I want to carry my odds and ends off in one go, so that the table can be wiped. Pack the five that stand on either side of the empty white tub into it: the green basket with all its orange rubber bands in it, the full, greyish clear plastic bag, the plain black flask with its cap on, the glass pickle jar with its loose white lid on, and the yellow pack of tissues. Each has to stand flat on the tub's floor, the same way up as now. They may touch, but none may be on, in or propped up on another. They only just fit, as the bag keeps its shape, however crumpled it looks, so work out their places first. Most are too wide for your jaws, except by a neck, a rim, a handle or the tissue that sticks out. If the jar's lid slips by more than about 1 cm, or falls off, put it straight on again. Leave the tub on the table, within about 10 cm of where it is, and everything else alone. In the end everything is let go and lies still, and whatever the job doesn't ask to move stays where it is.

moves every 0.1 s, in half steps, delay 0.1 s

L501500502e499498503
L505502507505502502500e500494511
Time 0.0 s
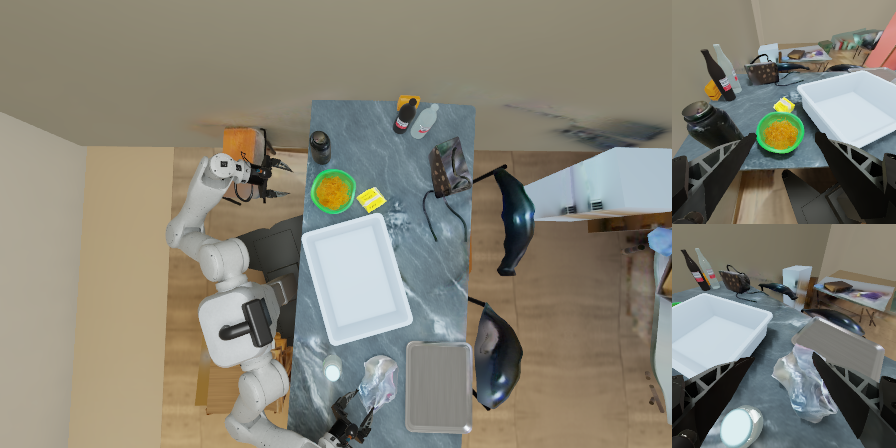C586 R528802118562560551563500422082e422804100 L464801310581559493491501400083e367803263

L512506515510506505500e500486523
L519510523513510508500e499478539
L525514529517512511500e500470549
L531516533521516512500e504464558
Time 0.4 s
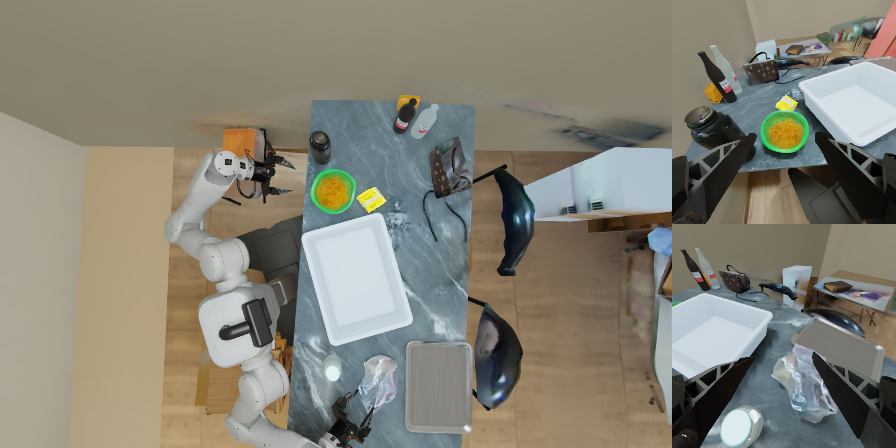C586 R528802118562560551563500422082e422804100 L467802313578562494486508401083e367800268

L539520537524520513500e508456565
L546522539527520516500e513448572
L555524540531524516500e521440577
L560528538534528518500e529434581
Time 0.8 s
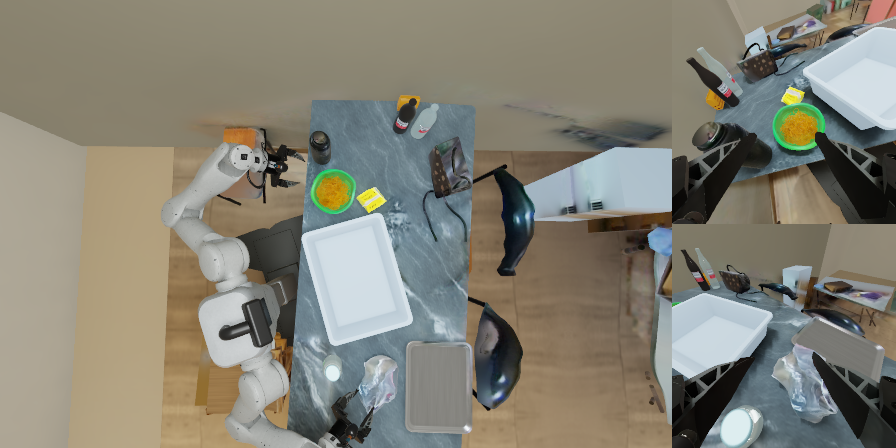C586 R528802118562560551563500422082e422804100 L475806321572569496472524407083e369791281

L566532536534530518500e540428581
L573534531535534519500e552424581
L578538527536538519500e564420579
L582540522536540519500e575416573
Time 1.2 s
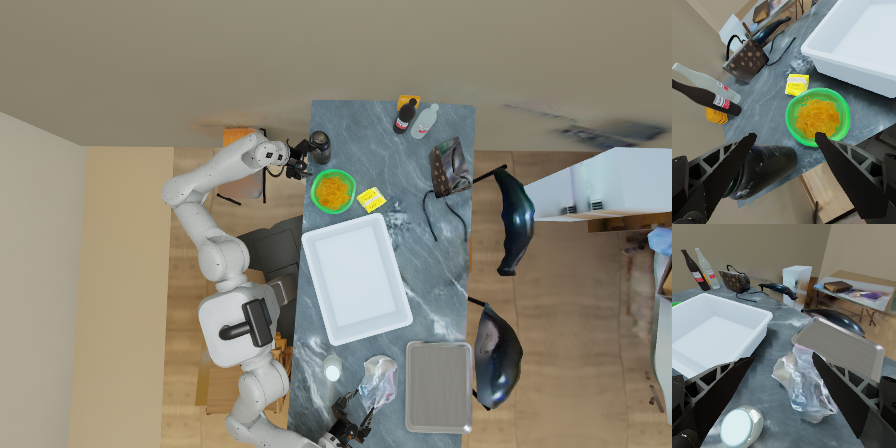C586 R528802118562560551563500422082e422804100 L489812328563578499449541424083e377777297

L583546513537542521500e585416565
L584548504536546519500e596416555
L582550498536548519500e605420543
L578558491535548519500e613426532
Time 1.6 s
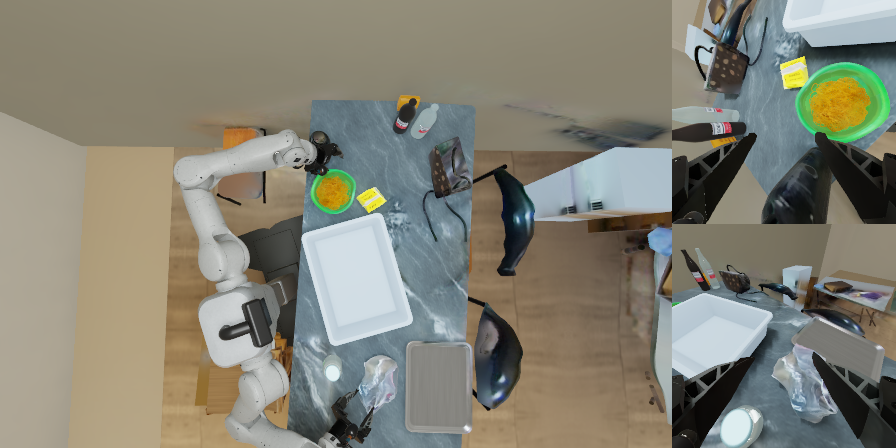C586 R528802118562560551563500422082e422804100 L507819331554584503425550456083e395761309

L575562479531552521500e620432521
L571552479530552519500e622434507
L575544471529552515500e624442496
L562552465528552518500e622452484
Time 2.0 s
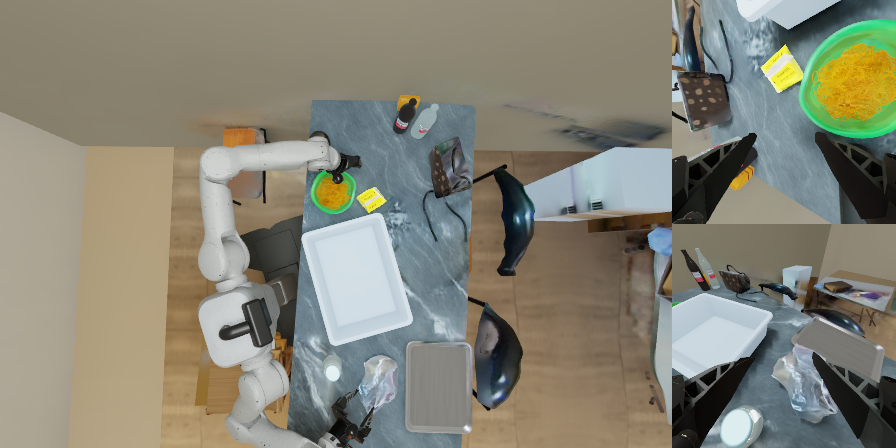C586 R528802118562560551563500422082e422804100 L522830327545589503411545497083e418747312

L556550461524552519500e620460474
L550546456521550518500e615468465
L545544454519548517500e608474457
L538540452517546517500e600480453
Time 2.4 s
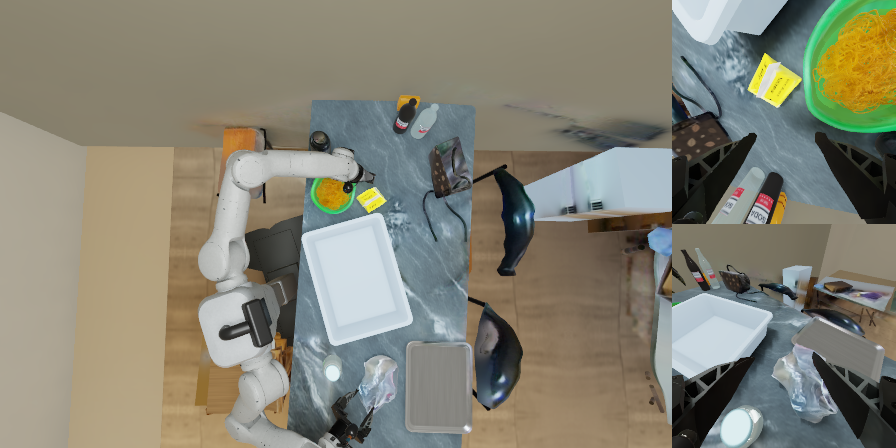C586 R528802118562560551563500422082e422804100 L533839319536593503413533536083e441740307

L534536454516544515500e591488451
L531530455514540514500e580492450
L525526457512534515500e571496449
L522522460511530513500e560498453
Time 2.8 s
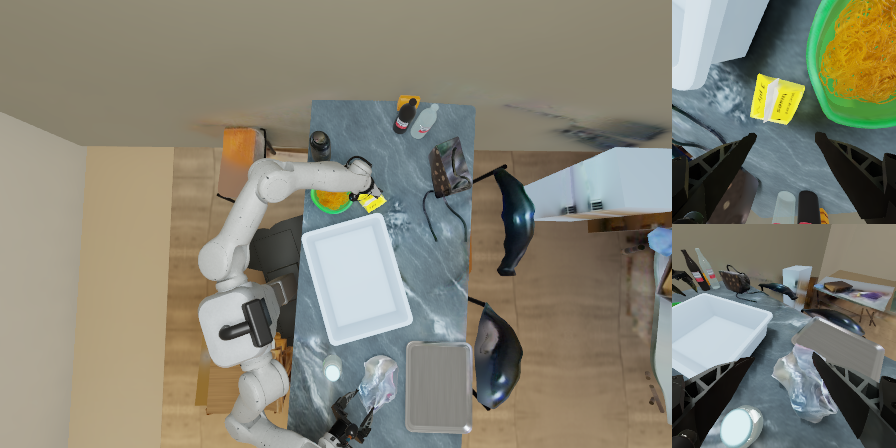C586 R528802118562560551563500422082e422804100 L540846309527596502424520562083e458737298

L519518464508526510500e549500459
L513514470505520509500e537502466
L508510480505514507500e525502476
L504508488503510503500e514502486
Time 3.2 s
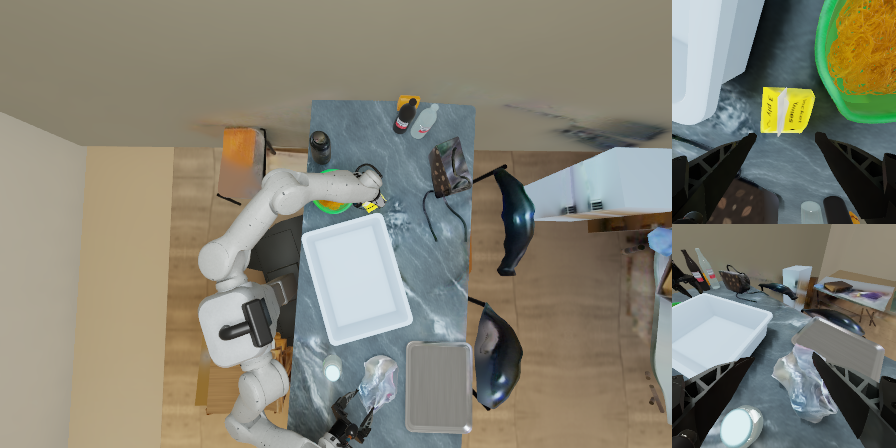C586 R528802118562560551563500422082e422804100 L543848303521598503435512575083e466737290

L501504496e506500494
hold
hold
hold
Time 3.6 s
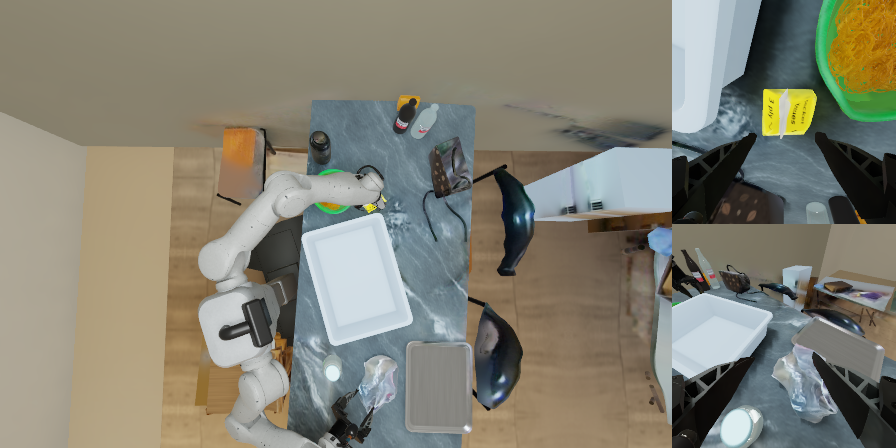C586 R528802118562560551563500422082e422804100 L543849302520598503437510577083e468737289

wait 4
L502510499500500500460
L502520499500498500460
L502526499500498500460
L503528497500500500476
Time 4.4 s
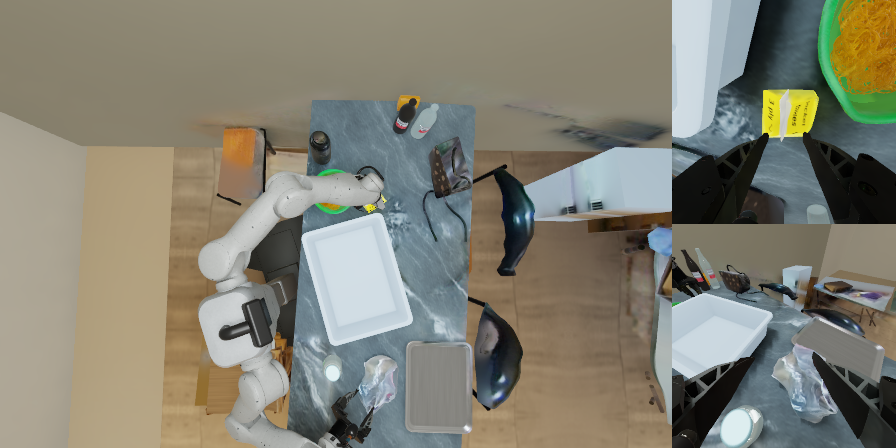C586 R528802118562560551563500422082e422804100 L544851302520598503437510577044e469739288

L503526497500500500489
L503528497
L504524499
L502520499e514510486
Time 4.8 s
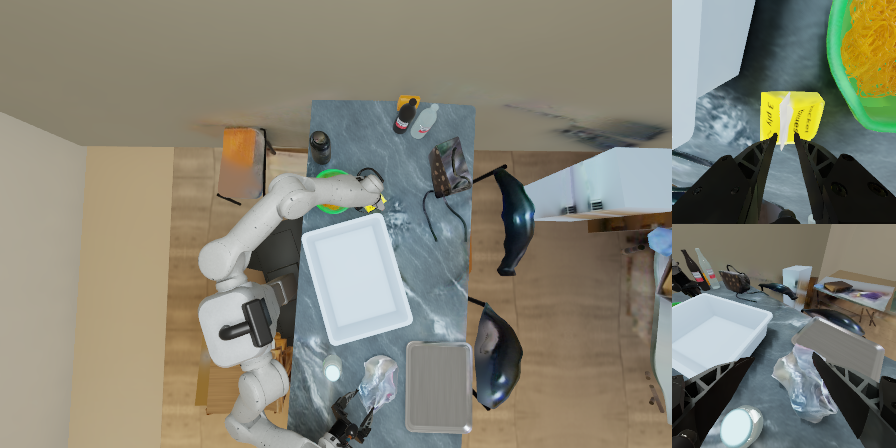C586 R528802118562560551563500422082e422804100 L544856301520598503436510577027e471742287

L502516499e514506486
L501514502
L501510502500498500473
L501506502500498500473
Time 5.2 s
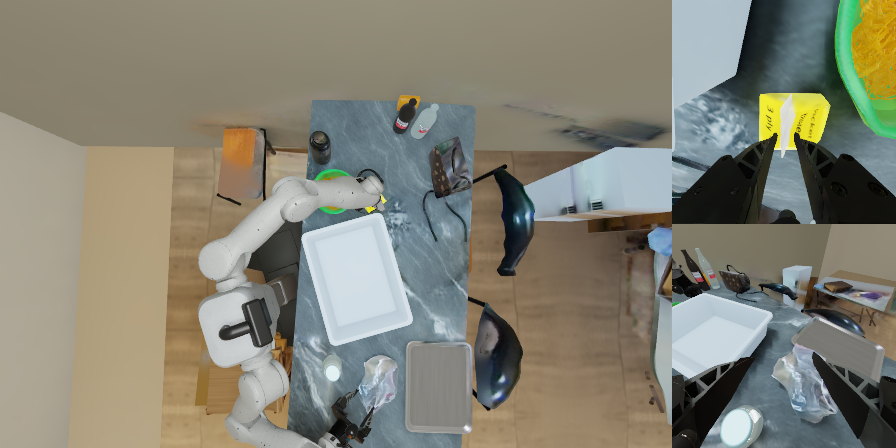C586 R528802118562560551563500422082e422804100 L544859301520598503437510577021e472743286

L501502502500500500486
hold
hold
hold
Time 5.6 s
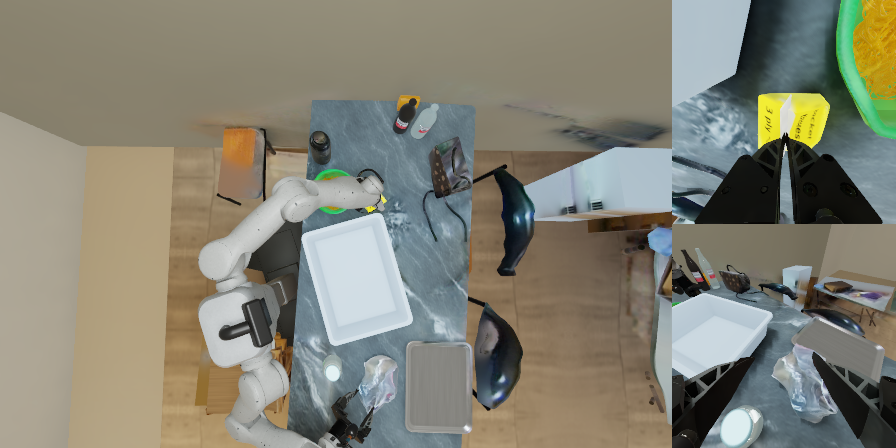C586 R528802118562560551563500422082e422804100 L545859301520598503436510577004e472743286

hold
L498496501
L498490501
L498480501
L501472502
L503466503
L503466503e497472492
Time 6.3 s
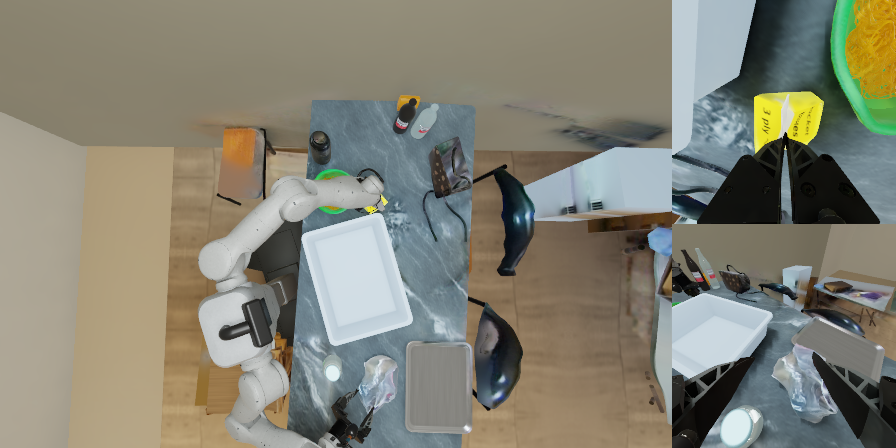C586 R528802118562560551563500422082e422804100 L544856300519598503437510577003e472741286

L501466504e497472492
L503466501
L504466501
L503466503
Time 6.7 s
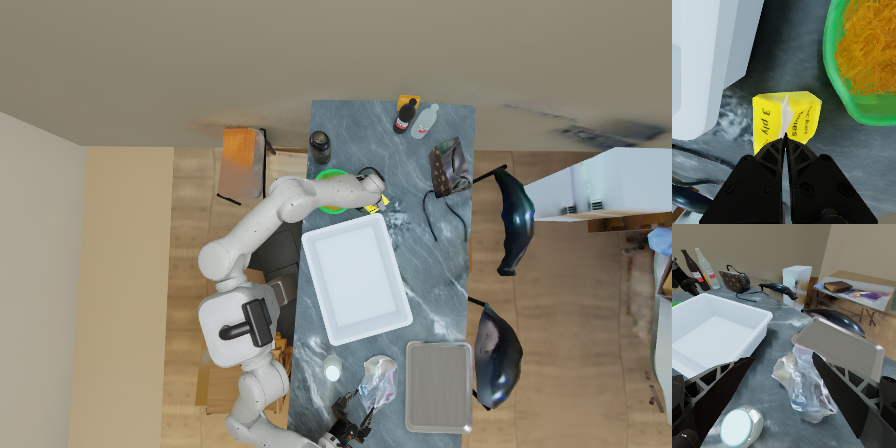C586 R528802118562560551563500422082e422804100 L544851300519598503437510577002e471737285

L501466504
L501466504
L501466504
L501466504
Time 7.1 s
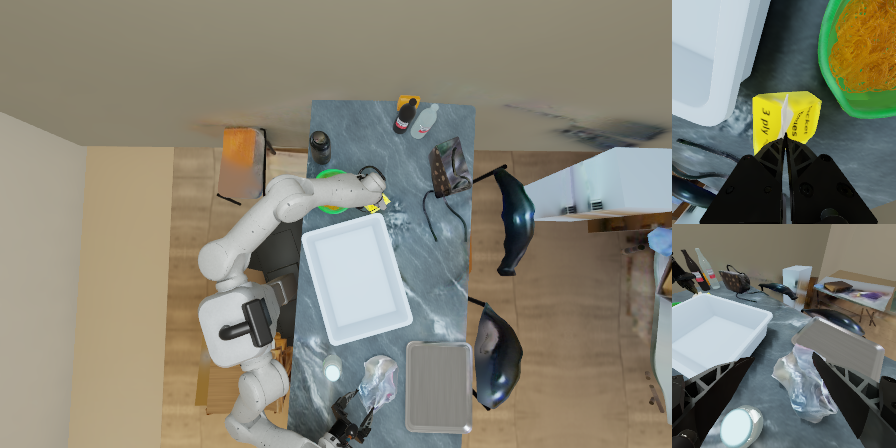C586 R528802118562560551563500422082e422804100 L544845300519598503437510577001e470733285

L501466504
L501466504
L501466504
L501466504
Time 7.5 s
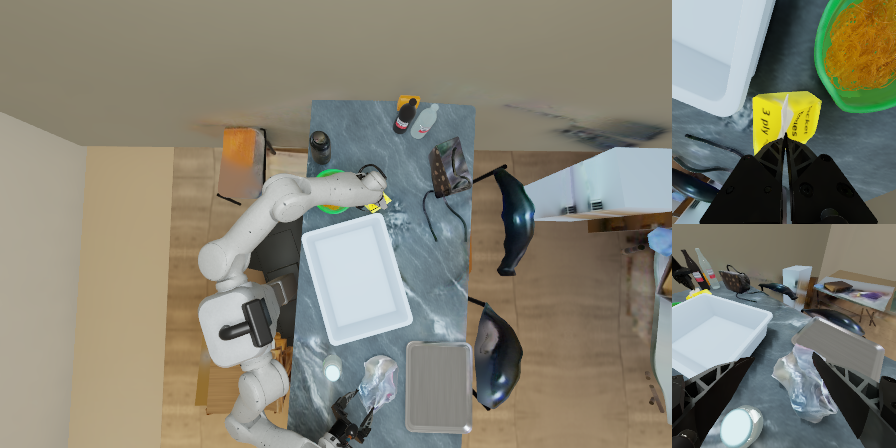C586 R528802118562560551563500422082e422804100 L544839301519598503437510577001e468730285

L501466504
L501468504
L501468502
L501466502
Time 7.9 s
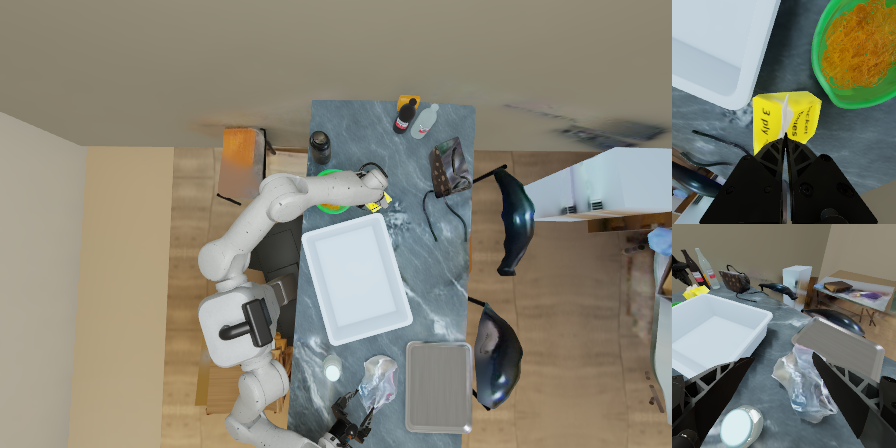C586 R528802118562560551563500422082e422804100 L544834301519598503437510577001e466727285

L503466503
L503466503
L501466504
L501466504
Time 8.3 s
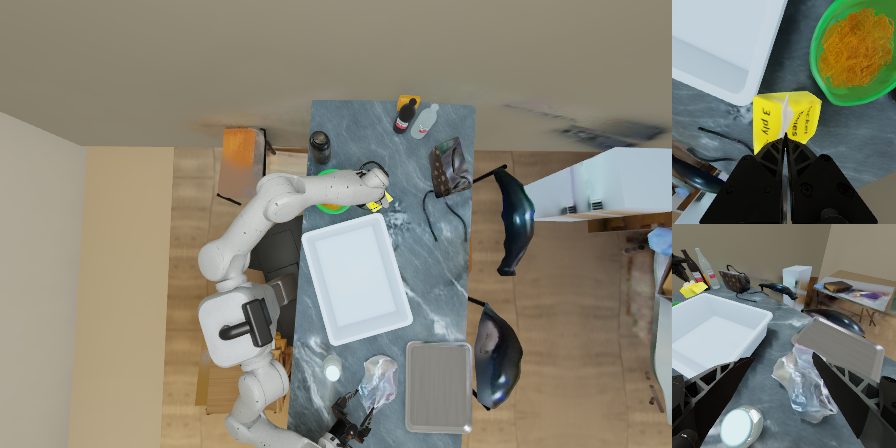C586 R528802118562560551563500422082e422804100 L544828301519598503437510577002e465724284

L501468502
L501468502
L501466504
L501466504
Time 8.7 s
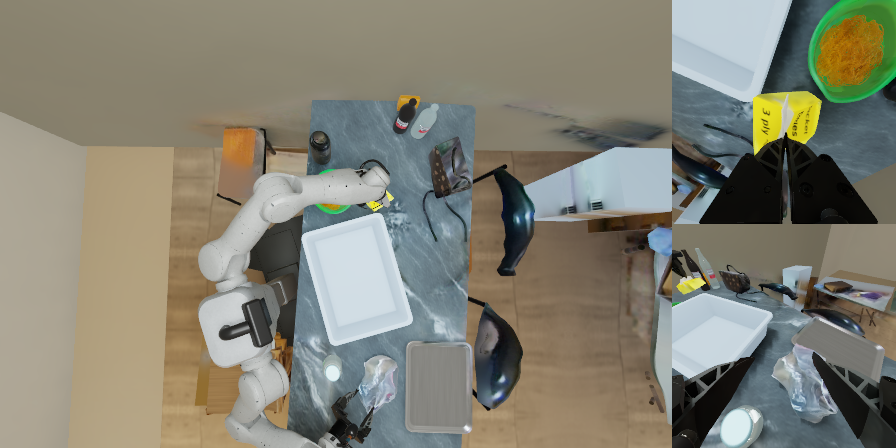C586 R528802118562560551563500422082e422804100 L544823300519598503437510577002e464721284

L501476504
L503488503
L501494502
L501496502
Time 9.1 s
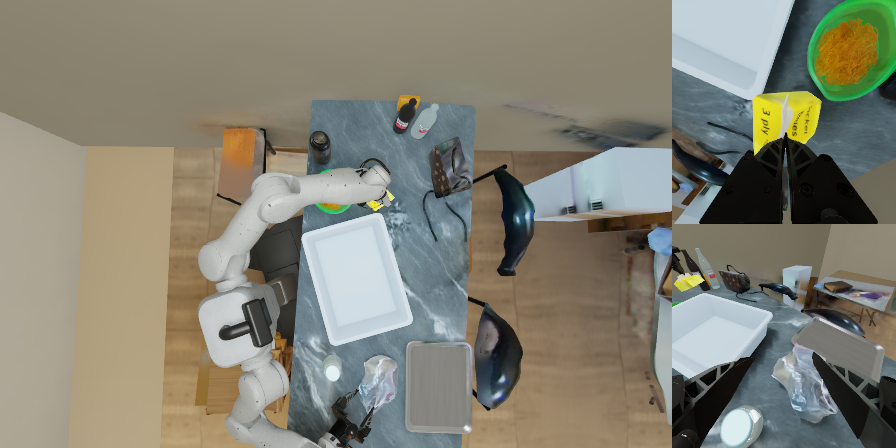C586 R528802118562560551563500422082e422804100 L544820301519598503437510577002e463720283

L501496504
L501496502
L501496502
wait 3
R503500503499498498500e504500499
R514498514496492495500e512498492
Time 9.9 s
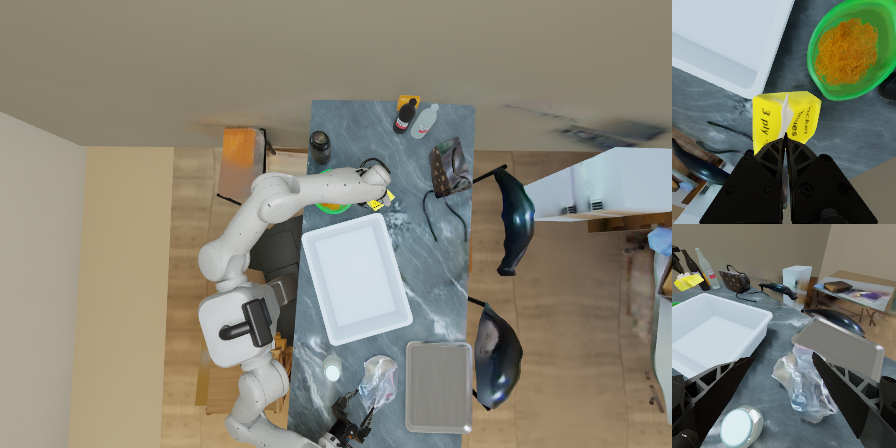C586 R529802118562560551563500423082e422804100 L544819301520598503437510577002e463720283

R526494531491486493500e526496482
R538490548487478488500e538492476
R547488566483470483500e549488470
R552486586481462477500e559484464
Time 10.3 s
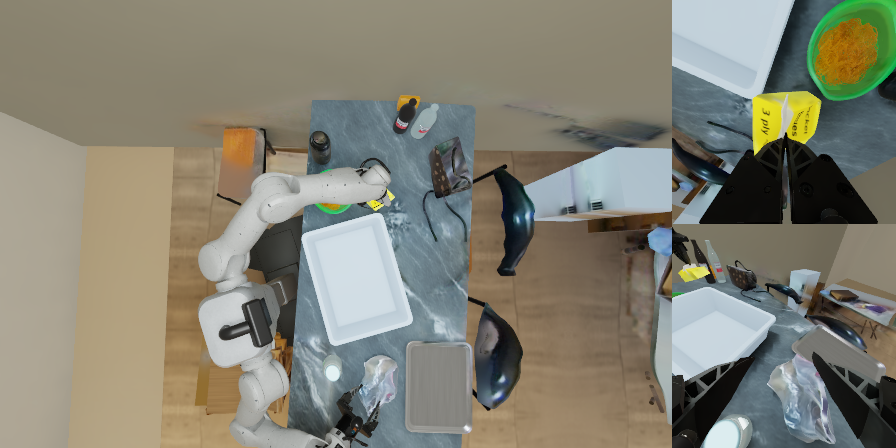C586 R535801125560559553572489431082e428802096 L544819301520598503437510577002e462720283

R551482601480458473500e569476462
R548480617477454472500e577468460
R538482631477450470500e586458461
R525484642478446469500e588450462
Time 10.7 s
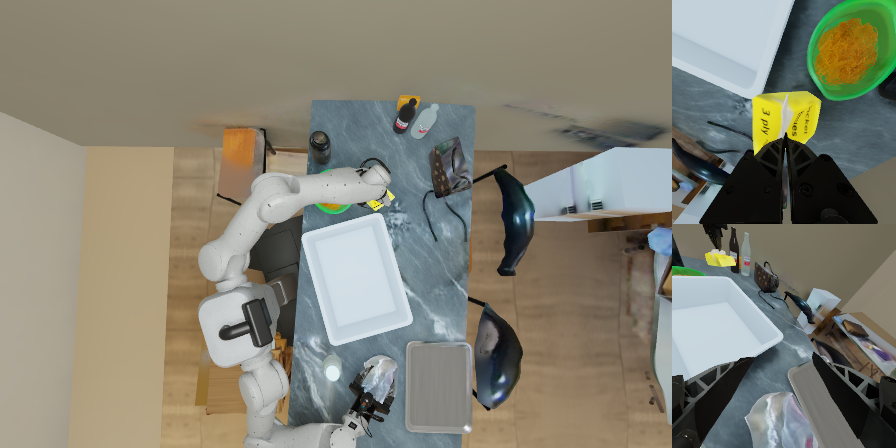C586 R545797146554557562584465459082e441797088 L544819301520598503437510577002e462720283

R508490646480442469500e588438466
R491500646482442468500e587428471
R473512637484444474500e584418479
R453524625484444478500e579408484
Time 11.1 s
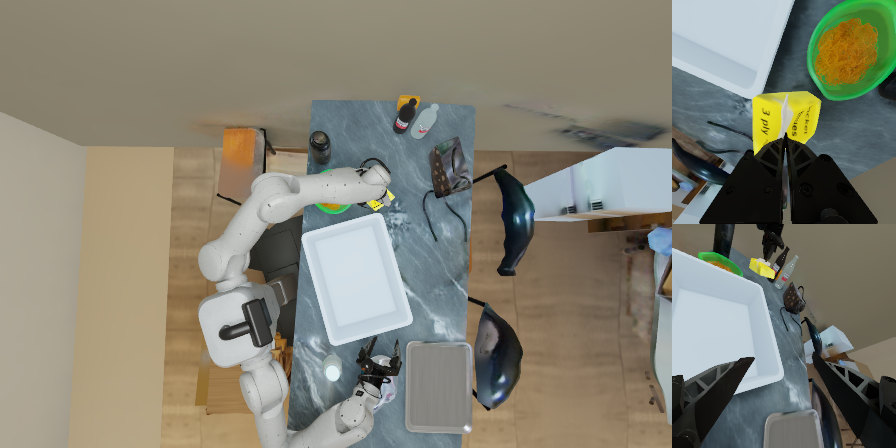C586 R546795175540555574581442499082e459784082 L544819301520598503437510577002e462720283

R442534606485446482500e573400491
R432544582487450488500e561394499
R428552553489456493500e549388506
R427556528491462499500e538386512
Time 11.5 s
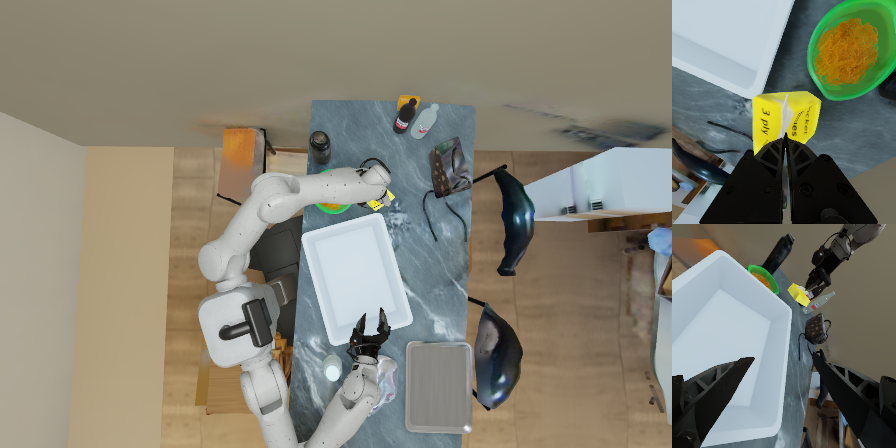C586 R534802195518558580567433533082e473763081 L544819301520598503437510577002e462720283

R428558507491468505500e530384519
R439548479489476506500e517384524
R450540463490484508500e506392530
R462530452493490511500e499400532
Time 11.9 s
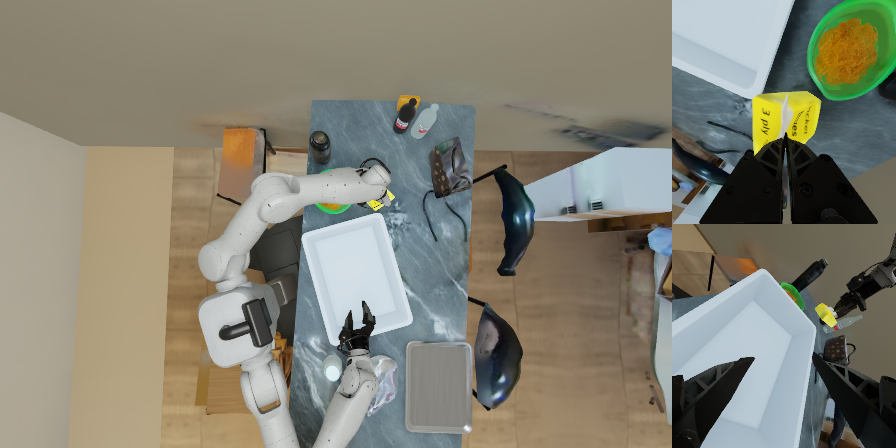C586 R521812196499562578560437550082e478741084 L544819301520598503437510577001e462720283

R472522444495498510500e491408535
R485512440494504508500e485416535
R490502442494506508500e481426535
R496494446496508508500e480438533
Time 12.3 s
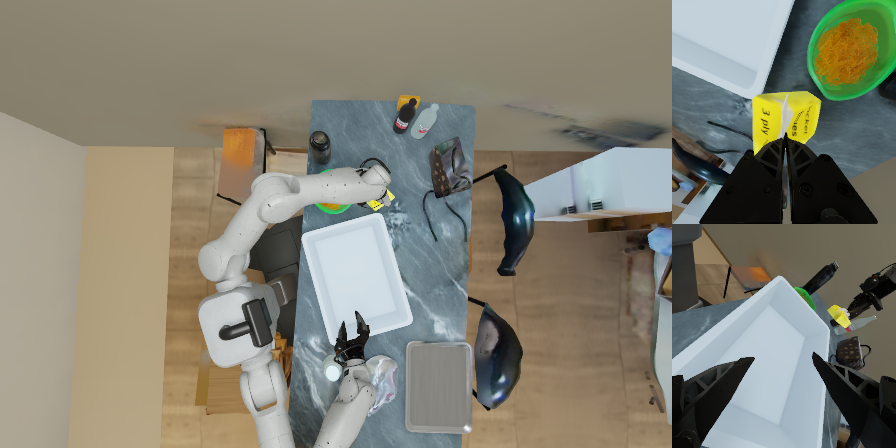C586 R515815185494564577563443553082e476723091 L544819301520598503437510577001e462720283

R500492451499510504500e480450528
R505490460499510503500e481460524
R504492469499508503500e487472517
R503494484e491484510
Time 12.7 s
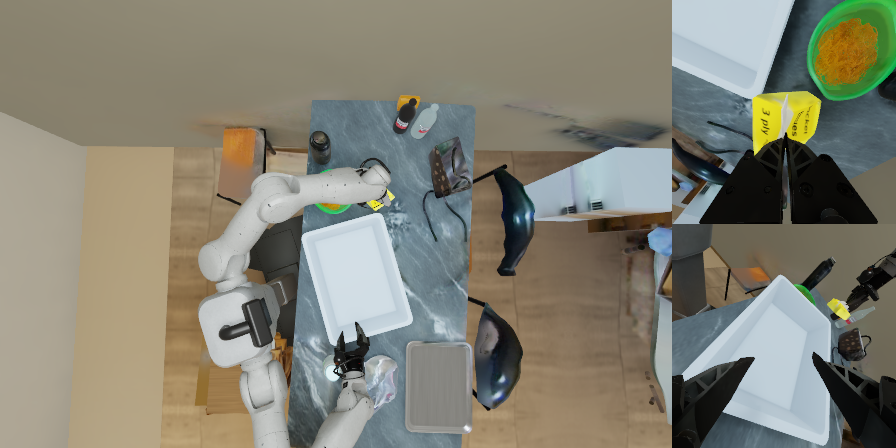C586 R515813177496564576568446550082e472713096 L544819301520598503437510577001e462720283

R502498493e497494503
hold
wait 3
R497522474492506507500e506490511
R477578406471522525500e520472539
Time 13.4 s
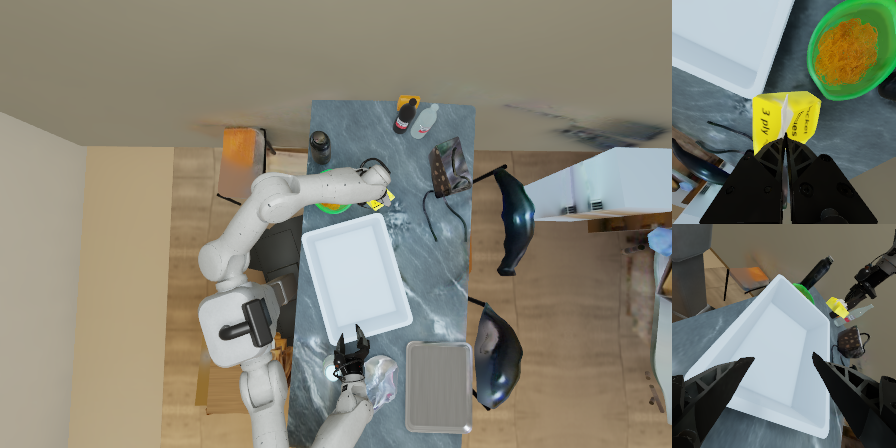C586 R515813175497565576569447549082e472710099 L544819301520598503437510577001e462720283

R445624324446538545500e541454572
R417622268429546551500e554452597
R409584271431542544500e554464597
R429540338451528528500e539482569
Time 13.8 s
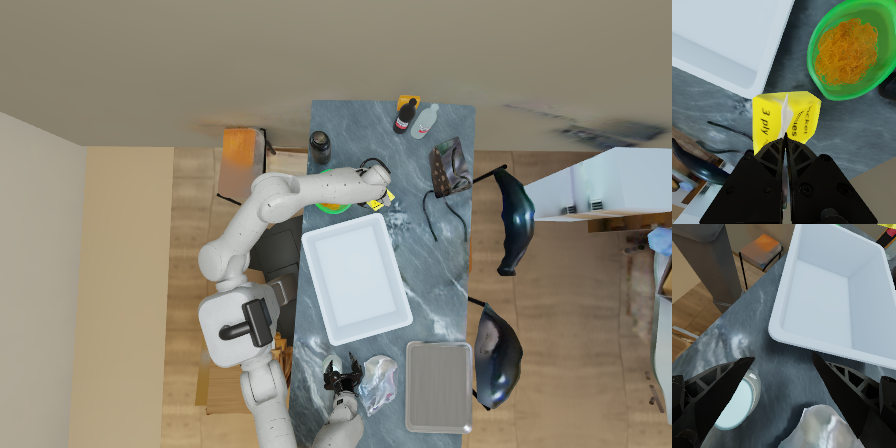C586 R504833140492587549591486540082e479703111 L544819301520598503437510577001e462720283

R465514427478512514500e520494531
R489504483495502504500
hold
hold
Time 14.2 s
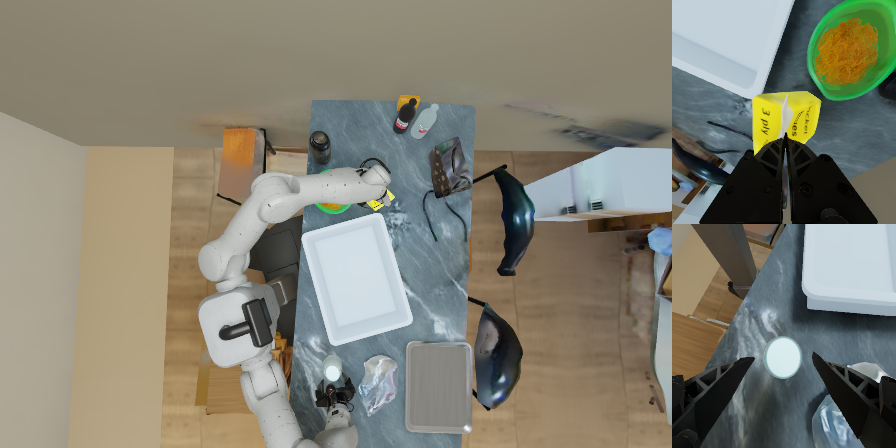C586 R498836125488593536594500533082e483701119 L544819301520598503437510577001e463720283

hold
hold
L503498473503504501500e504492488
L507494408508516506500e516474456
L502494334516530509500e525454417
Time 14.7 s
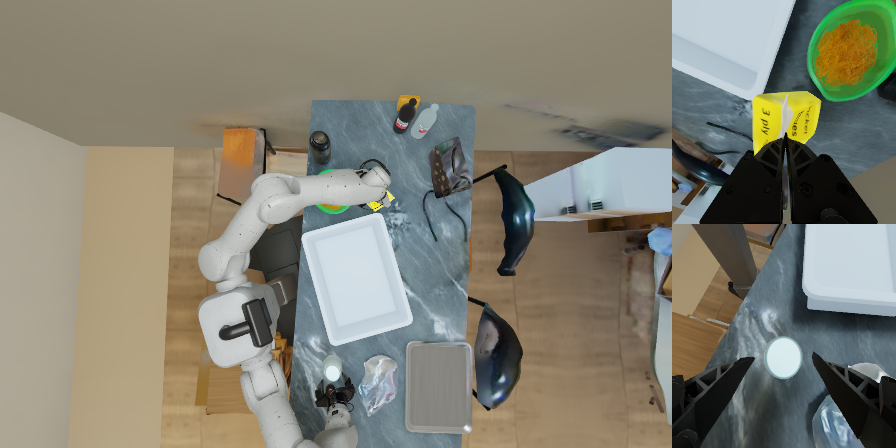C586 R498837125488593536594500533082e483701119 L544820297519598505438508578001e463718280

L476500296524540515500e527444386
L441512311532540518500e519448374
L426518359531532516500e510460386
L441516419523522511500e504476422
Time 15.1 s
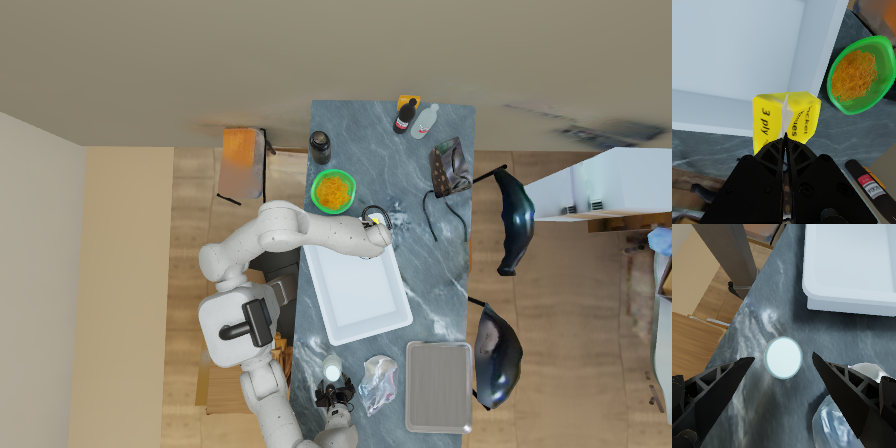C586 R498837125488593536594500533082e483701119 L537821262511598518457489590001e467710262

L473506472510510505500e500490466
L495500493
hold
hold
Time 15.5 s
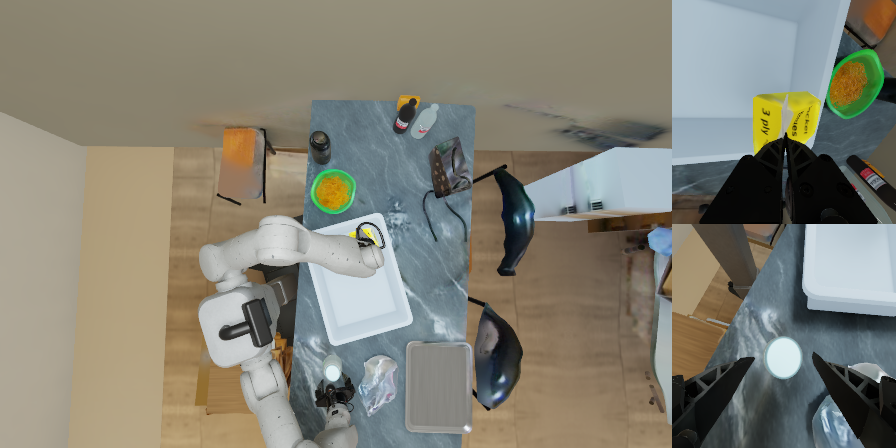C586 R498837125488593536594500533082e483701118 L532823256509597524464481591001e468707254

hold
R500502500 L502508499
R498506501 L502518499
R498508501 L502526499
R499510503 L502528499
R499510503 L502528499500498500500
R498510501 L500530500
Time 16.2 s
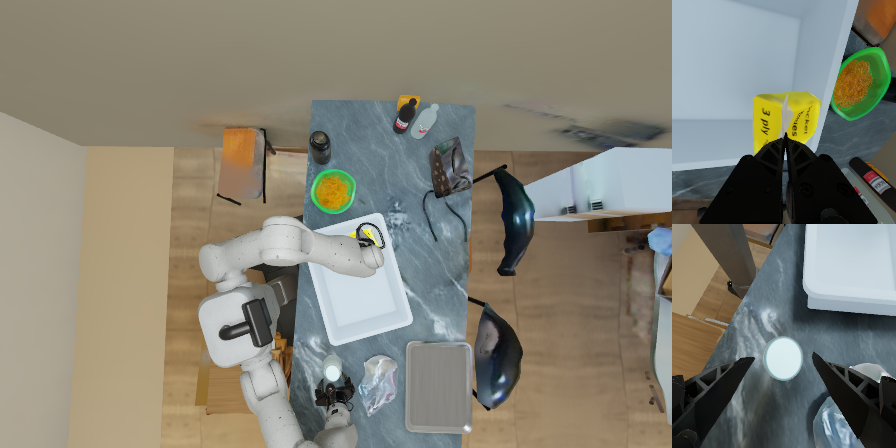C586 R498838125488593536594499533082e484702118 L532827256509597524463481591001e470709254

R500510500 L500530500
R500510500498498501500 L500528500
R502510499 L502528499
R500510500 L499528498
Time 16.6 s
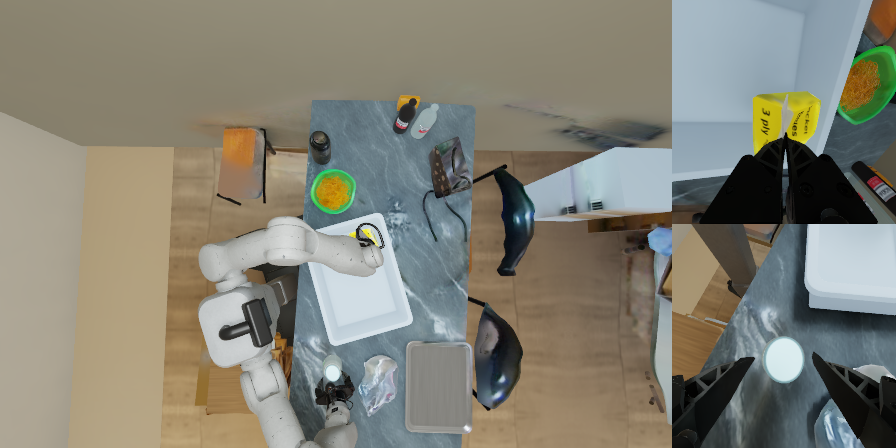C586 R497840126488593535594500534082e485703117 L532832256509597524463481591001e473712254

R499510498 L499530498
R499510498 L500530500
R502510499 L500530500
R502512499 L500528500
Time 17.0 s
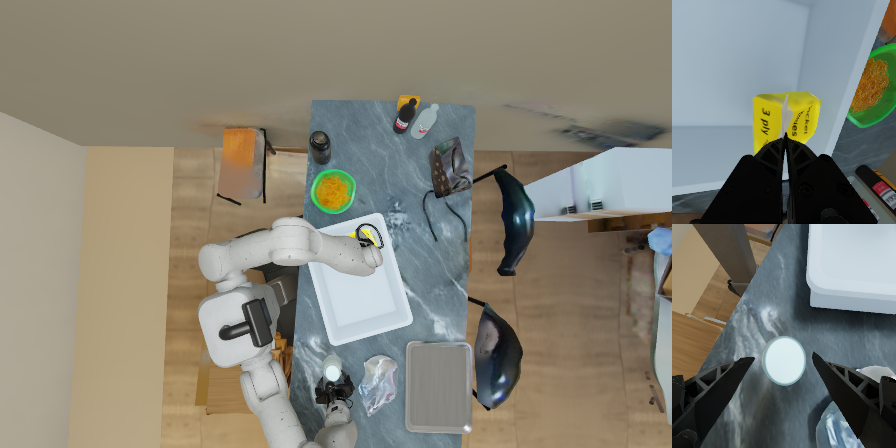C586 R497842126487593535594500534082e486705116 L532837255509597524463481591001e475715254

R502512499 L500528500
R499510498 L500528500
R499510498 L499530498
R502510499 L499530498
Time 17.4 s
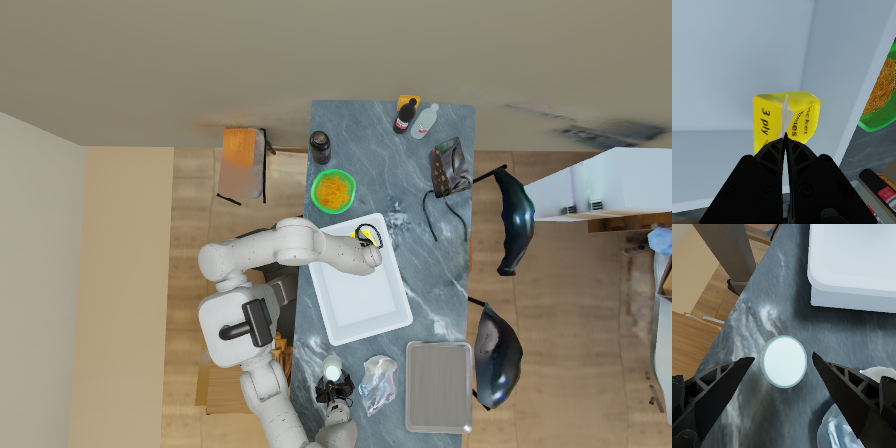C586 R497844126487593535594500534082e487706114 L532842256509597524462481591001e477719254

R502510499 L498530501
R502510499 L498528501
R499510498 L500528500
R499508498 L499528498
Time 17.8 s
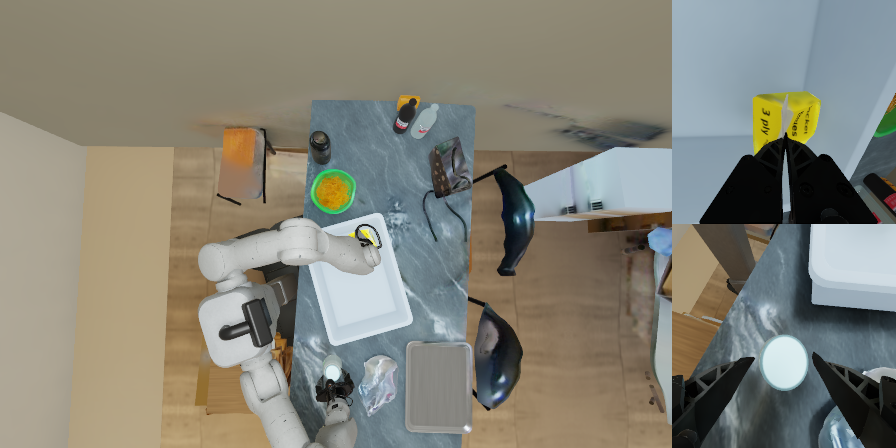C586 R497846126487593535594500534082e488708113 L532848256509597524463481591001e479722253

R502506499 L499530498
R502506499 L499530498
R502508499 L500530500
R501508497 L500528500
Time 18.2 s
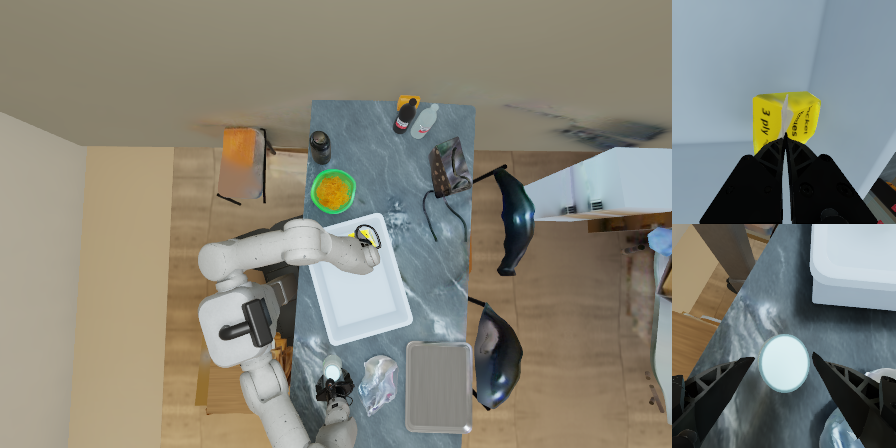C586 R497847126487593535594500534082e488709113 L532853256509597524463481591001e481726253

R501506497 L500524500
R501506497 L499520498
R500506500 L499518498
R500506500 L499516498
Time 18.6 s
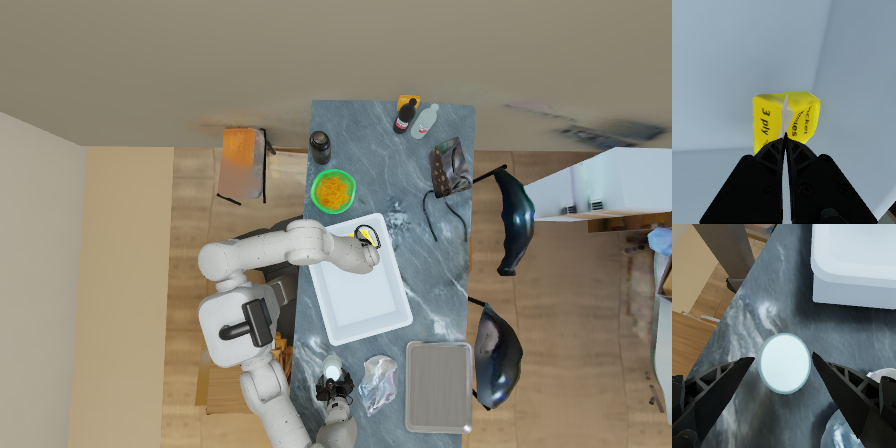C586 R497848126487593535594500534082e489710112 L532857256509597524463481591001e483729253

R500504500500498500460 L500510500500500500515
R502502499500498500460 L500506500500500500515
R502500499500500500460 L500504500500500500511
R501500497500500500460
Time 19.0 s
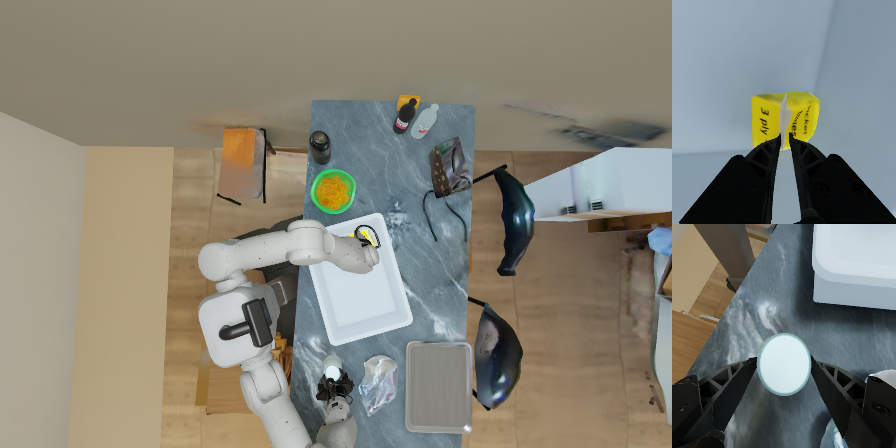C586 R497848126487593535594500534065e489710112 L532859256509597524462481591014e483730253

R501500497500500500460
R499500498500500500460
hold
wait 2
L501492496500500500521
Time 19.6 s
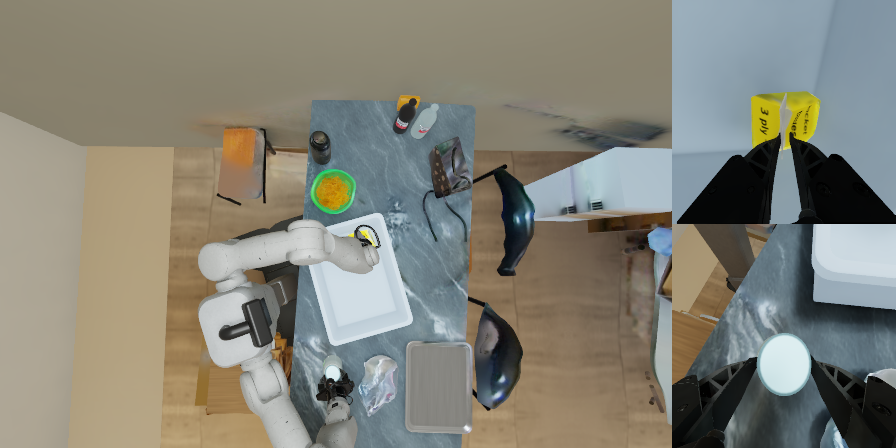C586 R497848125487593535594500534065e489710112 L532859256509597524462481591015e483730253

L501482496500500500521
L502474493500500500513
L503470497
R500494500 L503470497
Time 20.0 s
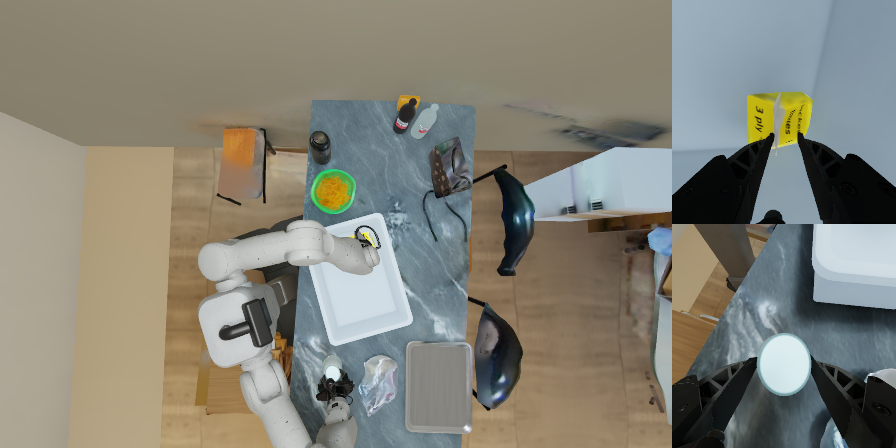C586 R497848125487593535594500534065e489710112 L532856255509597524463481591036e482728253

R500490500 L503470497
R503482501 L502468499
R503476501 L503468501
R503472501 L503468501
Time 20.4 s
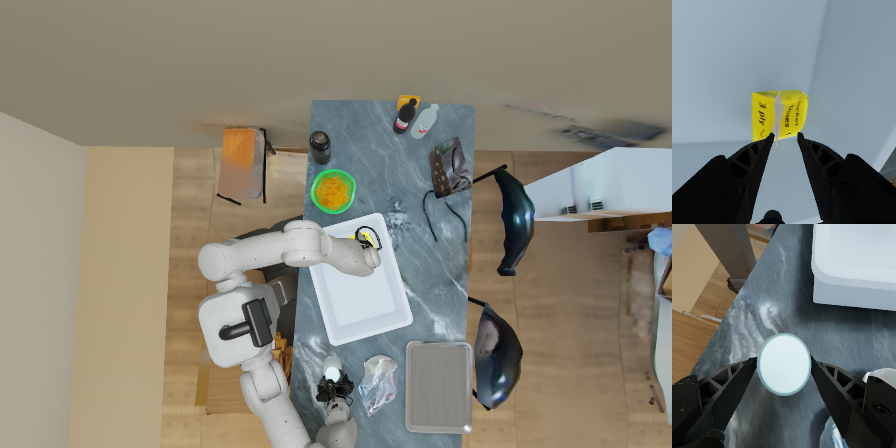C586 R497846125487593535594500535065e488708113 L533851254509597524463480591036e481724252

R503472501 L503468501
R503474501 L503468501
R503474501 L503466501
R501474502 L503466501
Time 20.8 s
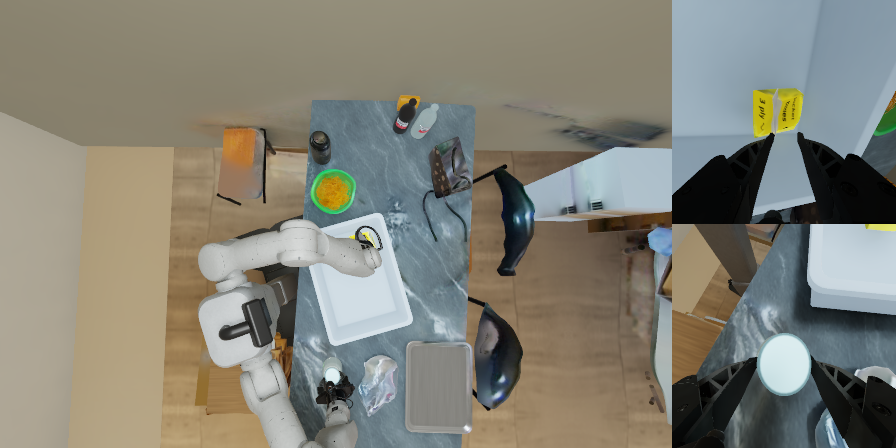C586 R497841125487593535594500535065e486704116 L533846254509597524463480591036e479721252

R502472499 L501468502
R502472499 L501468502
R503474501 L501468502
R501474502 L503466501
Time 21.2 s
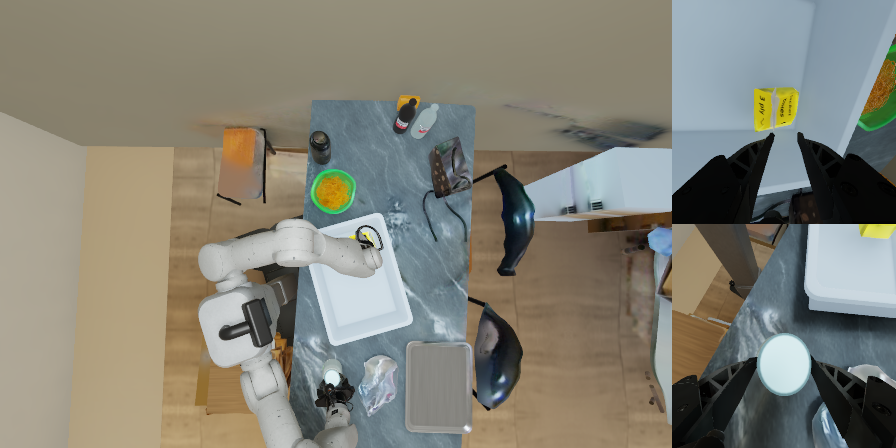C586 R497836125487593535594500535065e483701119 L533840254509597524463480591036e476717253

R503474501 L503468501
R502474499 L503468501
R502472499 L501468502
R503472501e471486502 L503466501
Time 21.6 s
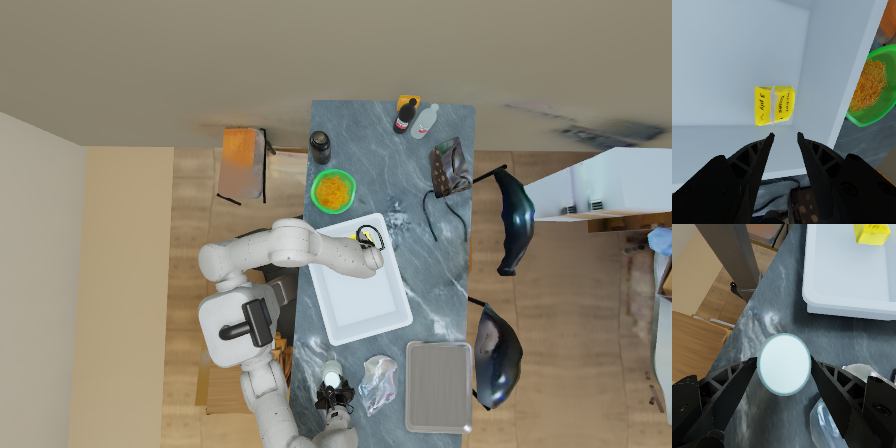C586 R497831125487593535594500535065e480698122 L533835254509597524463480591036e474714253

R503474501e470486498 L503466501
R505484502 L503478501
R503494501 L501490502
L498496501
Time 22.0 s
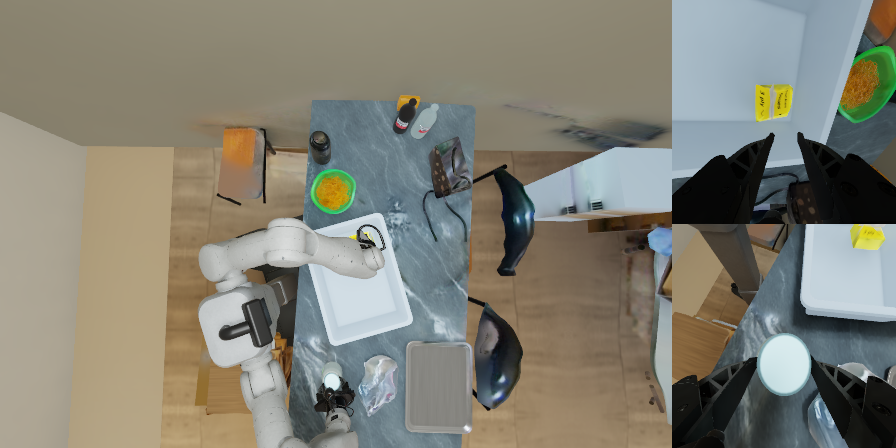C586 R497827125487593535594500535065e476696123 L533830254509597524463481591036e472712253

L500496500
L500496500
L500496500
hold
hold
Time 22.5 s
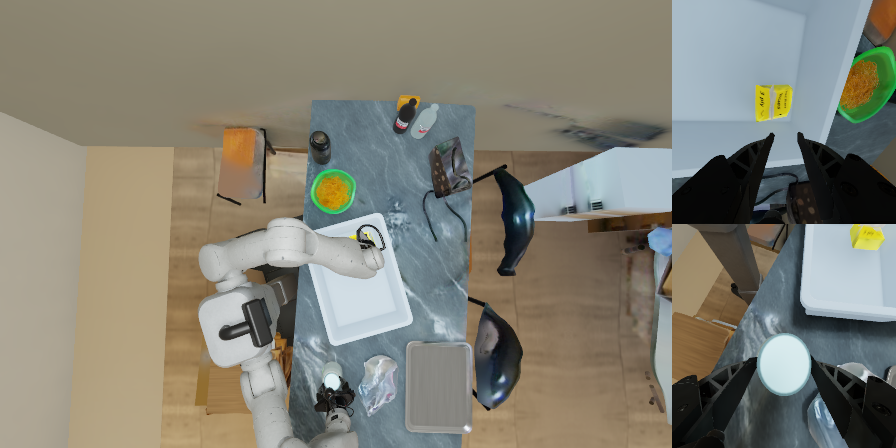C586 R497827125487593535594500535065e476695123 L533830254509597524462481591036e472711253

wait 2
L500498511500498500500e498498505
L494498543497488497500e490494519
L486498586493476492500e476486540
L472498625489464487500e463480558
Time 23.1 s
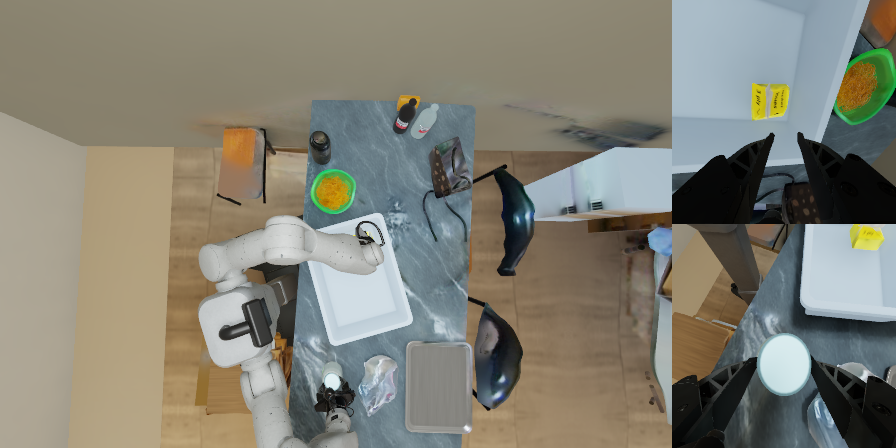C586 R497827126487593535594500534065e476695123 L532830259509597523457483589036e470710256

L453500648486454484500e450478573
L430506661482446481500e436480582
L408514658479442478500e425484588
L386526645477438476500e415492590
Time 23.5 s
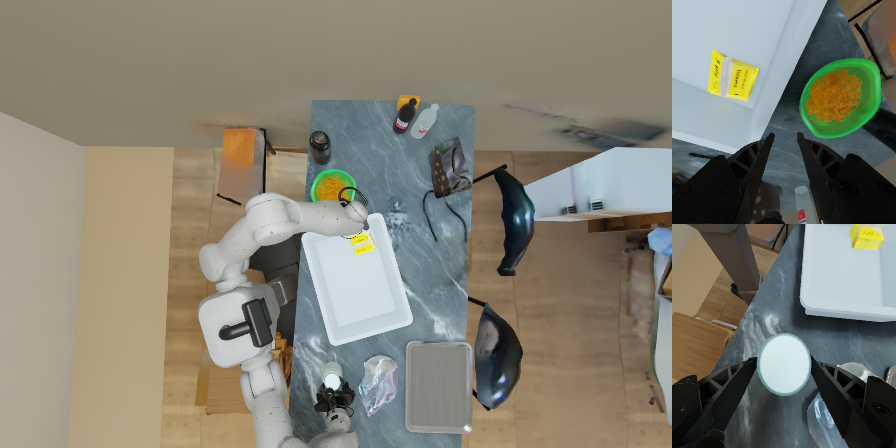C586 R497827126487593535594500534065e476695123 L522831288515598516430500571036e460707270

L373538620473438478500e408502588
L366548588473440478500e407510584
L368554558473442478500e407518574
L375556526474446480500e413524565
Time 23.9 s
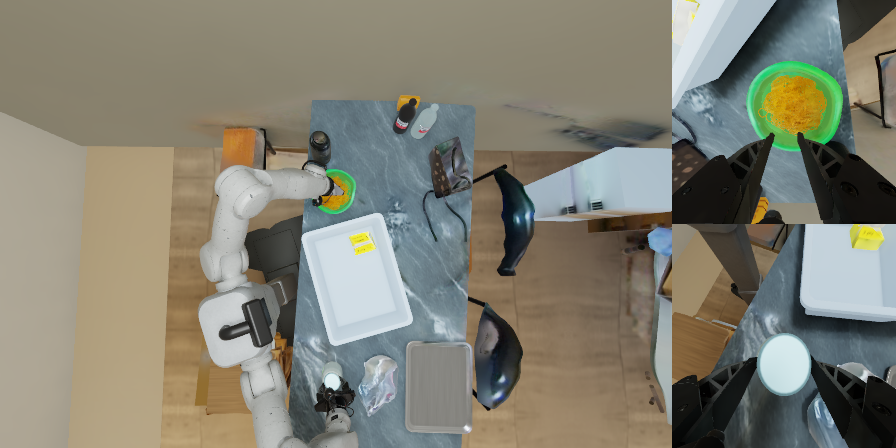C586 R497827126487593535594500534065e476695123 L498839310527596507409523534036e443708287

L391554503477454483500e421528554
L412546487480462486500e436528542
L437534484484472491500e453524530
L464520488489484493500e472516516
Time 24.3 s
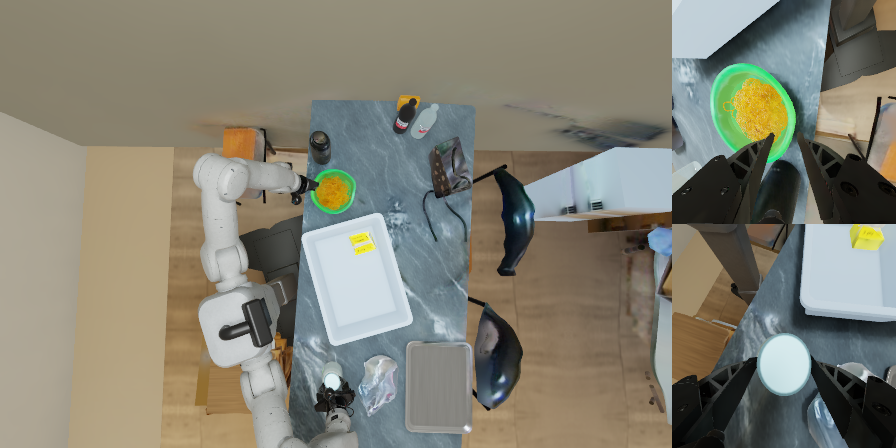C586 R497827126487593535594500534065e476695123 L477849311536593503407536502036e429713297

L488508496497494497500e487506507
L496502499
hold
hold
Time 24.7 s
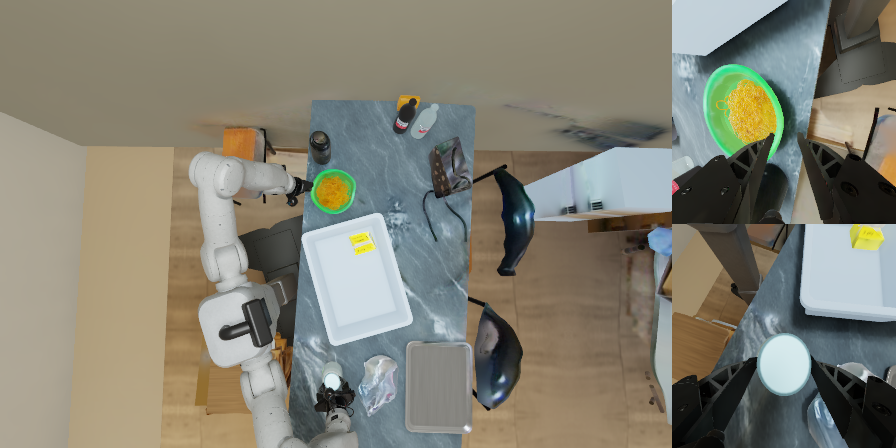C586 R497827126487593535594500534065e476695123 L474850310538592502408538496036e426714298

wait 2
R505496502e501500504
R520490510499494498490e501496510
R541480519497486497490e502494518
R558468532496480495490e502490529
R571458551495476493490e501488538
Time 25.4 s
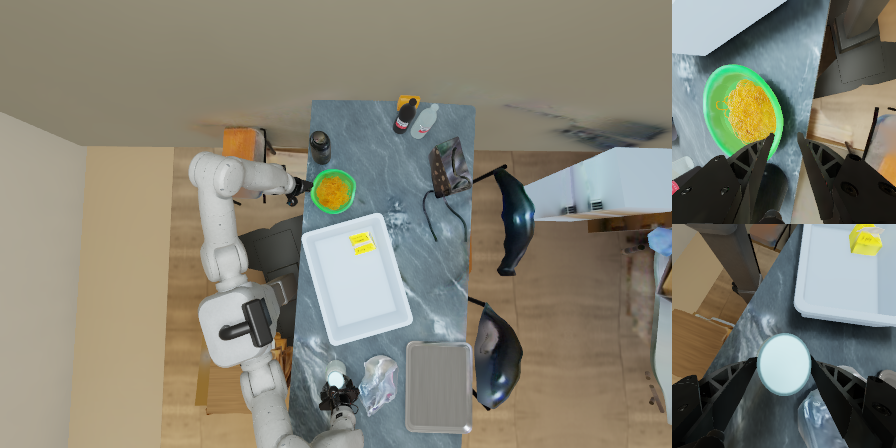C586 R502824129486593534592499540065e476694126 L474850310538593502408538496036e426714298

R576450570495470493490e500486547
R571442591497464492490e498486554
R561438612497460492490e495486557
R547436630496458495490e494488560
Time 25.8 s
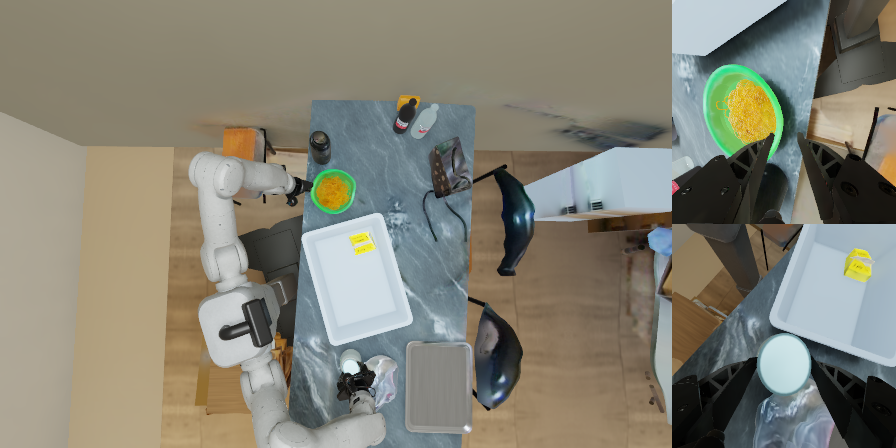C586 R516813145484594528581497558065e475692136 L474850310538592502408538496036e426714298

R526438644499454498490e494492561
R503442650500452500490e493494562
R481450647499454503490e492496560
R461456641499454504490e491498557
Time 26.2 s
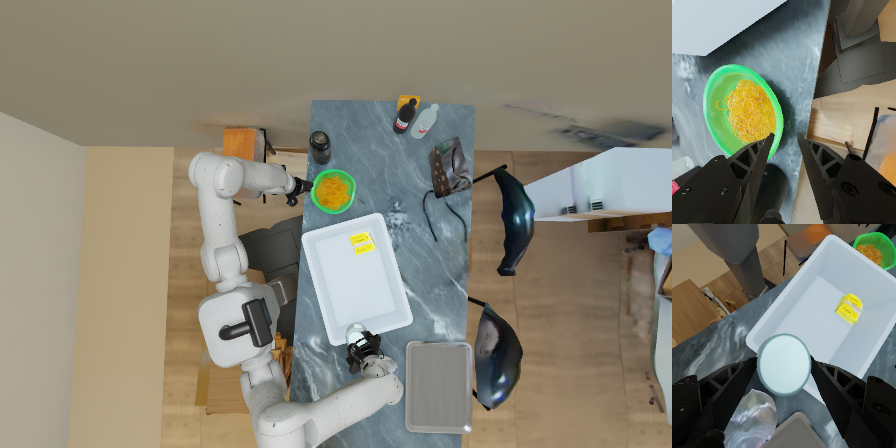C586 R519801173476595521559497580065e473690148 L474850310538592502408538496036e426714298

R450464626500456506490e491500552
R445472607500460506490e490502544
R446478585500468506490e491502535
R455484563499476504490e492502526
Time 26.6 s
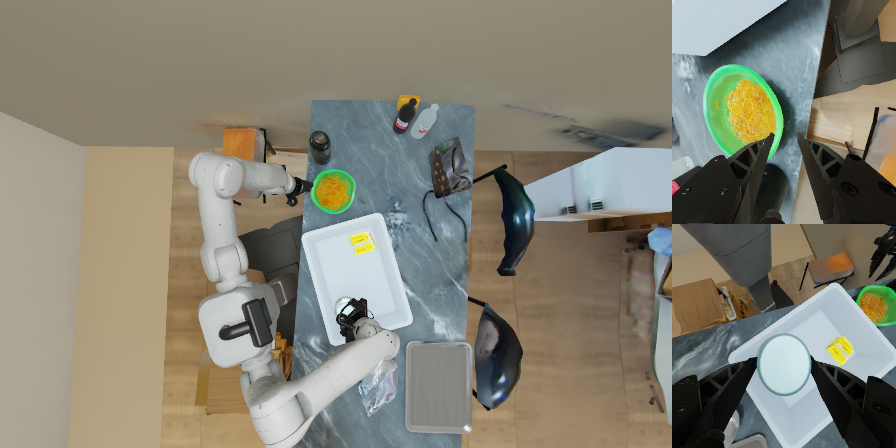C586 R508793197466593513534500594065e471690157 L474850310538592502408538496036e426714298

R473492537501486502490e497502516
R491498516e500502506
hold
hold
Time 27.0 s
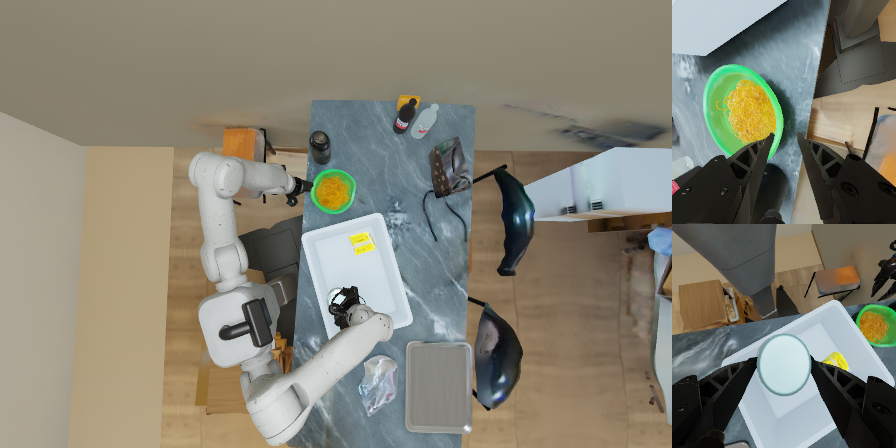C586 R503792203464593510526500597065e471690160 L474850310538592502408538496036e426714298

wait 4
R502510499 L503504501
R502518499 L504508501
R501526496e532508478 L506510498
R500528494e538510469 L506510498
R496528499 L506510498
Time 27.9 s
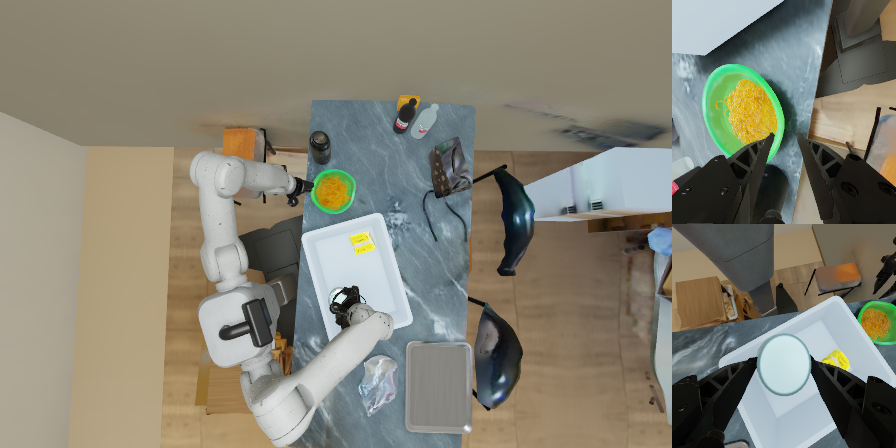C586 R504796203465593510526500597065e473691159 L475851310538592502408538496036e426715299

R497530499 L504512499
R499530496e528510488 L504512499
R498530494e530512483 L504512499
R496528499 L504512501
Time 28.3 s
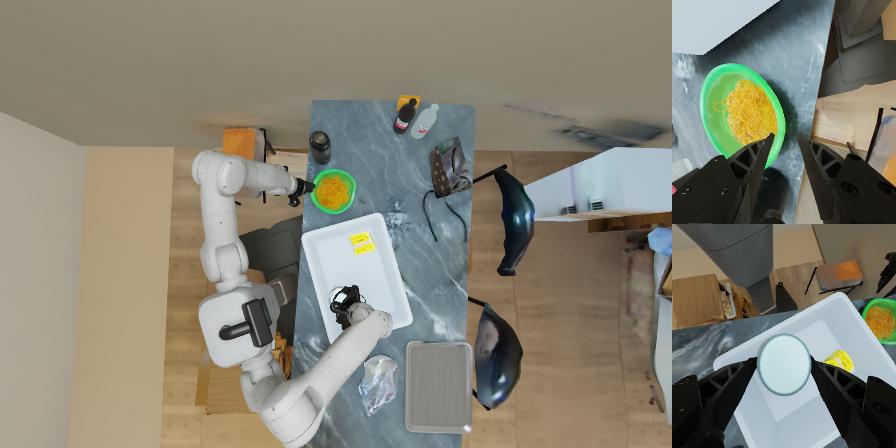C586 R504801203465593510526500597065e478693157 L476853309538592502408538496036e427717300

R496528499 L504514501
R497528497 L504514501
R498530494 L502512499
R498530494e524514496 L502512499
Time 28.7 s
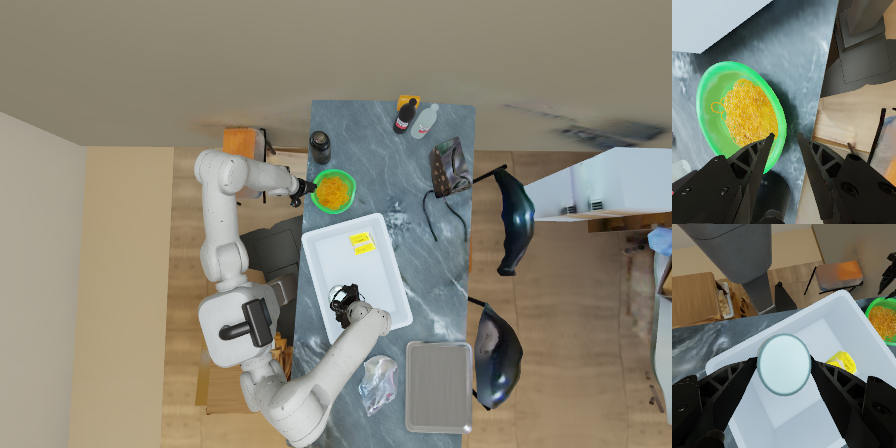C586 R504807204464593511526499597065e482695157 L477855309538592502408538496036e427719302

R499530496e526514495 L504512499
R496528499 L504514499
R497530497 L503514501
R497530497 L503512501
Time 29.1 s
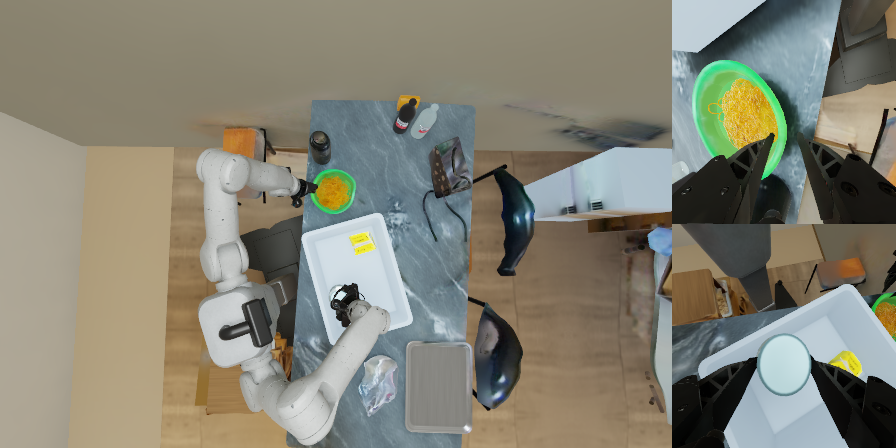C586 R504812204464593511526499597065e486697157 L478858309538592502408538496036e428721303

R498530494 L503512501
R498530494 L502510499
R498530494 L500510500
R497530497 L502508499
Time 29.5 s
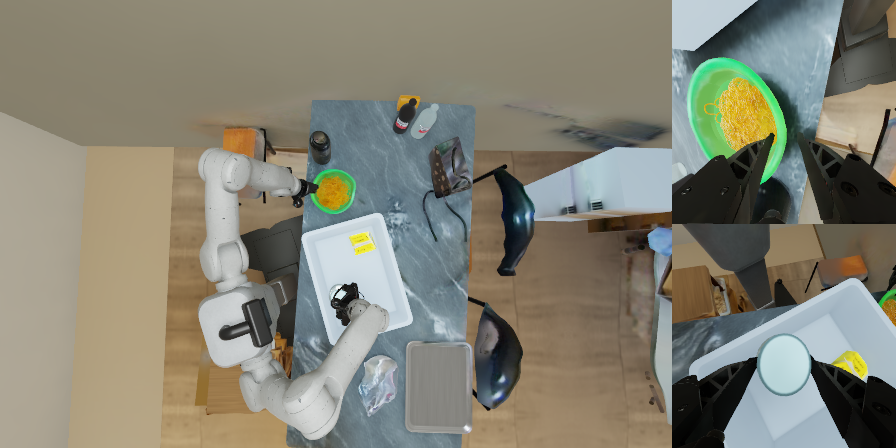C586 R504818204464593511526499597065e489699159 L479859309538592502408538496036e428723304

R497530497 L503508501
R498530494 L503508501
R498532494 L500508500
R499532496 L500508500
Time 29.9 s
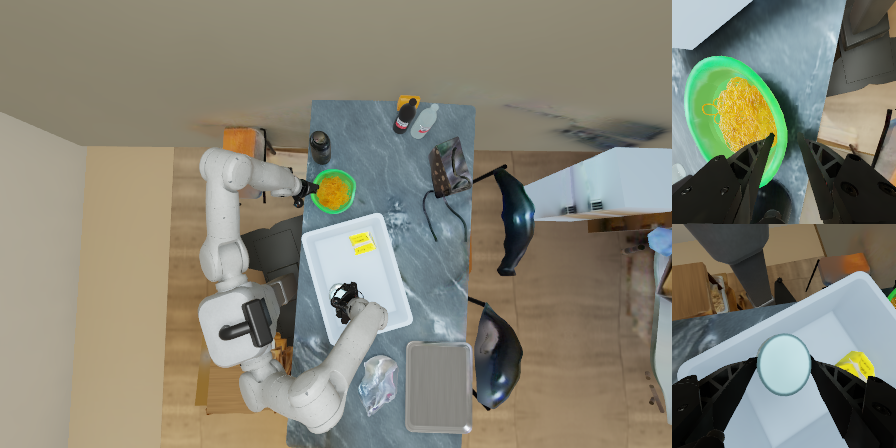C586 R504824204464593511526499597065e492702161 L480861309538592502408538496036e429724304

R499528496 L502508499
R501526496 L501504502500498500465
R501528496 L498502501500498500465
R501530497 L498502501500500500478
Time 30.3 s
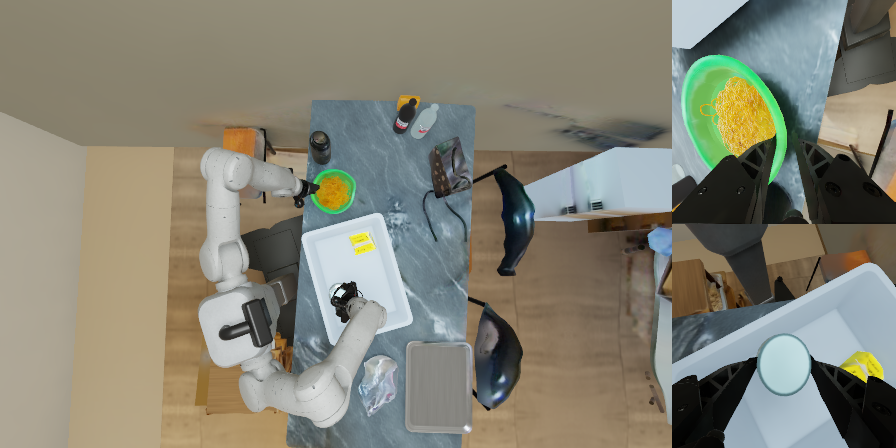C586 R504829204464593510526499597065e495704163 L480861309538592502408538496018e429725305

R499530498 L497502499498500501489
R499528496 L498502501498500501489
R501528496 L498502501500498500489
R501530497
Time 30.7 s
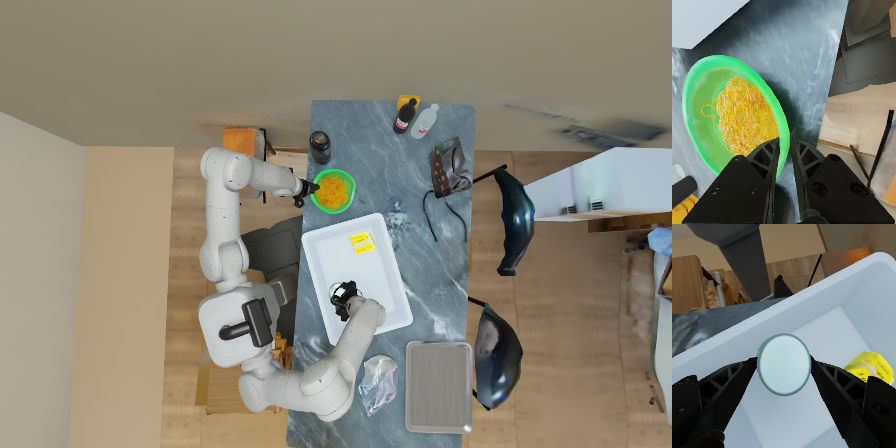C586 R504835204464593510526499597065e498708164 L480861310539592502408539496012e429725305

R501530497
R499528496 L499496498
R501528496 L499490498
R501530496 L499480498
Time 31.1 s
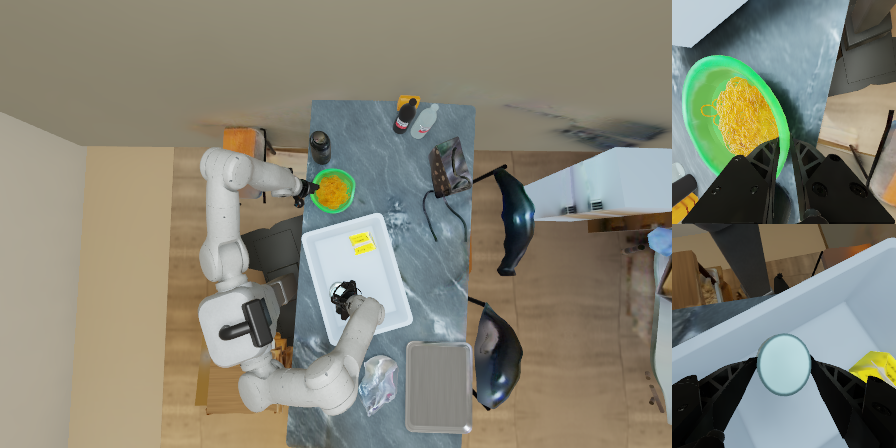C586 R504840204464593510526499597065e500711166 L480861309538592502408539495012e428725305

R501530496 L504472501
R499526498 L507468502
R499522498 L508468504
R501518497 L508468504
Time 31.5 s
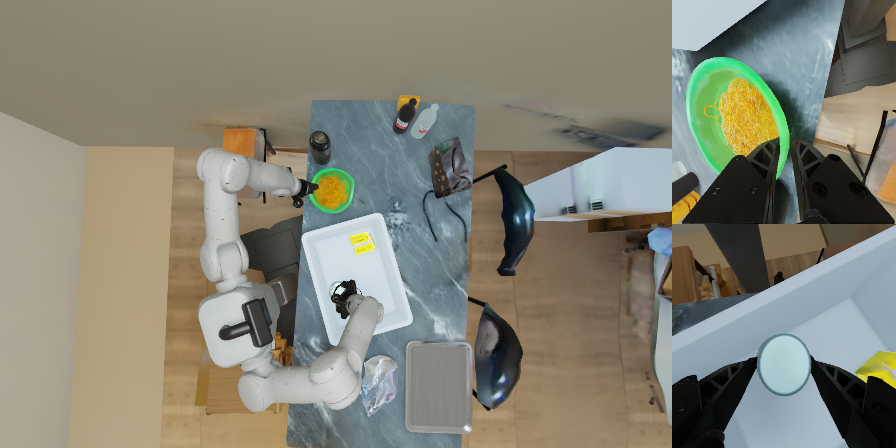C586 R504846204464593510526499597065e503715168 L479857309538593502408538495012e428721303

R501516496 L508468504
R501510496498498501518 L507468502
R501504496498498501518 L507468502
R501502497499500498516 L507468502
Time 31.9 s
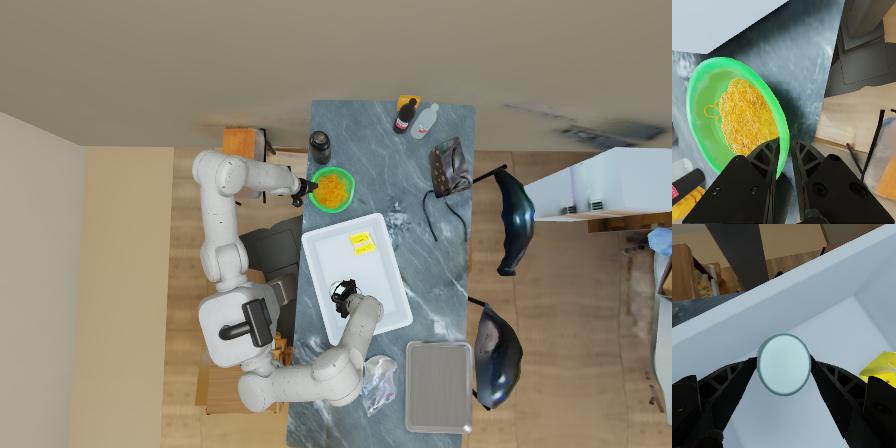C586 R504848204463593510526500597072e504717168 L479852309538593502408538495012e427717300

R499500496 L506468504
R499500496 L506468504
L506468504
R501490497 L507468502
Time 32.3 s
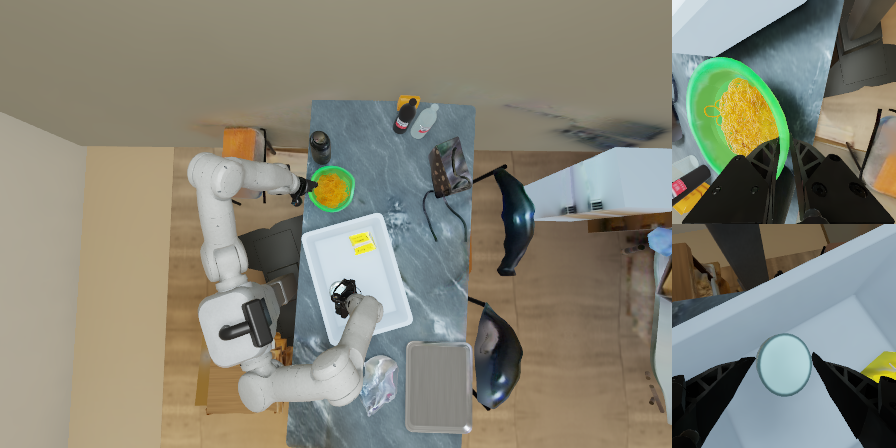C586 R504848203464593510526500597081e504716168 L479847309538593502408538495012e426712297

R501482497 L507470502
R500476500500500500484 L507470502
R498474501501500502484 L506468504
R499474503501500502491 L506468504
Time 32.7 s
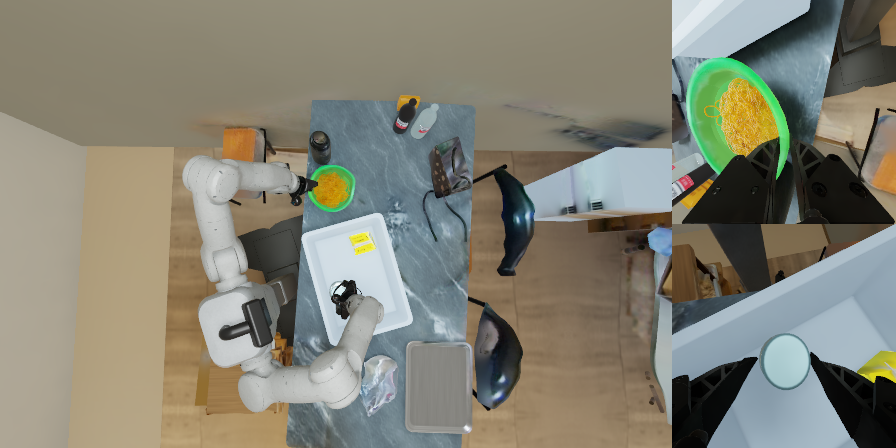C586 R504845203464593509525500597071e502714168 L479842309538593502408538495012e424708294

R499474503 L506468504
R499472503 L505468502
R498472501 L505468502
R498472501 L505468502
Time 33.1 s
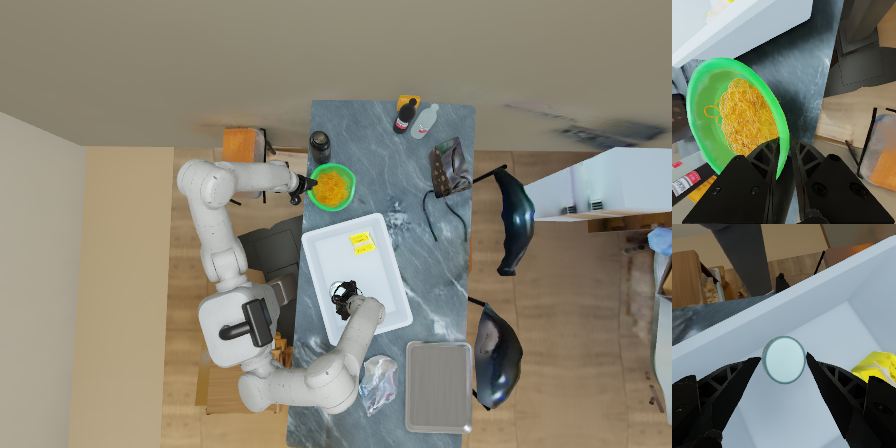C586 R504840203463593509525500597066e500711166 L479836309538593502408538495012e423705290

R498472501 L506468504
R499470503 L506468504
R499470503 L506468504
R499472503 L505468502
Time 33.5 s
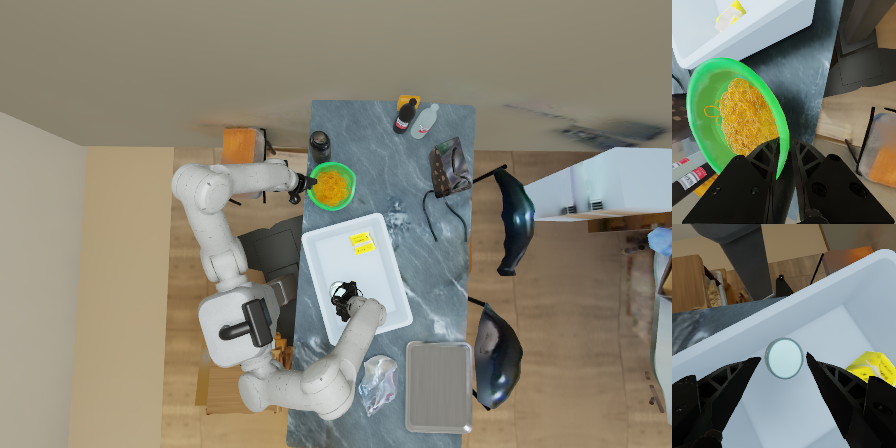C586 R504834203463593509525500597066e497707164 L479831309538593502408538495012e421701287

R498474501 L505468502
R498484501 L505480502
R499492503 L506490504
R496498501 L503496503
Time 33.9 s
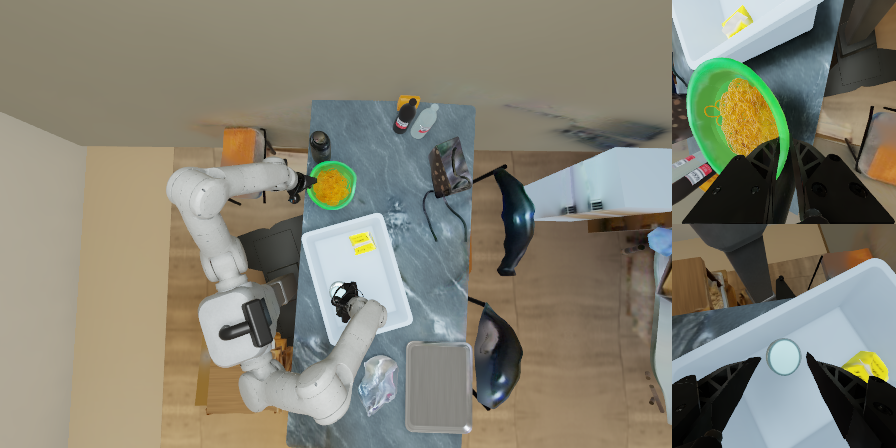C586 R504830203464593509525500597066e495705163 L479827309538592502408538495012e420699284

L503496501
L504496501
L505494502
L505496502
L503498501
hold
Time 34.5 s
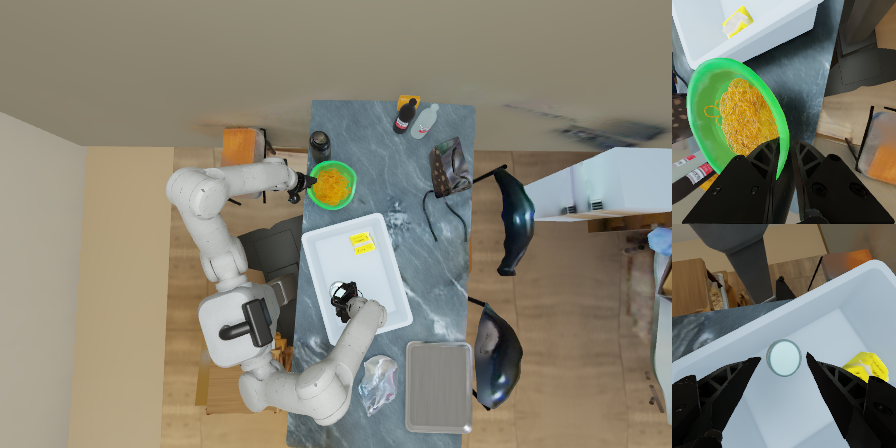C586 R504830203463593509525500597066e495705163 L479827309538592502408538495012e420699283

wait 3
R512500498499506496500e499498498
R544498486497524491500e499494490
R586496463493546486500e496492478
R626492431488566479500e495488468
R651482399484584474500e493486458
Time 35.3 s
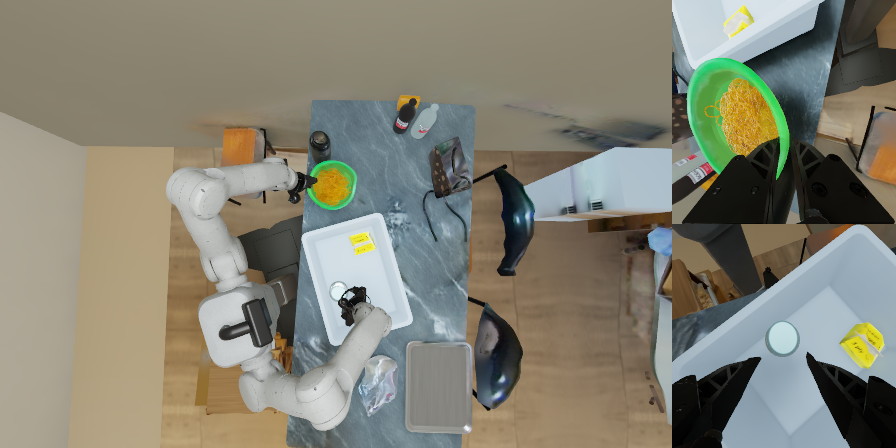C586 R516830199473595514548500588066e495704160 L480827309539592502408539495012e419699283

R657472363482598474500e491484450
R646464327482610479500e489484445
R622460295481618483500e486486443
R584456279483620489500e483488440
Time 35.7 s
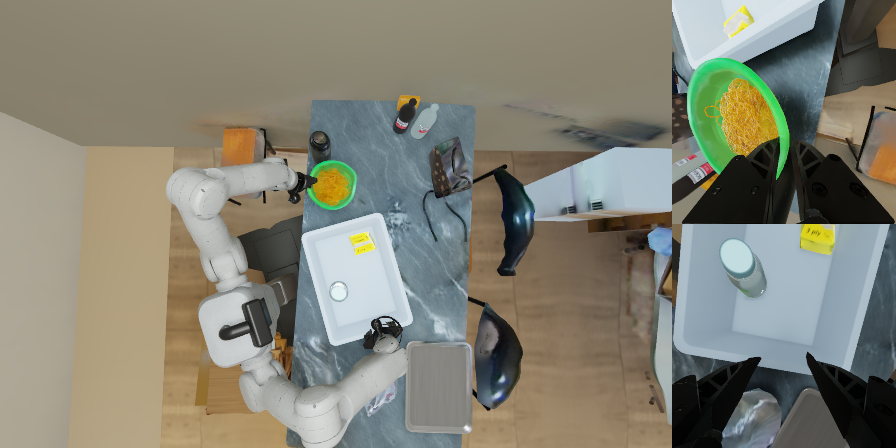C586 R545824169499599511594497533066e493701150 L480827309539592502408539495012e419699283

R542458279486618497500e481490441
R506462292492614501500e480492444
R479468318497606503500e479494448
R461474350500592506500e481496454
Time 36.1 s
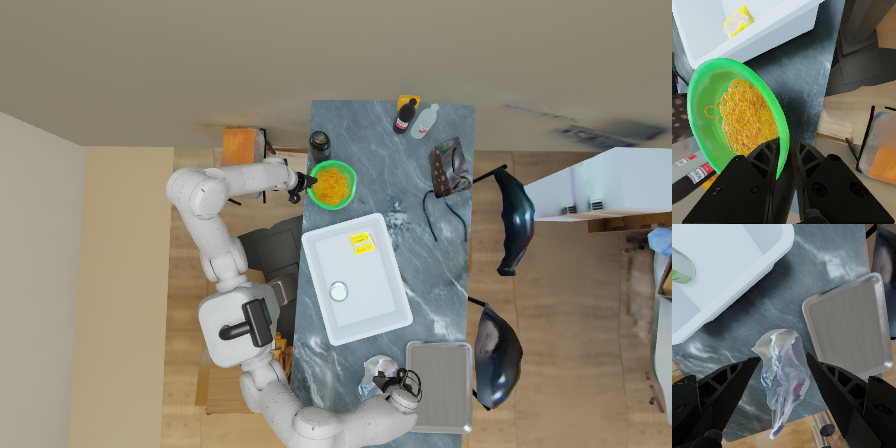C586 R552817127505600500587495451066e489699138 L480827309539592502408539495012e419699283

R457482386503576508500e485498463
R463488420504556505500e488500472
R477492453503532503500e492500484
R491494482501512502500e497500492
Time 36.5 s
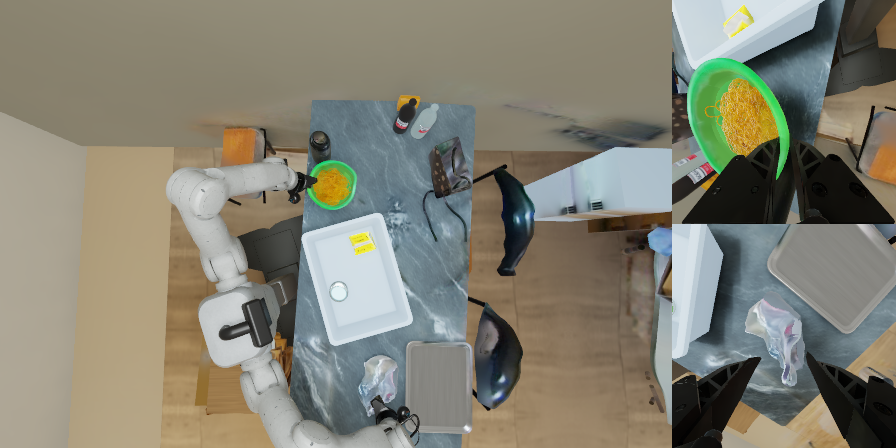C586 R544814107501600500554500416066e486698131 L480827309539592502408539495012e419699283

R501498496
hold
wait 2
L506496500501502502490e506498498
L523488498504508501490e514496493
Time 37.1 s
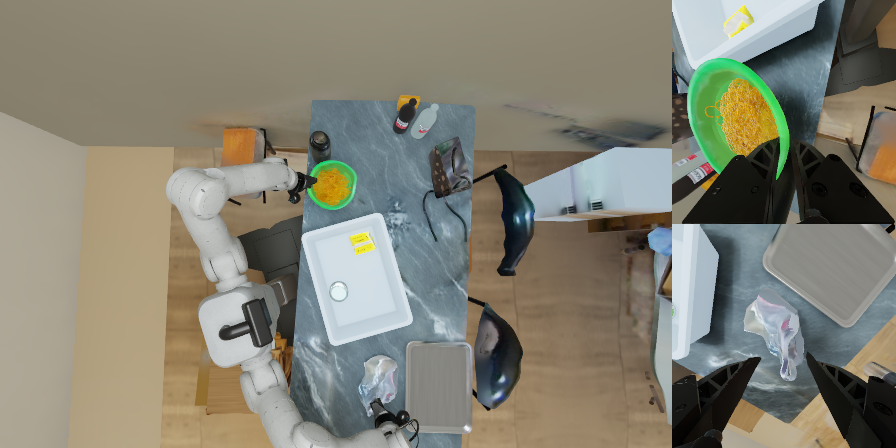C586 R544813105500600500551500414066e486698130 L480826309538592502408538495012e420699283

L547480494506516500490e529492485
L569474486511524500490e544490480
L588470473513530502490e556490473
L603470448511538502490e564490466
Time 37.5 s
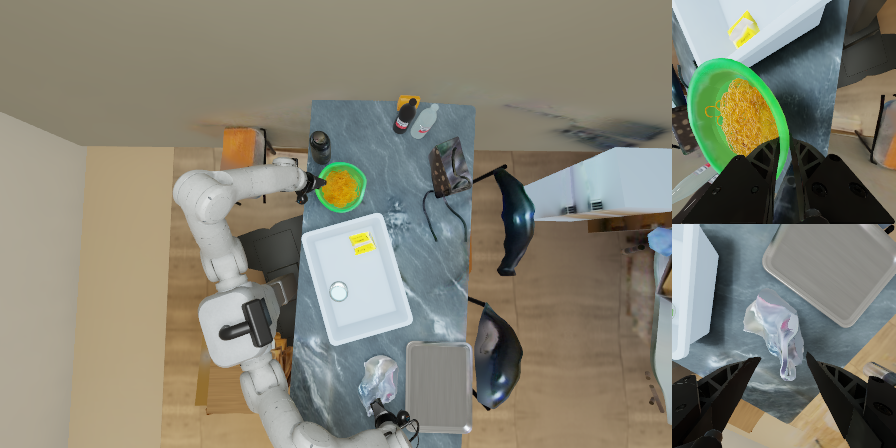C586 R544813105500600500551500414066e486698130 L490822308539592503408539509012e426697280

L615474423511544502490e575494460
L620482395510548503490e582500456
L616494363506550504490e585506453
L606508334502552506490e584512451
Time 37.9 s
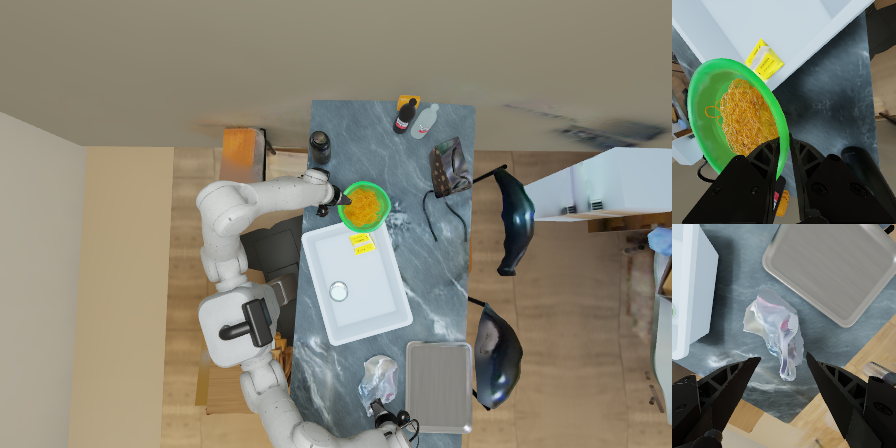C586 R544813105500600500551500414066e486698130 L514816291538592498416536540012e440696272

L589518309498554505490e584518449
L565526296494554506490e577524447
L540530292493550509490e571526449
L519532298491544510490e562530452
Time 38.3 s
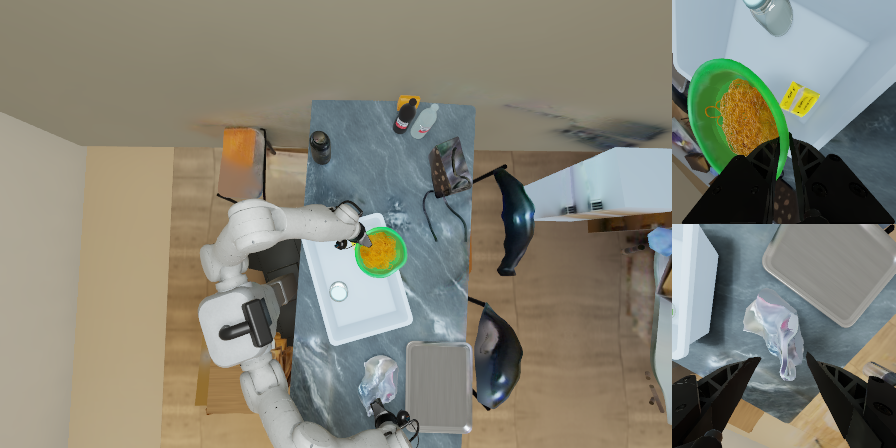C586 R544813105500600500551500414066e486698130 L531819253532593483435535567012e455699262

L501528313488540508490e553528458
L490522342488532508490e541526466
L485516382489524506490e531520474
L489510427493514505490e518514485
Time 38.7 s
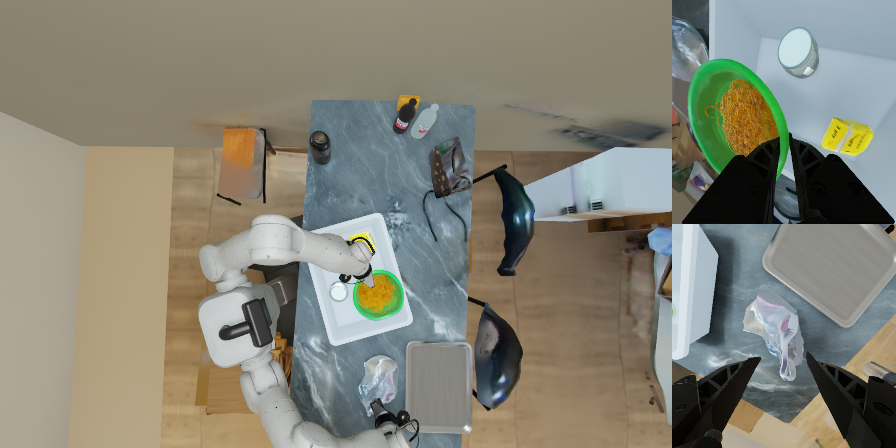C586 R544813105500600500551500414066e486698130 L531823219522593469452537579012e465704254

L494506470497506503490e509506495
L497502492
hold
hold
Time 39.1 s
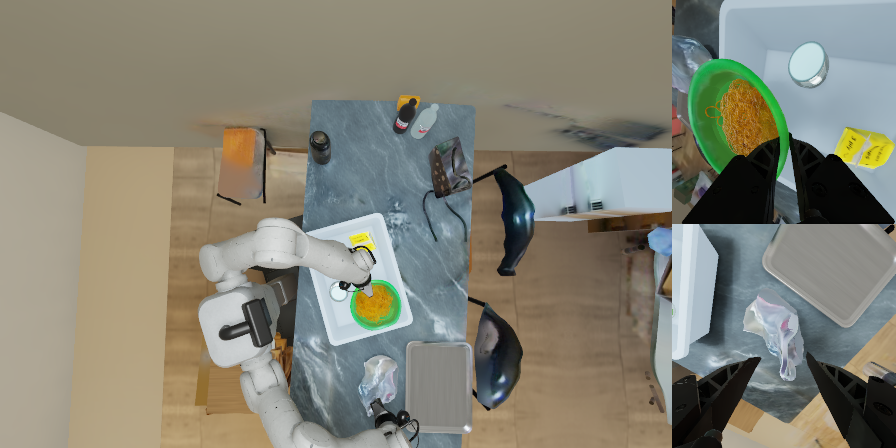C586 R544813105500600500552500414066e486699130 L530824213519592467455538581012e467706252

hold
R500508500 L499506498
R498518501 L499514498
R498526501 L500518500
R497528503 L501518502
R499528503 L501518502
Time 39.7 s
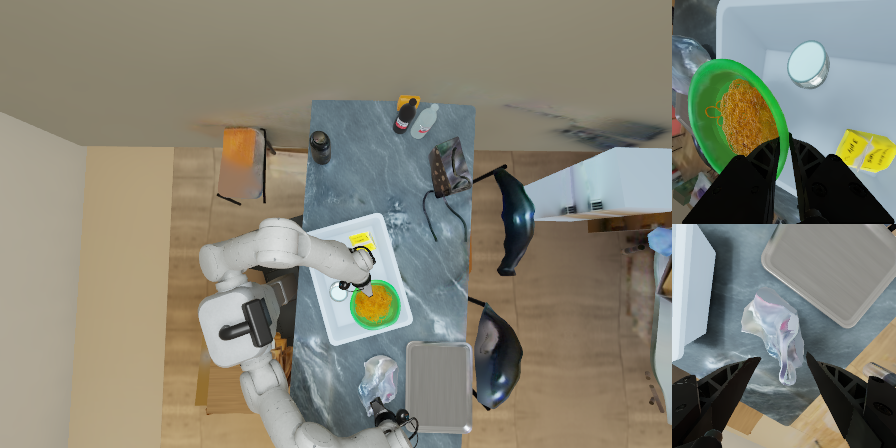C586 R544817105500600500552500414066e487700130 L530826213518592466455538581012e468707252

R499526503 L500518500
R496526501 L500518500
R496526501 L502518499
R496524501 L503518501
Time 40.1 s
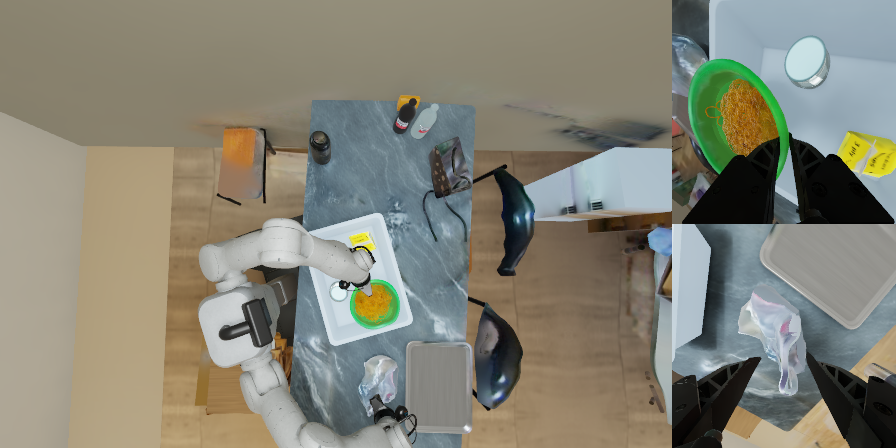C586 R544822105500600500552500414066e490702129 L530830213518592466455538580012e470709252

R499520503 L500520500
R499518503500502500494 L500520500
R498516501500502500494 L500520500
R498510501500500500460 L501518502
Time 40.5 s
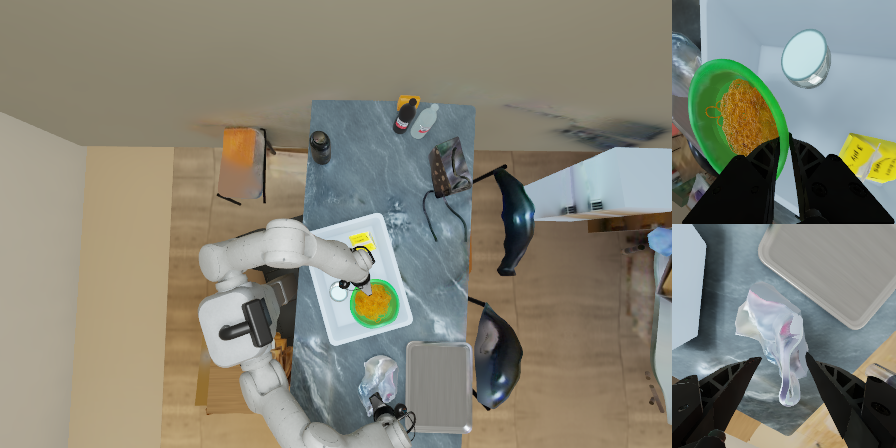C586 R544825105500600500551500414063e491703128 L530833213518592466455538580012e472711252

R498504501500500500460 L501518502
R498500501500500500460 L500518500
R498500501500500500471 L500518500
R498500501500500500484 L500520500
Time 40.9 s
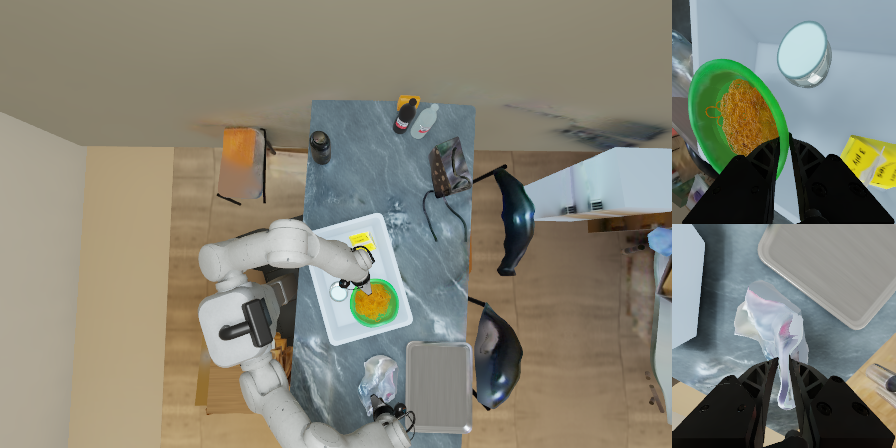C586 R544826105500600500551500414015e492704128 L530837213518592466455538580012e473713252

R498500501500502500487 L500520500
R498500501500500500487 L500520500
R500500500500500500487 L500518500
L500518500
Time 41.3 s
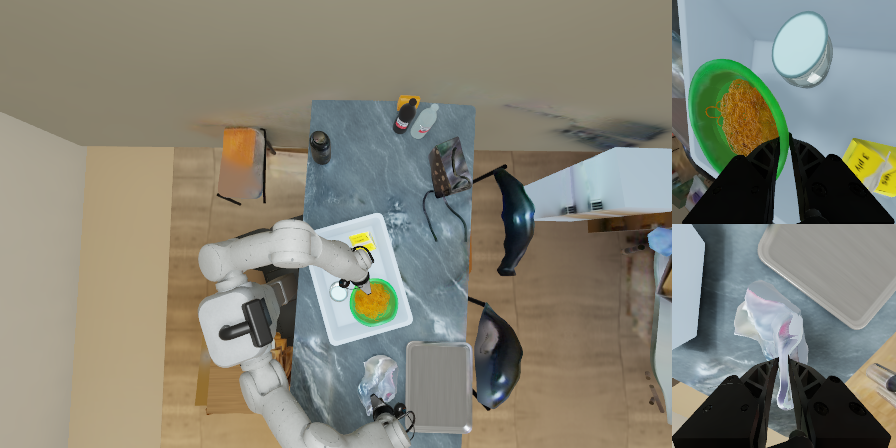C586 R544826105500600500551500414014e492703128 L530840213518592466455538580012e475715252

L500518500
R500494500 L501520502
R500488500 L501520502
R500478500 L500520500
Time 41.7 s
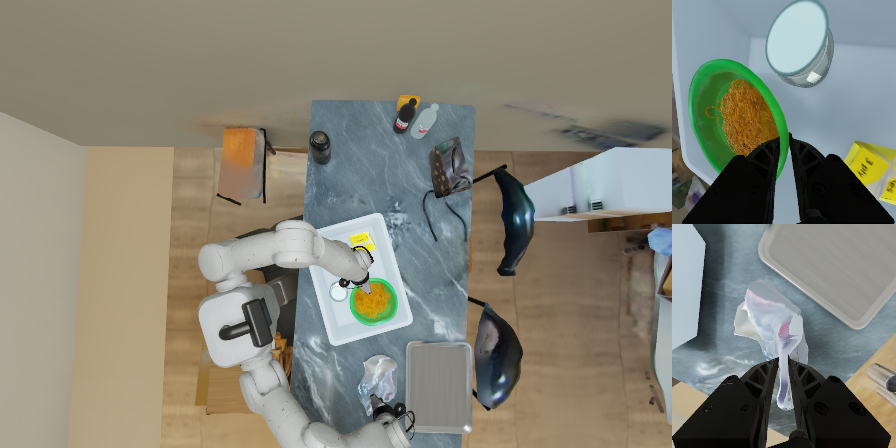C586 R543826106500600500551500414014e491703128 L530844213518592466455538580012e477718252

R506470498 L500518500
R506468498 L500518500
R506466498 L500518500
R508466497 L500520500
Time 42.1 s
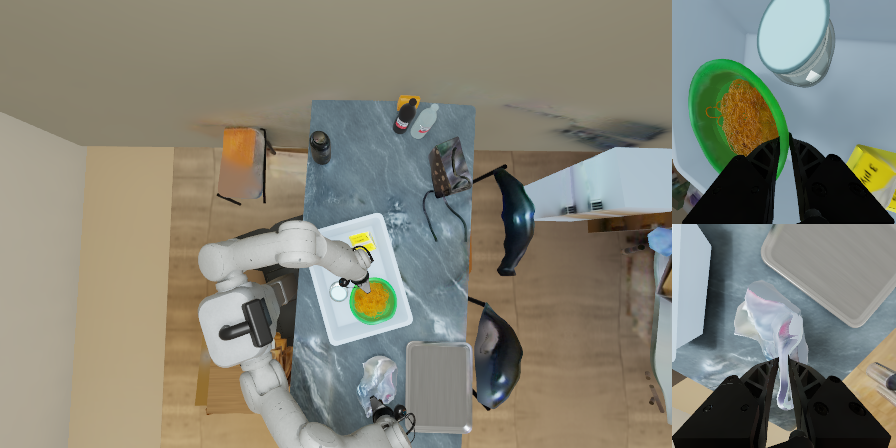C586 R542821106499600500551501414014e489701129 L530847213518592466455538580012e478720252

R508466497 L500520500
R508466497 L500520500
R508464497 L500520500
R509462497 L500520500
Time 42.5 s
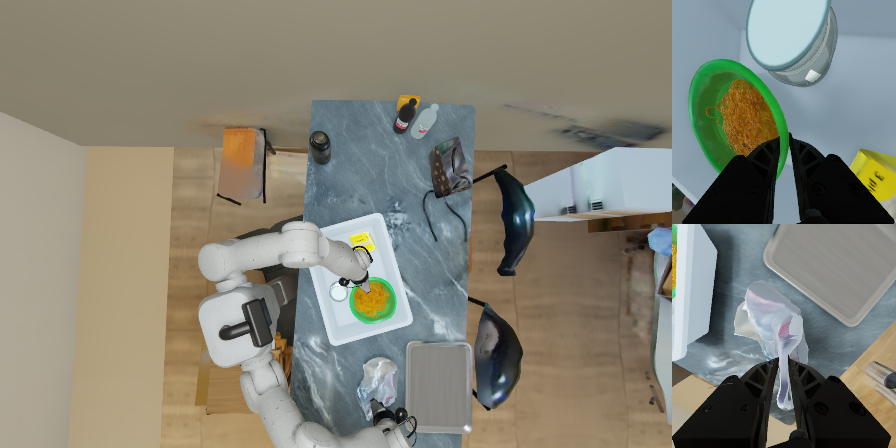C586 R542816106499600500551501414014e487699130 L530851213518592466455538580012e480723251

R509466497 L500518500
R509468497 L500518500
R507468495 L500518500
R507466495 L500518500
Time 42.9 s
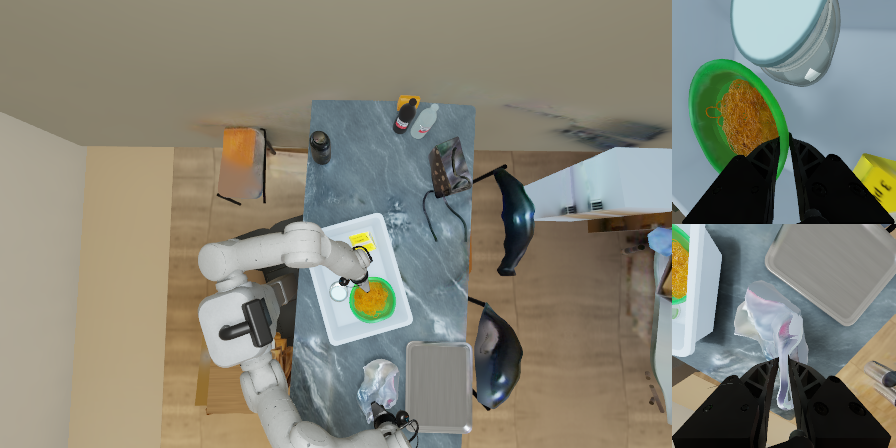C586 R542811106499600500551501414014e484697131 L530855213518592466455538580012e481725251

R508464497 L500518500
R508464497 L500516500
R509466497 L498514501
R507466495 L500512500
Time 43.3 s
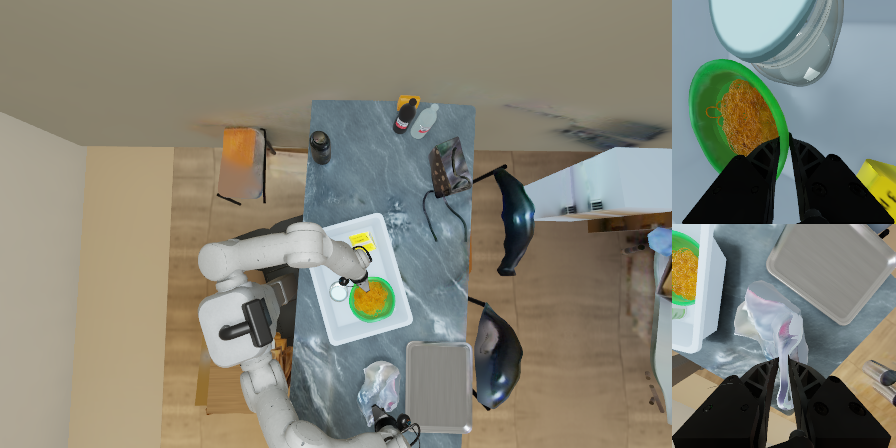C586 R542805106499600500551501414014e482696133 L530858213518592466455538580012e483728251

R508464497 L500512500
R508464497 L500512500
R509466497 L500512500
R507466495 L499508503502500499518
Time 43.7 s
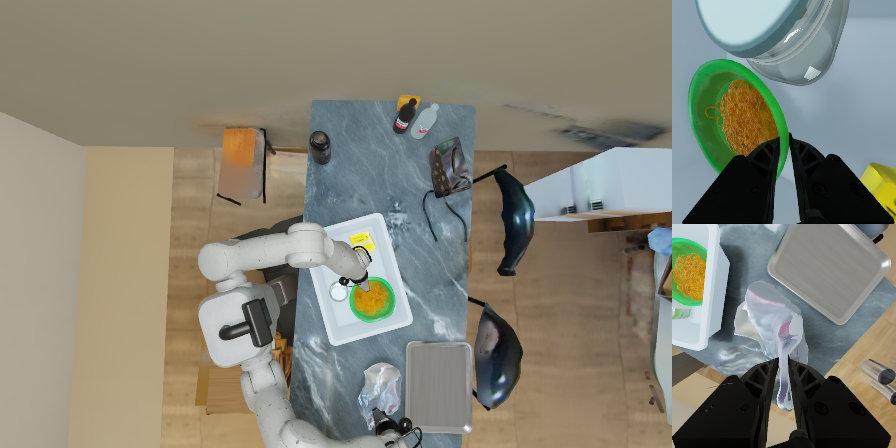C586 R543800106499600500551501414014e480694134 L531859212519592466455539580012e483729251

R507464495 L497504503502500499518
R508464497 L494504502501500502514
R508464497
R508466497
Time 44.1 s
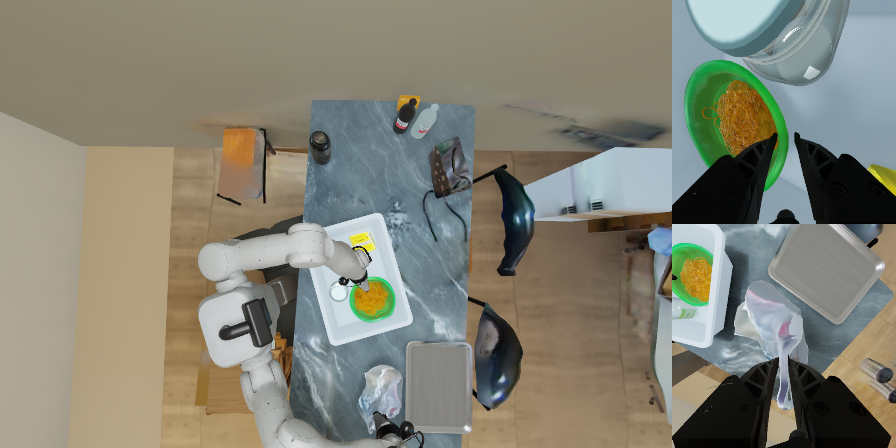C586 R543794106499600500551501414014e478693135 L530860212519592466455539580028e483730251

R507464495
R507464495 L498494505
R507464495 L496486508
R508466497 L496478508
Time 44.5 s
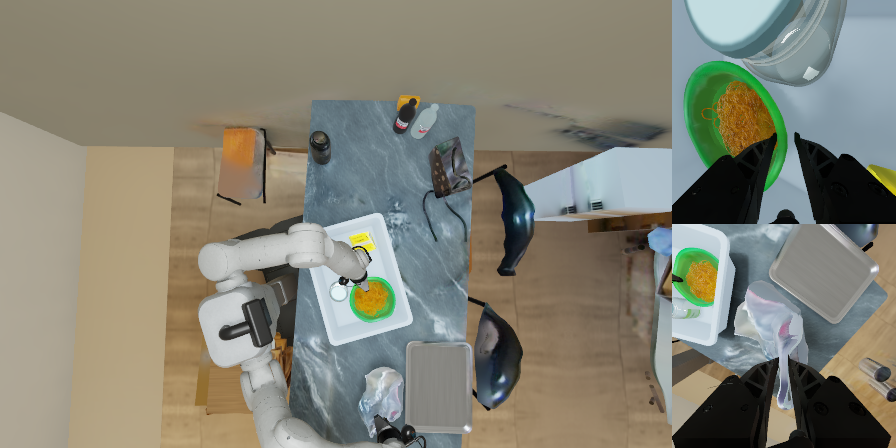C586 R543789106499600500551501414014e477692136 L530860213518592466455538580028e483729251

R506464498 L497476510
R506464498 L498476507500500500540e488482515
R507464495 L499476504499500498540
R507464495 L500474500499500498531
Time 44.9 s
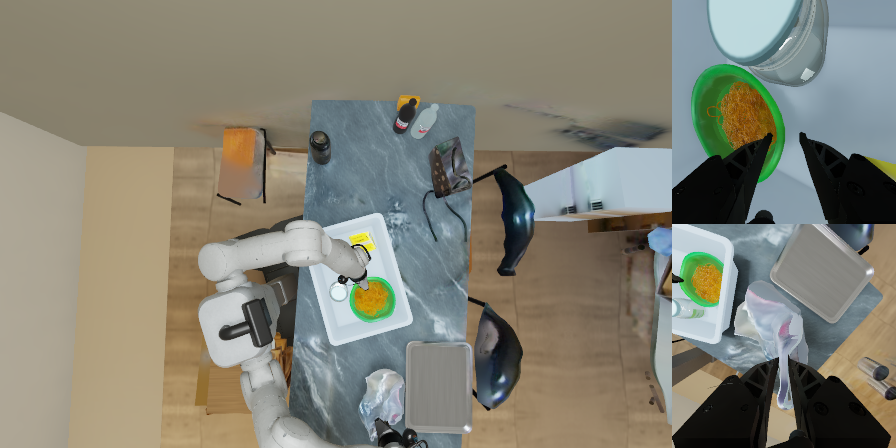C586 R543783106499600500551501414014e475691137 L529856215518593467455538581051e481726253

R508464497 L500472500500500500512
R506464498 L502472499
R505464496 L502472499
R505464496 L502472499
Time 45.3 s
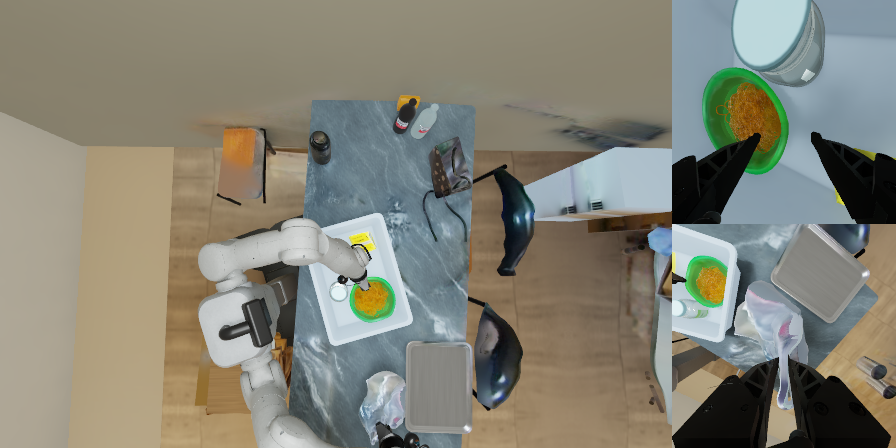C586 R543778106499600500551501414014e474691138 L529851215518593467455538581072e479722253

R506464498 L502472499
R506476498 L501482497
R507486495 L501492497
R505492496
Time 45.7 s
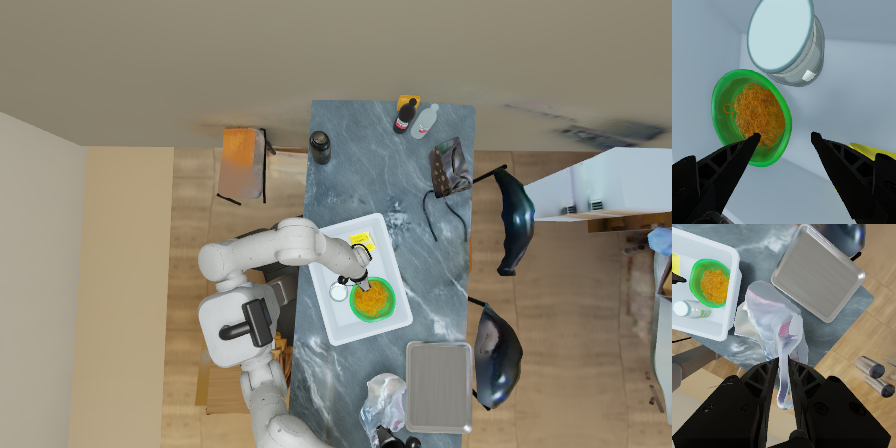C586 R543773106499600500551501414014e474690139 L529847215519593467455538581072e478719254

R504494499
R504494499
R504494499
R504494499
hold
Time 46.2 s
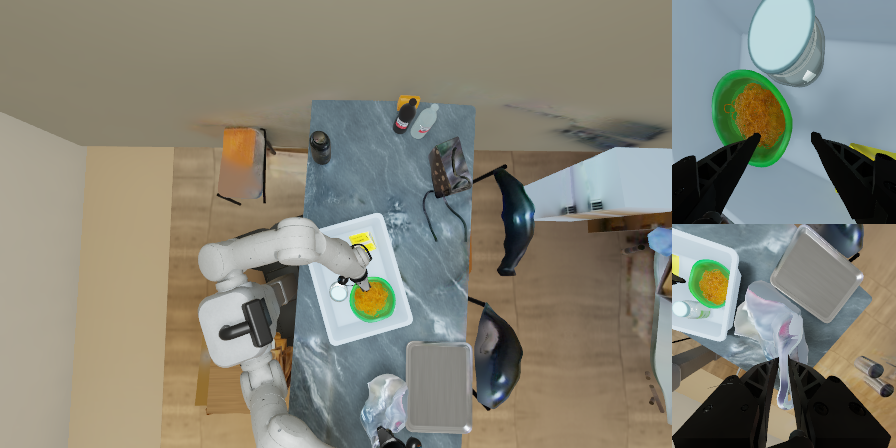C586 R543773105500600500551500414014e474690139 L529847215518593467455538581072e478719254

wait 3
L509496518502496499500e496496506
L529480570511488496500e486486520
L556456644521476493500e471472538
L571428710528464490500e456462556
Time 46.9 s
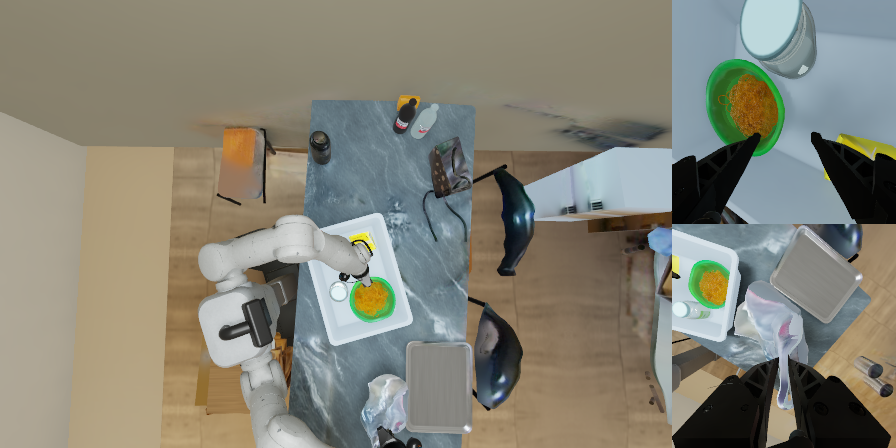C586 R544772105500600500551500414014e473690139 L532845224521594473451534580072e475717257

L563404764533452490500e440458568
L533382798534444494500e424456578
L512422687520464495500e449474548
L483416691518460496500e441476549
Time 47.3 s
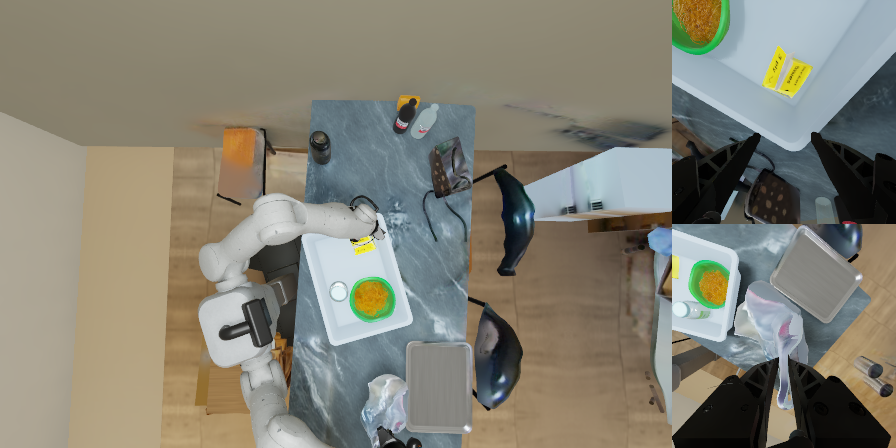C586 R544772105500600500551500414014e473690139 L541827274528596502428520567072e464710269

L435400746520446503500e419476565
L451420690515458499500e435484551
L425432663509460501500e434490547
L373430690508448510500e416494556
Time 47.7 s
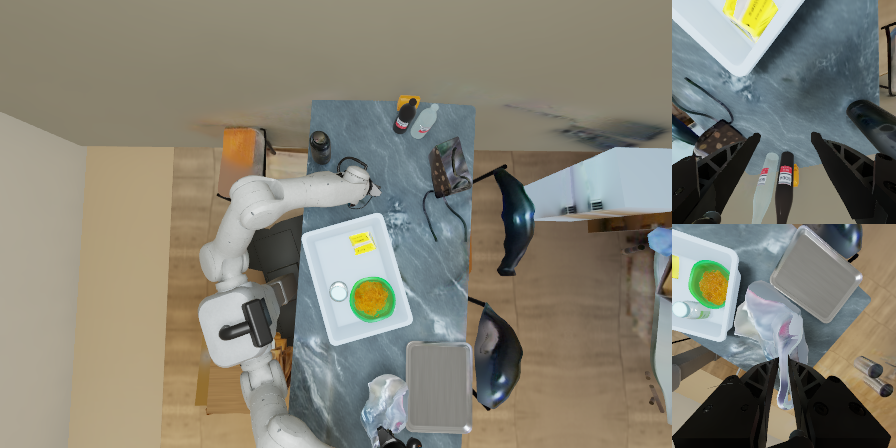C586 R543772105500600500551500414014e473690139 L531812311523595520412512545072e451707280

L335430714505438509500e398502566
L338454658499448509500e407510555
L354476614495458510500e424514542
L388488574494468506500e443514531
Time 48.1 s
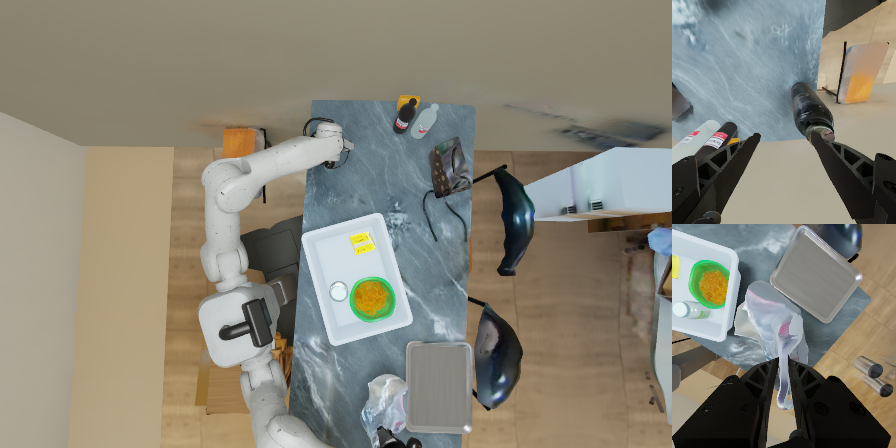C586 R543772105500600500551500414014e473690139 L500801346505596528401502510072e435707290

L432496541497480503500e466510518
L474498516498492501500e486504507
L496498506
hold
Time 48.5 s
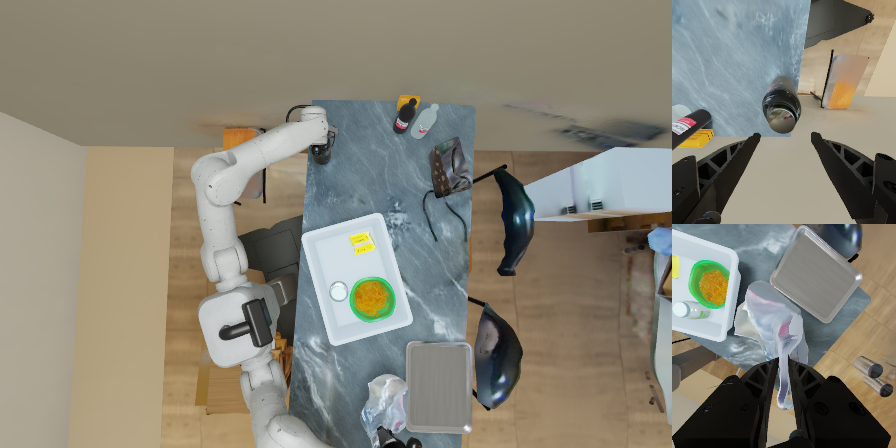C586 R543772105500600500551500414014e473690139 L488800354499597525400500499072e428709293

hold
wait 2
R502502506e503500501
R513504523500494500490e504500505
R526508548497486499490e508502510
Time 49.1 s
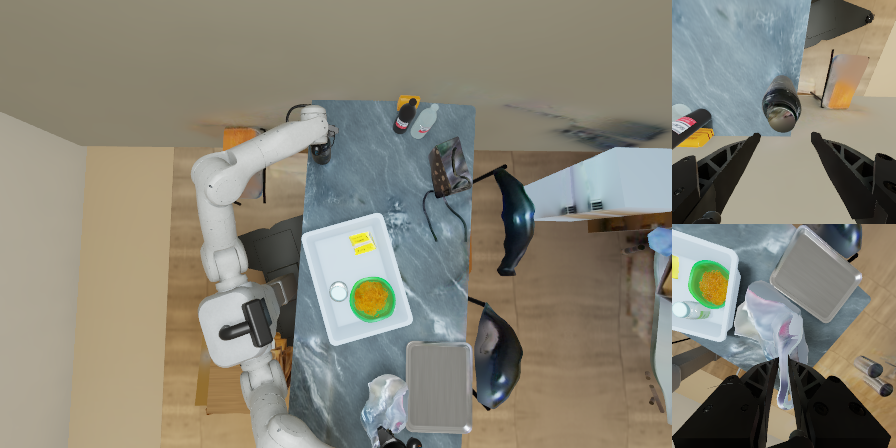C586 R544772106500600500552500414013e474690140 L488800354499597525400500499072e429709293

R536512576497480499490e511502517
R540518600497474499490e513502525
R540524624496470499490e515504529
R537528644496466499490e516506533
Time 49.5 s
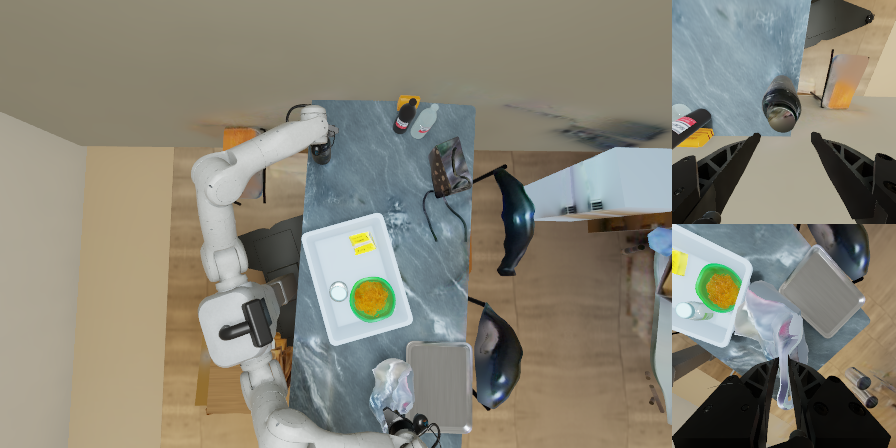C586 R551774122502600497563496423013e475691143 L488800354499597525400500499072e429709294

R527534665498460501490e517506536
R514538676498458501490e518508538
R497542686496456501490e517508541
R478546693499454503490e515510541
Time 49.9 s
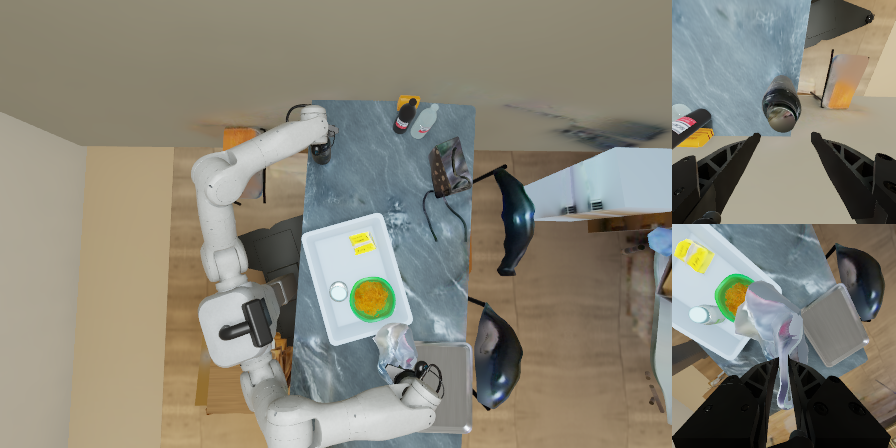C586 R556780154504600495582494443013e478692151 L488800354499597525400500498072e429709294

R457548694499454504490e515512541
R438548688499456504490e513512542
R420546680501456504490e510512541
R406544665502456506490e509512537
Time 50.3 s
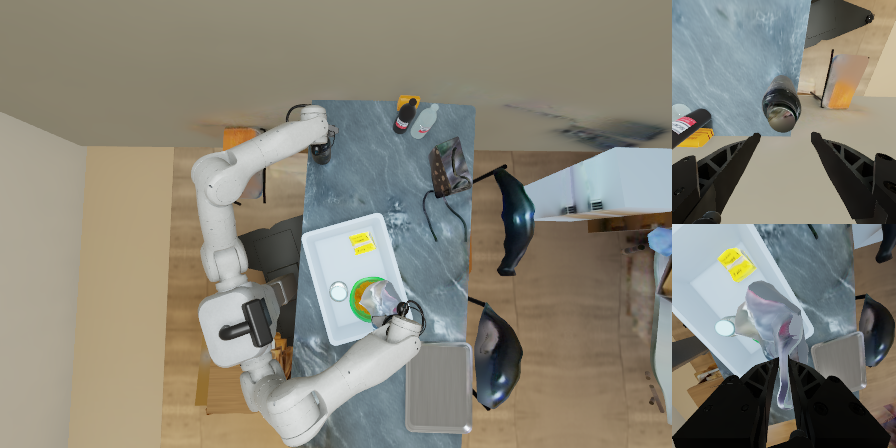C586 R548788192505600496595494470013e480694159 L488800354499597525400500498072e429709294

R398538649502458506490e508512535
R394534631503462508490e507512531
R395528610505468507490e506512528
R405522589504472505490e506510521
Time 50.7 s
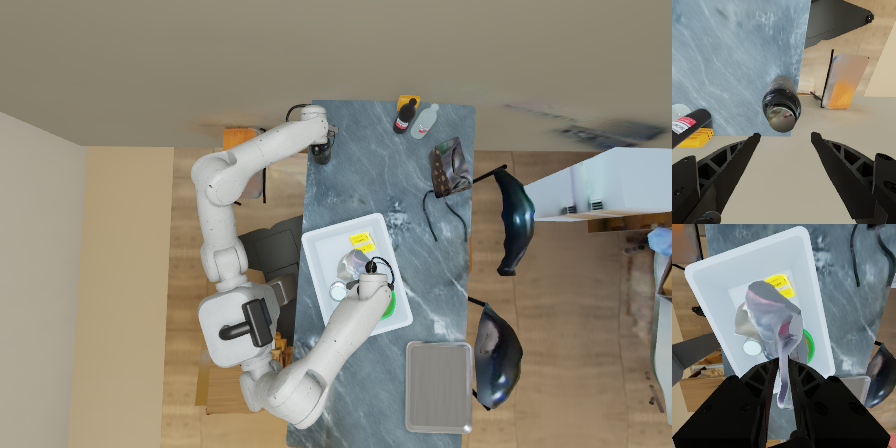C586 R529795221503600498600497497013e481696166 L488800354499597525400500498072e429709294

R418516568502476506490e504508518
R438512548501482504490e505508513
R463508528501490502490e503504508
R484504510e503502501
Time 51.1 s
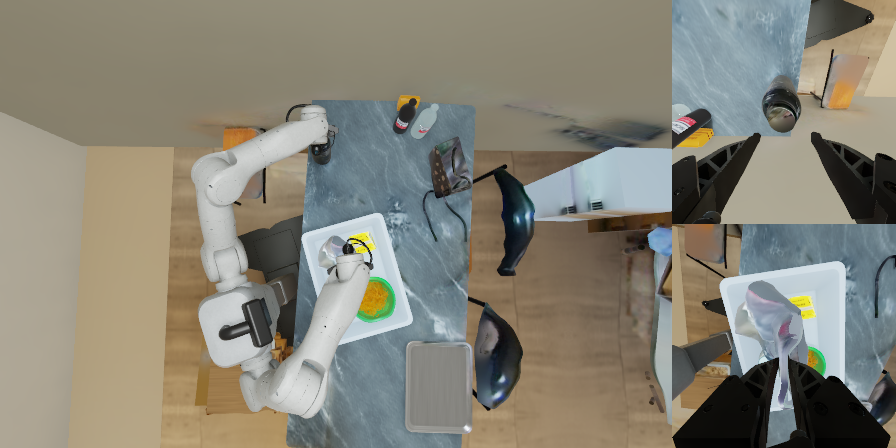C586 R514797233501600500599500512013e482697169 L488800354499597525400500498072e429709294

R494502502
hold
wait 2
R496510501 L500504500
R496518501 L500508500
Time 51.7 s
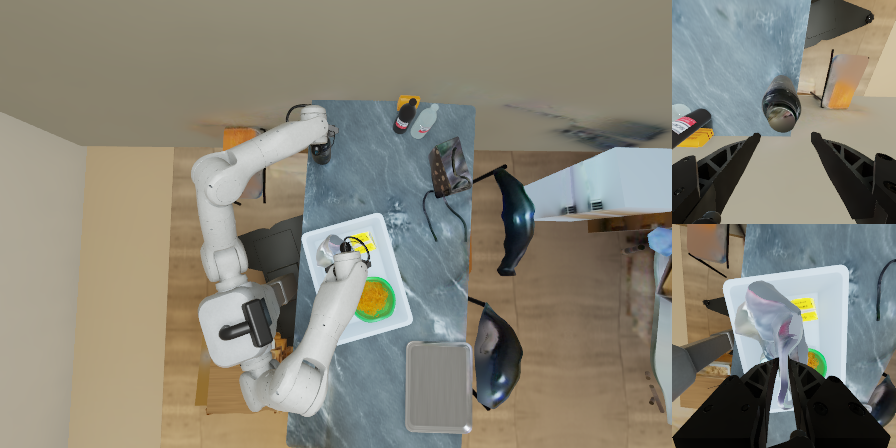C586 R513798234500600500599500513013e481698170 L488800354499597525400500498072e429709294

R496526501e486500520 L502510499
R496528501501498502490e483500525 L502510499
R501526497 L502512499
R502524499499498498490 L502512499
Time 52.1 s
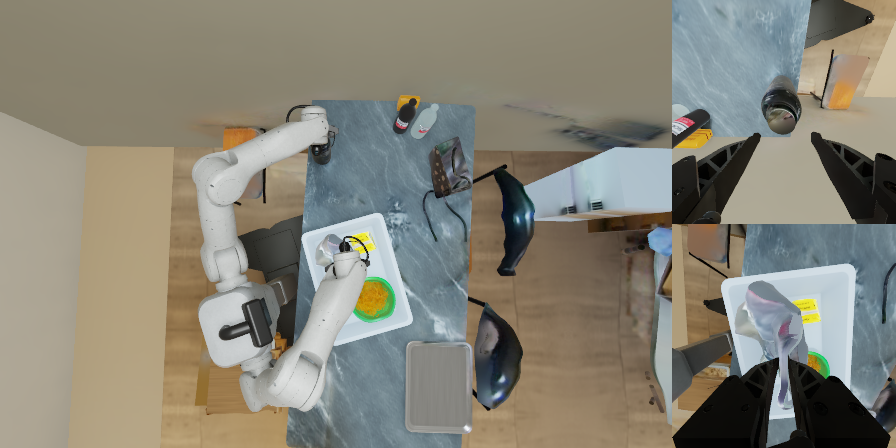C586 R513802235500600500599500514013e480698173 L488802354499597525400500498072e429709294

R496528501 L504512499
R496528499 L504512499
R497528499 L504512499
R499528498 L501512497
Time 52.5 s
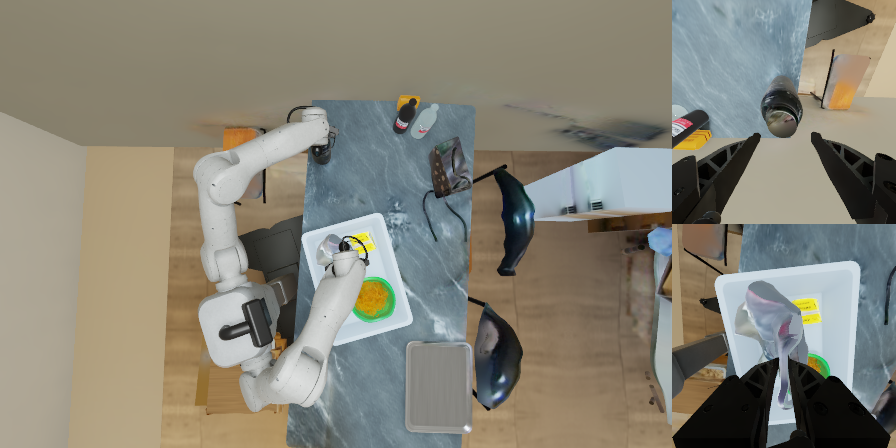C586 R513807235501600500599499515013e481699175 L488804354499597525400499498072e430710294

R497528499 L501512497
R497528499 L502512499
R497528499 L502512499
R497528497 L502510499
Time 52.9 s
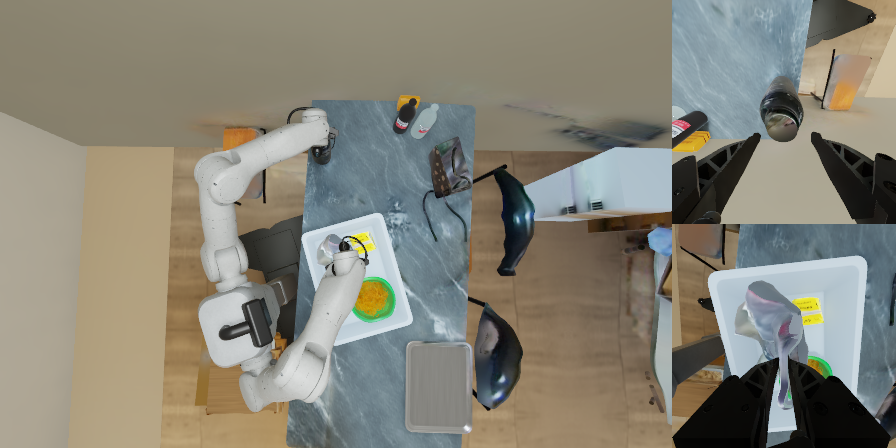C586 R513812235501600500599499515013e483701176 L488806354499597525400499498072e430710295

R497530497 L504508499
R497530497 L504508499
R497528499 L502508499
R497528499 L502506499
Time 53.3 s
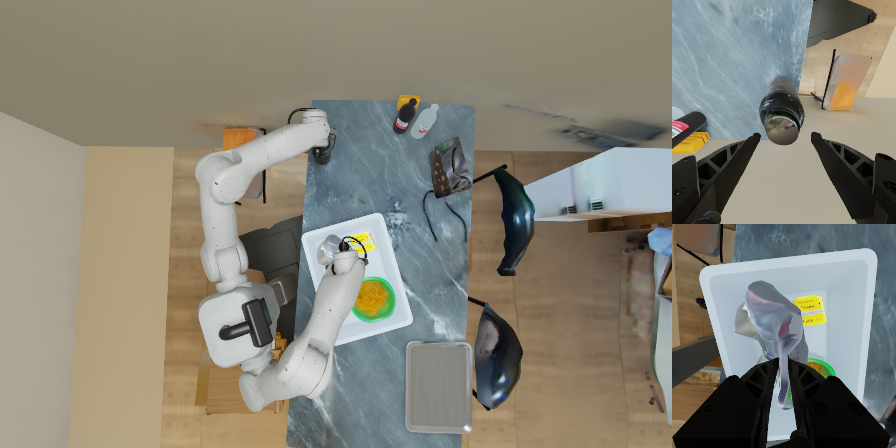C586 R513818235501600500599499515013e485703178 L488807354499597525400499498072e430711295

R499528498e523516498 L502506499
R499528498e526518497 L502506499
R496524499 L502508499
R496520499 L502508499
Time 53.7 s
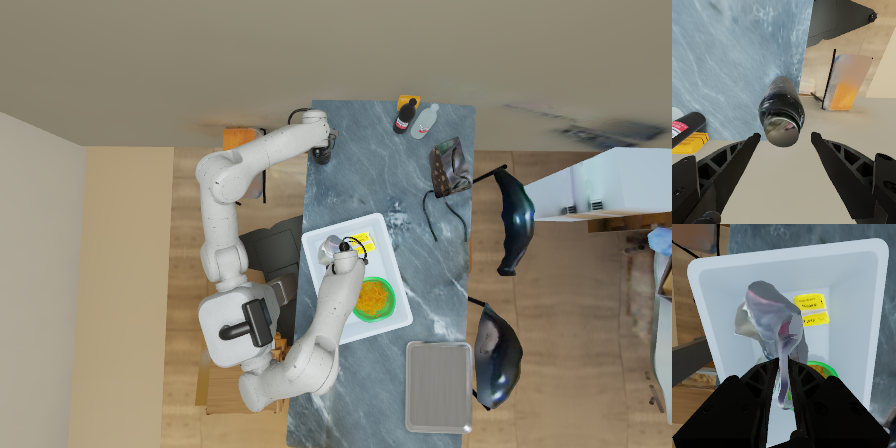C586 R513823235501600500599499514013e488706178 L488808354499597525400499498072e431711295

R497516499 L502506499500502500460
R497516499 L504502499502502499460
R497510499501500502537 L503500497501500497460
R497506499501500502537 L501500497500500500460
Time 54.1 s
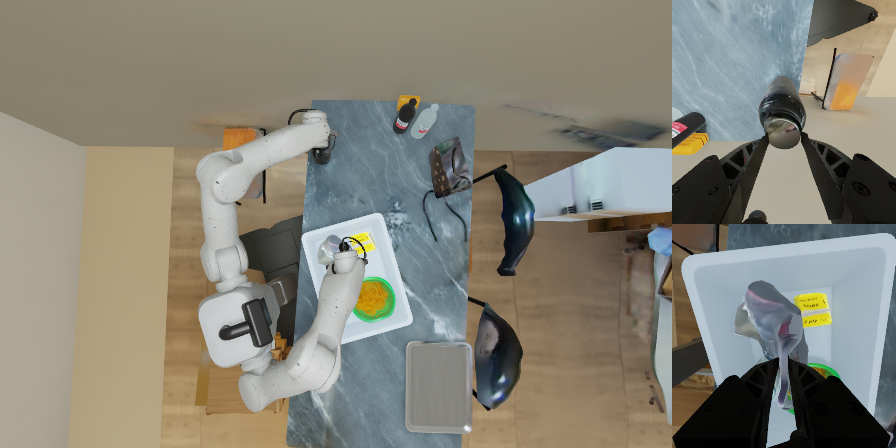C586 R513825235500600500599500515016e489707179 L488809354499597526400500498045e431712295

R497504499498500501529 L502500499500500500460
R497504497498500501510 L502500499500500500460
R497504497e507504495
R497502499
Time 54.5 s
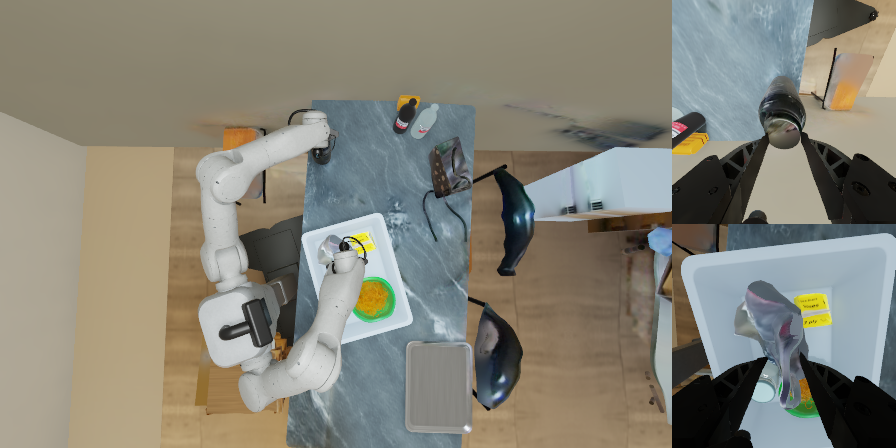C586 R513826235500600500599500515049e490708179 L488809354499597526400500499045e431711295

hold
hold
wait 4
L500494500
L500490500
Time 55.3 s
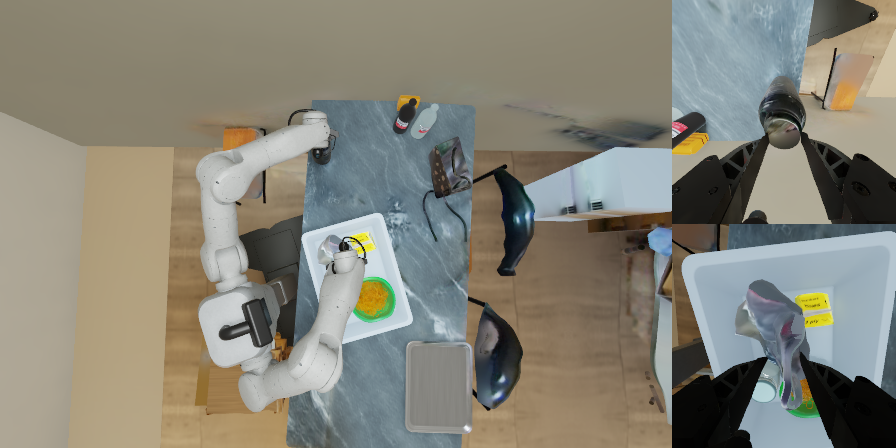C586 R513826235500600500599500515049e490708179 L488809354499597526400500498045e431711295

R500490500500500500533 L500480500
R500482500500500500533 L501470504
R502474499502500499520 L502466506
R502472499 L503466508
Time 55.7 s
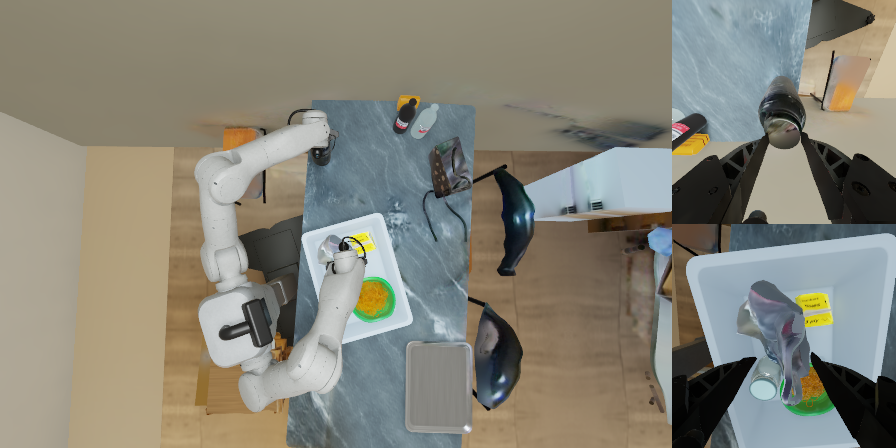C586 R513824235500600500599500515079e490707178 L488806353499597525400499499045e430710295

R500472500 L503466508
R500472500 L501466508
R500470500 L501466508
R503470501 L503466508
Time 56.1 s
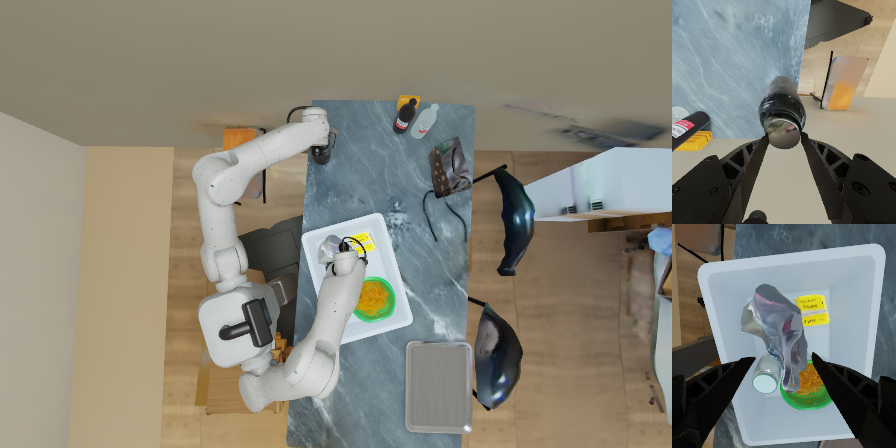C586 R512819235500600500599500515081e488705176 L488801353499597525400499499045e429709294

R503470501 L503466508
R503470501 L503466508
R501480502e482490502 L502476506
R501492502e487494505 L502486506
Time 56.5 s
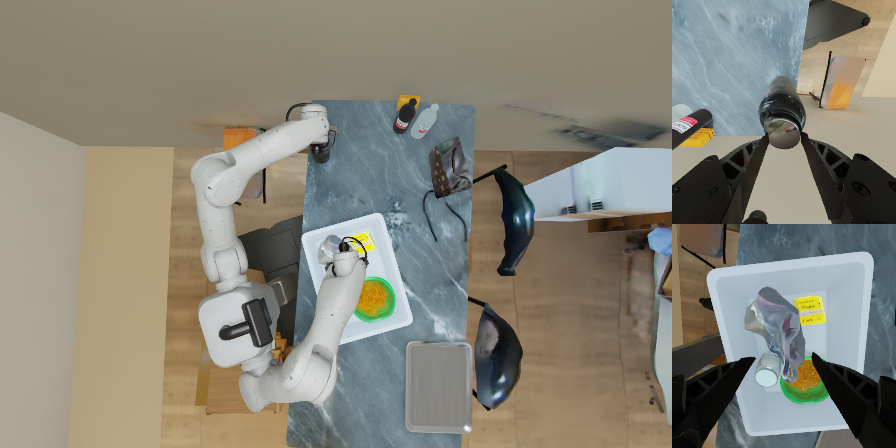C586 R512813235500600500599500515081e487703174 L488797353499597525400499498045e429708293

L502492506
L501494504
L501492504
L501494504
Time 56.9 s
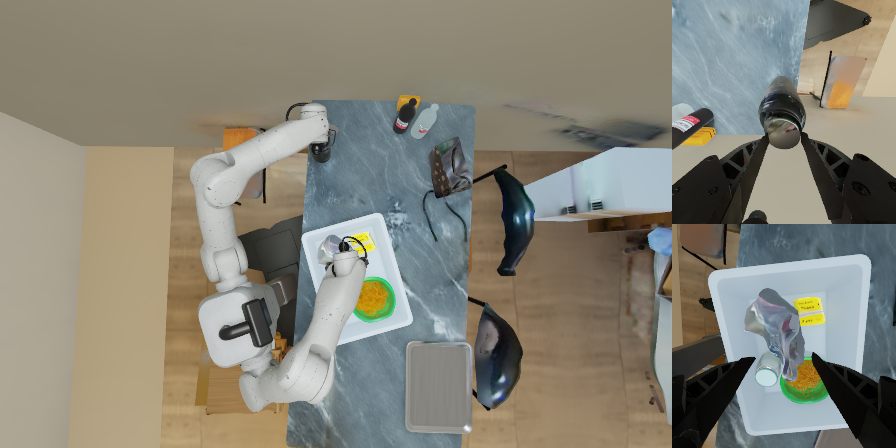C586 R512813235500600500599500515081e485702175 L488796353499597525400499498045e428708292

L499496504
hold
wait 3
R521490488499506498500e502498493
R576464456499520496500e507492472
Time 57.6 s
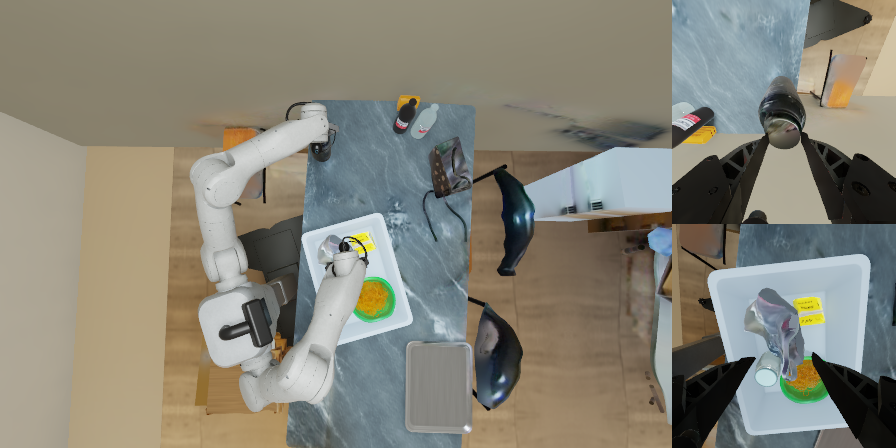C586 R513813234500600500599500514081e485702174 L488795354499597526400500498045e428707292

R641428407500538494500e511484443
R681400352500554494500e513480417
R682390307501564496500e512482402
R654398283501568497500e507486400
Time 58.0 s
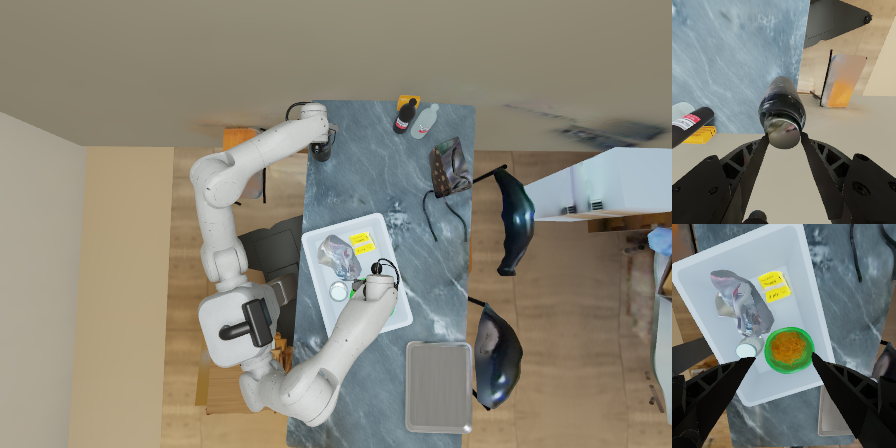C586 R540798212502600499599498486081e487699163 L488795354499597526400500499045e428707292

R612416284504566501500e502492406
R571440317505554502500e500496422
R536464381503534501500e500500451
R513486453500514500500e500500481
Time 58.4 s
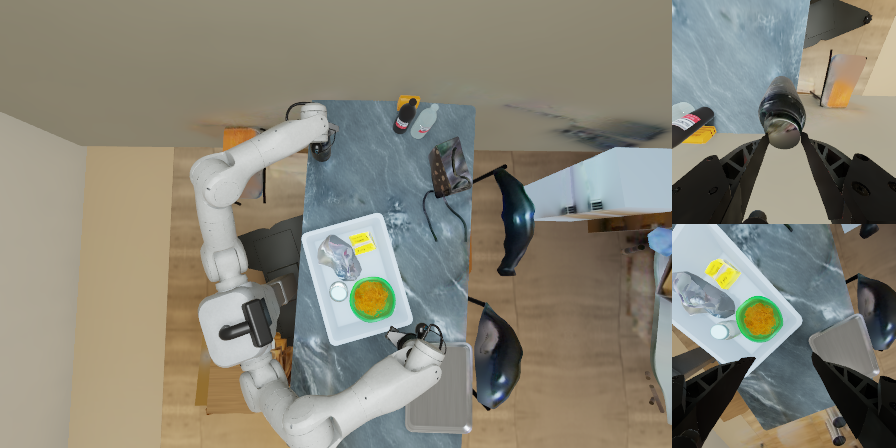C586 R560783174500600500585500448081e488697146 L488795354499597526400500498045e428707292

R503496490
hold
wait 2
L511494494499502498490e501498497
L539478478501508497490e509492490
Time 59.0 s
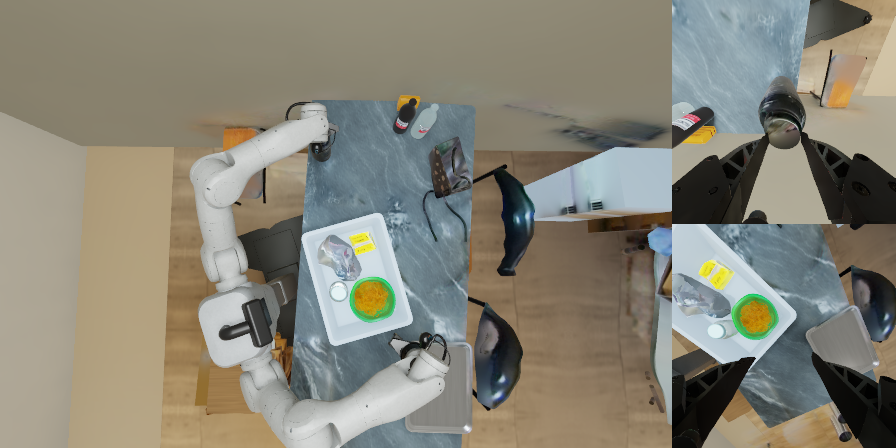C586 R561782170501600500583500445081e488697144 L488795354499597526400500499045e429707292

L579456448505518496490e522484479
L616440416506526494490e535478468
L637432383506534494490e545476459
L647430347507540495490e552474449
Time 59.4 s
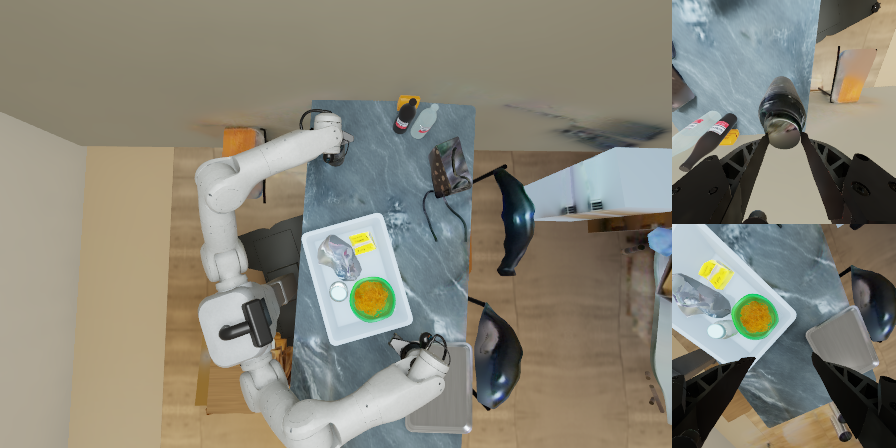C586 R561782170501600500583500445081e488697144 L505786342506596528401503512045e433705288

L648434315505546496490e558476441
L639446284504550499490e561480433
L619460262503552501490e560484432
L592474248501554504490e558490430
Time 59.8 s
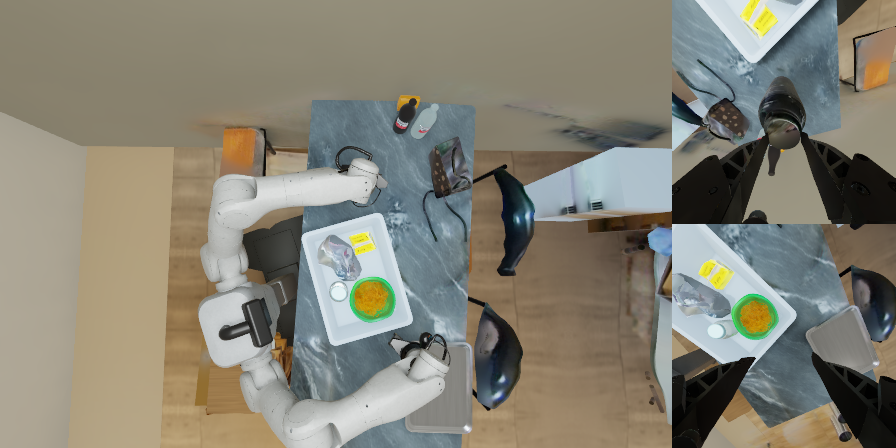C586 R561782170500600500583500445081e488697144 L533773305517595528410504543045e444700276

L563488248498552505490e552494431
L535502260498548507490e548498434
L512510285499544509490e542502440
L495514321497536510490e534504452
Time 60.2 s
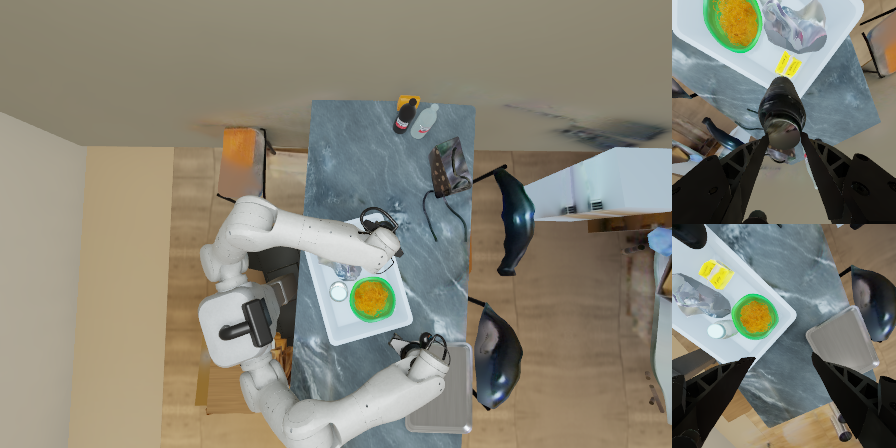C586 R561782170500600500583500445081e488697144 L544770256523595520429502571045e453699263

L488514366496528508490e525506463
L489508423498516505490e515504478
L493506469499506504490e507502491
L497504492
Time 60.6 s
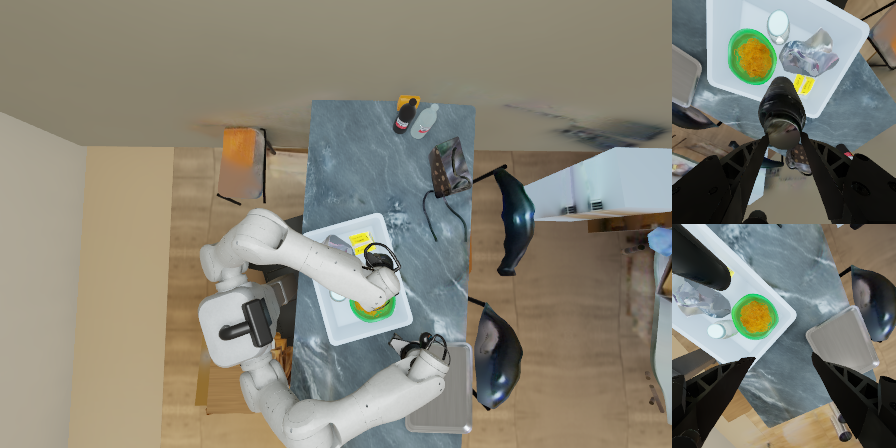C586 R561782170500600500583500445081e488697144 L543772234522597515442500581045e458699257

L499502496
L499502496
L499502496
hold
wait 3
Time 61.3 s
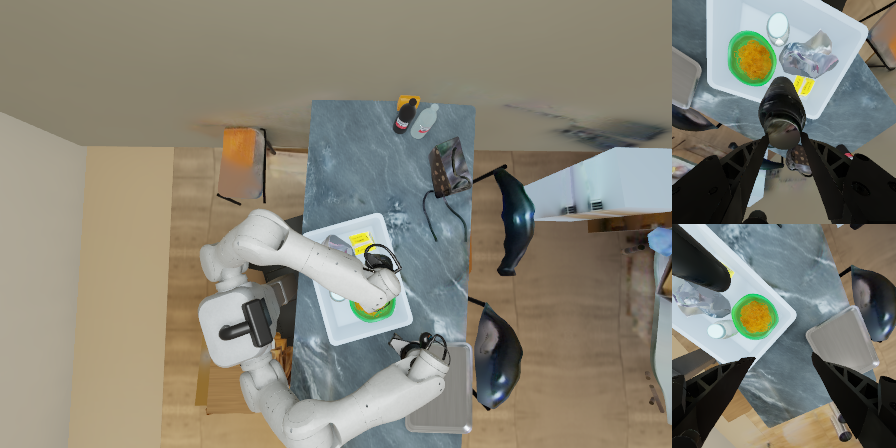C586 R561782170500600500583500445081e488697144 L543772233521597515442500582045e458700256

L500510500
L502518499
L503526501
L503528503
L501528504e501498491
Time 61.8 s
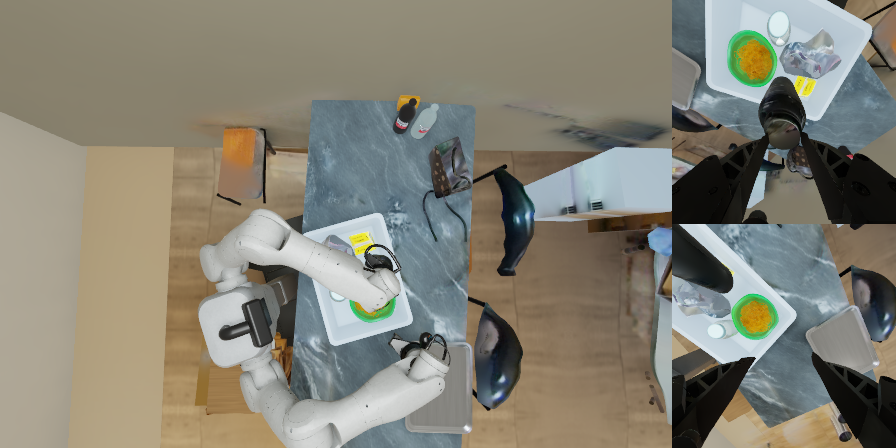C586 R561782170500600500583500445081e488697144 L543775233521597514442500582045e459700256

L501528502e500498489
L501526502
L503526501
L501528504
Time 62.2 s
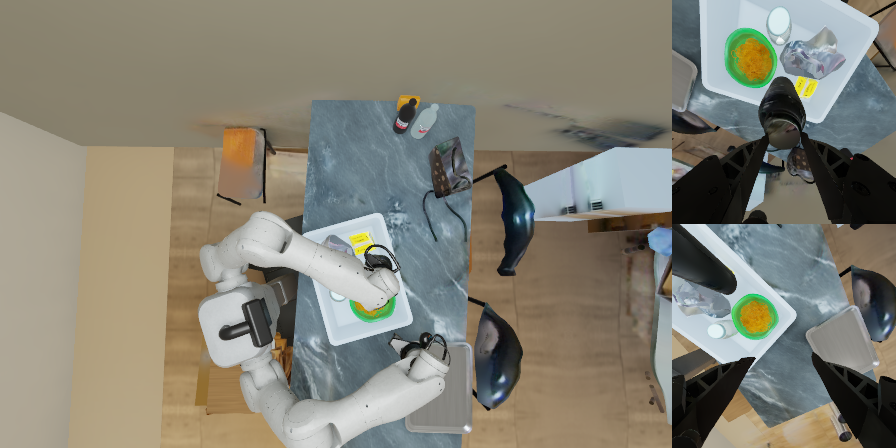C586 R561782170500600500583500445081e488697144 L543780232521597514442500582045e460700255

L499530504
L499528503
L499528503
L499528503
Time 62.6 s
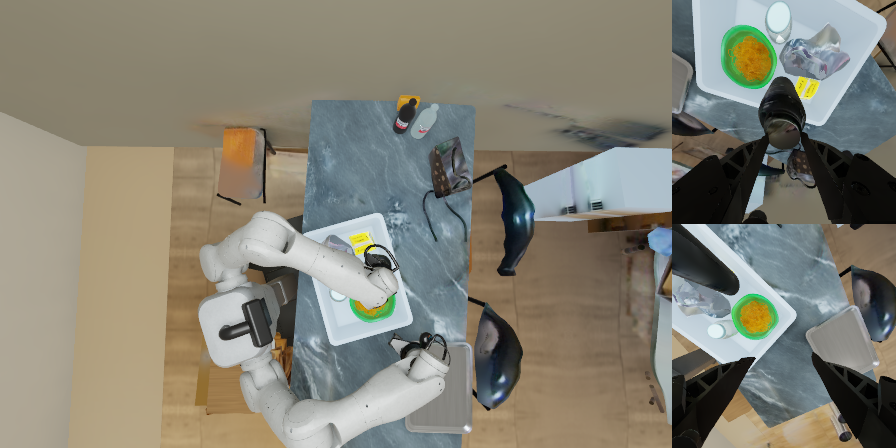C586 R561782170500600500583500445081e488697144 L543786232521597514442500582045e461701255

L499530504
L499530503
L499530503
L499528503
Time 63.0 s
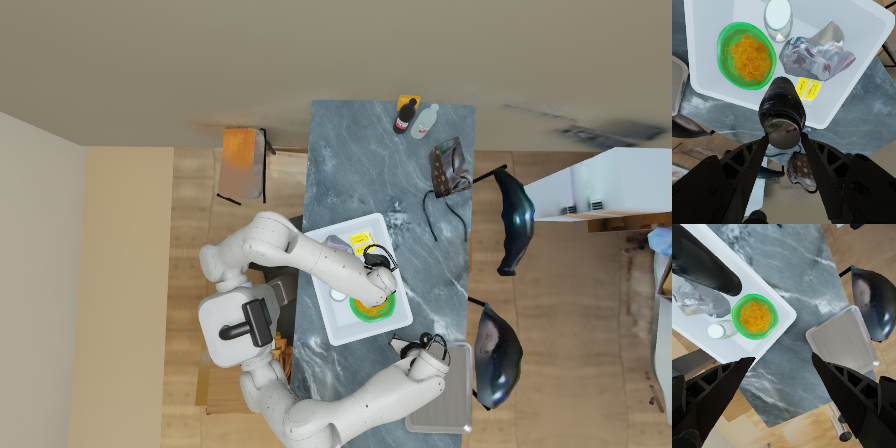C586 R561782170500600500583500445081e488697144 L543791233521597514442500582045e462702255

L499528503
L501528502
L501530502
L499530504
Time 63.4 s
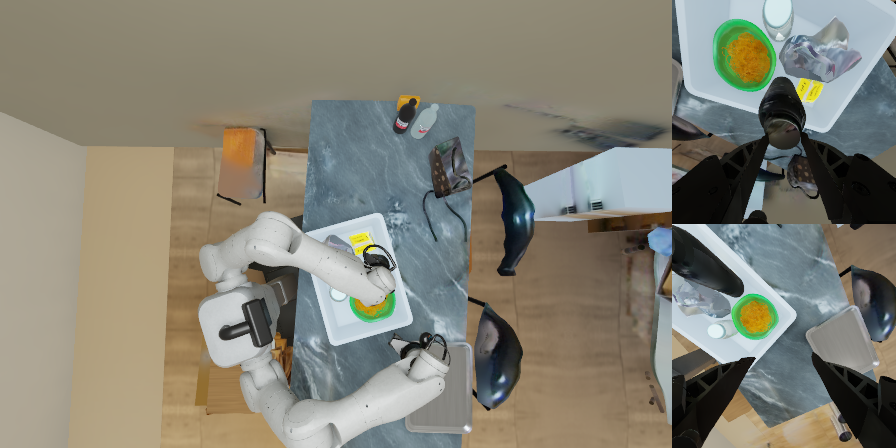C586 R561782170500600500583500445081e488697144 L544796232521597514442500582045e464704255

L499530503
L499528503
L499528503
L499528503
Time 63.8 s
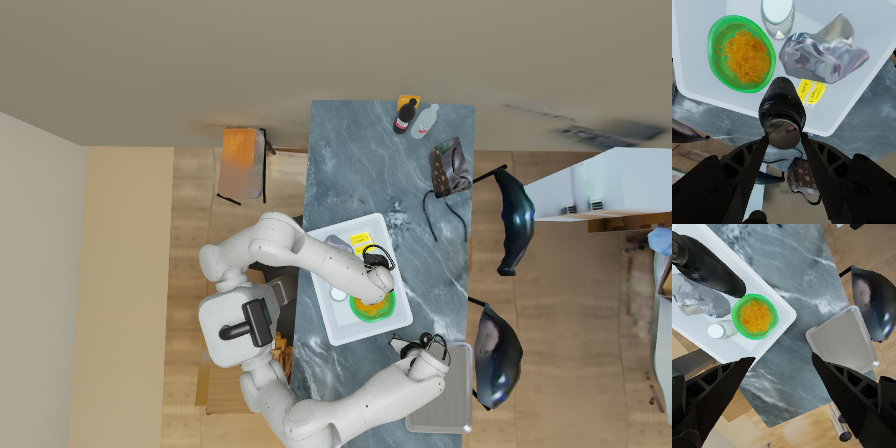C586 R561782170500600500583500445081e488697144 L544801232521597514442500582045e466705255

L499530503
L499526503
L499522503
L499518503
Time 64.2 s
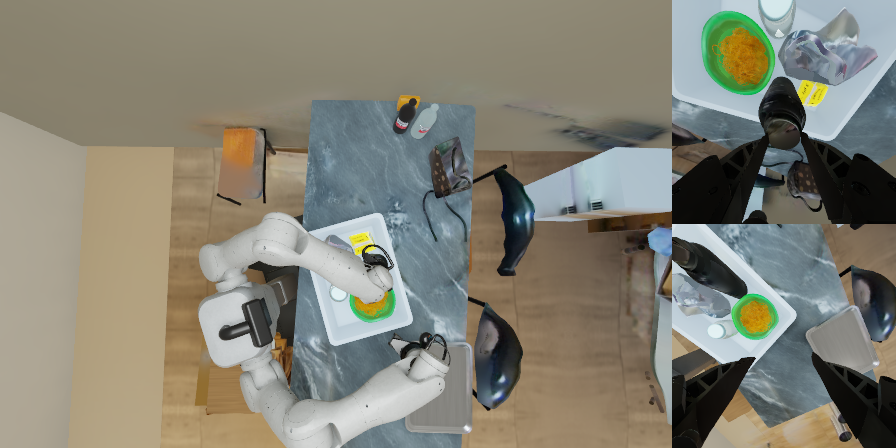C586 R561782170500600500583500445081e488697144 L543806233521597514442500582045e467707255

L499516503
L499510504502500499521
L501504502502500499521
L499504503500500500518
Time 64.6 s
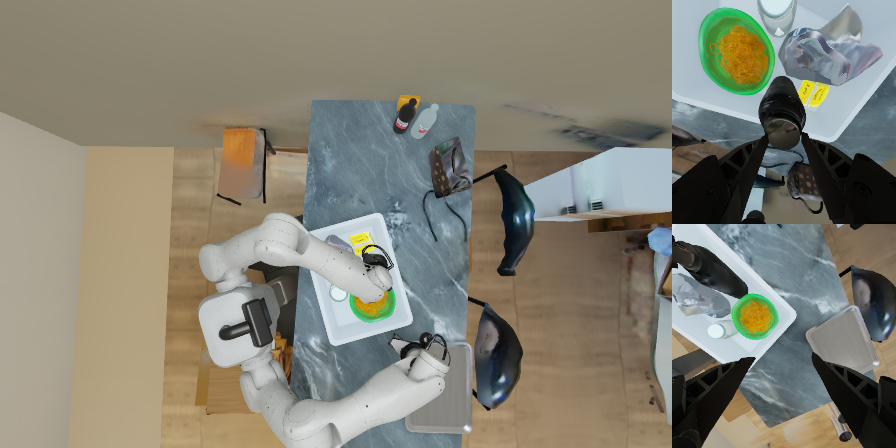C586 R561782170500600500583500445081e488697144 L544808233521597515442500582054e468707255

L499504503
L499504503
L497504503
L497504503
L498494501500500500518
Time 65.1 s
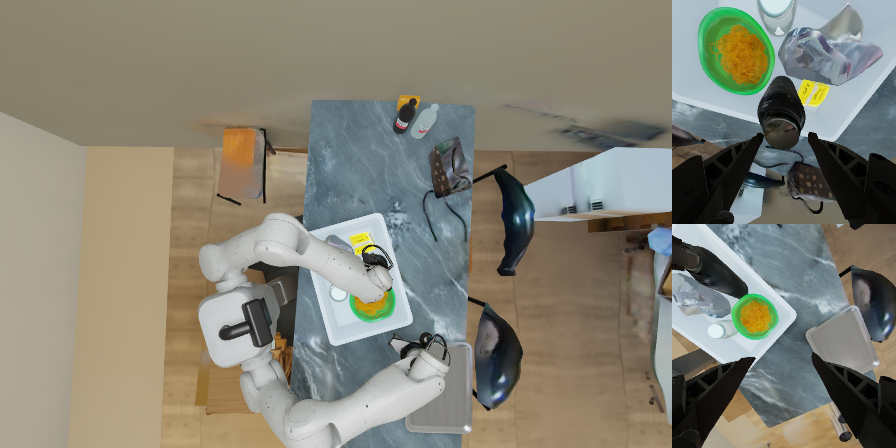C586 R561782170500600500583500445081e488697144 L544808233521597515442500582064e468707255

L500484500500500500518
L500476500500500500511
L502474499
L501474497
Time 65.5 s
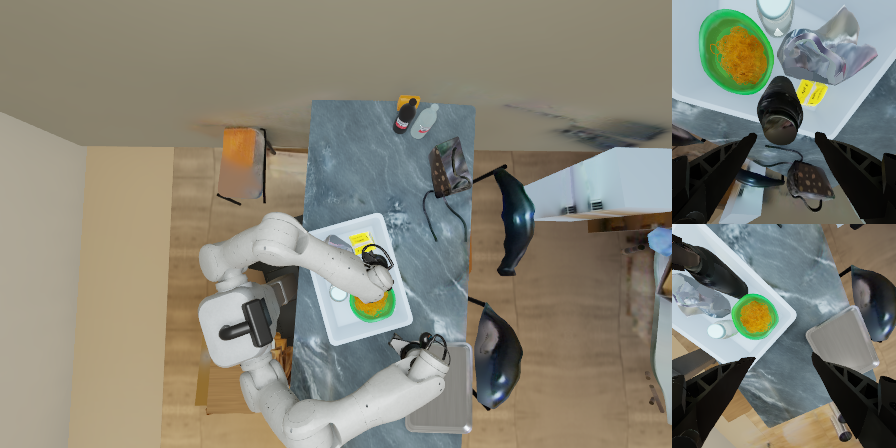C586 R561782170500600500583500445081e488697144 L543806233521597515442500582082e467706255

L501472497
L501472497
L502472499
L502482499
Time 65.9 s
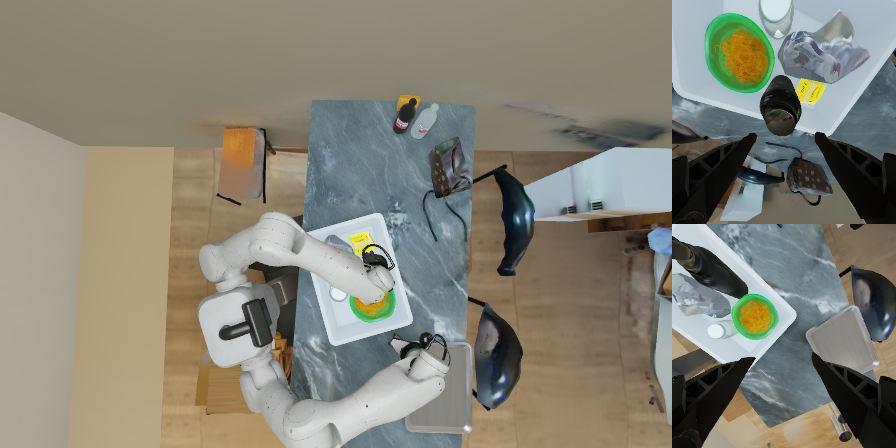C586 R561782170500600500583500445081e488697144 L543801233521597515442500582082e465705255

L502492499
hold
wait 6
L501466557502486499500e483490517
L495404657502460499500e449474548
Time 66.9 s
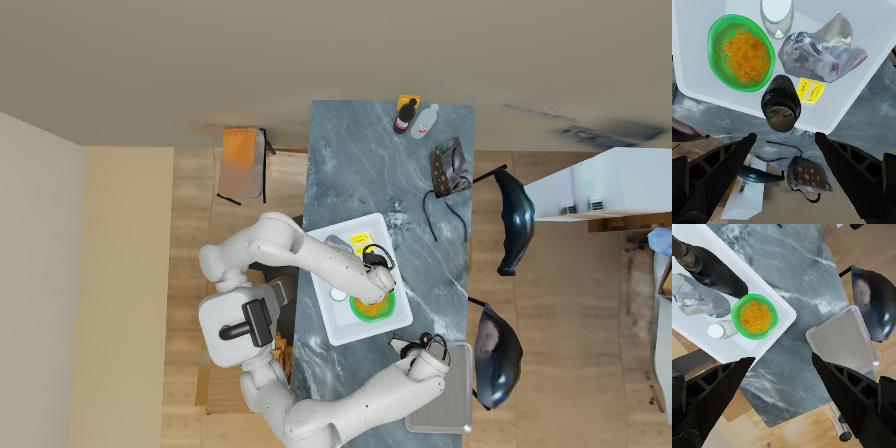C586 R561782170500600500583500445081e488697144 L543799234520597515441500581082e464704256

L491386684499452498500e440472558
L497432605498472494500e463484532
L499484526499492498500
L500502500
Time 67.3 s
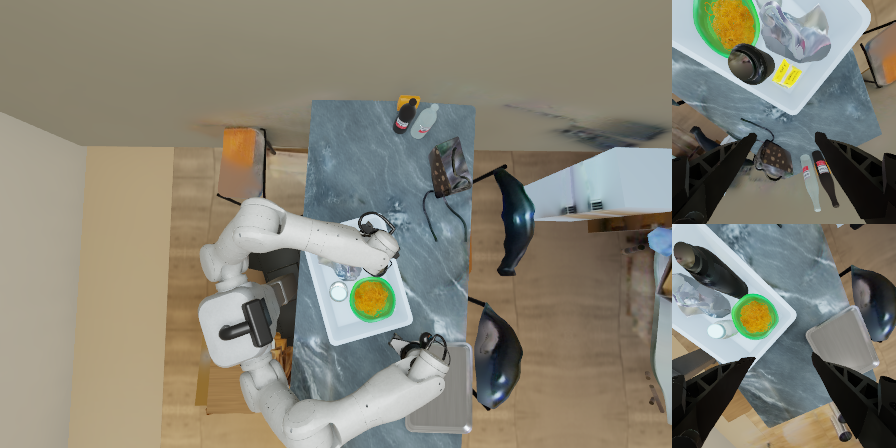C586 R561782170500600500583500445081e488697144 L542784259517597519425500566082e456701264

hold
hold
hold
hold
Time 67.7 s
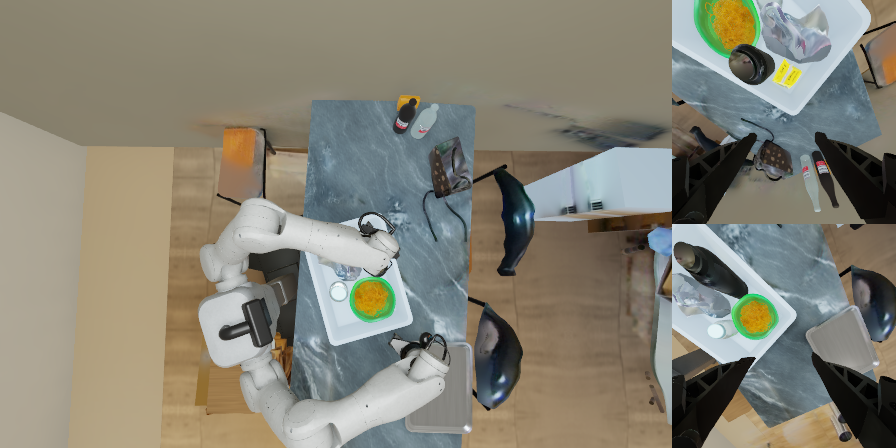C586 R561782170500600500583500445081e488697144 L542784259517597519425500566082e456700263

hold
hold
hold
hold
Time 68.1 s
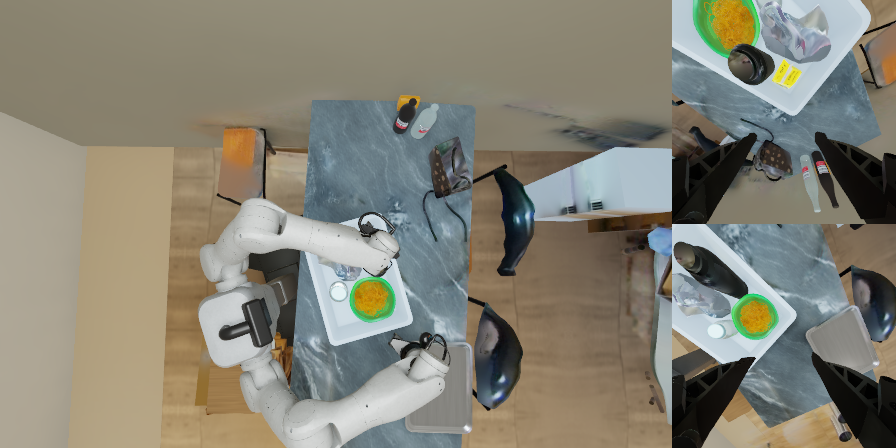C586 R561782170500600500583500445081e488697144 L542784259517597520424500566082e456701263

hold
hold
hold
hold
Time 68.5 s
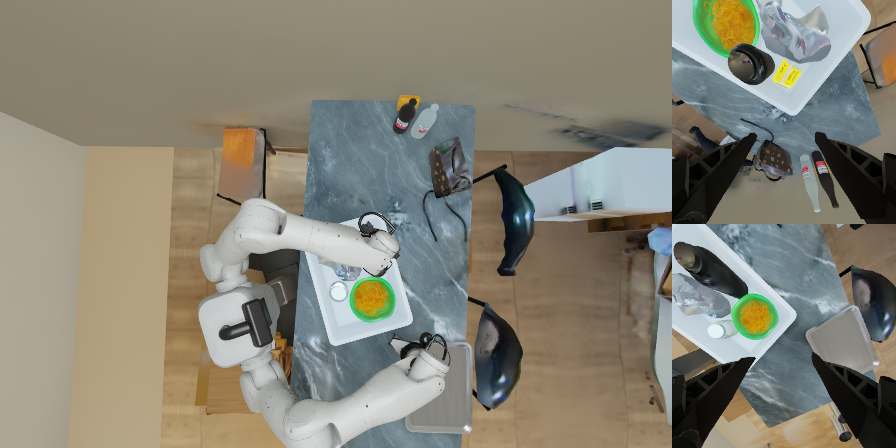C586 R561782170500600500583500445081e488697144 L542784259517597520424500565082e456701263

hold
hold
hold
hold
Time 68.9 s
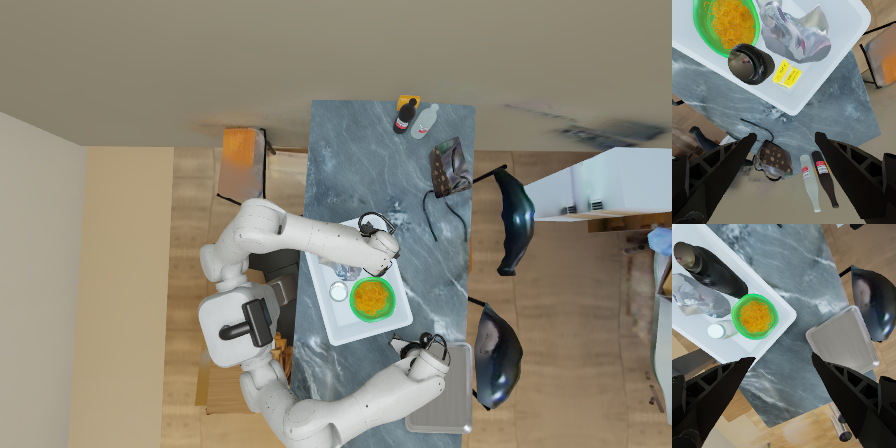C586 R561782170500600500583500445081e488697144 L542784259517597520424500565082e456701263

done
